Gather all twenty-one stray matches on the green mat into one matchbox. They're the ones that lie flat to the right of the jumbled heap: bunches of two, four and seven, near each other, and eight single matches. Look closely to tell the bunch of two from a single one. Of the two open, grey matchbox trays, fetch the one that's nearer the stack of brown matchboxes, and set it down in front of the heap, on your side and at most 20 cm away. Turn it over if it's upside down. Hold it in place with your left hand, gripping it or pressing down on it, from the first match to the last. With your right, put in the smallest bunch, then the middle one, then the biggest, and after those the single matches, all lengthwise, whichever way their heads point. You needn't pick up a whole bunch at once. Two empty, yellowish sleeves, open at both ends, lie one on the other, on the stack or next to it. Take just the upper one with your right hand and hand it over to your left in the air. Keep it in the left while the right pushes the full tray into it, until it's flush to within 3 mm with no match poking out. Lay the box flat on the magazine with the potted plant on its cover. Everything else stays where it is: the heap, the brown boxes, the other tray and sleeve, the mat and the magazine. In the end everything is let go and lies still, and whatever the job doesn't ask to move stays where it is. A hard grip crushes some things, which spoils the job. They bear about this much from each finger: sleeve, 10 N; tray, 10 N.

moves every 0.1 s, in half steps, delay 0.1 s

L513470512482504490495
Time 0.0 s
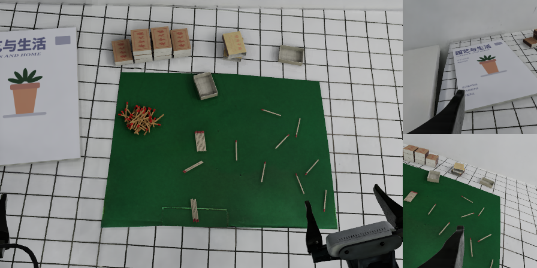C568 R565677297488533594595475521098 L425676296500530596599516495098

L528442525463508478495
L543422551453508474495
L550420571450504472495
L551446578453498477495
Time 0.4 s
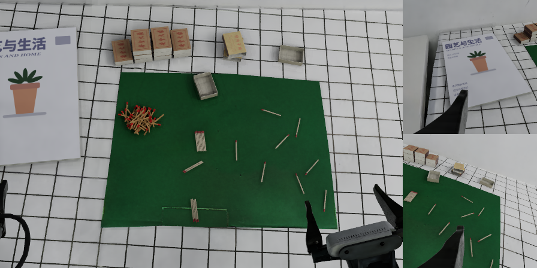C568 R565677297488533594595475521098 L429667301508547588599506488091

L547468568468492488495
L550474582468488493495
L566480601470484498495
L585486615470482498495
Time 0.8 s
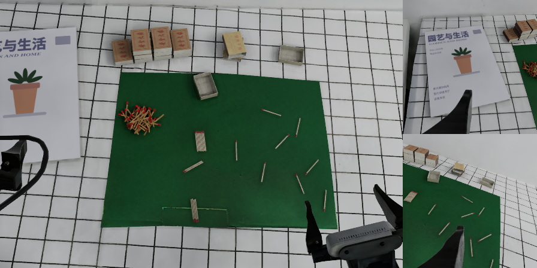C568 R565677297488533594595475521098 L438661314510565576599497490084

L602504612476482500495
L607518606480480504495
L613534595486480506495
L616540587492480506495
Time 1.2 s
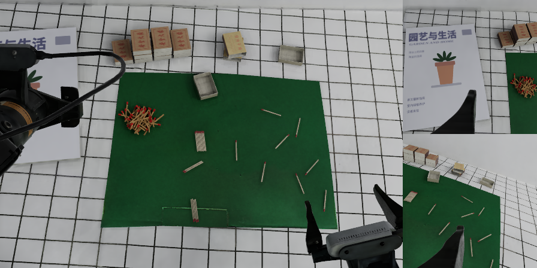C568 R565677297488533594595475521098 L456662332502576565600497499076

L619550574498480506495
L621558565501482508495
L625568552505482507495
L623572542507482507495
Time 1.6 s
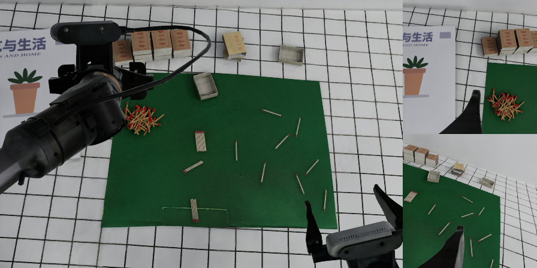C568 R565677297488533594595475521098 L477672345494577563600502508069

L622578528512484505495
L620582521514484505495
L618588509517486505495
L615590500521486503495
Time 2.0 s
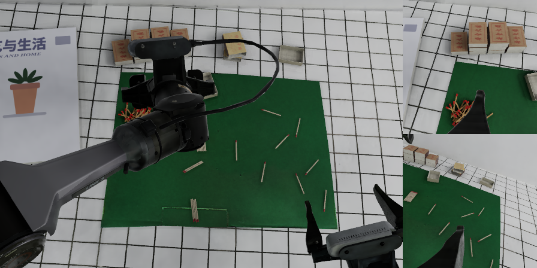C568 R565677297488533594595475521098 L498687350486574566599504515062

L610594488523488501495
L605596478525490498500
L566560483518492497500
L529524491511494499500
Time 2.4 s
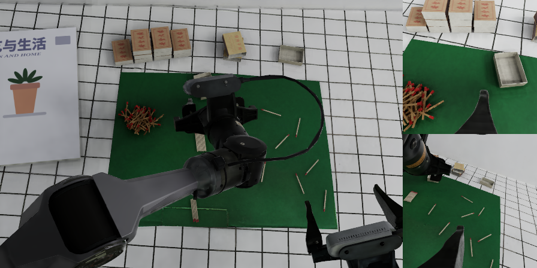C568 R565677297488533594595475521098 L517704347483566573598504520056

L506498500506494500500
L496488507506494500500
L495492506504496501500
L493496505
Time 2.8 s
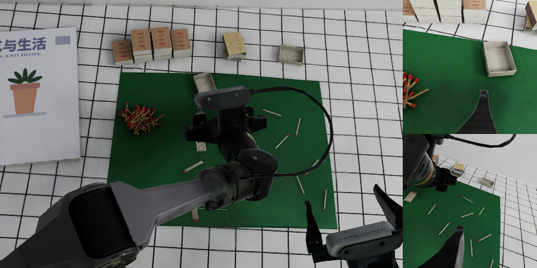C568 R565677297488533594595475521098 L520706346483564575598502520056

L496498504
L497498503
hold
hold
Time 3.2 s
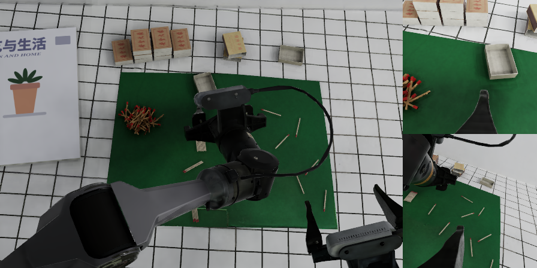C568 R565677297488533594595475521098 L520705346481563576598503522056

hold
L494512524500498500500
L489522546
L485530556500498500500
L488532556
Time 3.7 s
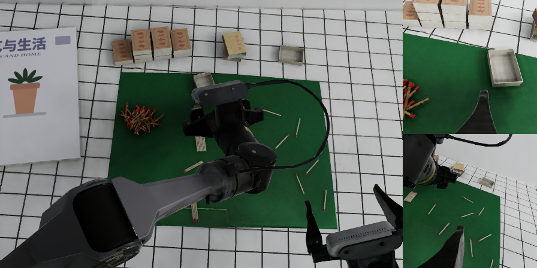C568 R565677297488533594595475521098 L518707351479562575597502524056

L498526541
L506520527
L509512514499504499495
L512506505499506499495
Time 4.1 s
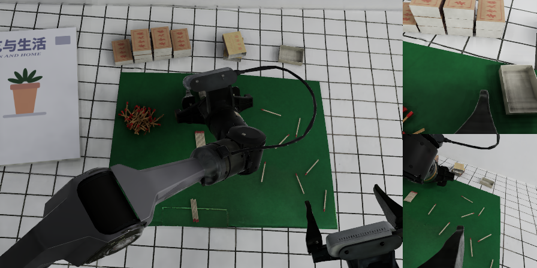C568 R565677297488533594595475521098 L515712358478562575596503527055

L511502499499506499495
L510502498499504499495
L510502498499504499495
L510502498
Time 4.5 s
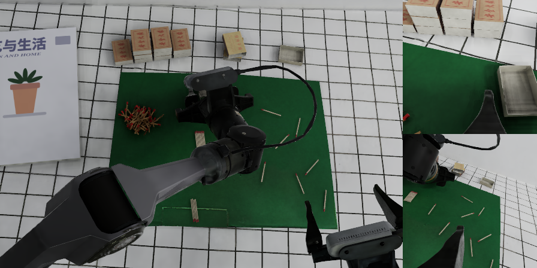C568 R565677297488533594595475521098 L515712358478562575596503526047

L508502499
L507502498
L504502498
L501502499499500499495
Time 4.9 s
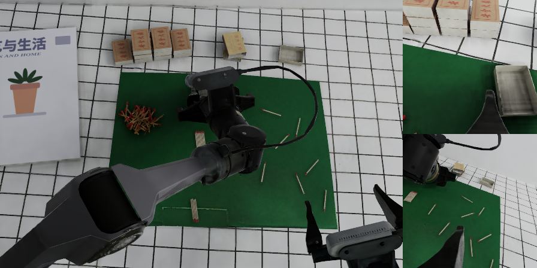C568 R565677297488533594595475521098 L516712358479563575597503525046

L501502499500500500495
L501500499500500500495
L501500499500500500495
L500500500500500500495
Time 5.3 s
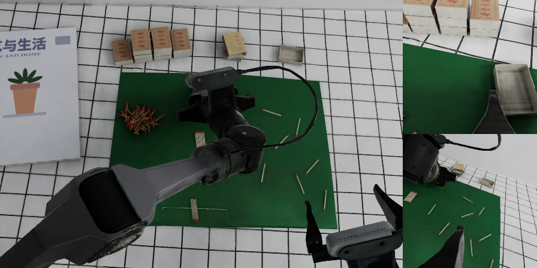C568 R565677297488533594594475521098 L516712358479563575597502525039

L500500500500500500495
L500500500500500500495
hold
hold
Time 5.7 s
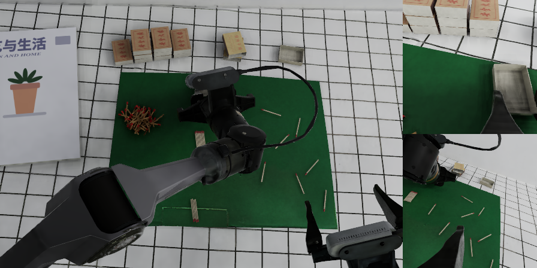C568 R565677297488533594594475521098 L516712358479563575597502525032

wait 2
L500500500500500500495
L500500500500500500495
L500500500500500500495
L500500500500500500509
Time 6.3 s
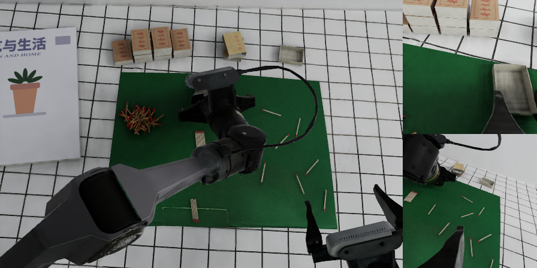C568 R565677297488533594594475521098 L516712358479563575597502525031

hold
hold
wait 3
R483486501479500524495 L500480497
R466470505459500549495 L501460496
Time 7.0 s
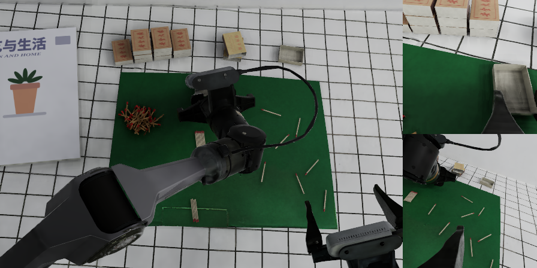C568 R565677297488534593595476521097 L516712358479563575597502525032

R454462513443504564495 L501438493
R447462520437508567495 L502416491
R449476524437510559495 L485450492486524506500
R459486519453512541495 L481474494486524506500
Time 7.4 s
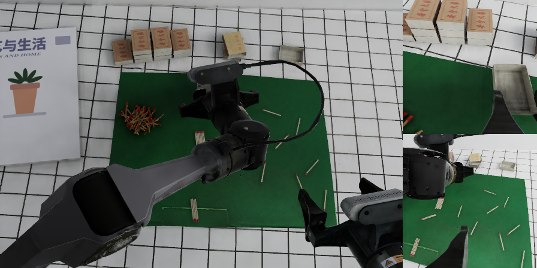C568 R559671299476554580597513521089 L517705357481564575597503522032

R456492525448518537495 L473512495477544511500
R453498538442526532495 L456534483469560510500
R444500552434532532495 L441542467465576512500
R434516554431536527495 L437532444472582502500
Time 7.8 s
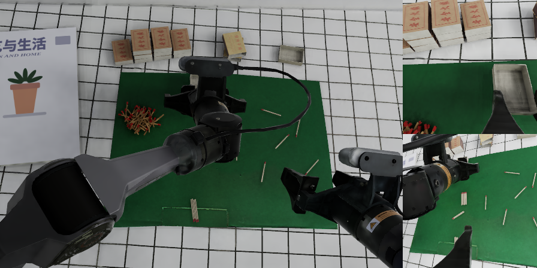C568 R550669304468571563592539503082 L511707355495574567599512494032

R428530551429538520495 L437522426477582493500
R422548546431544511495 L436506403486578485500
R419558543434546505495 L435496389496574480500
R416576538436550497495 L447492391497560479500
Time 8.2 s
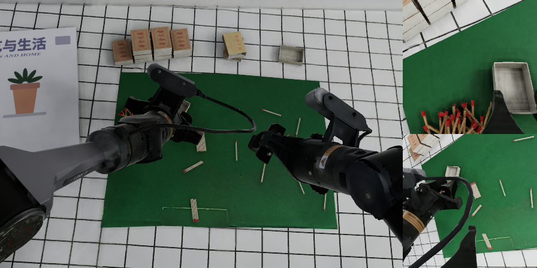C568 R537674313470588537583544465075 L499710342525582551587505450032

R445554523460534494495 L460482416509544481500
R443562519461536490495 L455470412518542476500
R433582513461540484495 L440456399529538470500
R420606512456552477495 L429446387538536467500
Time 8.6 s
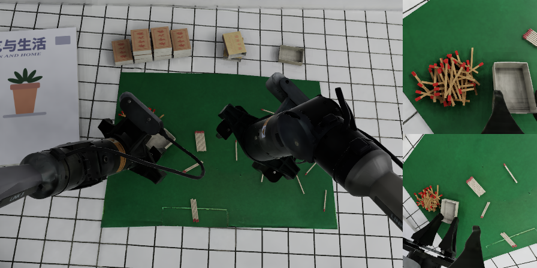C568 R525685319478596518573528438067 L491708325547577542569497428032

R421622499460554470495 L447474415528522477500
R427626492467554465495 L466506445516510485500
R458586487480536474495 L482524476508502491500
R487542491491520484495 L487530488504498496500
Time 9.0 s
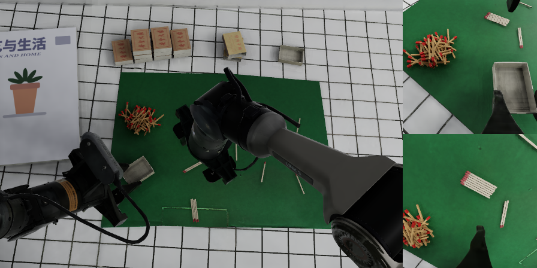C568 R511705319495600501554504416060 L482706311562565544558500418032

R503510497497506492495 L491522495
R507502501498502496495 L493510496
R507502498498500496495 L494504498
R508504497498500496495 L494504495
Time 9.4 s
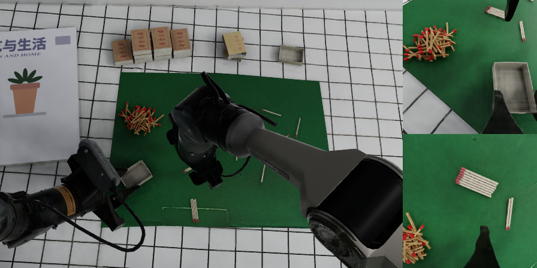C568 R509707319499600500550500413053 L482709311563564545558501418032

R507504498498500496495 L494504495
R504504498497500497495 L494504495
R503502497499500499495 L496504496
R500500500500500500495
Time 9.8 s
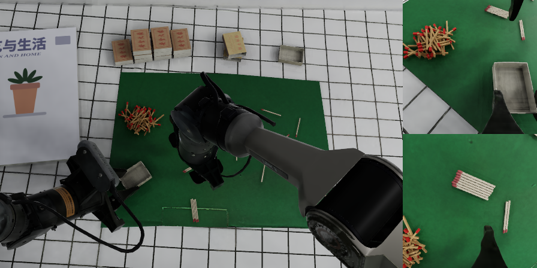C568 R510708318501600499550499414045 L481709310563564545558500419032

R500500500500500500495
R500500500500500500495
R500498500500500500495
hold
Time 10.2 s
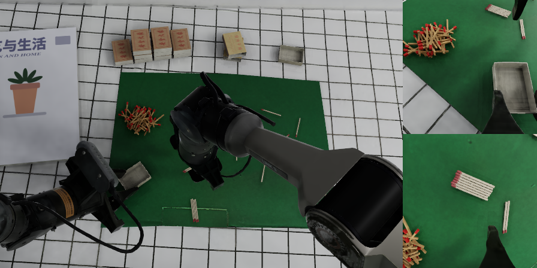C568 R510708318501600499550498414038 L481709310563564545559500419032

hold
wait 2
L500506500
L500510500
L500514500
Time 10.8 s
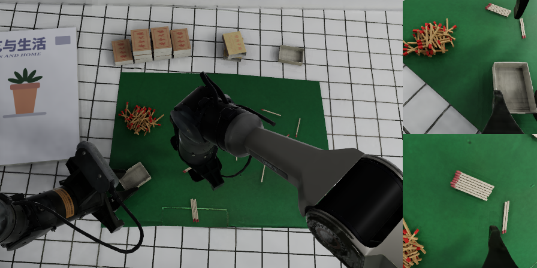C568 R510708318501600499550498414036 L481710310562564545559500419032

L500514500
L500514500
L501514501
L501516501
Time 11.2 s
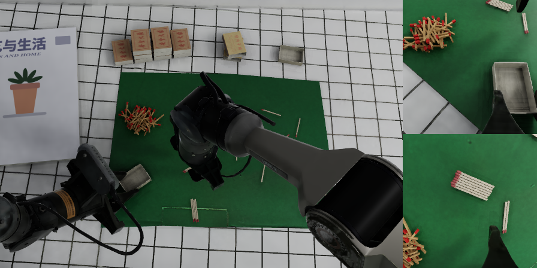C568 R510708318501600499550498414036 L481712310563563545559500419032

L500500500
L500500500500500500500
hold
hold
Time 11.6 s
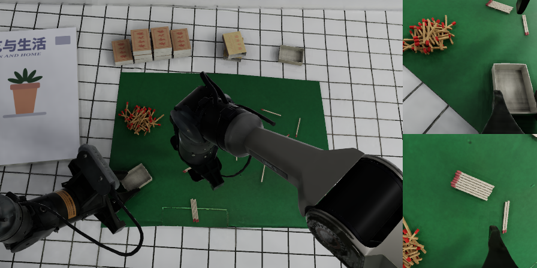C568 R510708318501600499550498414036 L482712311563562546559500419032

R500506503500500500495
R502514504500500500495 L499504499
R505520507500500500495
R505526510501500501495
R505530507501502501495
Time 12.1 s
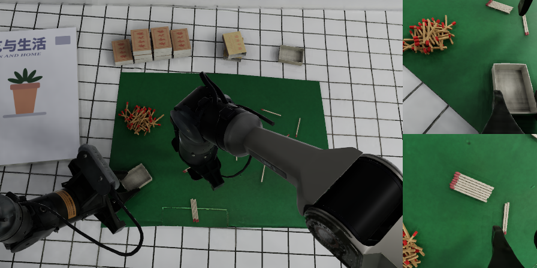C568 R511709318501600498550498413029 L482712311563562546559500419032

R504536504500500500495
R506534500500500500495
R506530500500500500495
R504524501
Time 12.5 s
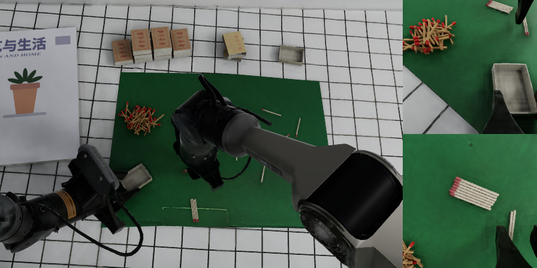C568 R511713319501600498550498413022 L482712311564562546559500419032

R504522501
R504518501
R506514500
R506512500
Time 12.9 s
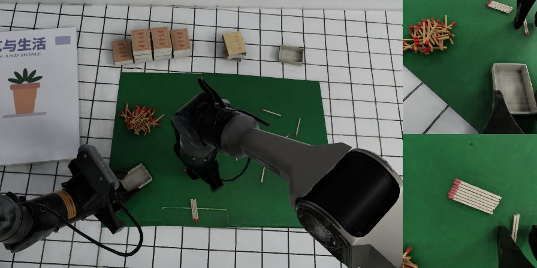C568 R511714319501600499549498413020 L482712311564562546559500419032

R506510500
R504510501
R504510501
R504510501
R504508501
R504508501500500500495
R503508500500500500495
R503508503500500500495
R502508504500500500495
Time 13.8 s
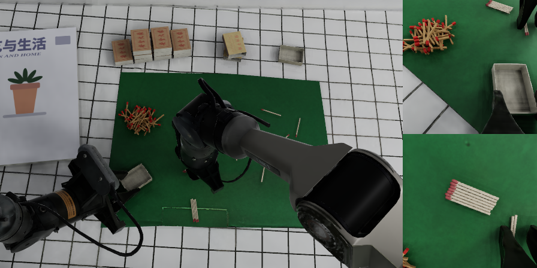C568 R511714318501600498549498413016 L482712311564562546559500419032

R502508504500500500495
R500508506501500501495
R500508506501500501495
R499508507501500501495
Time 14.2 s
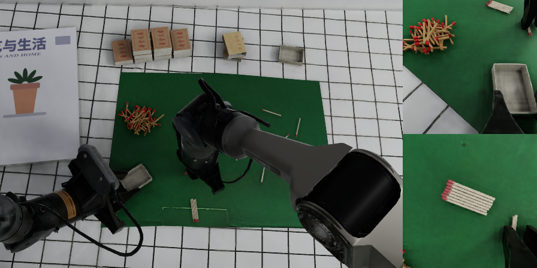C568 R512714318502600497549497413008 L482712311564562546559500419032

R496508510503500503495
R497508513
R495508512
R495508512
R497508513
R495496512503500503509
R495484512
R474468509504496504500
R453450504504494504500
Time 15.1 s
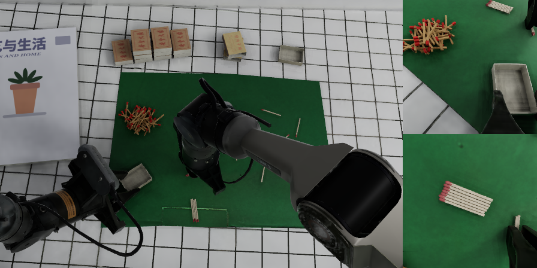C568 R512714318501600497549497413002 L482712311564562546559500419032

R405452493504488504500
R368462480504484504500
R361482473503484503500
R371498471503488500500
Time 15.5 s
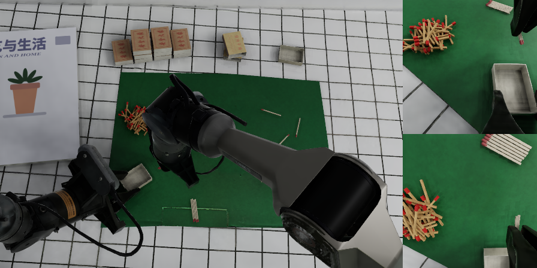C568 R496708319498600501556502417002 L482712311564562546559500419032

R422502479
R465498488
R491494495
R497492497
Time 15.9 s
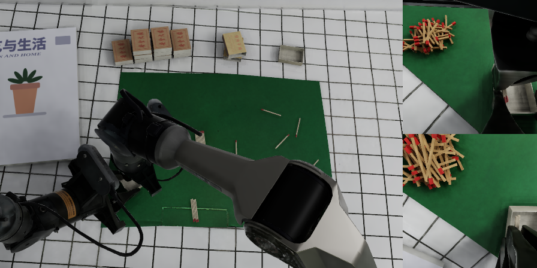C568 R483710316498600502560503420002 L482712311564562546559500419032

R497492497
R497492497
R497494497
R497496497
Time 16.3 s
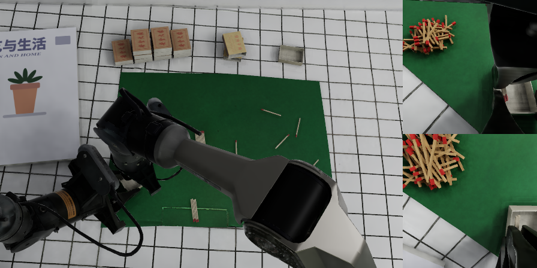C568 R483709316499600502559502419002 L482712311564562546559500419032

hold
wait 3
R498504496
R498508490
R498508490
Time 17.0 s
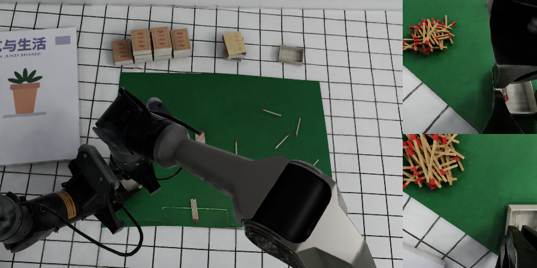C568 R483709316499600502559502419002 L482712311564562546559500419032

R500508494
R500506497
R501504499
R501504499
R501504499
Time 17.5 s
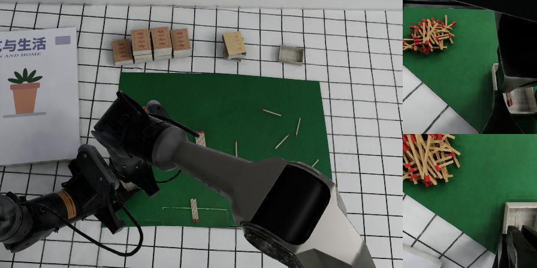C568 R483709315499600501559502419002 L482712311564562546559500419032

hold
hold
hold
hold
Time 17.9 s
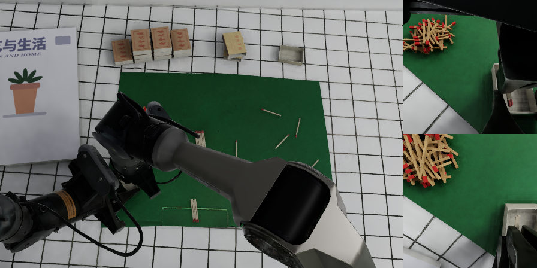C568 R483710314499600501559502419002 L482712311564562546559500419032

hold
R500498500499502501514
R500500500499502501506
hold
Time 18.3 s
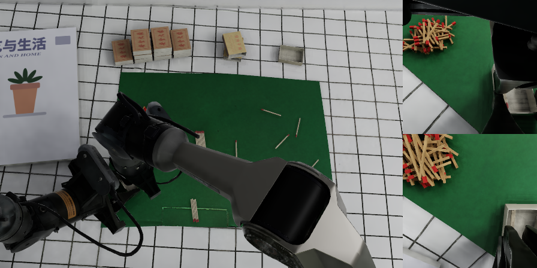C568 R483710314499600501559502419009 L482712311564562546559500419032

hold
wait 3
R499486499
R499472499
R522476487499474499505
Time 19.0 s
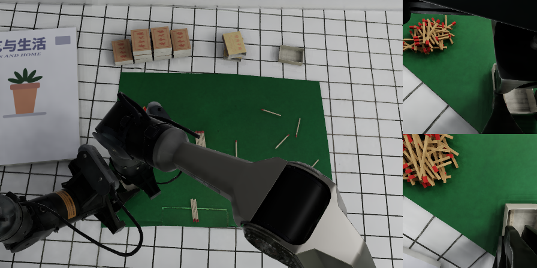C568 R483709314499600502559502419006 L482712311564562546559500419032

R545484473500450497505
R570496460498422496511
R581504457498410496508
R584504457499402499512
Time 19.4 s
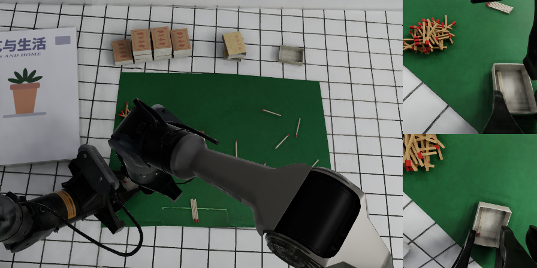C568 R491707309501600500579500439016 L482712311564562546559500419032

R585504458500400500509
R585504458500400500512
R585504458500400500509
R555502474500432500500
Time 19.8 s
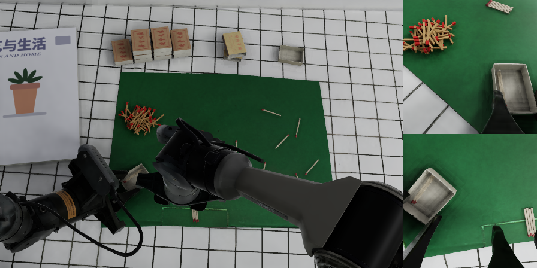C568 R506707301502600499600498490032 L482712311564562546559500419032

R524500492500464500500
R503498503501490501500
R500500506
R500500506
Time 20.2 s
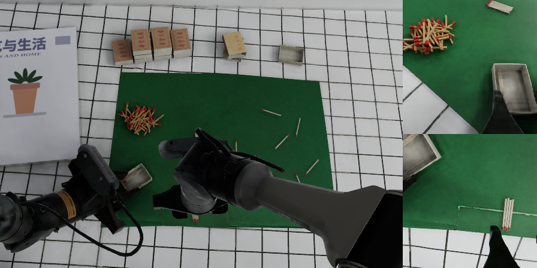C568 R511707298502600499599498512035 L482712311564562546559500419032

hold
hold
hold
hold
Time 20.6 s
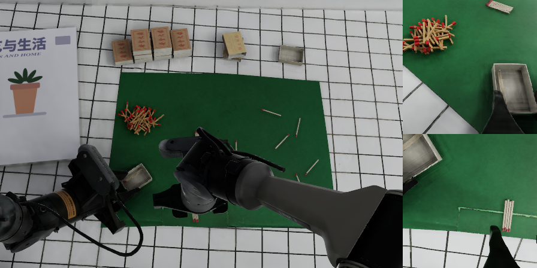C568 R511707298502600499599499512035 L482712311564562546559500419032

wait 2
R499506501500500500495
R499512504500500500495
R499520507499502499495
R499526507499502499495
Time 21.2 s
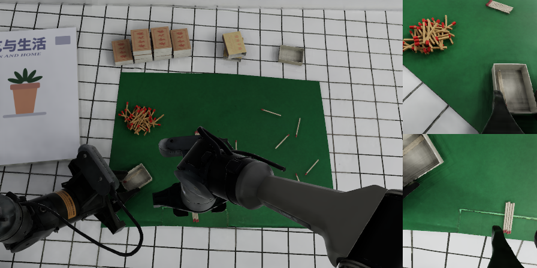C568 R510707299501600499599499512030 L482712311564562546559500419032

R500530503499502499495
R501532501499500499495
R501530499499500499495
R501526499
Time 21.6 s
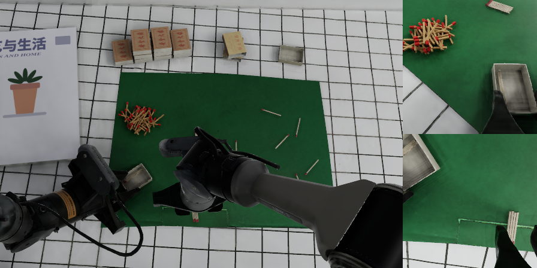C568 R510711300501600499599499512023 L482712311564562546559500419032

R501522499
R501518499
R503514497
R503510497
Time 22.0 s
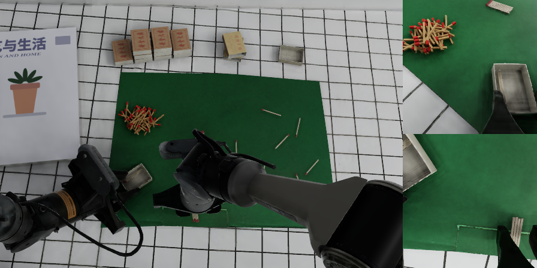C568 R510714300501600499599499512021 L482712311564562546559500419032

R503508497
R501508499
R501508499
R501506499
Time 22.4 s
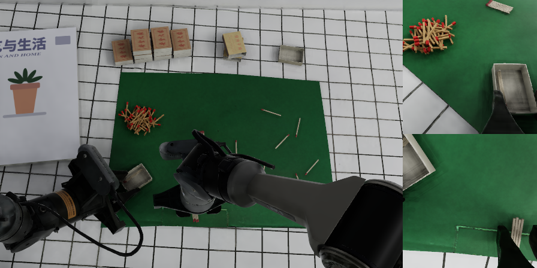C568 R510714300501600499599499512021 L482712311564562546559500419032

R501504499
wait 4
R500502500500500500495
R501502499500500500495
R499502499500500500495
R497502500500500500495
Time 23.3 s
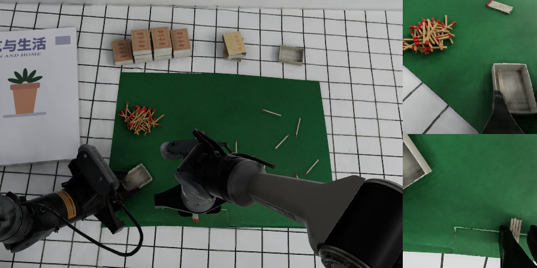C568 R511714300502600499599499511017 L482712311564562546559500419032

R496502499500500500495
R494502498501498501495
R493502499501498501495
R493502499
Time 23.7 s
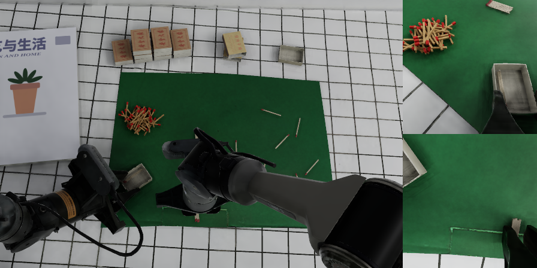C568 R512714300502600498599498511009 L482712311564562546559500419032

R490502499
R490502499
R490502499
R490502499
R490502499
R490502499
R490490499
R490478499
R480470504503514503500
R474462509503530503500
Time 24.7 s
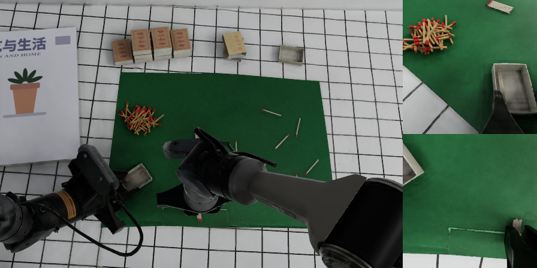C568 R512714300503600498599498510006 L482712311564562546559500419032

R457454521503556505500
R449450527502574504500
R438462533502586504500
R431474535500592503500
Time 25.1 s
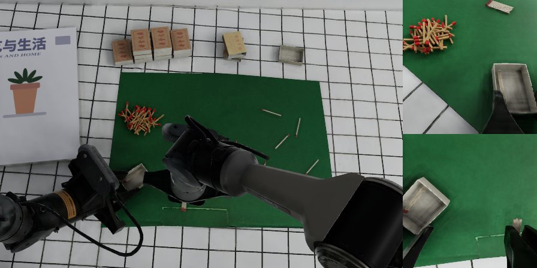C568 R505709305500600500598500480006 L482712311564562546559500419032

R427482537500596503500
R427484537501596501500
R430488537501578501500
R430492537500560500500
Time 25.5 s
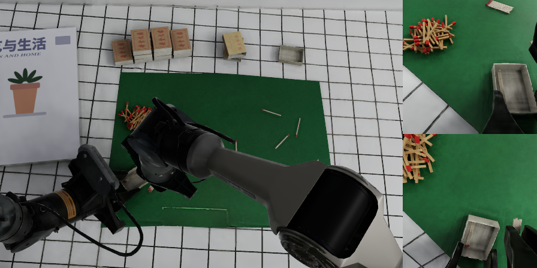C568 R493708312498600501574502433006 L482712311564562546559500419032

R453498523501532499500
R475500504501514499500
R488498492
R491494492
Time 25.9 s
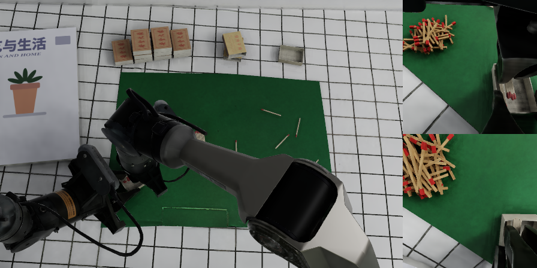C568 R485711315499600500559501419006 L482712311564562546559500419032

R491490498
R493486499
R493486499
R494486500
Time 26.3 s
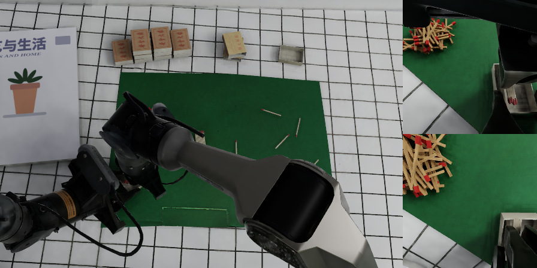C568 R485712314499600500559500419006 L482712311564562546559500419032

R494486500
R494486500
R496488502
R499488501
R500490503
R500492500
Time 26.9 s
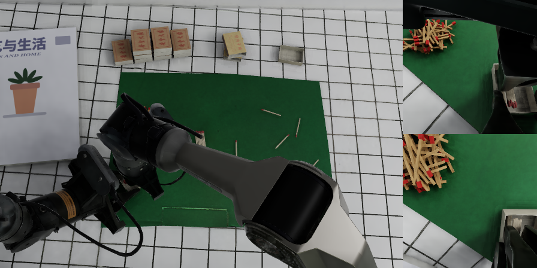C568 R484711314499600501559501420006 L482712311564562546559500419032

R500494500
R500496500
hold
hold
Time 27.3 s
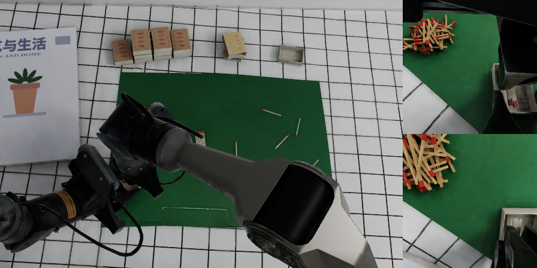C568 R484710314499600501559502420006 L482712311564562546559500419032

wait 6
R500486500
R500474500
R525478514500476500509
R548488527499452499509
R573502541498424496512
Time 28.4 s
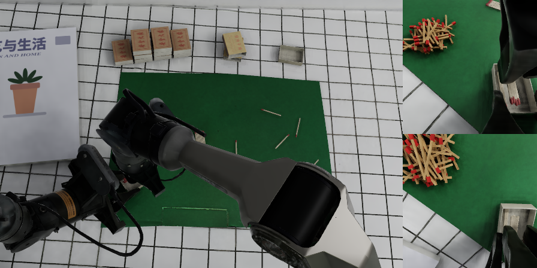C568 R485706315499600502564502424012 L482712311564562546559500419032

R591508551498412496508
R595510555497406497510
R593508555497402500507
R590508556497400500510
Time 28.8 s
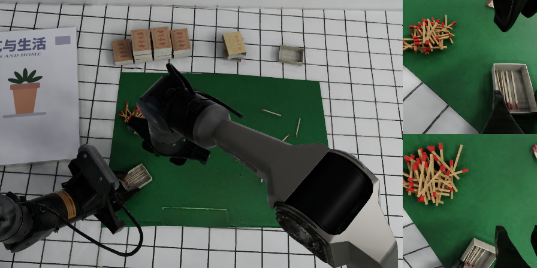C568 R501706323502600500593498463026 L482712311564562546559500419032

R591508554497400500507
R557508535499434501500
R528508517497466503500
R504506504499490504500
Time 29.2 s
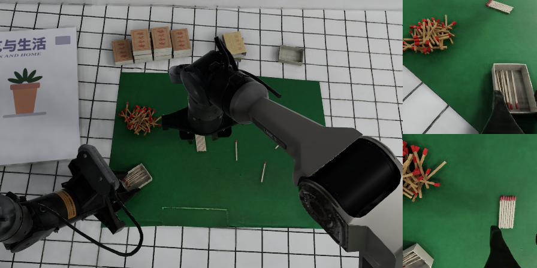C568 R514707331503600498600497509034 L482712311564562546559500419032

R497506500
R496506499
R496506499
R497504500
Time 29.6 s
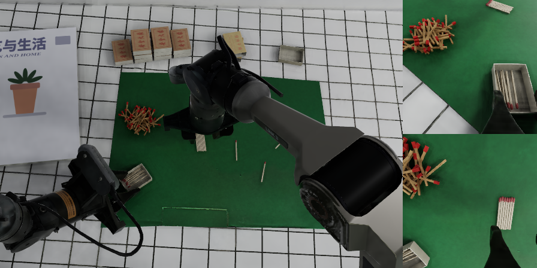C568 R514707331503600498599498512034 L482712311564562546559500419032

R500504500
hold
hold
hold
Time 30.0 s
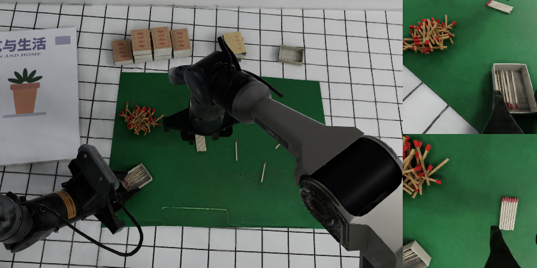C568 R514707331501600498599499512034 L482712311564562546559500419032

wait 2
R499506504
R498512506
R496520510500500500495
R495526512499498499495
R496528510500498500495
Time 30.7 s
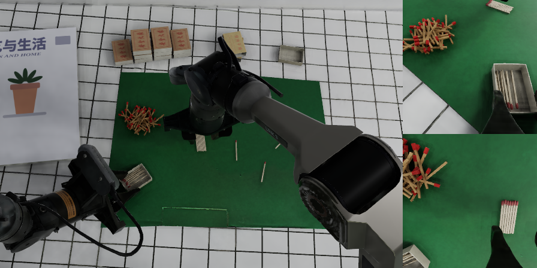C568 R514709332501600498599499512031 L482712311564562546559500419032

R496528507500500500495
R498526506
R499526501
R501524499
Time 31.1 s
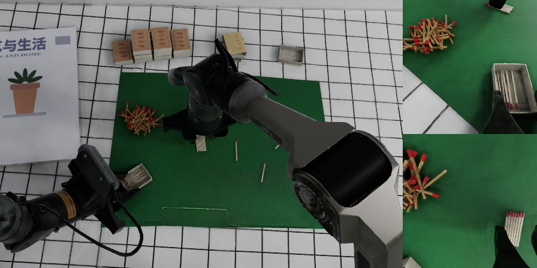C568 R513712333501600499599499513025 L482712311564562546559500419032

R501520499
R501516499
R500512497
R501510496
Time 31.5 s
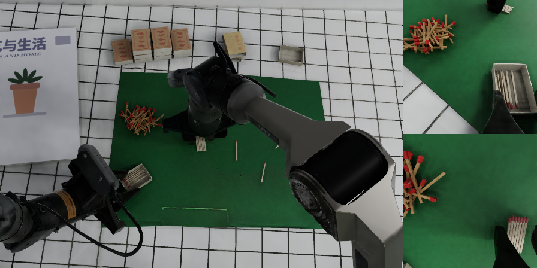C568 R513714333501600499599499513025 L482712311564562546559500419032

R503508497
R501508496
R501508499
R501508499
R501506499
R501506499
R501506499
R501504499
R501504499
R501504499
R501504499
R500504500
hold
R500504500500500500495
R500504500500500500495
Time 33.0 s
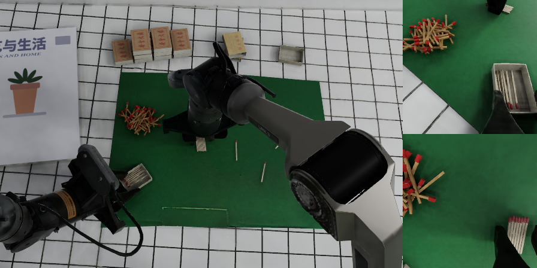C568 R513714333501600498599499513024 L482712311564562546559500419032

R499504499500498500495
R497504497500498500495
R496504499500498500495
R494504498500498500495
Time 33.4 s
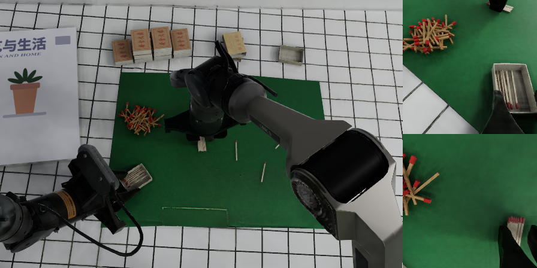C568 R514714333502600498599499512017 L482712311564562546559500419032

R493504499501498501495
R493504499501498501495
R493504499
R490504499
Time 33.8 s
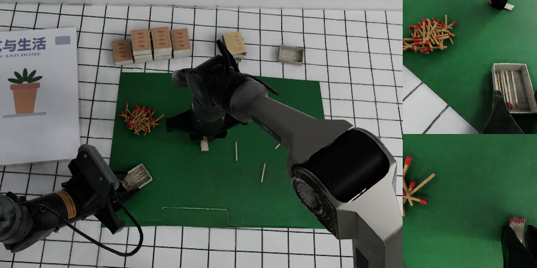C568 R515714333502600497599498511012 L482712311564562546559500419032

R490504499
R490504499
R490504499
R490504499
R490492499
R490480499
R483470493501512501500
R474460485501528501500
R453452472503554503500
R440444463504574504500
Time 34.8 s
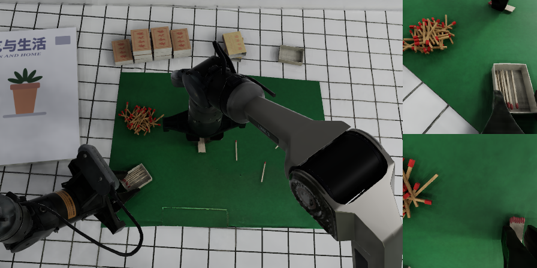C568 R513714332502600497600498502011 L482712311564562546559500419032

R425450452506588505500
R417458445506594505500
R414466443506598505500
R414468443506598505500
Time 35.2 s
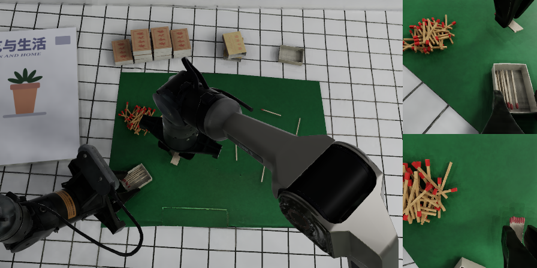C568 R501710324501600498589499455011 L482712311564562546559500419032

R420476445504578504500
R427486446504560501500
R452494463503532500500
R472496480503514500500
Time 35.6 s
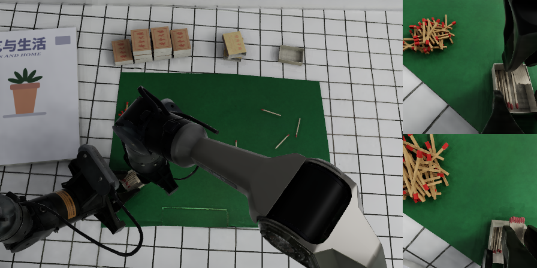C568 R488710314499600500562501421011 L482712311564562546559500419032

R487494494
R490490499
R490486502506498502500
R492486503506498502500
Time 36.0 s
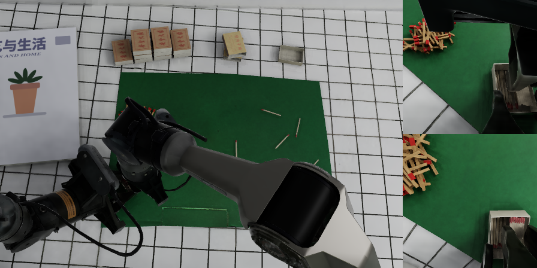C568 R486712312500600499558500419011 L482712311564562546559500419032

R493486505
R495486503
R495486503
R495486503
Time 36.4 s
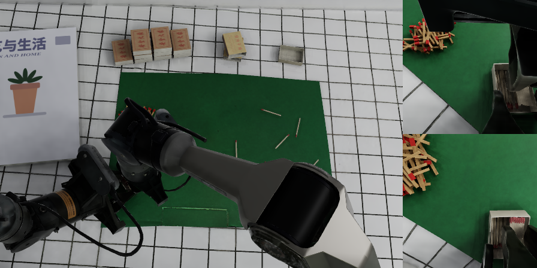C568 R486712312500600500558500419011 L482712311564562546559500419032

R495488503
R496488502
R496488502
R496490502
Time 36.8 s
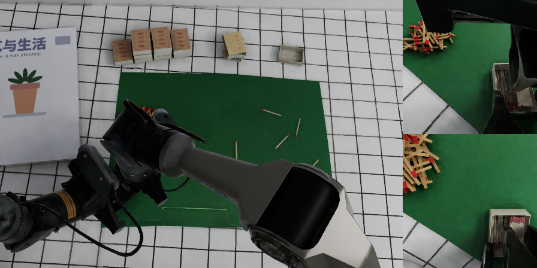C568 R486711312500600501559501419011 L482712311564562546559500419032

R499494501
hold
hold
hold
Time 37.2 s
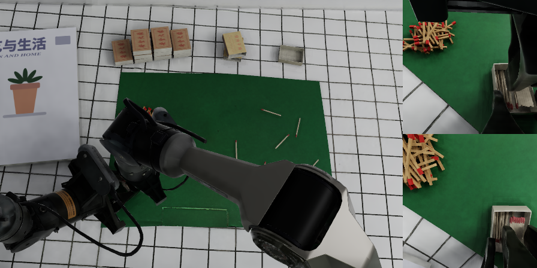C568 R485710312499600501559502419011 L482712311564562546559500419032

hold
R500502500499500499504
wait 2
R503504497
R503504497
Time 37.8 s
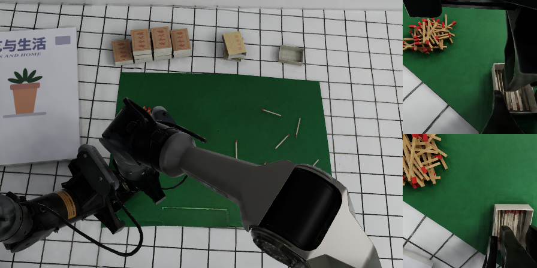C568 R485710312498600502559503419015 L482712311564562546559500419032

R503504497
R503490497
R504478498
R540480512500476497500
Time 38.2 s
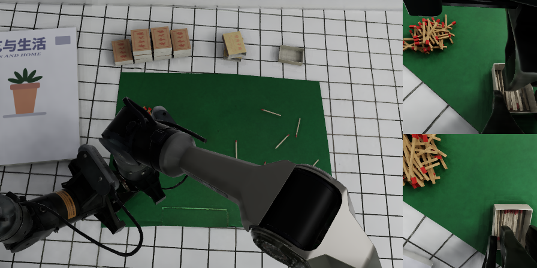C568 R485709312499600501559502419015 L482712311564562546559500419032

R575488527500454497500
R620496545499426499500
R647502558499410499500
R657504561499400501500
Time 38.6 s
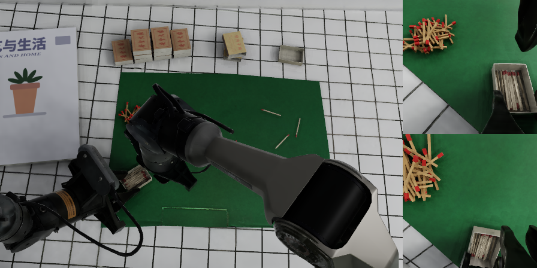C568 R499707316502600499579498439015 L482712311564562546559500419032

R657502561499396501500
R635516553499414501500
R614528543500434503500
R567534524500462503500
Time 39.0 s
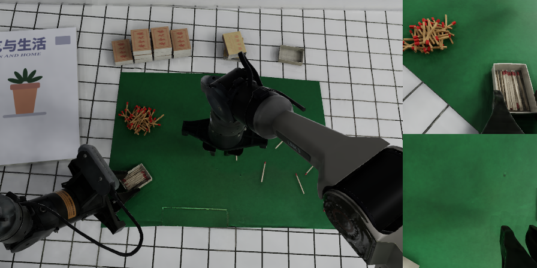C568 R524709326503600497599497487015 L482712311564562546559500419032

R530530511502482504500
R506524502502496504500
R499524499
R497522497
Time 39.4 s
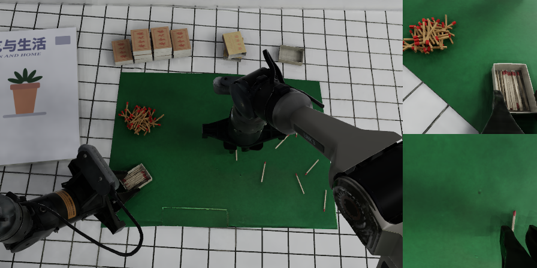C568 R531713328502600498600498499015 L482712311564562546559500419032

R499520499
R499514499
R498510496
R498508496
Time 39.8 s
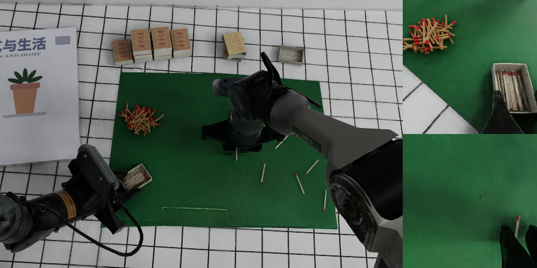C568 R531714328502600498600498499015 L482712311564562546559500419032

R498508496
R498508496
R500508497
R500508497
R500508497
R500508497500500500495
R500508497500500500495
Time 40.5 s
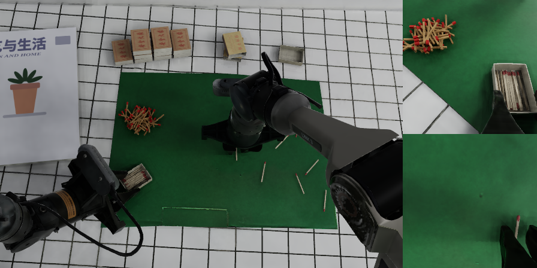C568 R531714328502600498600498499014 L482712311564562546559500419032

R498508496500500500495
R497508497500500500495
R497508497500500500495
R494508498500500503495
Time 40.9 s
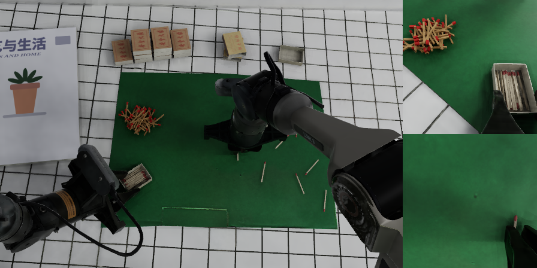C568 R532714328502600498600498498003 L482712311564562546559500419032

R493508499
R493508499
R493508499
R491508498500500503509
R491496498
R494484498
R480472493500512503500
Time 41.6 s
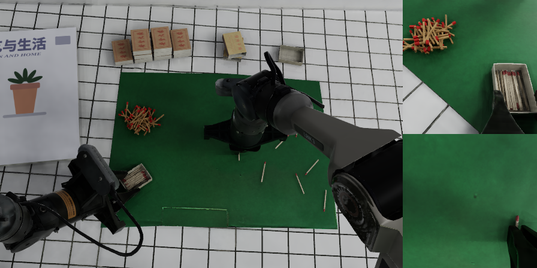C568 R532714328502600498600498498001 L482712311564562546559500419032

R467458486500524503500
R435454477501546501500
R409456467503564503500
R383468457502580504500
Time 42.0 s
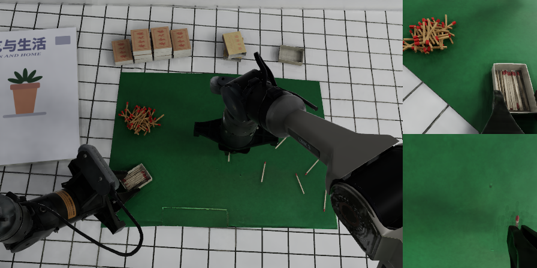C568 R525710326501600499599499483001 L482712311564562546559500419032

R371478452502588504500
R367486448500590503500
R368492447499590501500
R385498452499572501500
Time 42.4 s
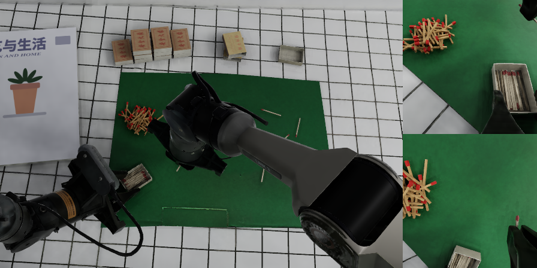C568 R502707318498600501581502441001 L482712311564562546559500419032

R401500458500554500500
R439506472500530497500
R472510486501516496500
R493510496501506496500
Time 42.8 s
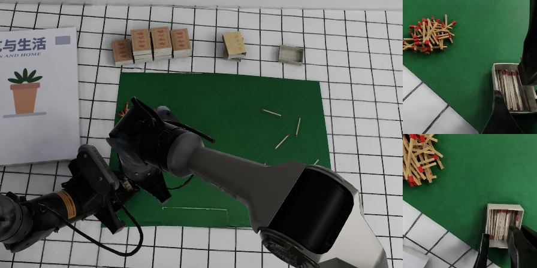C568 R486708311497600501561503421001 L482712311564562546559500419032

R497508497
R497502500
R497498503
R498494506
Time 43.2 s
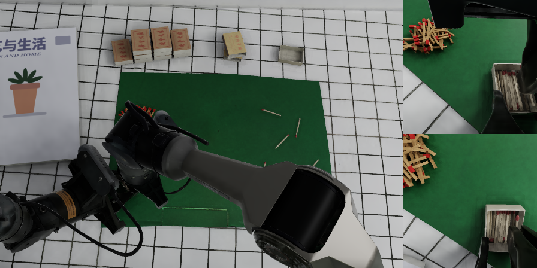C568 R486710310498600500559501419001 L482712311564562546559500419032

R498494506
R499494504
R500496503
hold
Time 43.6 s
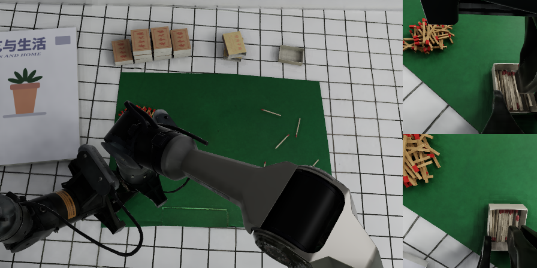C568 R485710311498600501559502420001 L482712311564562546559500419032

hold
hold
hold
hold
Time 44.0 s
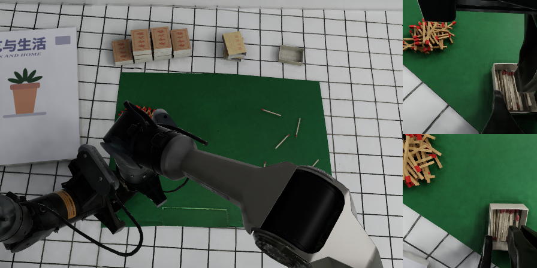C568 R485710311498600502559502420001 L482712311564562546559500419032

hold
hold
R500500500500500500514
R500500500500500500507
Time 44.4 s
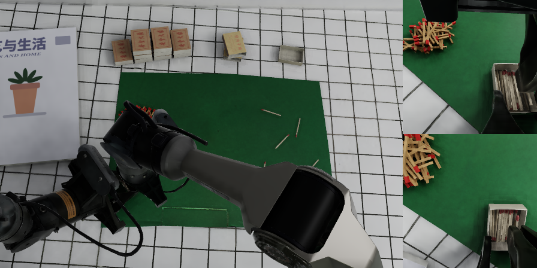C568 R486710311499600502559502420003 L482712311564562546559500419032

hold
hold
hold
hold
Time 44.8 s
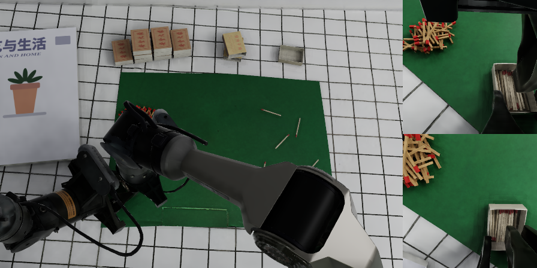C568 R486710311499600502559502420005 L482712311564562546559500419032

hold
R500488500
R500474500
R541478505500484500500
R581486511500470500500
R621494517500454500505
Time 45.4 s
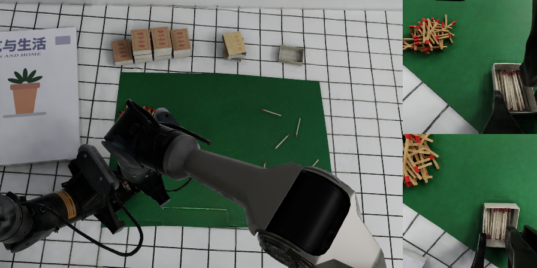C568 R489707310500600501563501422005 L482712311564562546559500419032

R642500527499448501505
R648502527499442501500
R648502527500440503500
R646502522500440503500
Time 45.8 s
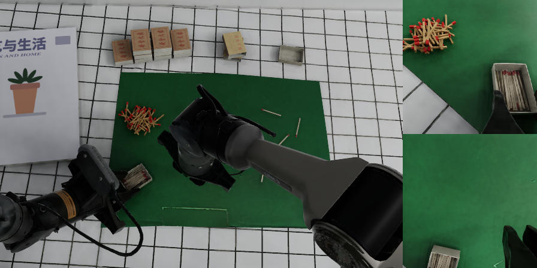C568 R513707314502600499582497443009 L482712311564562546559500419032

R646502522500442503500
R627516519500452503505
R609530516502464504505
R563534510502478504500
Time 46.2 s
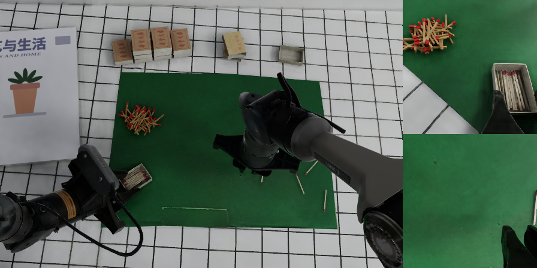C568 R537709317503600497595496470013 L482712311564562546559500419032

R527530505503490505500
R504524504503496505500
R499524501
R500520500
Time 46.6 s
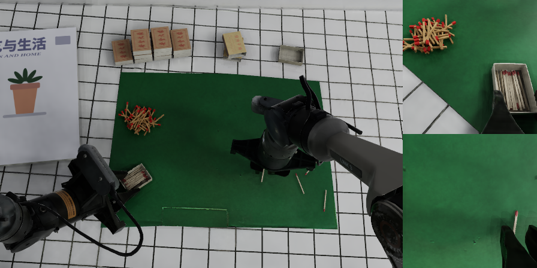C568 R543713318502600498597498478014 L482712311564562546559500419032

R500518500
R501514499
R500510497
R500508497
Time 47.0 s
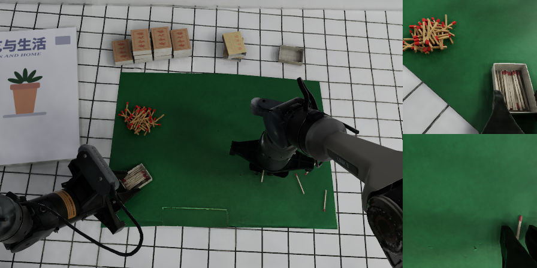C568 R543714318502600498598498478014 L482712311564562546559500419032

R501506499
R500506497
R500508497
R501506499
R501506499
R501506499
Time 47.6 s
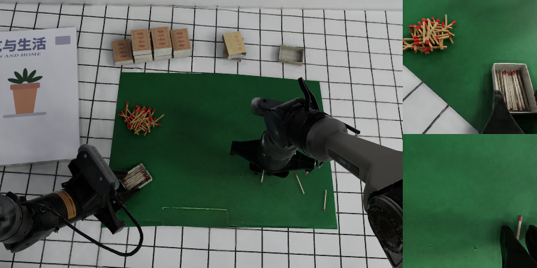C568 R543714318501600498598498478014 L482712311564562546559500419032

R501506499
R500506497500502500495
R500506497500502500495
R499506499500502500495
R499506499500500500495
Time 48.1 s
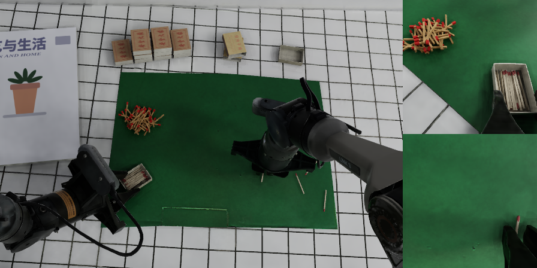C568 R544714318501600498597498477009 L482712311564562546559500419032

R497506500501500501495
R494506500
R490506502
R490506502
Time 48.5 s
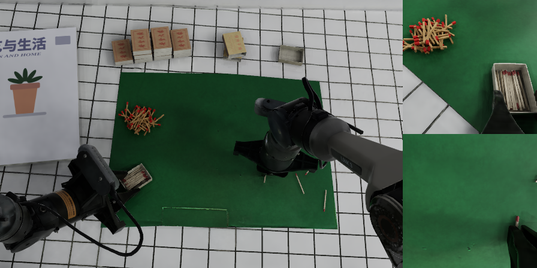C568 R544714318502600498597498477000 L482712311564562546559500419032

R490506502
R490494502
R490482502
R467466501501512501500
R448448499502522504500
R402452499502540504500
R368462495502552504500
R341478493502560504500
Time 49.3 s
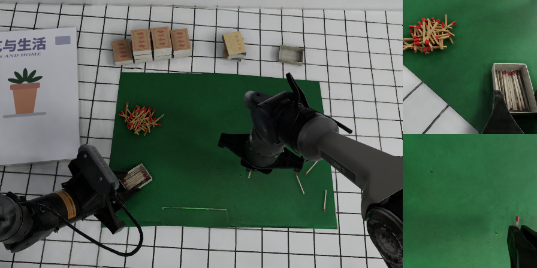C568 R534709318500600500594500465000 L482712311564562546559500419032

R332488487500564503500
R332494487499566501500
R332494487499566501500
R348496488500554500500
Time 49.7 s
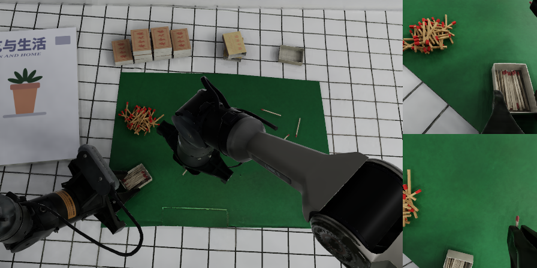C568 R505707318498600501576502435000 L482712311564562546559500419032

R363500488499544499500
R416506489500526497500
R463510491500512497500
R491508495501504496500
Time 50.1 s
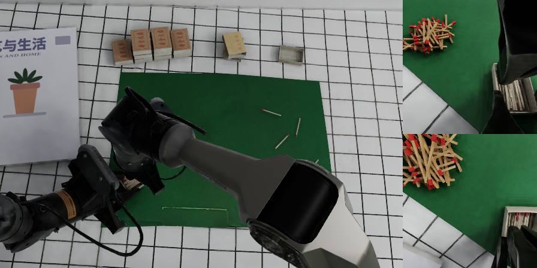C568 R484709315497600501560502420000 L482712311564562546559500419032

R494506498
R496500499
R497496500
R499494501
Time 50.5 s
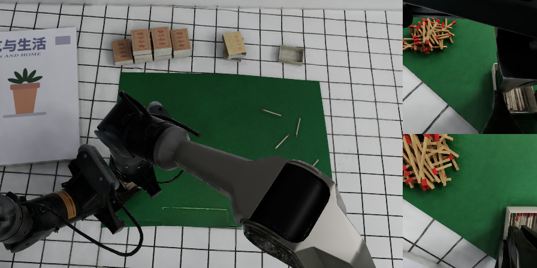C568 R483711315499600501559501419000 L482712311564562546559500419032

R497494503
R497494503
R499494501
R500494500
R501496499
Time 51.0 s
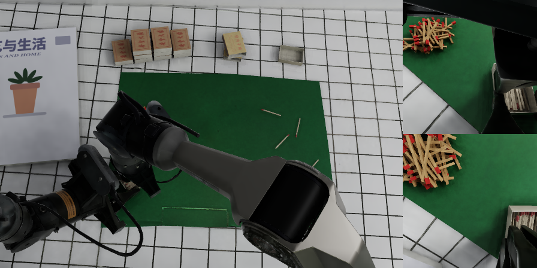C568 R483711315499600502559502419000 L482712311564562546559500419032

hold
hold
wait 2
R499498501499500501508
R499498501499500501508
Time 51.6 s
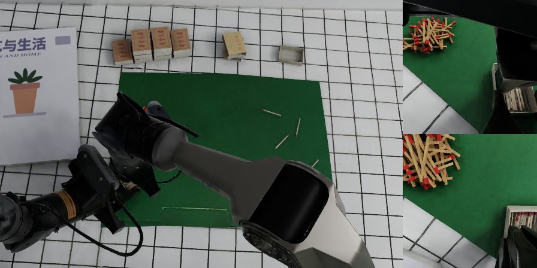C568 R483710315499600502559502419001 L482712311564562546559500419032

R500498500500500500506
hold
hold
hold
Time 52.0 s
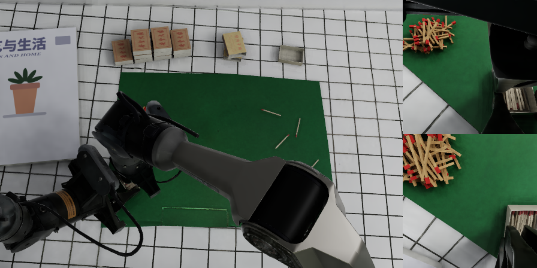C568 R483710315499600502559502419005 L482712311564562546559500419032

R500488500
R500474500
R545478513500498500500
R589484526499494501500
R630496538497492500500
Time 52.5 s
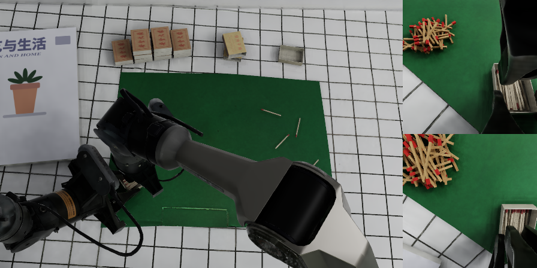C568 R486707315500600501560501420005 L482712311564562546559500419032

R643504547499490501500
R646506547500490503505
R644506545500488503505
R644504545500488503500
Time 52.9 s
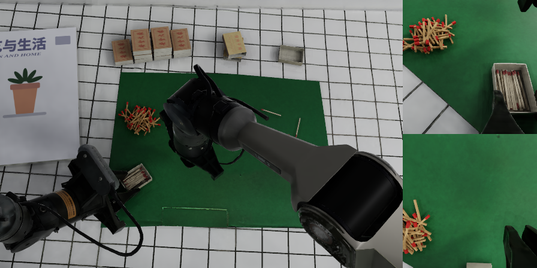C568 R511707322502600499564498423009 L482712311564562546559500419032

R646504544500488503500
R644504542499488501500
R646506541499488501500
R628520536501488501505
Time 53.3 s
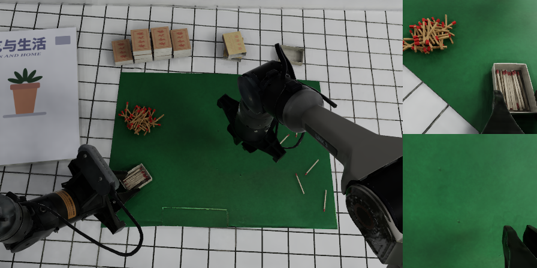C568 R536707329502600498568497427010 L482712311564562546559500419032

R611532532501490501505
R565536520503494503500
R530538508
R507536501
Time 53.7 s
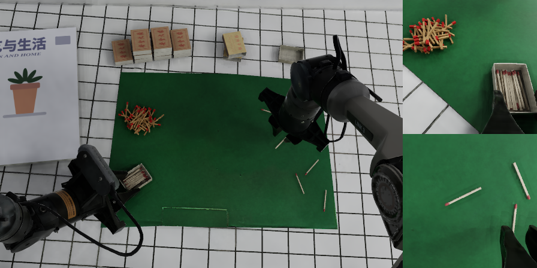C568 R553710334501600498571498430014 L482712311564562546559500419032

R501530499
R500524500
R501522499
R501518499
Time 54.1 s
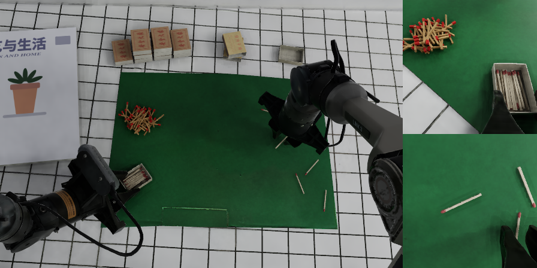C568 R553713334501600499572498430014 L482712311564562546559500419032

R500516497
R501512499
R501512499
R500512497
R501512499
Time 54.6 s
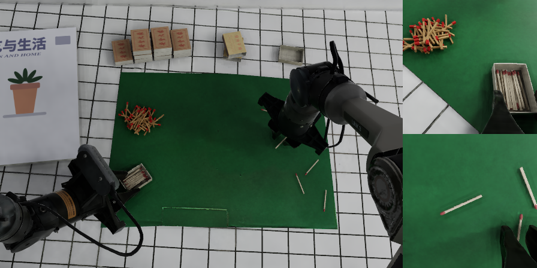C568 R553714334501600499572498430014 L482712311564562546559500419032

R501508499
R501506499
R501506499
R501506499
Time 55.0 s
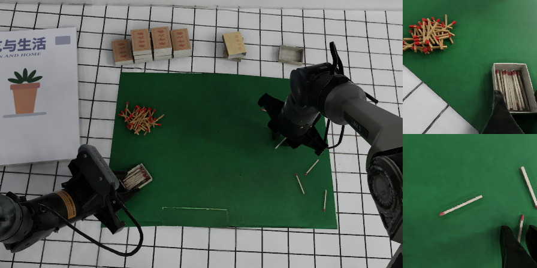C568 R553714334501600499572499430015 L482712311564562546559500419032

R501506499500500500495
R501506499500500500495
R500506500500500500495
R499506501500500500495
R497506503500500500495
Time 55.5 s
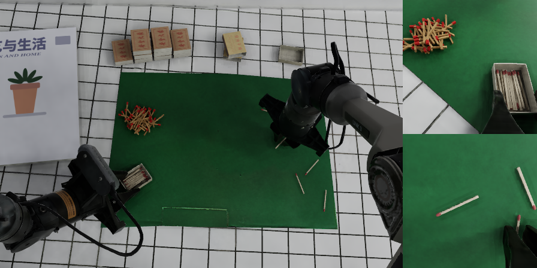C568 R554714333501600497571498430007 L482712311564562546559500419032

R496506504
R493506507
R493506507
R493506507
R493494507
R493482507
R472464502504502501500
R451448494
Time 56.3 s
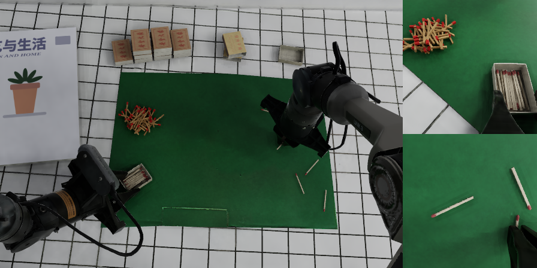C568 R554714333501600497571497430001 L482712311564562546559500419032

R405450477503506503500
R373462462503510503500
R353476452503514503500
R345482451503514503500
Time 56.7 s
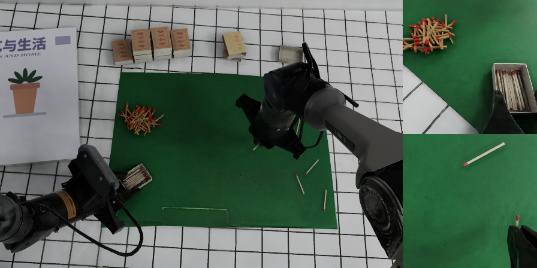C568 R539709329500600499570499428001 L482712311564562546559500419032

R345486451501516501500
R347492450500514500500
R347494447499514501500
R348494445500514500500
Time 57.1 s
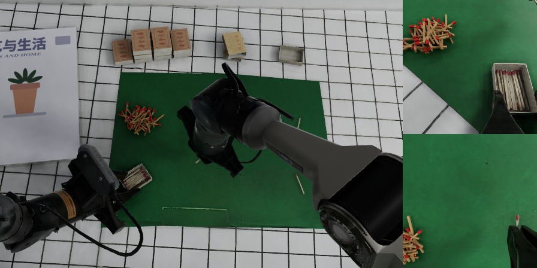C568 R512707321498600501565502424001 L482712311564562546559500419032

R362498450500514500500
R375502454500512500500
R422508468500506497500
R462510482
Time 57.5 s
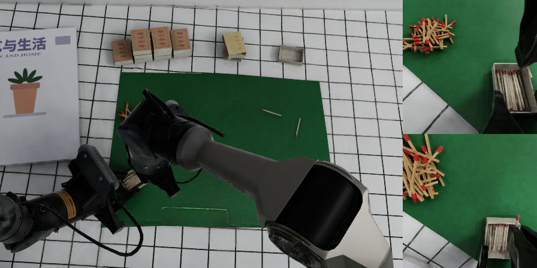C568 R488708313497600501561503421001 L482712311564562546559500419032

R490510491
R494506495
R496502496
R497498500
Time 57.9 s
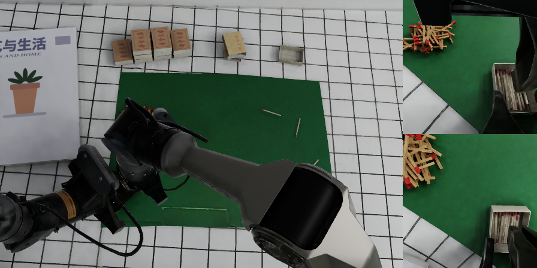C568 R485711311498600500560501420001 L482712311564562546559500419032

R497494500
R497494500
R497494500
R496494502
R499494501
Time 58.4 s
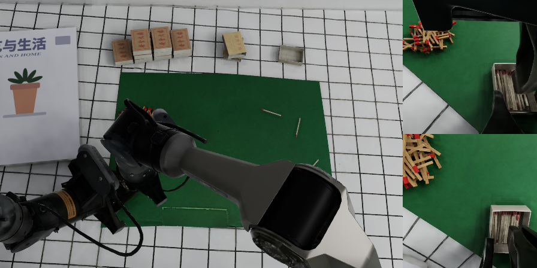C568 R485711311498600500560501420001 L482712311564562546559500419032

hold
hold
hold
hold
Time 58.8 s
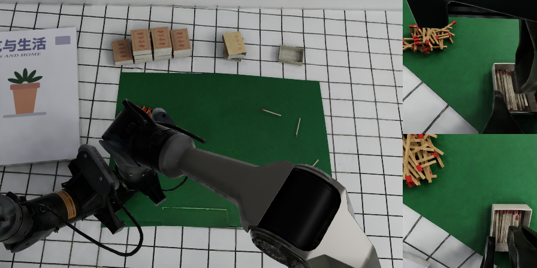C568 R485710312499600501560502420001 L482712311564562546559500419032

hold
hold
R499498501501500501508
R499500501500500500508
R497500500500500500505
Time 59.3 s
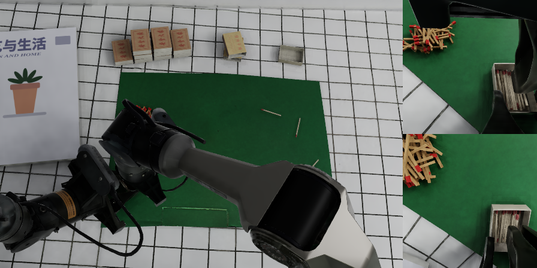C568 R485710311499600501560501420003 L482712311564562546559500419032

R499500499
R500500500
hold
R500488500
R500476500
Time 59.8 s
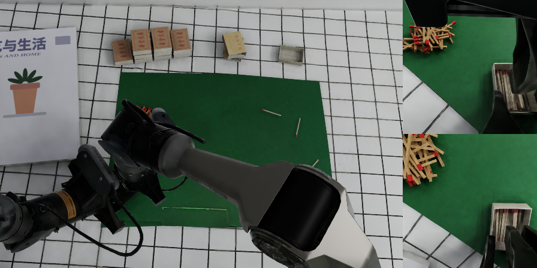C568 R485710312499600501560502420005 L482712311564562546559500419032

R535478521500466500500
R570484541500430500500
R597492559500398500500
R608498569500388500500
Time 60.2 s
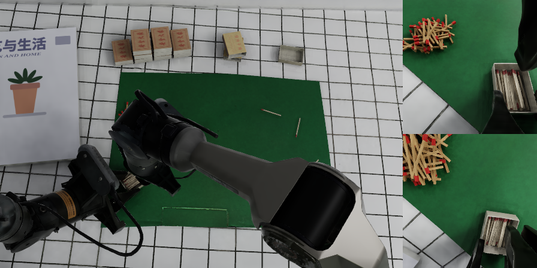C568 R492707315501600500576500435005 L482712311564562546559500419032

R608500569500384503505
R606500567500382503505
R605500566500380503500
R605498566500380503500
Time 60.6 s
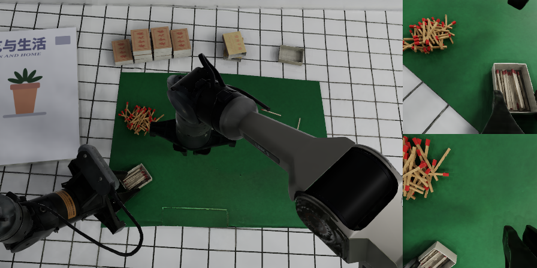C568 R511707326502600498600498495009 L482712311564562546559500419032

R605498566502380504500
R605498566502380504500
R607500566500382503505
R607500566500382503505
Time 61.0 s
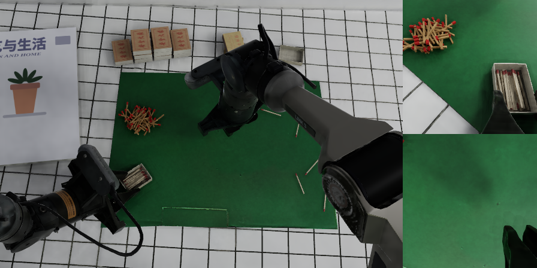C568 R529707337502600498581499559010 L482712311564562546559500419032

R599514564500400503500
R593530555499418501500
R557536532499452501500
R526536515499476501500
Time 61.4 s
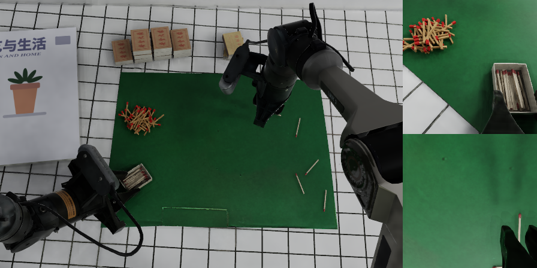C568 R546710347502600498538501592014 L482712311564562546559500419032

R503528508501492501500
R498522506
R496520504
R497518503
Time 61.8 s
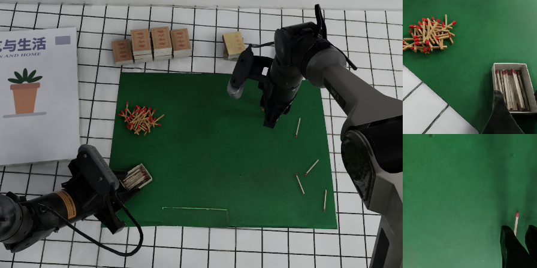C568 R548713348502600497533502594014 L482712311564562546559500419032

R497514500
R497512500
R497508500
R497508500
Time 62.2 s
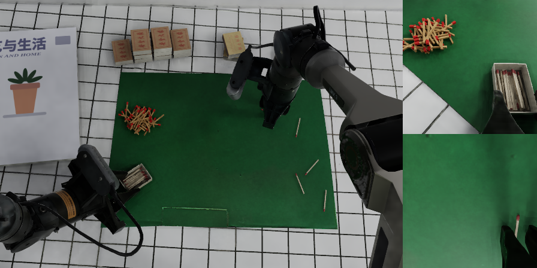C568 R548714348502600497533502594014 L482712311564562546559500419032

R497508500
R497508500
R497506500
R499506499
R499506499501500501495
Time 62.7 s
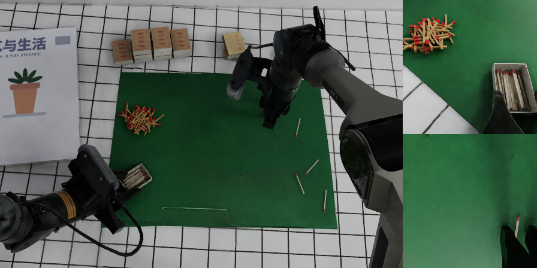C568 R548714348502600498533502595014 L482712311564562546559500419032

R499506499501500501495
R499506499499500501495
R500504497499500501495
R500504494497500500495
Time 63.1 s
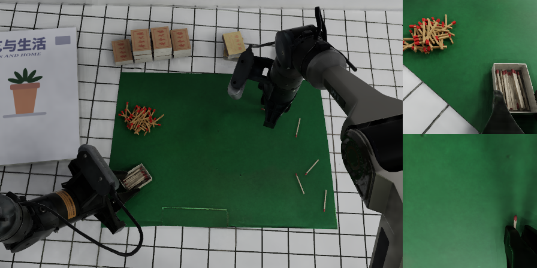C568 R548714349502600500533500595004 L482712311564562546559500419032

R497504492
R497504492
R497504492
R497504492
R498492493
R498480493
R485468487497518500500
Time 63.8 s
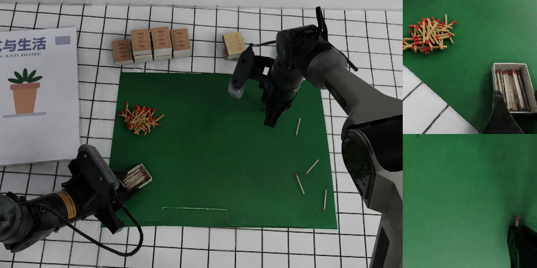C568 R548714349501600500532500595000 L482712311564562546559500419032

R475456486499536501500
R452448482504568501500
R431446476507590501500
R412456467509606502500
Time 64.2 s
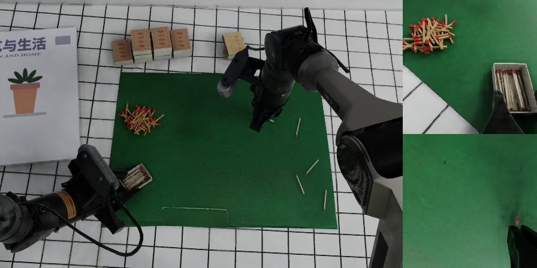C568 R542712344502600495552503585000 L482712311564562546559500419032

R403468462509612502500
R401474461509614502500
R400474465509616502500
R397474468510616504500
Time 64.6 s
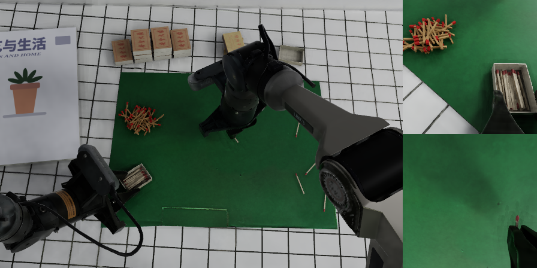C568 R526710334502600494591500541000 L482712311564562546559500419032

R393474470512616505500
R392474471513616506500
R389474474513616506500
R389478474512616505500
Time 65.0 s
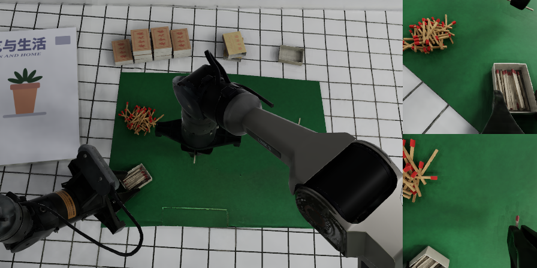C568 R508709324502600495598497479000 L482712311564562546559500419032

R391480473512616505500
R398482474510596504500
R408486474509574502500
R440490489509542502500
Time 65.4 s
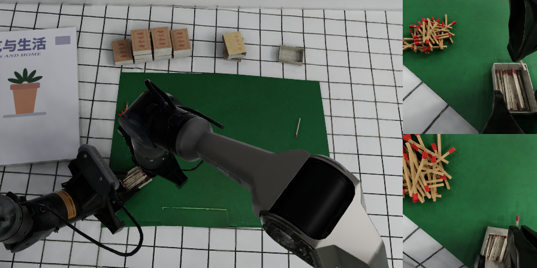C568 R490710315500600498569499428000 L482712311564562546559500419032

R466494505509522502500
R487492518509510502500
R490490523507506504500
R492486525509504505500
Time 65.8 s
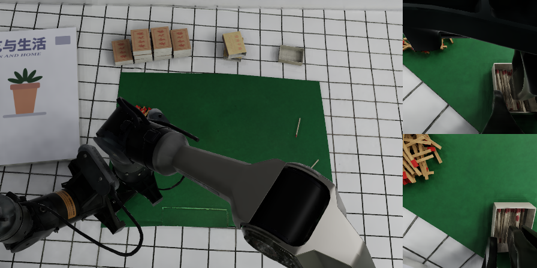C568 R484712311501600498560498420001 L482712311564562546559500419032

R494486524507502504500
R494486524507502504500
R494486524507502504500
R494486524507502504500
R496486523507502504500
R496486520507502504500
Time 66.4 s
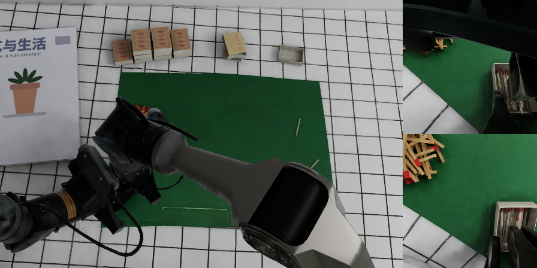C568 R483712312500600498560499420000 L482712311564562546559500419032

R497488516506502502500
R497490513
R498492509
R500494506
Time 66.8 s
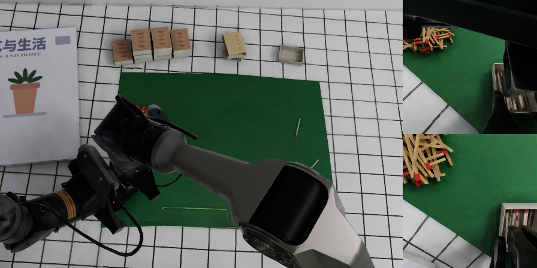C568 R483711313500600500559500419000 L482712311564562546559500419032

R500496503
hold
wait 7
R500500500500500500508
R500500500500500500508
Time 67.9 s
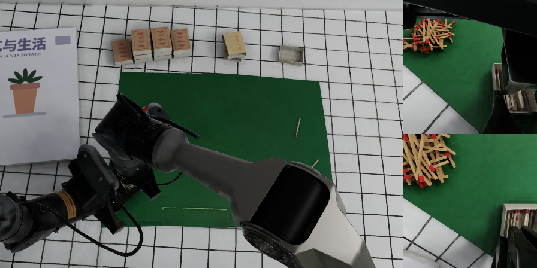C568 R483710314500600501559501419001 L482712311564562546559500419032

R500500500500500500506
hold
hold
hold
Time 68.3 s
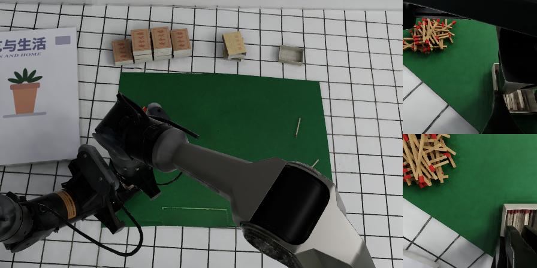C568 R483710314500600501559501419005 L482712311563562546559500419032

R500488500
R501474499
R547478499500476500500
R597488496500454497500
R641502494498432496500
R657510498498422496500
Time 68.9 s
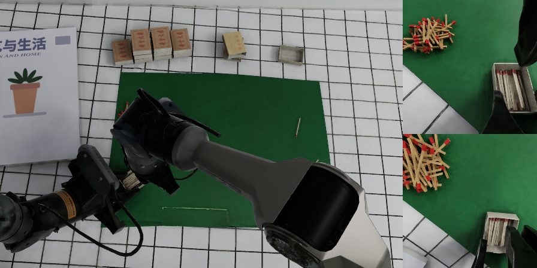C568 R492706314499600501570501428005 L482712311563562546559500419032

R661510496499418499505
R663508495499416499505
R660508492499416499505
R660508492499416499500
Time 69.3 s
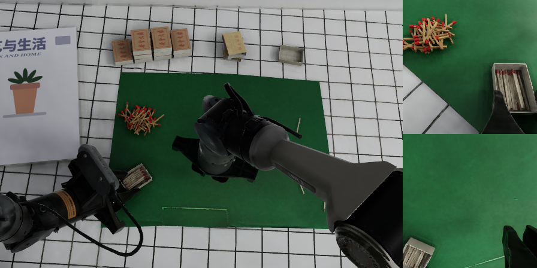C568 R521706314501600500594499466010 L482712311563562546559500419032

R658508491496414499500
R658508491496414499500
R637522490497430500500
R617534492499446501500
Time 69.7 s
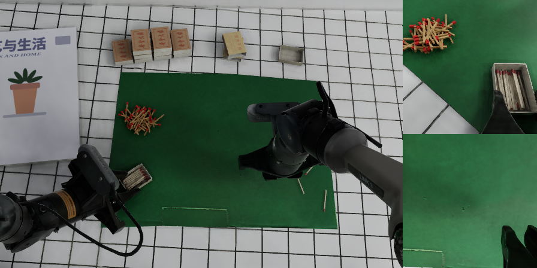C568 R548707314502600499599498512012 L482712311563562546559500419032

R568538493499468501500
R528536493499484501500
R504530493499494501500
R498530490
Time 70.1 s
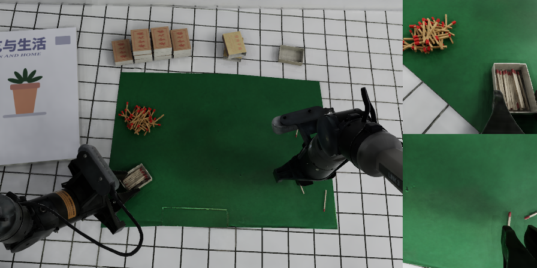C568 R560711314502600500596498529012 L482712311563562546559500419032

R498526490
R498524490
R498518490
R498514490
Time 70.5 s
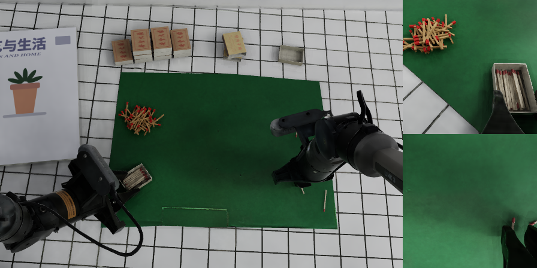C568 R560713314501600501596498529012 L482712311563562546559500419032

R498512490
R497512489
R498512490
R498510490
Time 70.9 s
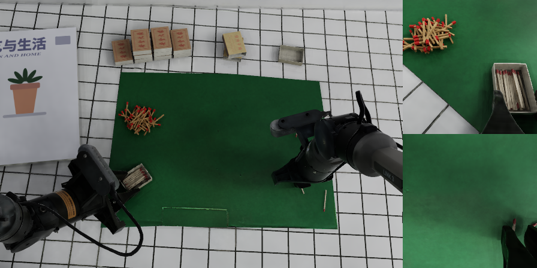C568 R560714313502600500595499530012 L482712311563562546559500419032

R498506493
R497504495
R497504495497502500495
R500504494497502500495
R500504494497502500495
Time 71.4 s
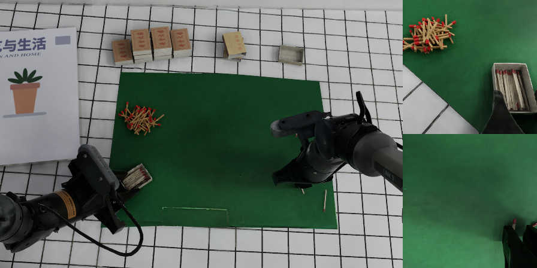C568 R560714313502600500596499529008 L482712311563562546559500419032

R495504493497500500495
R495504493
R495504493
R495504493
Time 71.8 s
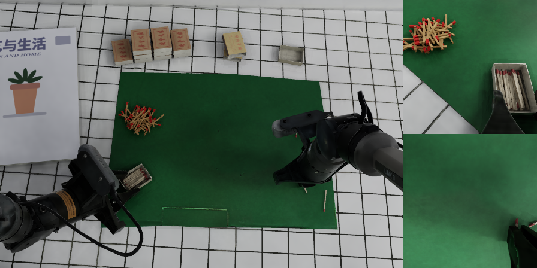C568 R561714313502600500596499529000 L482712311563562546559500419032

R495504493
R495492493
R495480493
R478466494499510501500
R466454499499522501500
R431452508503544503500
R400456513504558501500
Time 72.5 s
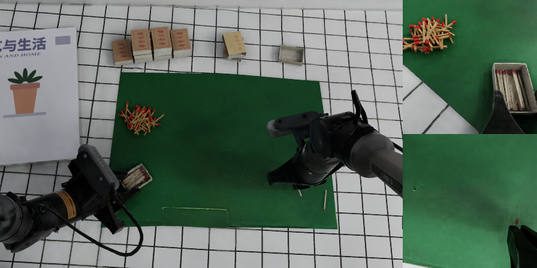C568 R556711312501600497597500524000 L482712311563562546559500419032

R373466513504570501500
R362476511503576503500
R358484510501580501500
R358486510501580501500
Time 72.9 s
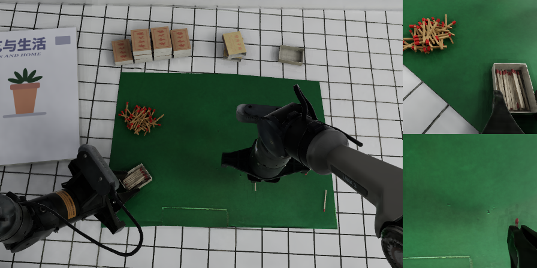C568 R535708313499600499599500488000 L482712311563562546559500419032

R356486511501580501500
R358486510503580500500
R358486510503580500500
R358486510503580500500
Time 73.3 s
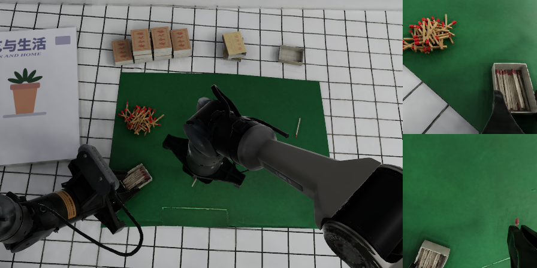C568 R509708314498600499585501447000 L482712311563562546559500419032

R375490512503564500500
R392492514504548498500
R435498510503526497500
R472500507503514497500
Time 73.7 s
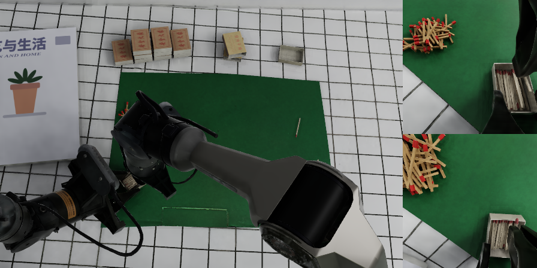C568 R487710313497600500562501422000 L482712311563562546559500419032

R496498507504506496500
R498494509505504497500
R501490511506502500500
R499486513
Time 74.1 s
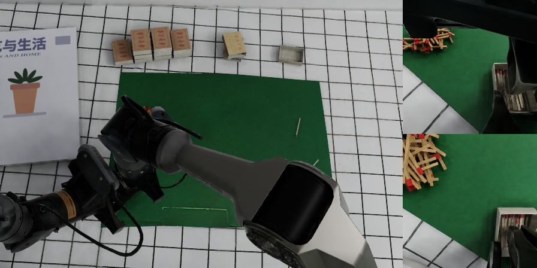C568 R484712312499600499559500419000 L482712311563562546559500419032

R501484514
R501484514
R501484514
R501484514
R499486513
R499486510
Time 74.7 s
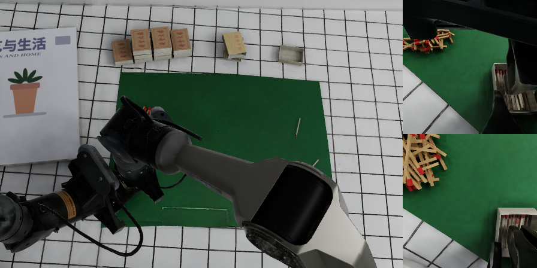C568 R484712313499600500559500420000 L482712311563562546559500419032

R500488506
R500492503
R501496501
hold
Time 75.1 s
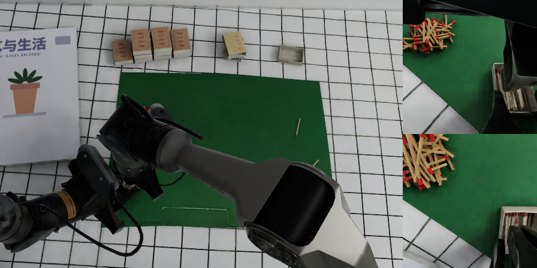C568 R484710314499600502559502420000 L482712311563562546559500419032

hold
hold
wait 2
R500500500500500500508
R500500500500500500508
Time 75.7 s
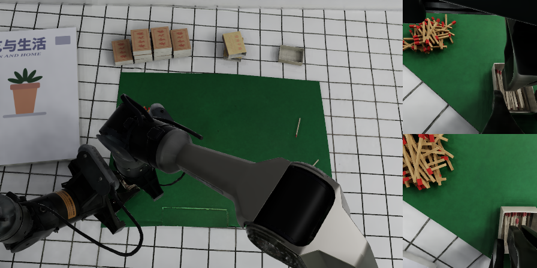C568 R484710314499600501559502420001 L482712311563562546559500419032

R500500500500500500506
hold
hold
hold
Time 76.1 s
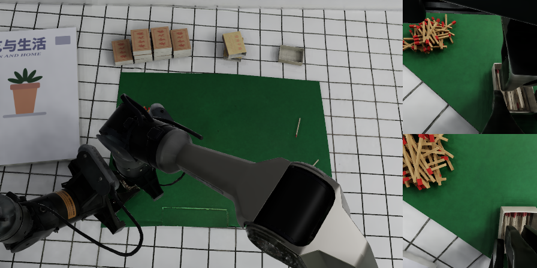C568 R484710314499600501559502420005 L482712311563562546559500419032

R500488500
R500474500
R543478514499490499500
R585488530499478499500
R624500544499468499500
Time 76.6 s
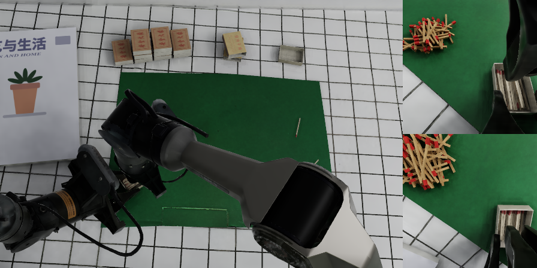C568 R487707315499600501561501421005 L482712311563562546559500419032

R638508550499464499500
R635508550500462500500
R633506549499462501500
R633506549499462501506
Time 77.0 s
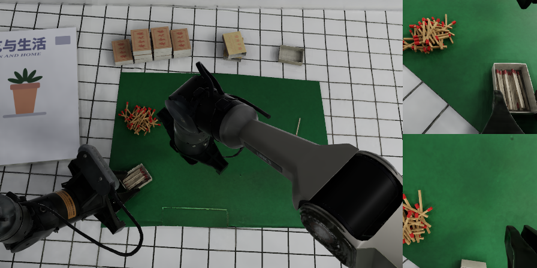C568 R511706323501600500575499433005 L482712311563562546559500419032

R633506549499460501506
R633508549499460501505
R632508547500460503500
R632508547500462503500
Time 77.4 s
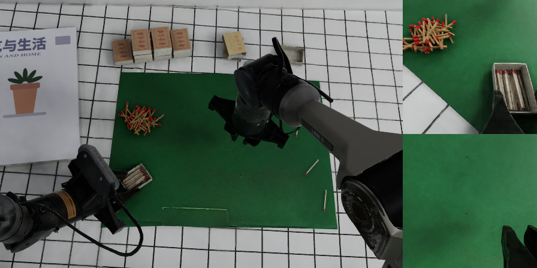C568 R535706332502600498587497451012 L482712311563562546559500419032

R632506547500462503500
R616520541499468501500
R597534535499474501500
R554542524500484503500
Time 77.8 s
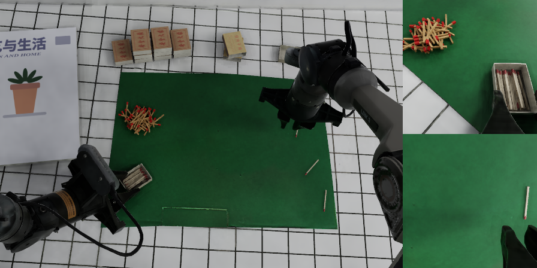C568 R557707339502600498595497468013 L482712311563562546559500419032

R521542513500492503500
R502534507
R496530502
R496528499
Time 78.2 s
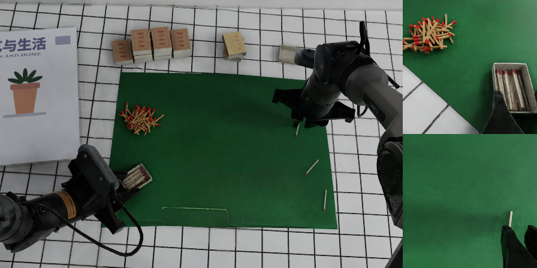C568 R562711341502600498596497472013 L482712311563562546559500419032

R496526499
R497522497
R497518497
R497516497
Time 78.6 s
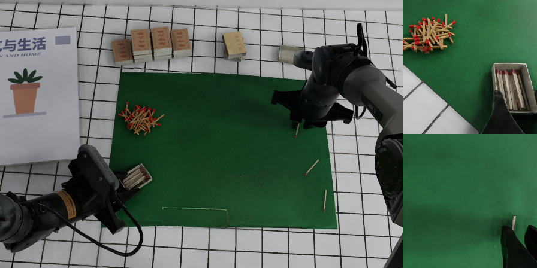C568 R562713341502600498596497472013 L482712311563562546559500419032

R497514497
R497514497
R497512497
R499508499
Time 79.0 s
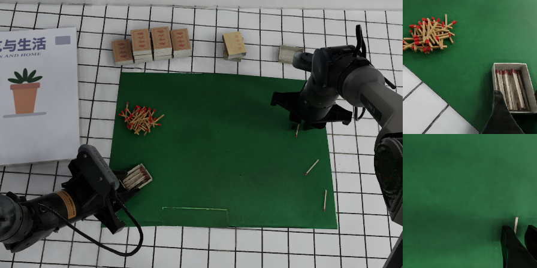C568 R562714341502600498596498473013 L482712311563562546559500419032

R499504499
hold
R499504499500500500495
R499504499501500501495
R497504500501500501495
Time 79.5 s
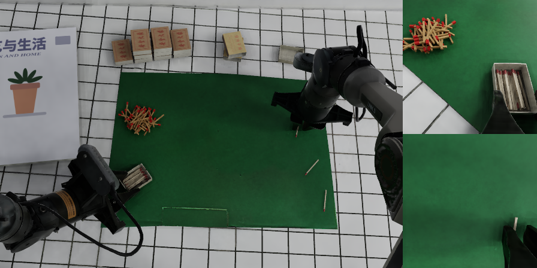C568 R563714341501600497596498472009 L482712311563562546559500419032

R494504500500500500495
R493504502
R490504502
R490504502
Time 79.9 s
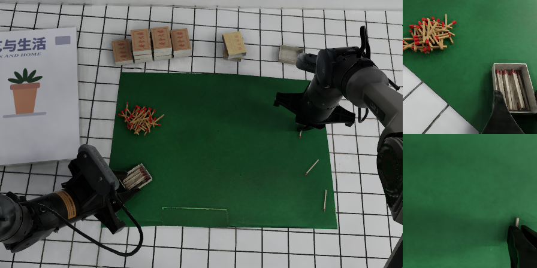C568 R564714341501600497596498471000 L482712311563562546559500419032

R490504502
R492490503
R492478503
R473464495501504501500
R458448487501512501500
R420448472501524501500
R391456457500532500500
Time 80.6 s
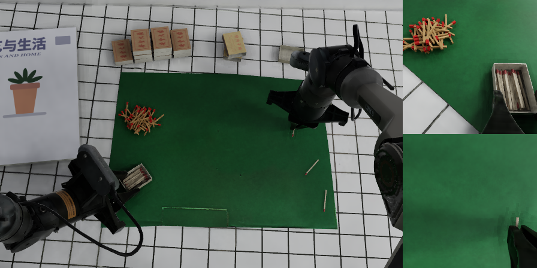C568 R558711340500600499595499469000 L482712311563562546559500419032

R368470447500538500500
R362480439499542501500
R362484439499542501500
R363484440500542500500
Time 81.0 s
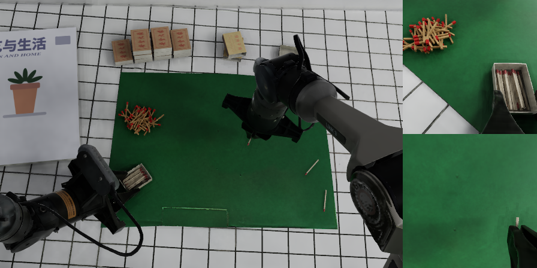C568 R535708332499600500588501452000 L482712311563562546559500419032

R362484445500542500500
R361486446500544500500
R364488446500544500500
R364490446500542497500
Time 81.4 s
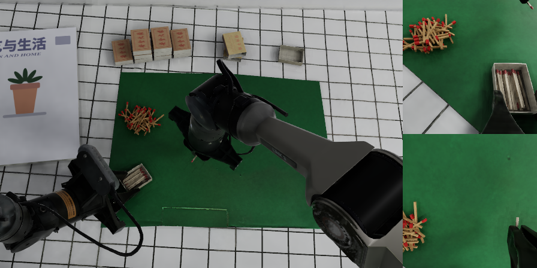C568 R510708323497600501574503433000 L482712311563562546559500419032

R378494451500534497500
R394496457501528496500
R436500473501516496500
R475502489501508496500
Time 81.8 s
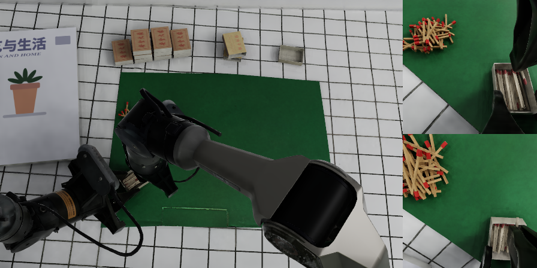C568 R487709314496600501561503421000 L482712311563562546559500419032

R499502499502504494500
R503500503502502494500
R502494504
R503490505
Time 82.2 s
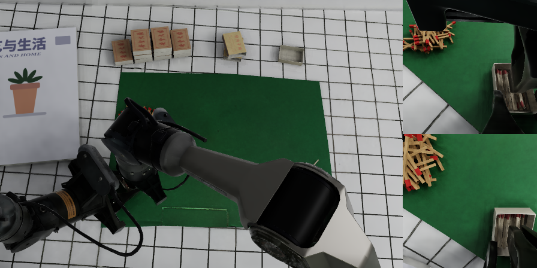C568 R485712312498600500559501419000 L482712311563562546559500419032

R505486507
R505486507
R505486507
R505486507
R506488505
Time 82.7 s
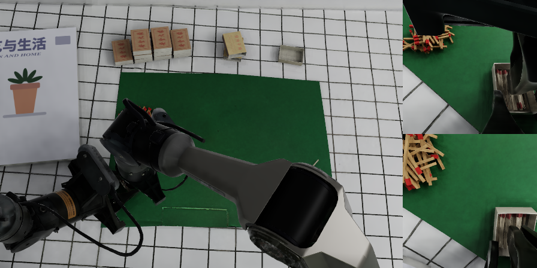C568 R485712312498600501559502419000 L482712311563562546559500419032

R504490504
R503492503
R501492501
R500496500
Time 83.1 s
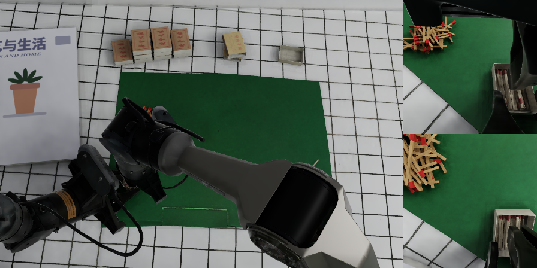C568 R485711313500600501559501420000 L482712311563562546559500419032

hold
hold
hold
R500500500500500500508
R500500500500500500508
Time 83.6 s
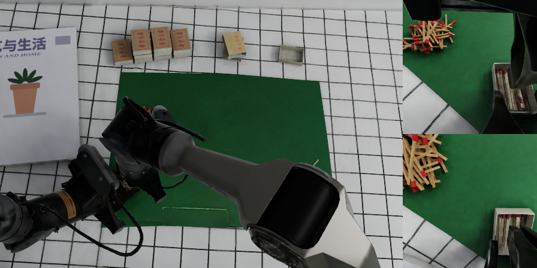C568 R485710313499600502559502419001 L482712311563562546559500419032

R500500500500500500506
hold
hold
hold
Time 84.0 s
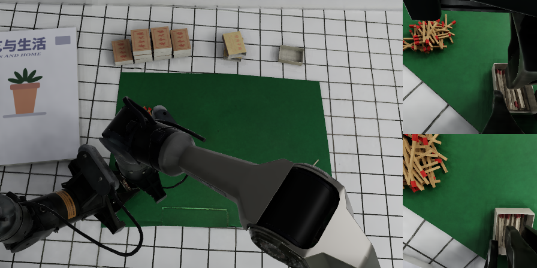C568 R485710313499600502559502419005 L482712311563562546559500419032

R500488500
R500474500
R546478506500496500500
R591486512500494500500
R628500515499492499500
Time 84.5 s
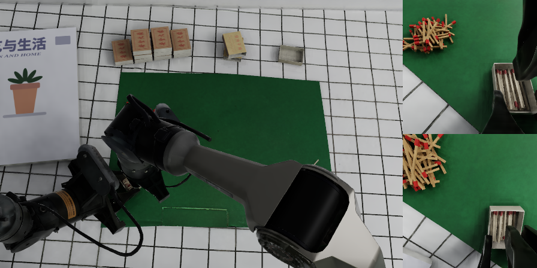C568 R489707312500600501560501420005 L482712311563562546559500419032

R643506523497490500500
R645506524499488501500
R643506523500488503500
R641506518500488503506
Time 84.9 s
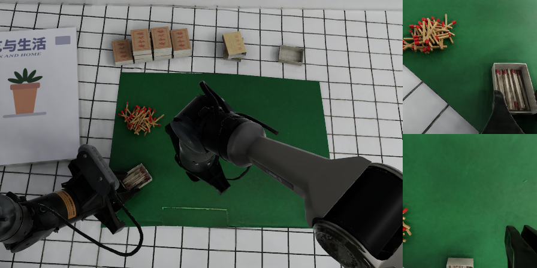C568 R514706315502600500564499423005 L482712311563562546559500419032

R640506517500490503506
R641506518499490501505
R641506518499488501500
R643506517500488503500
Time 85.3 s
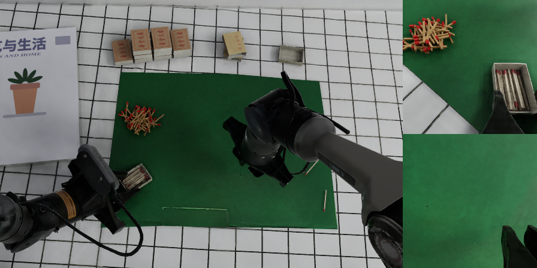C568 R539706318502600499567498426012 L482712311563562546559500419032

R641508516500488503500
R624520514500490503500
R604534512500492503500
R560538508500494503500
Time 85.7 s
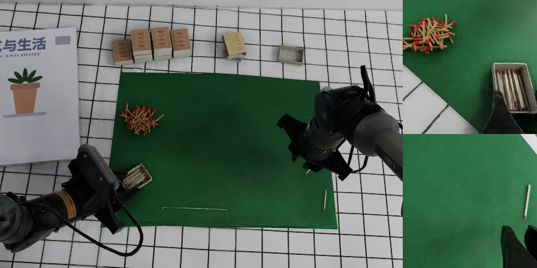C568 R562707320502600498571497430013 L482713311563562546559500419032

R526540501
R504536498
R499530499
R500526500
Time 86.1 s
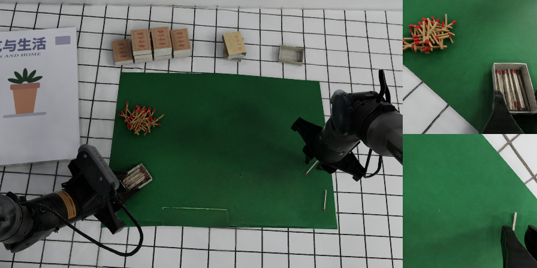C568 R567712321502600498573498432013 L482713311563562546559500419032

R499524499
R500518497
R500514497
R500512497
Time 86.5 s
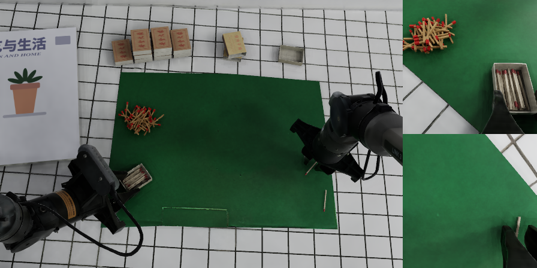C568 R567713321502600498573498432013 L482713311563562546559500419032

R500512497
R500512497
R499508499
R499506499
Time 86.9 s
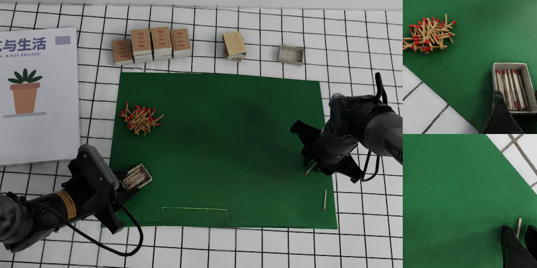C568 R567714321501600498573498432013 L482713311563562546559500419032

hold
hold
R500504500500502500495
R500504500500502500495
R499504501501500501495
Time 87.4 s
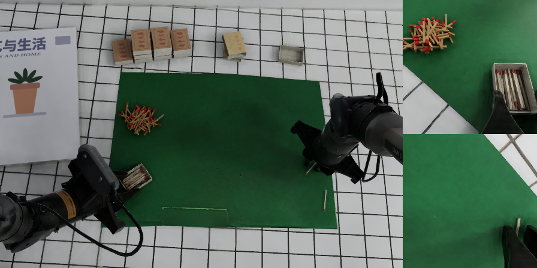C568 R568714321501600498573498431009 L482713311563562546559500419032

R496504502501500501495
R495504503
R493504507
R493504507
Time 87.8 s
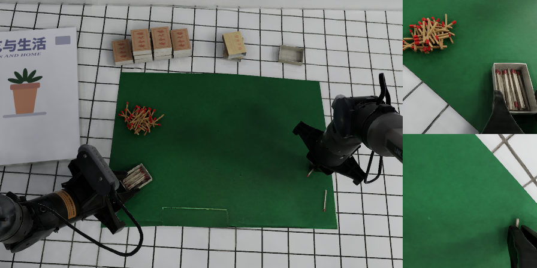C568 R568714320501600497572497431000 L482713311563562546559500419032

R493504507
R493492507
R492480506
R471464506
R449446506504502501500
R405450501504506501500
R371464495501512501500
R348478491501512501500
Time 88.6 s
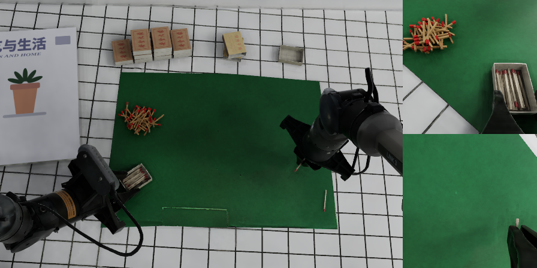C568 R558709321500600499572499431000 L482713311563562546559500419032

R342484488501514501500
R341492487500514500500
R343494487500514500500
R343494487500514500500
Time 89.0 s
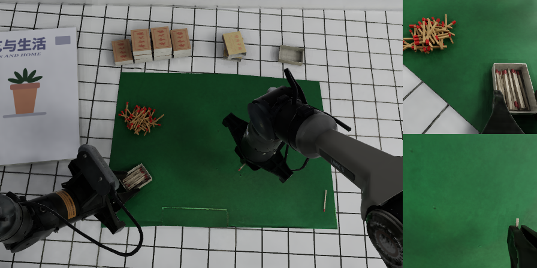C568 R532707320499600501568501427000 L482713311563562546559500419032

R343492487500514500500
R343492487500514500500
R345492485501512499500
R359498484500510497500
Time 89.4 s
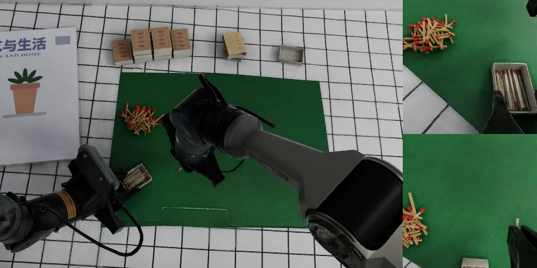C568 R504707318497600501563502422000 L482713311563562546559500419032

R373502486500508497500
R423506488501506496500
R464508489
R488506492
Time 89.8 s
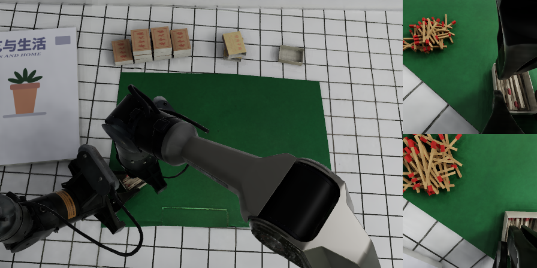C568 R484709316497600501560502420000 L482713311563562546559500419032

R493504496
R496498499
R497494500
R499492501
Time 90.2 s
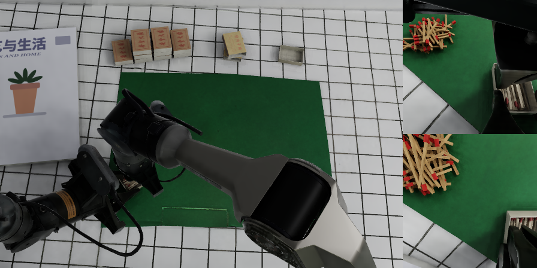C568 R484711315498600500559501419000 L482713311563562546559500419032

R499492501
R499492501
R500492500
R500494500
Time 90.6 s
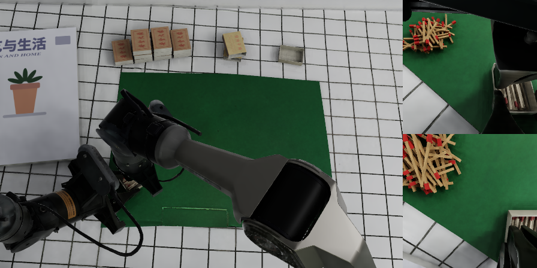C568 R484711316499600501559502419000 L482713311563562546559500419032

R501496499
hold
hold
hold
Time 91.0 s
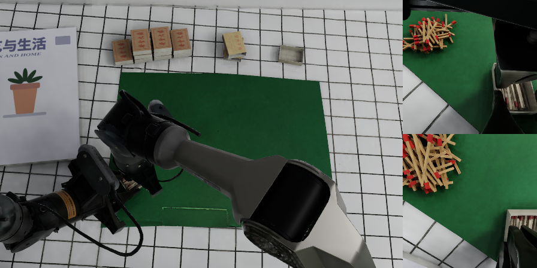C568 R484711316499600502559502419000 L482713311563562546559500419032

R500498500500500500508
R500498500500500500508
R500498500500500500506
hold
hold
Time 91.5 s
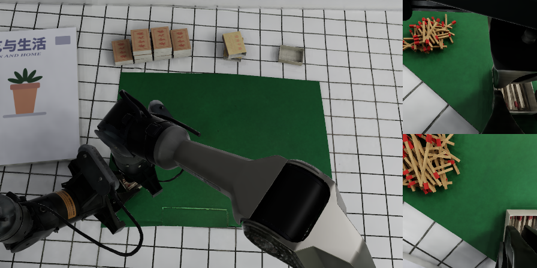C568 R484711315500600501559501419005 L482713311563562546559500419032

hold
R499486501
R499472501
R549476496500488500500
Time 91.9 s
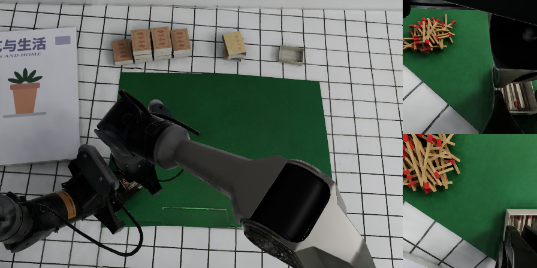C568 R484710315500600501559501419005 L482713311563562546559500419032

R598488488500474500500
R638502486499464499500
R651508492499460501500
R654508492500460503500
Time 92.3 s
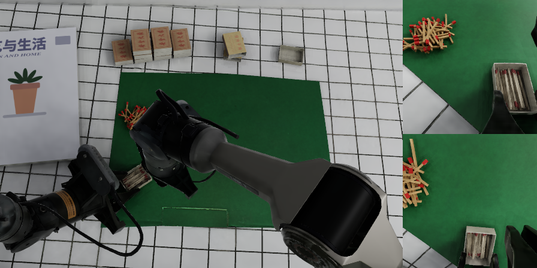C568 R500706312501600500569499428005 L482713311563562546559500419032

R652506488500458503500
R651506487500458503506
R651508487500458503506
R651508487500460503500
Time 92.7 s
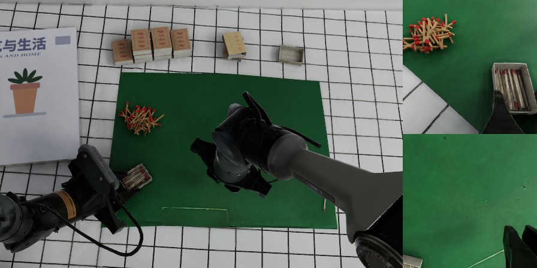C568 R527706310502600499584498446009 L482713311563562546559500419032

R651508484499458501500
R651508484499458501500
R651508484499458501500
R631522485500466503500
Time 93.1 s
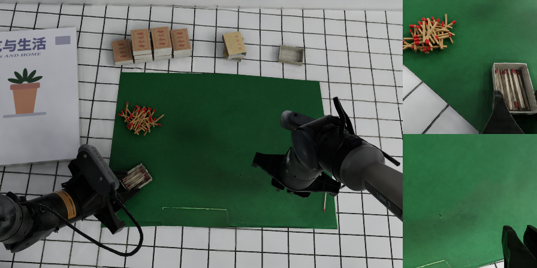C568 R554706307502600498594497466011 L482713311563562546559500419032

R614534486500472503500
R566538492502484504500
R528536495503492503500
R504532498
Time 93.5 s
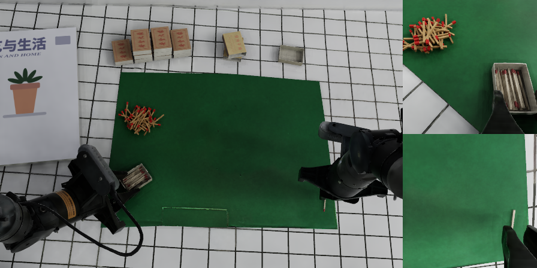C568 R571710305502600498598498481011 L482713311563562546559500419032

R499530499
R500524497
R500522497
R500518497
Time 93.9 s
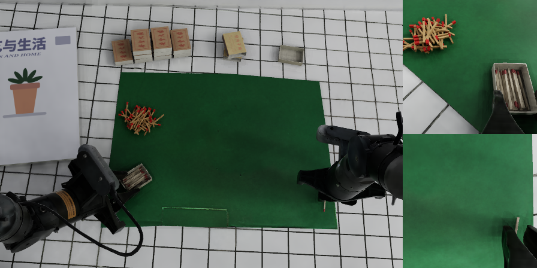C568 R571713306502600499598498482011 L482713311563562546559500419032

R500514497
R501512496
R501510496
R501510496
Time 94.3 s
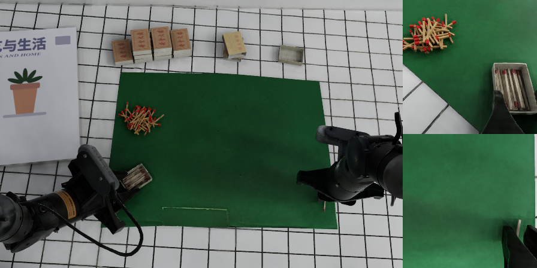C568 R571714306501600499598498482011 L482713311563562546559500419032

R500510494
R498508496
R499506499
R499504499
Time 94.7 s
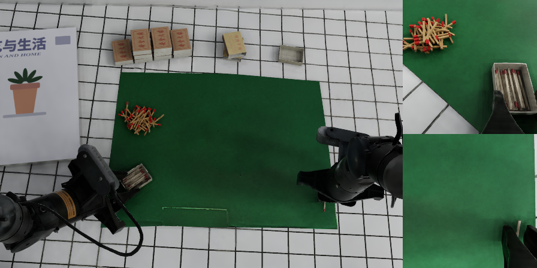C568 R571714305501600499598499481011 L482713311563562546559500419032

R499504499499500501495
R499504499499500501495
R497504497499500501495
R496504499
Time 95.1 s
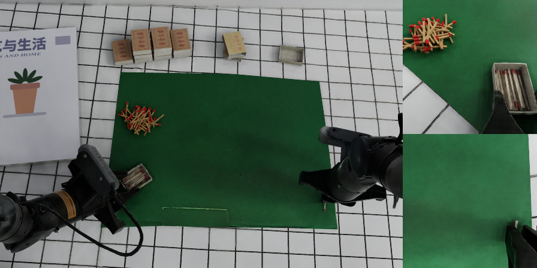C568 R572714305501600498598499480002 L482713311563562546559500419032

R493504499
R492504501
R492504501
R492492501
R492480501
R470464500500506503500
R451448504501512501500
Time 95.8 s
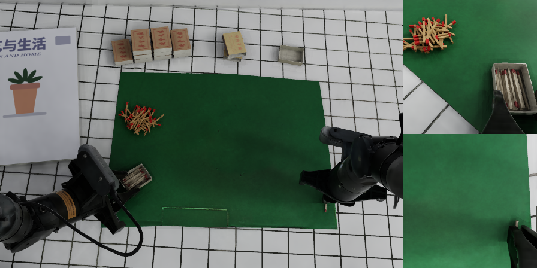C568 R572714305501600498598499479000 L482713311563562546559500419032

R407452511501526501500
R373464513501536501500
R351476515501544501500
R342486512501546501500
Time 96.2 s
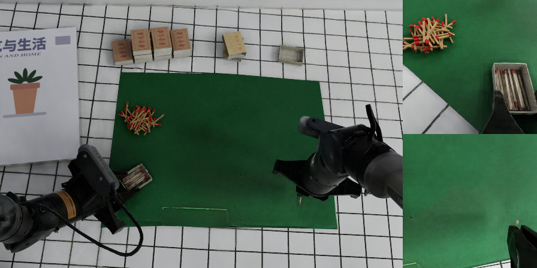C568 R556708307500600500595500468000 L482713311563562546559500419032

R341492511500548500500
R341492511500546500500
R341492511500546500500
R341490511500546500500
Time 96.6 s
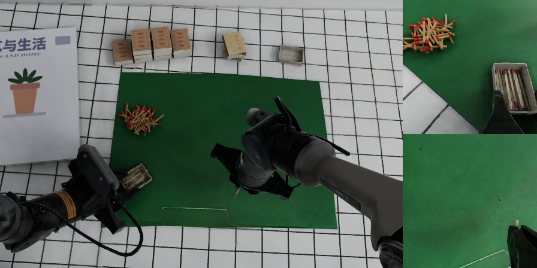C568 R528707310498600500583502445000 L482713311563562546559500419032

R343490511500544500500
R346490511501544499500
R360496510500536497500
R373500508501528496500
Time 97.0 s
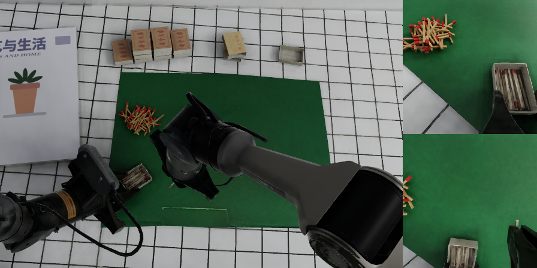C568 R501707312497600501567503426000 L482713311563562546559500419032

R422504500501516496500
R464506495501508496500
R490504494
R494502498
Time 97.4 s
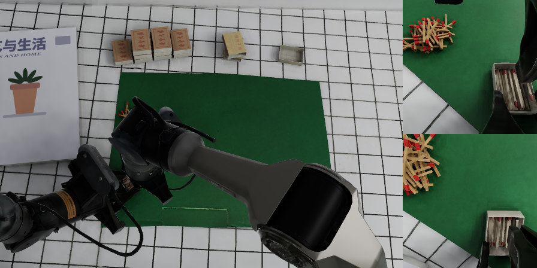C568 R487710312498600501559502420000 L482713311563562546559500419032

R496498499
R497494500
R496490502
R496490502
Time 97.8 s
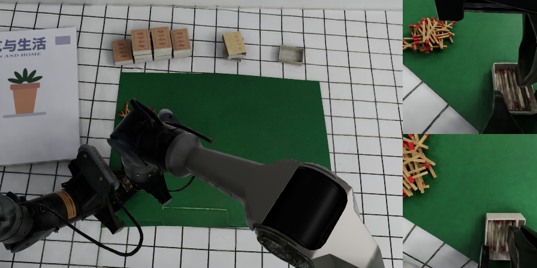C568 R487711312498600500559501419000 L482713311563562546559500419032

R496490502
R499492501
R501494501
R503496500
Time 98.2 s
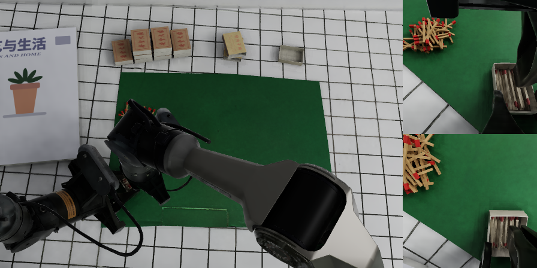C568 R487711312499600501559502420000 L482713311563562546559500419032

hold
hold
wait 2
R500498500500500500508
R500498500500500500508
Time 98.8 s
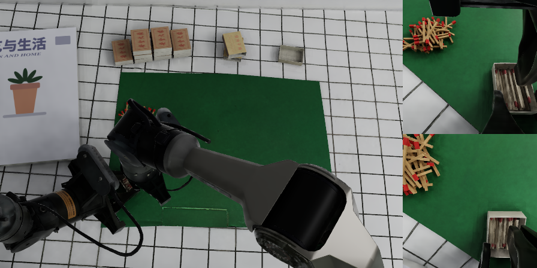C568 R487710312499600501560501420001 L482713311563562546559500419032

R499498499500500500506
hold
hold
hold
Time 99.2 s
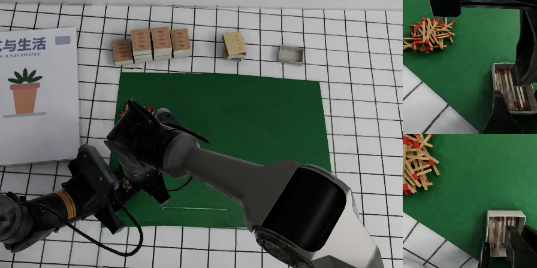C568 R487710312499600501560501420005 L482713311563562546559500419032

R500486500
R500474500
R515472522504488498500
R531476543511478497500
R555478573517460493511
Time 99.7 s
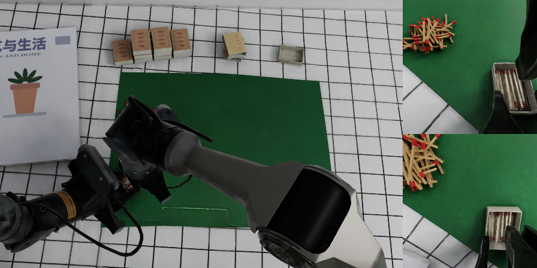C568 R487707313500600502562502421005 L482713311563562546559500419032

R575480599522450490511
R587482612526442489513
R589484619529438488509
R588484621529436488512
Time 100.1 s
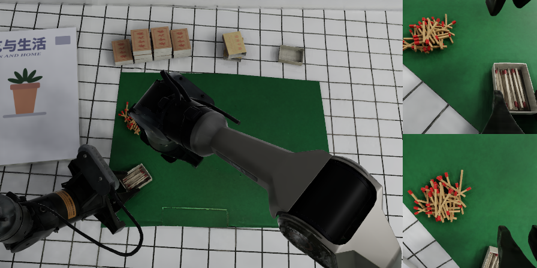C568 R499703328503599514580506441022 L482713311563562546559500419032

R586486619528436490508
R585488618528434490512
R585490618529434488509
R583492617529436488512
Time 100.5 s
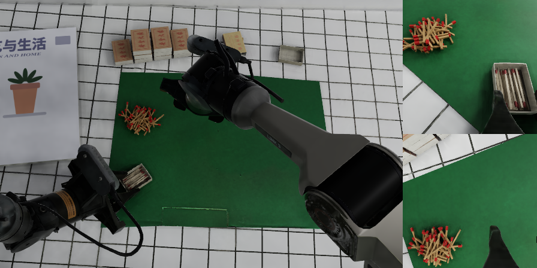C568 R514700347501596528596507473037 L482713311563562546559500419032

R583494617529436488508
R583494617529436488511
R581498614528436490508
R549504578518458495500
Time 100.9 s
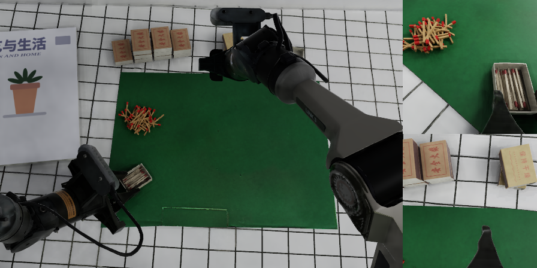C568 R529699366495591542600501510052 L482713311563562546559500419032

R521502543511478499500
R500502518506492502500
R494502510504496504500
R492502509504498504500
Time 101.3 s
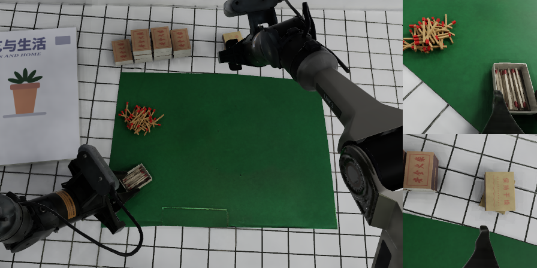C568 R534699372491589544597498523054 L482713311563562546559500419032

R492502509
R495502506
R497502503
hold
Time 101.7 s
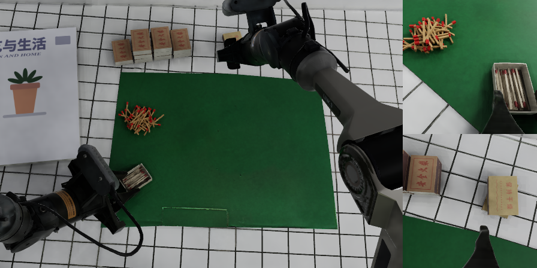C568 R533699373489588546597499524054 L482713311563562546559500419032

hold
hold
hold
R495518514
R488536529500502500500
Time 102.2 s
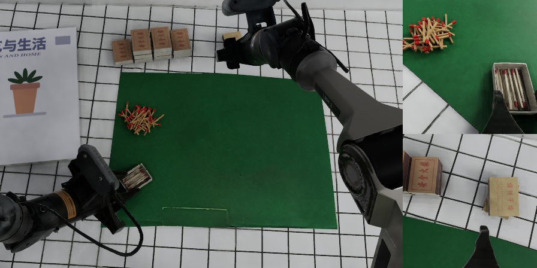C568 R533700374489588546597500524054 L482713311563562546559500419032

R485544535
R488544532
R490530523
R493520517
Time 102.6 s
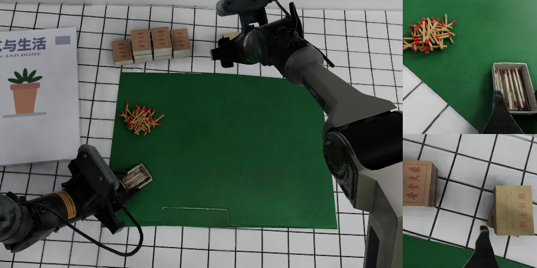C568 R531707378489589545597500523054 L482713311563562546559500419032

R496508510501502499495
R499500507501502499495
R502496504
R500496503
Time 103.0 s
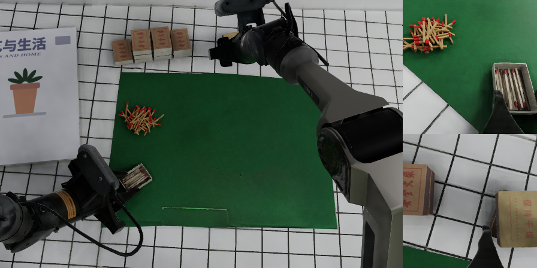C568 R531710380489588546598500522050 L482713311563562546559500419032

hold
hold
R500498500501500499495
R501500499500500500495
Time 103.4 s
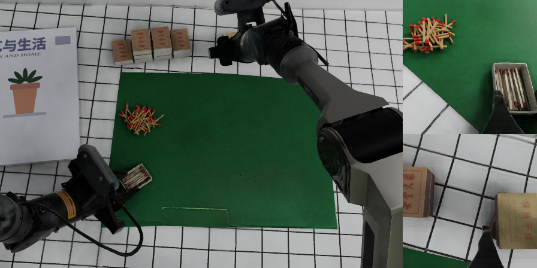C568 R531709380490588546598500522049 L482713311563562546559500419032

R501500499500500500495
R501500499500498500495
R499500499500500500495
R499500499500500500495
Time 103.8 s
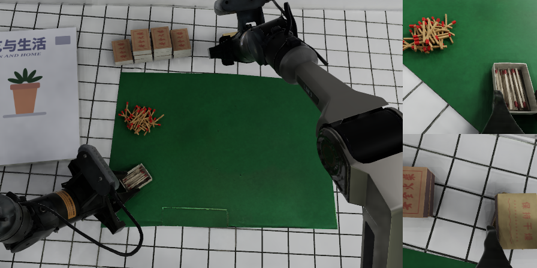C568 R531709380490588546598500522041 L482713311563562546559500419032

R500500497500500500495
hold
hold
hold
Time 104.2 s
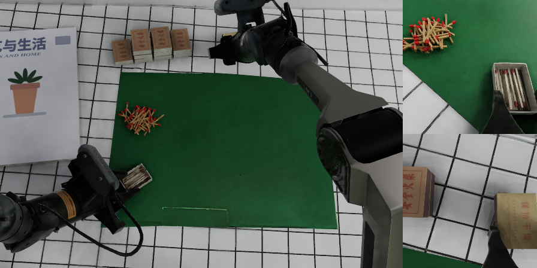C568 R531709380490588546598500522036 L482713311563562546559500419032

hold
R500500500500500500495
R500500500500500500495
R500500500500500500495
R500500500500500500509
hold
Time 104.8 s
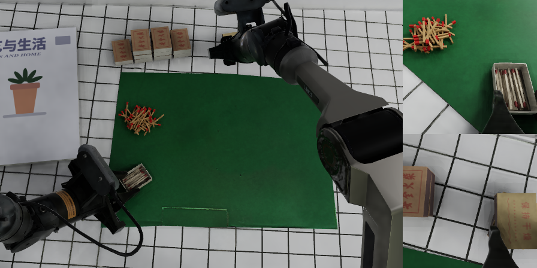C568 R531709380490588546598500522036 L482713311563562546559500419032

hold
hold
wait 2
R501482499 L500500500500500500518
R501466496 L501500501500500500518
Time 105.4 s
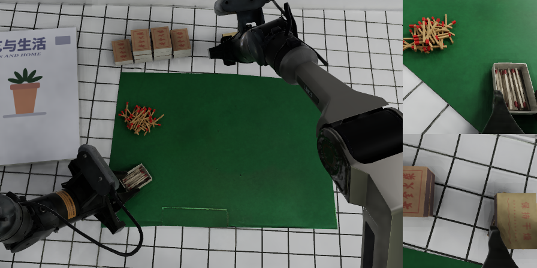C568 R531709380490588546598500522036 L481713310563563546559500419036

R502450494 L501498501501500499509
R502440494 L504494504
R472452451499472499500 L499478499
R442468409499442499500 L491464495
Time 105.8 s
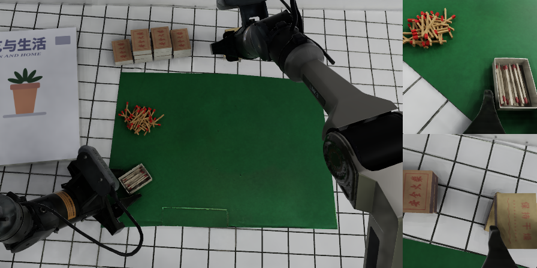C568 R531702379490588546597499523036 L481713310562564545559500419049

R420484376497422500500 L485454490
R411490365499414501500 L482454487
R413488366500414500500 L486448474501508493500
R411486368501414501500 L488442465503514484500
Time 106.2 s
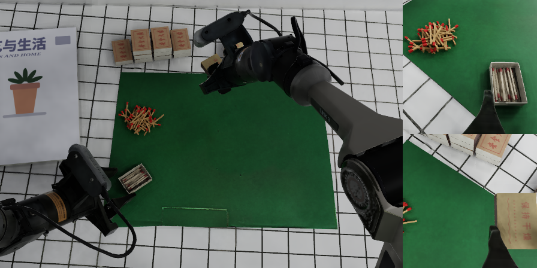C568 R520700358473590536579499561036 L479707309563562546559500419049

R413486366501414501500 L489440455503520481500
R415490361497412500500 L490438451503522484500
R418490358496412499500 L490440451504524490505
R419490356496412499500 L490446451504522496505
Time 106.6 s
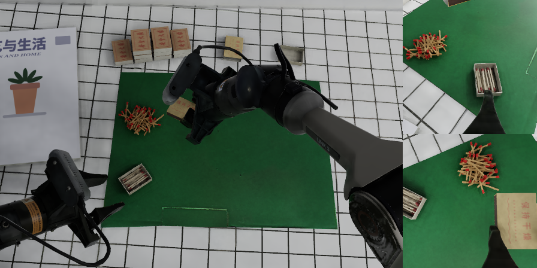C568 R506698336460590519539498592036 L475698302571557540551497414050

R420490355496412499500 L486456453502520504500
R420492355494414500500 L482464454501516508500
R422492353494414500500 L486480471499508510500
R420488355494414500500 L491490489500504506500
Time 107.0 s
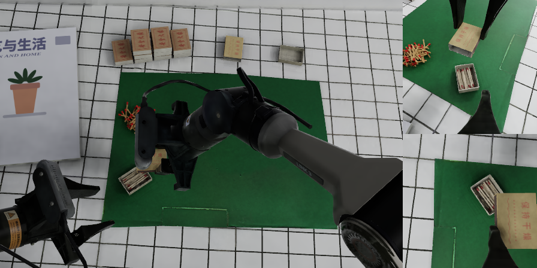C568 R492697313457590497490499600036 L473691294575558533541498409053

R443490404494442500500 L496492504
R472496451494470500500 L499490507
R491500486496492499500 L501488508
R497500497 L501488508
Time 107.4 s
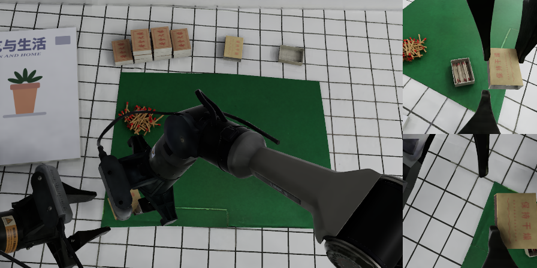C568 R484695298461590483460500592036 L472692293574560531540498408053

R497500497 L502490507
L503492505
L503496503
hold
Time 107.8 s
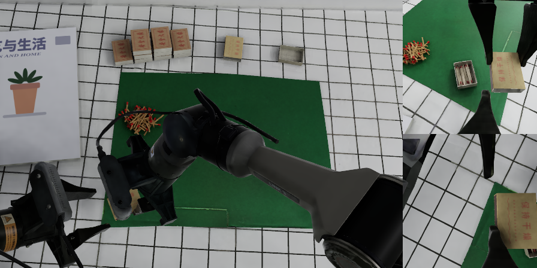C568 R484695298461590482459500591036 L472690294574559532540500409053

hold
hold
hold
L517508507502498494500
L535516512504498490500
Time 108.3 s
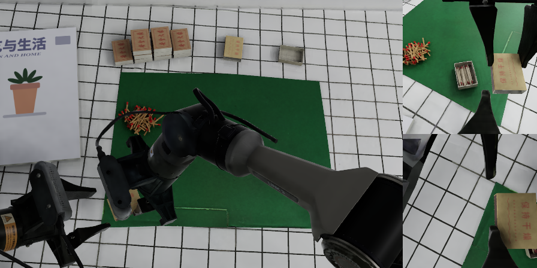C568 R484695298461590482459501591036 L473690294574558533541500409053

L539524516505498491500
L533532514
L524530506
L518520500
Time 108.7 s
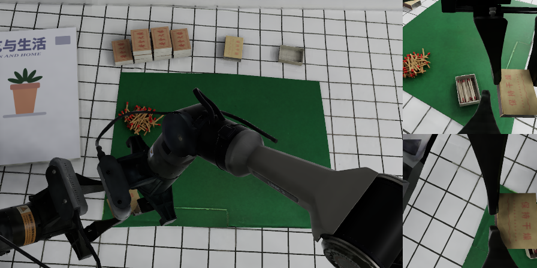C568 R484695298461590482459501591036 L478693297576554535542500409053

L511512497
L507508495
L505506494
L505504494
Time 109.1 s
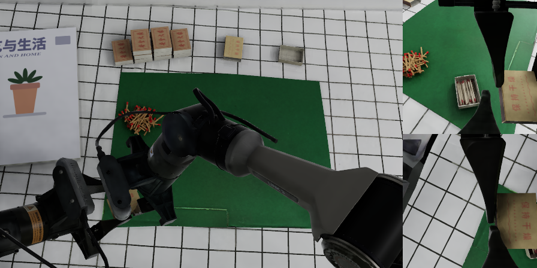C568 R484695297461590482459501591036 L480694298576555536543500410053

L505504494
L502504494499504499495
L501504496499502499495
L501502496500502500495
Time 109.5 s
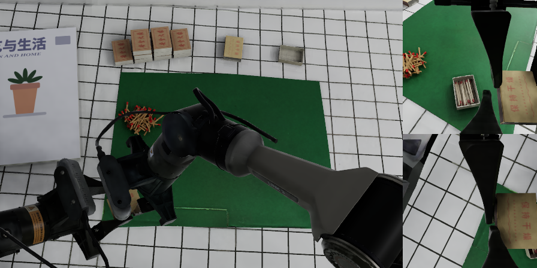C568 R484695298461590482459501591036 L480695297576554535542499409050

L500502497500502500495
L499502499499500501495
L499502499499500501495
L499502499499500501495
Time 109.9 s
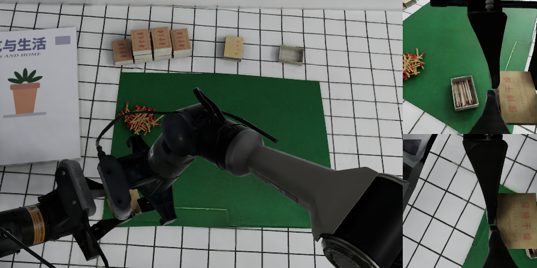C568 R484695298461590482459501591036 L481695297577554534541500409043

L497502500500500500495
L499500501500498500495
hold
hold
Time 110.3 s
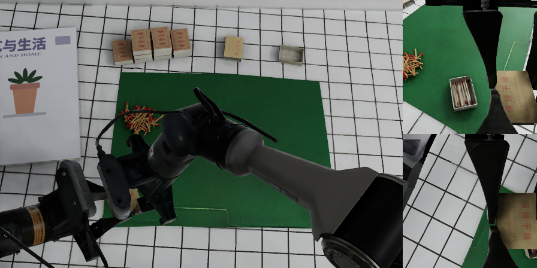C568 R484695298461590482460501591036 L481695297577554534540500408037

hold
hold
L497502503499498501495
L499502501499498501495
L499502501499498501495
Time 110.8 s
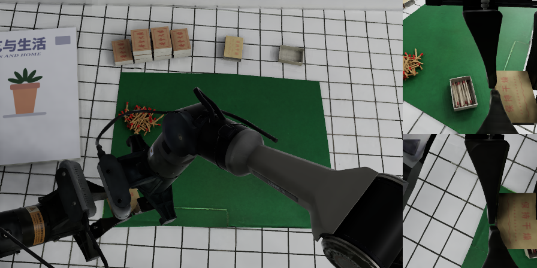C568 R484695298461590482460501591036 L481695297577554534540500409037

L499502501499498501509
hold
hold
hold
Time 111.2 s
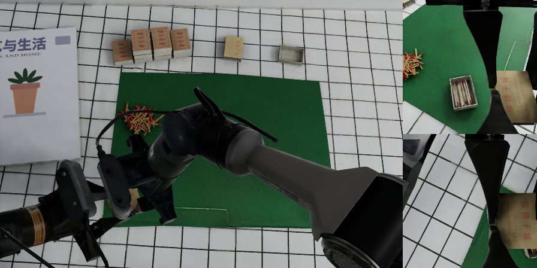C568 R484695298461590482459501591036 L481695297577554534541499409036

hold
hold
R500500500499500501514
R500500500499500501514
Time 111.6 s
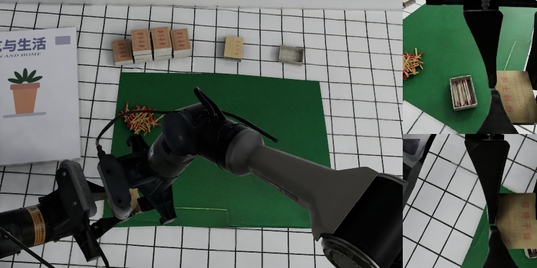C568 R484695298461590482459501591039 L481695297576555534541499409037

R500500500500500500507
L504492498503504497500
L504492498503504497500
L505492497503504497500
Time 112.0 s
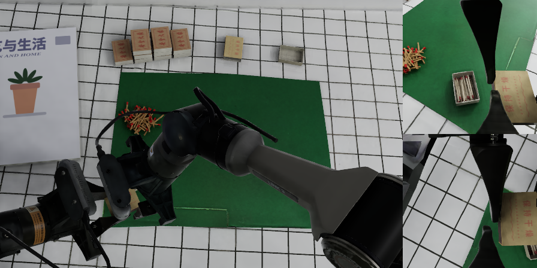C568 R483695298461590481460501592049 L480696297575556535543499410037

R515498508 L507492498504504496500
R528494514 L506494500
R544488520 L489488498501504499500
R550482525 L472486499499504504500
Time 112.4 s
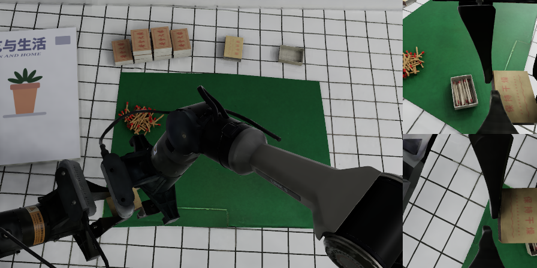C568 R486695298461590481460502592049 L480695297577554535542499409037

R532504542503488497500 L457480494496504507500
R512528556504478493500 L447478493496504507500
R495556584506466490500 L460488494496504507500
R490572601509458487500 L483496493496504504500
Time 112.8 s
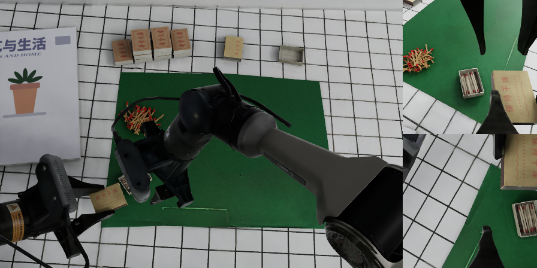C568 R489696305464591479454502589049 L473691297576556533540500408037

R496554574506470490500 L496498496
R504528538505484494500
R506506514503494497500
R503498508
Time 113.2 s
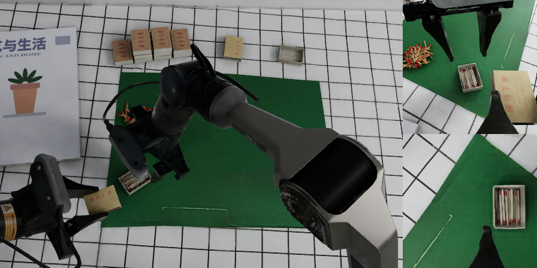C568 R488705315471593476441503581049 L472691296575558531538499408037

R503498508
R503500508
R502502507
R503502505
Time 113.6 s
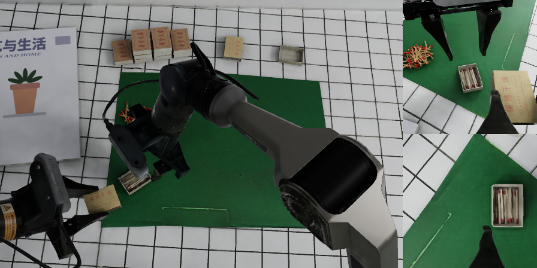C568 R488704316472593477441502580049 L472690297575558531539499408037

hold
hold
hold
hold
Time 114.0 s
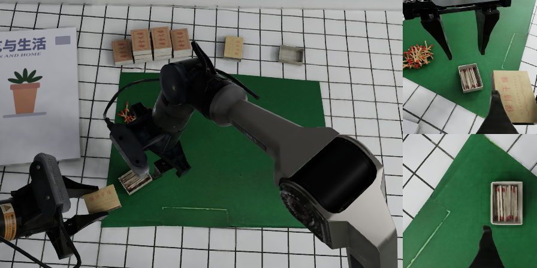C568 R489705316472593477441502580049 L472690297575558531539499408037

hold
R493516493
R487530488
R484540485
R484542485
R484532485
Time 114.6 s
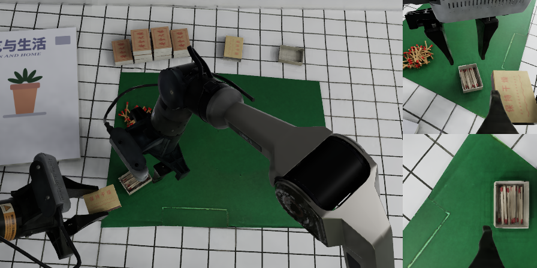C568 R488709315473593477440503580049 L472690297575558531539499408037

R485522490
R488512489500502503495
R490506491500502503495
R491504492
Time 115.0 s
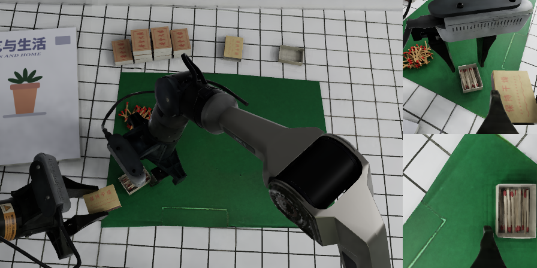C568 R487712315473594477440503580046 L472690297575558531539499408037

R491502492
R493502493
R494502495
R496500496499502501495
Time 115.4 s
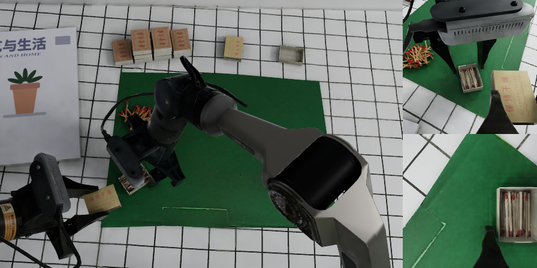C568 R487713314473593477441502580045 L472690297575558531539499408037

R497500500500502500495
R497498500500500500495
R500500500500500500495
R500500500500500500495
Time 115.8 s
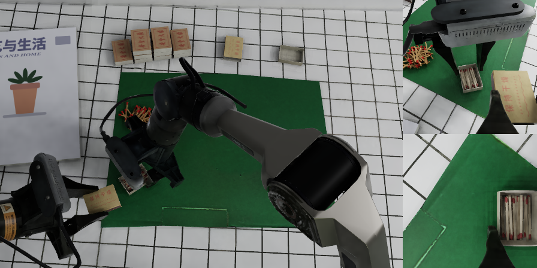C568 R486713314472593477441502581038 L472690297575558531539499408037

R500500503500500500495
R501500501500500500495
hold
hold
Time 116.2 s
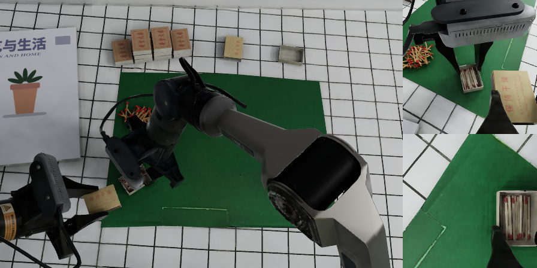C568 R486713314472593477441502581032 L472690297575558531539499408037

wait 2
R500500500500500500495
R500500500500500500495
R500500500500500500495
R500500500500500500509
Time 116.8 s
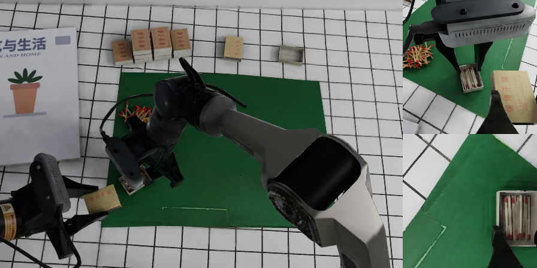C568 R486713314472593477441502581031 L472690297575558531539499408037

hold
hold
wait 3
R499480499498510506500
R500460497495518512500
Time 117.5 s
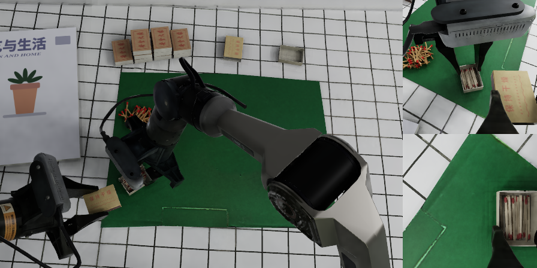C568 R486713314472593477441502581031 L472690297575558531539499408037

R512444484491530519500 L504504498
R524434476490540523500 L507508498
R535436464490546526500 L507512498499500504500
R538440457490546526500 L510520495496500507500
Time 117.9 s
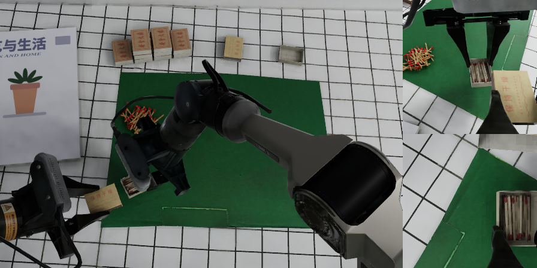C568 R489705309460589477454502589031 L473690297576557532539500408037

R523452462493536523500 L510526495495500509500
R508464470495528517500 L511528497495498509500
R499478486498516511500 L507522498496498507500
R497488497500508506500 L501516499496498504500
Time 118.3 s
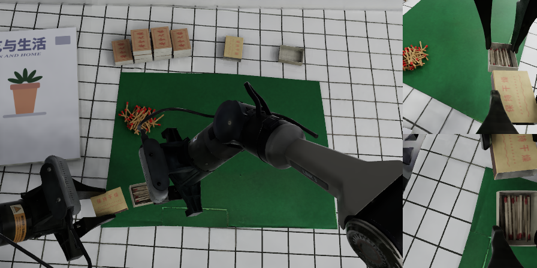C568 R493698302447583483472502596031 L475692296574559531538500407037

R499492501 L499512499
R499494501 L499512499
R500494500 L499512499
R500494500 L499510499
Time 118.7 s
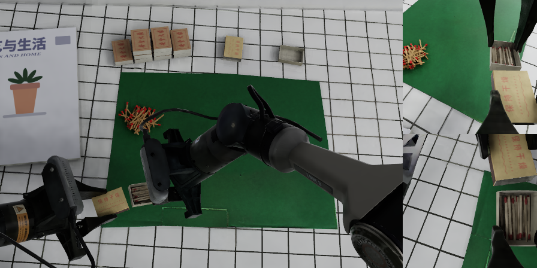C568 R492697302445582484474502597031 L475693296574560531538500408037

R500496500 L499508499
L499506499
L499504499
hold
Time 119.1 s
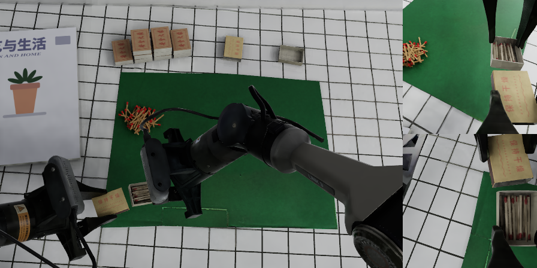C568 R492696302445582484475502597031 L475694296573561530539499408037

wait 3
R496502499499500504500
R490502499498500509500
R487504499497500513500
R487506502498502514500
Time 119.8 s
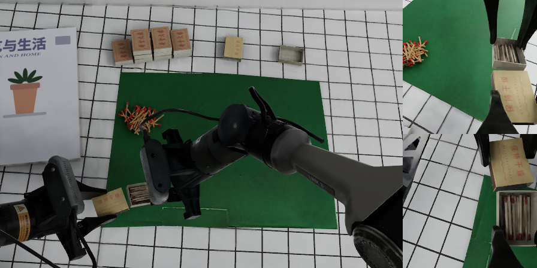C568 R491696301442580484474501597031 L475694296573561530539499408037

R495508503498502509500
R497508503
R497506503
R499506501
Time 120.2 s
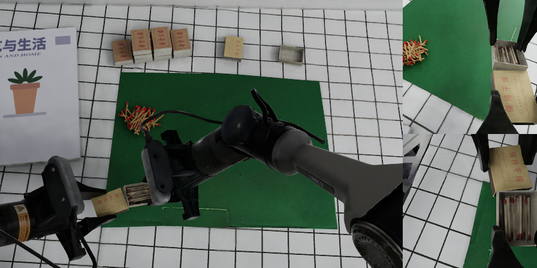C568 R490696301438577484474499596031 L475694296573561530539499408037

R499504501
R500504503
R500504503
hold
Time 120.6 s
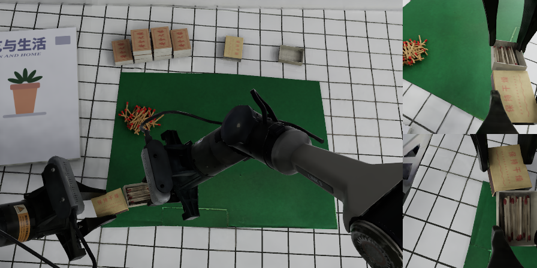C568 R490697301438577484474500597031 L475694296573561530539499408037

hold
hold
hold
hold
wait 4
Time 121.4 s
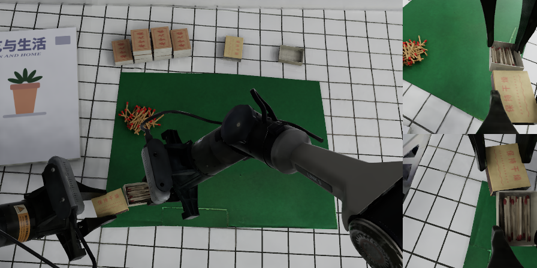C568 R490697302438577484475500597031 L475694296573561530539499408037

hold
hold
R500504497499498504500
R498508496495498509500
R498508493496498507500
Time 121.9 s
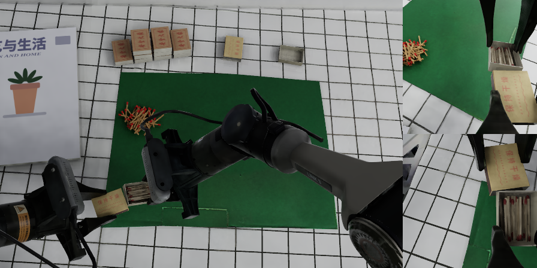C568 R490697302437576484475500597031 L475694296573561530539499408037

R501510487
R502508486
R503508487
R502508489
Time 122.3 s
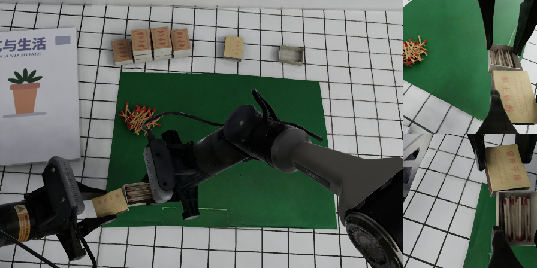C568 R490698302435574482474501597031 L475694296573561530539499408037

R502506489
R501506490
R499506492
R497502492501500496500
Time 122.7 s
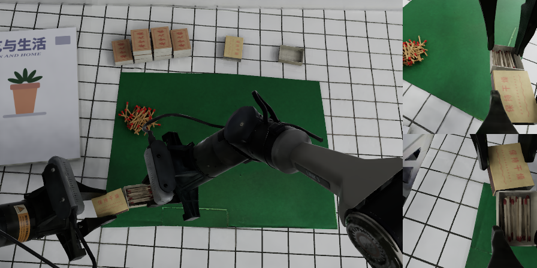C568 R490698301435574482474501597031 L475694296573561530539499408037

R495500490502500491500
R494496495505498483500
R493490496508494475500
R490486499511490475500
R490486499511488478500
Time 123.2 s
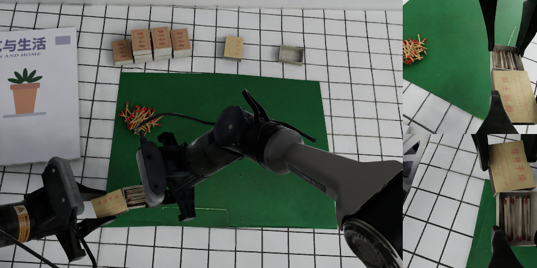C568 R489698301443580483474502596031 L474694296573562530539499408037

R490488496506490487500 L501496501
R491490495502494494500 L503496500
R491492495 L503496500
R490494494
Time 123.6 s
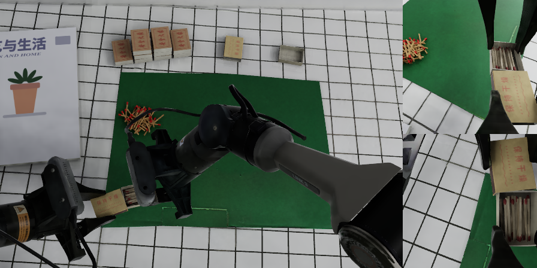C568 R489697302450585483470501596031 L474695296572562530539499408037

R490494494
R490492494
R491494495
R491494495
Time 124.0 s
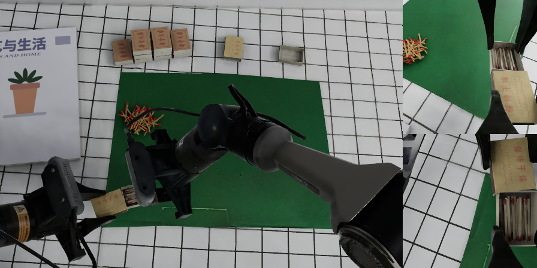C568 R489697302451585483470501595031 L474695296573562530539499408037

R491494495
R494496495
R493496496
R498500496498504509500
R504504496495508517500
R508506497493508523500
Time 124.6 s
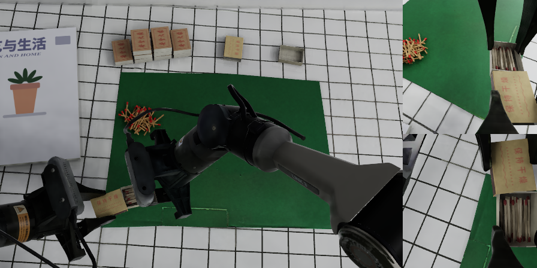C568 R489697301449585483470501596031 L474695296573562530539499408037

R511506497493508526500
R511502497495506517500
R513500498499504510500
R511500499
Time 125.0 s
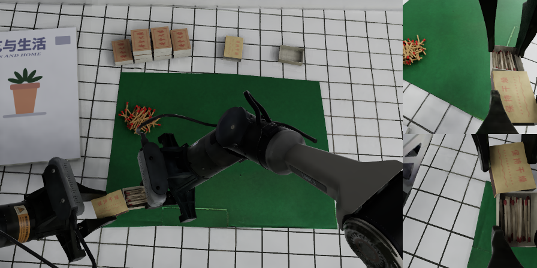C568 R489698300439577482474502597031 L475694296573562530538499408037

R511500499
R510500501
R510500501
R510500501
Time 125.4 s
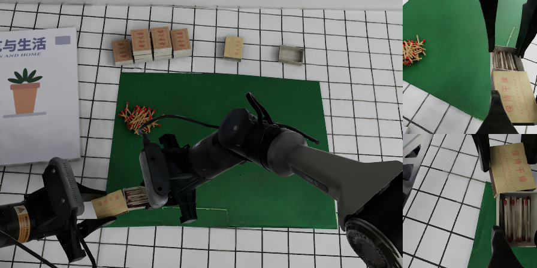C568 R489698300438577483474501597031 L475694295573561530538499408037

R510500501
R510500501
R508502499 L497502503
R507504501 L497504503
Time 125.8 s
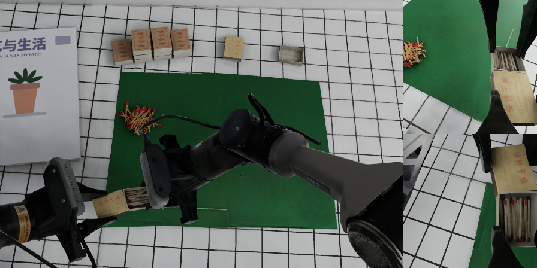C568 R489698300438576483474501597031 L475694295574561529538499407037

R504504501 L496504502
R504504501 L496504502
R504504501 L496504502
R504504501 L497504500
L497504500
L497504500
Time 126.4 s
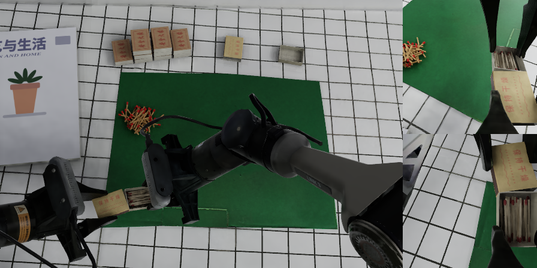C568 R490698300438576483475501597031 L475694296574561530538499407037

L497504500
hold
R499500499500498497500
R497500497498498496500
R496498496499498492500
R491496495499498489500
R488492495503498481500
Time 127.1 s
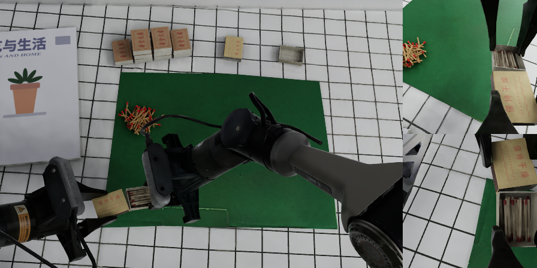C568 R491698300440578483475502597031 L475694296573561530538499408037

R486488495504494477500
R484488497507492477500
R484488497506488478500
R487492497503492487500
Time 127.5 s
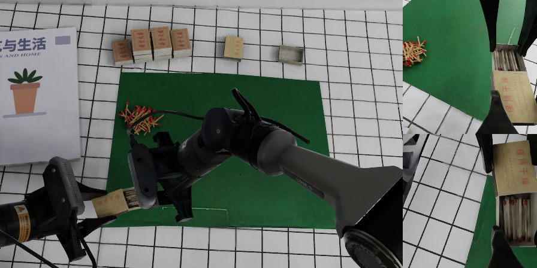C568 R489697300450585484472502596031 L475694296573561530538499408037

R490496496501496493500
R493498496
R493498496
R493498496
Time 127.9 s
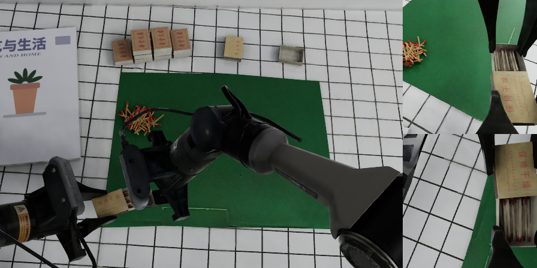C568 R489696300454587484469502595031 L475694296573561530538499408037

R493498496
R493498496
R496498496
R497498497
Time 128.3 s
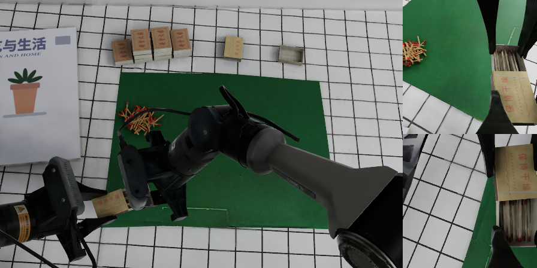C568 R488696300455588484469502595031 L475694296573561530538499408037

hold
hold
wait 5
R494498498501496496500
R488496495502492491500
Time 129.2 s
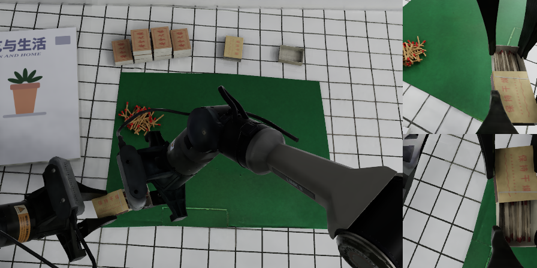C568 R488696300455588483469502595031 L475694296573561530538499408037

R484494497503490487500
R484494497503488487500
R486498498504490490500
R487500499502494494500
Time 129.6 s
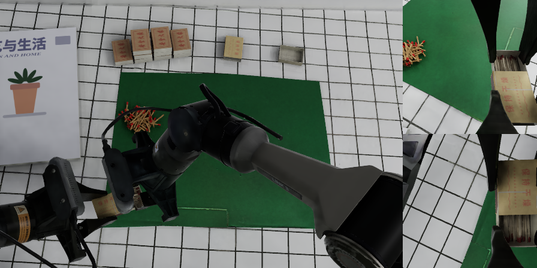C568 R485695299461590482463503593031 L475694295573561530538499408037

R492502501
R497502503
R500502503501500501514
R500502503501500501509
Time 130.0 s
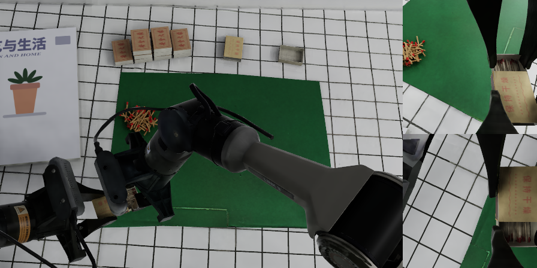C568 R483695299463591481461503592034 L475694295573561530538499408037

R500502506
R501502508
R501502508
R500502506
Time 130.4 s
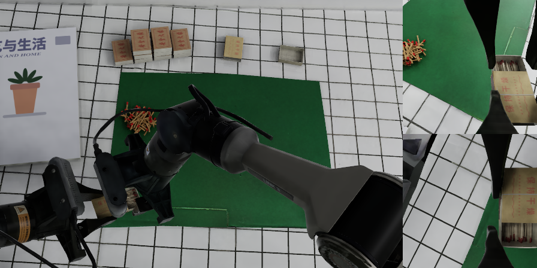C568 R483695298464591481460503592040 L475694296573561530538499408037

R499502504
R513506509
R525508514
R532510518
R534508519
R522504514503502500495
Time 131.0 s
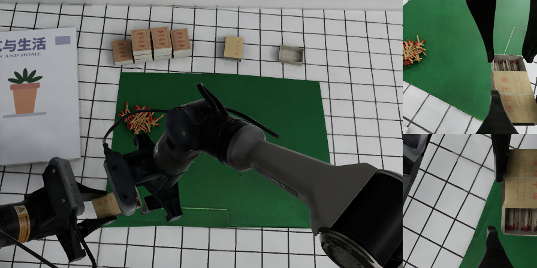C568 R487697299464591480460504592040 L475694296573561530538499408037

R510504509504502498495
R503502505506502500495
R503504505507502498495
R493502499505500497495
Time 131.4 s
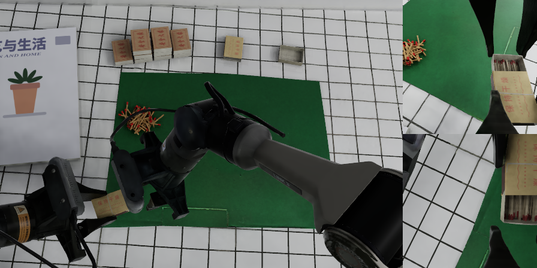C568 R489698300464591481461503592034 L475694296573561530538499408037

R481500494504500498495
R473498492504500498495
R467498492503500500495
R470500495503502500495
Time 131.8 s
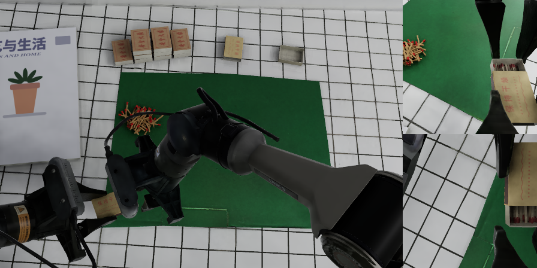C568 R487698299465592482461502592026 L475694296573561530538499408037

R476500497503502500495
R479500500503502500495
R480500501503500500495
R486500504503500500495
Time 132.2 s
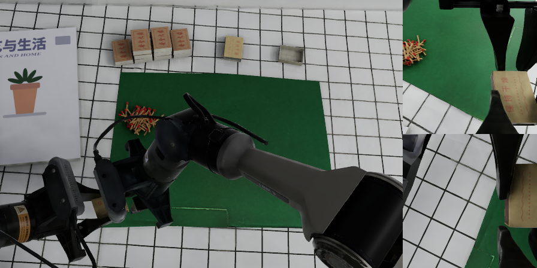C568 R483699297465592483461503592019 L475694296573562530538499408037

R489498503503500500495
R490496502503500500495 L504496498
R490496502 L504496498
R490496502 L504498498
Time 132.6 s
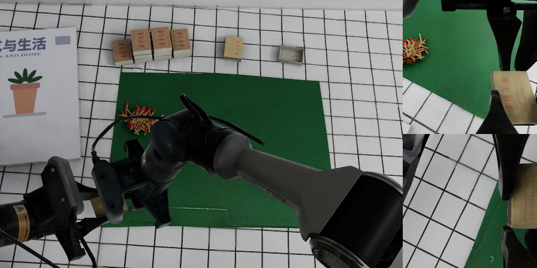C568 R483699297466592483461502592012 L474694296572562530539499408037

R492496503 L503498500
R492496503 L504496498
R492496503 L504498498
R492496503 L504498498
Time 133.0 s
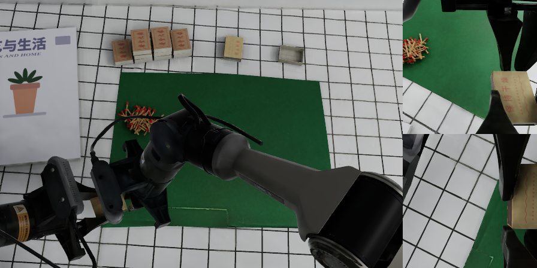C568 R483699297467593483460502592012 L474695296572562531539499408037

R493496502 L504496498
R493496502 L503496497
R493496502 L503498497
R494496500 L504498498
R496496502 L503498497
R516496512 L503498497
R538498520 L503498497
R568494520500522503500 L476502530501488499500
R592492520500544503500 L447508560500472500500
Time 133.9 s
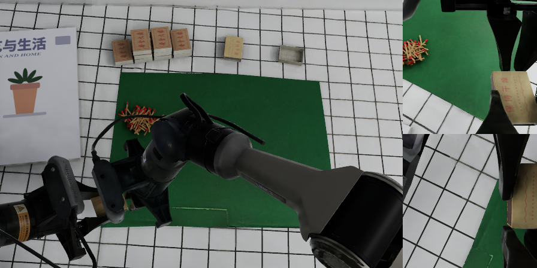C568 R484698298465592484461502592012 L475694296573561530539499408037

R617492516500566500505 L416518589500458503500
R631494509496578499505 L401522605500450506500
R641494507494586500506 L396524608500448506500
R644494507494588500500 L393522608500448503500
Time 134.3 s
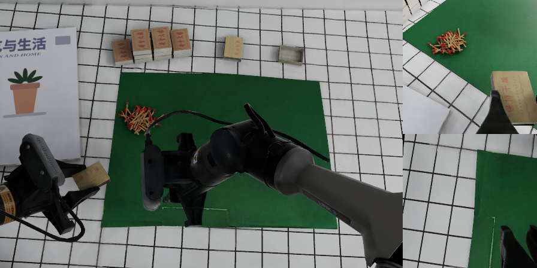C568 R500695301459591499497499600017 L464695309567560545556499417037

R599500503496558499500 L392524607500446503500
R558508498496528496500 L390524606499446504500
R532512494498506493500 L390524606499446504500
R526514491498500493500 L386526605498446506500
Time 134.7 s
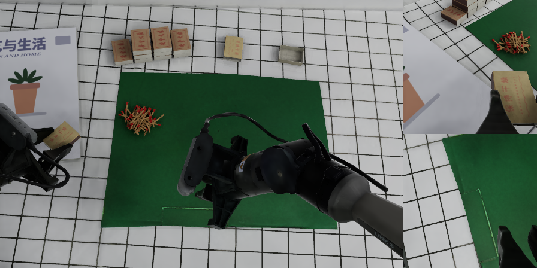C568 R512692303458590512529501596019 L450697328553558562577498436037

R526514491498500493500 L409536572495460506500
R525516490497498492500 L432546541493476507500
R519512493497498495500 L452552518492488506500
R512508495 L460550515495494506500
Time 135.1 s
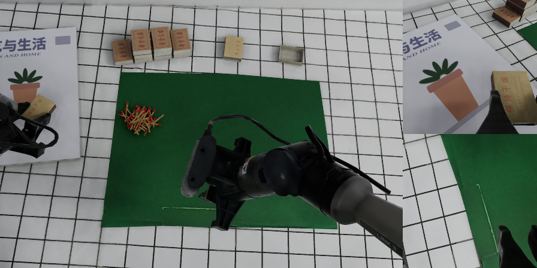C568 R514693302460591512529500596019 L439702340541558570587498451037

R508504494 L469532510496496504500
R502502494 L476518503497496503500
L480510498497496503500
L483510495496496504500
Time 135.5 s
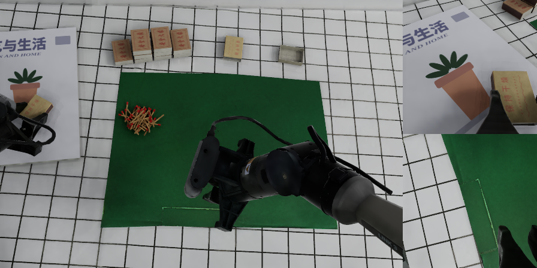C568 R515694302461591511529501596019 L437705342540559570587499451037

L483512495496496504500
L483512495496496504500
L486510495495496503500
L488508495496496502500
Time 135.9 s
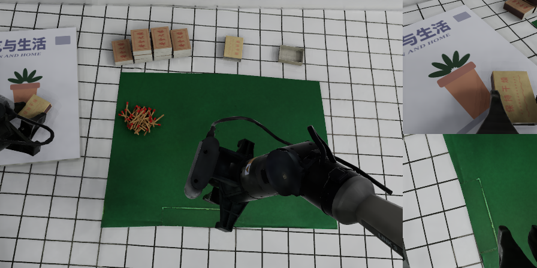C568 R515694302461591511529501596019 L436706342540559571587499452037

L493508496
L497506497
L498504496
L500502497
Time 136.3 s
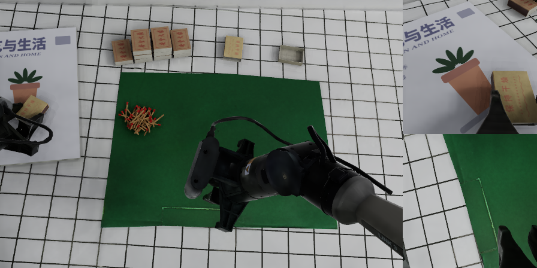C568 R515694302461591511528501596019 L435706342538560571588499453037

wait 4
L501506499
L501512499
L501514499
L503514500
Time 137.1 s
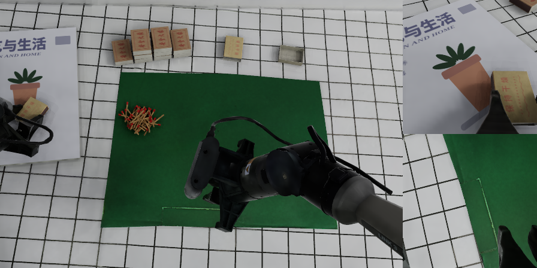C568 R515694302461591511528501596019 L434708342537561570588499453037

L504512501
L506510502
L504512501
L500500500
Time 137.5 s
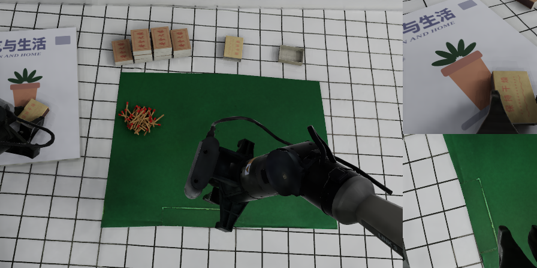C568 R515694302461591511528501596019 L434710342538560571588500453037

L500500500
hold
hold
L500500500499500501518
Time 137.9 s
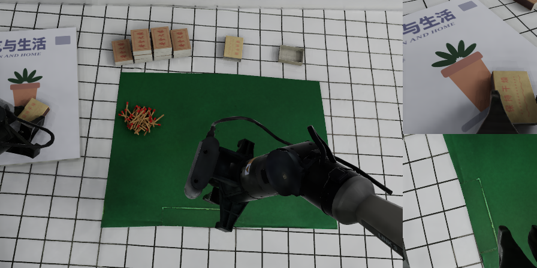C568 R515694302461591511528501596019 L434710342538559571588499453037

L500500500499500501518
L500500500501500501509
L501496501
L503496503
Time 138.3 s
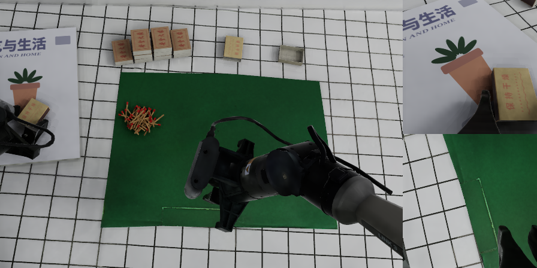C568 R515694302461591511528501596019 L434710342537561570588499453054

L503496503
L495482490
L489468479
L485452468
L484444461
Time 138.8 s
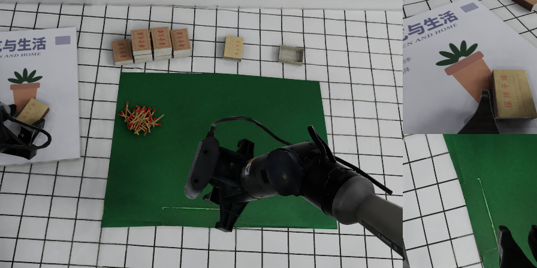C568 R515694302461591511528501596019 L433707341537559572589500454054

L482440457
L482436457
L487460470
L493484481
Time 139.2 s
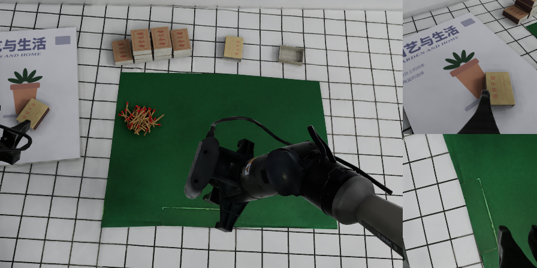C568 R515694302461591511528501596019 L430695335538558572588501453054

L495502490
L497504495
L496504496
L496504496
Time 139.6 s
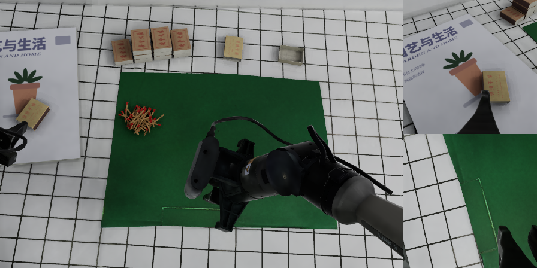C568 R515694302461591511528501596019 L430694334538558572588500453054

L497504497
hold
hold
hold
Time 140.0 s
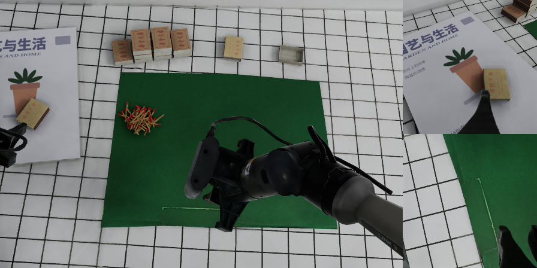C568 R515694302461591511528501596019 L430695333538559571588500453054

hold
hold
hold
hold
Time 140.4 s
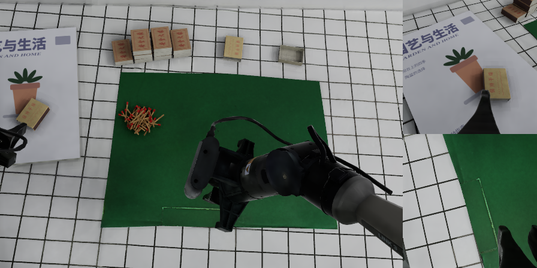C568 R515694302461591511528501596019 L430695333537559571588500453054

hold
hold
hold
hold
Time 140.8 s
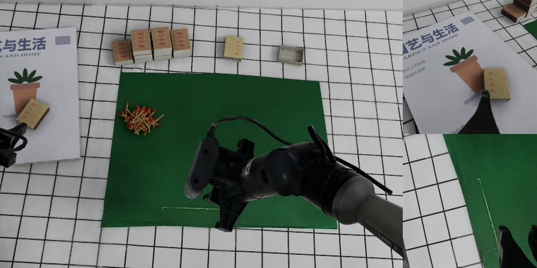C568 R515694302461591511528501596019 L430695333537559571588500453054

hold
hold
hold
hold
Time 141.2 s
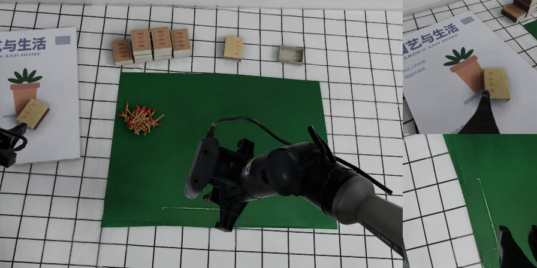C568 R515694302461591511528501596019 L430695333537559571588500453054

done
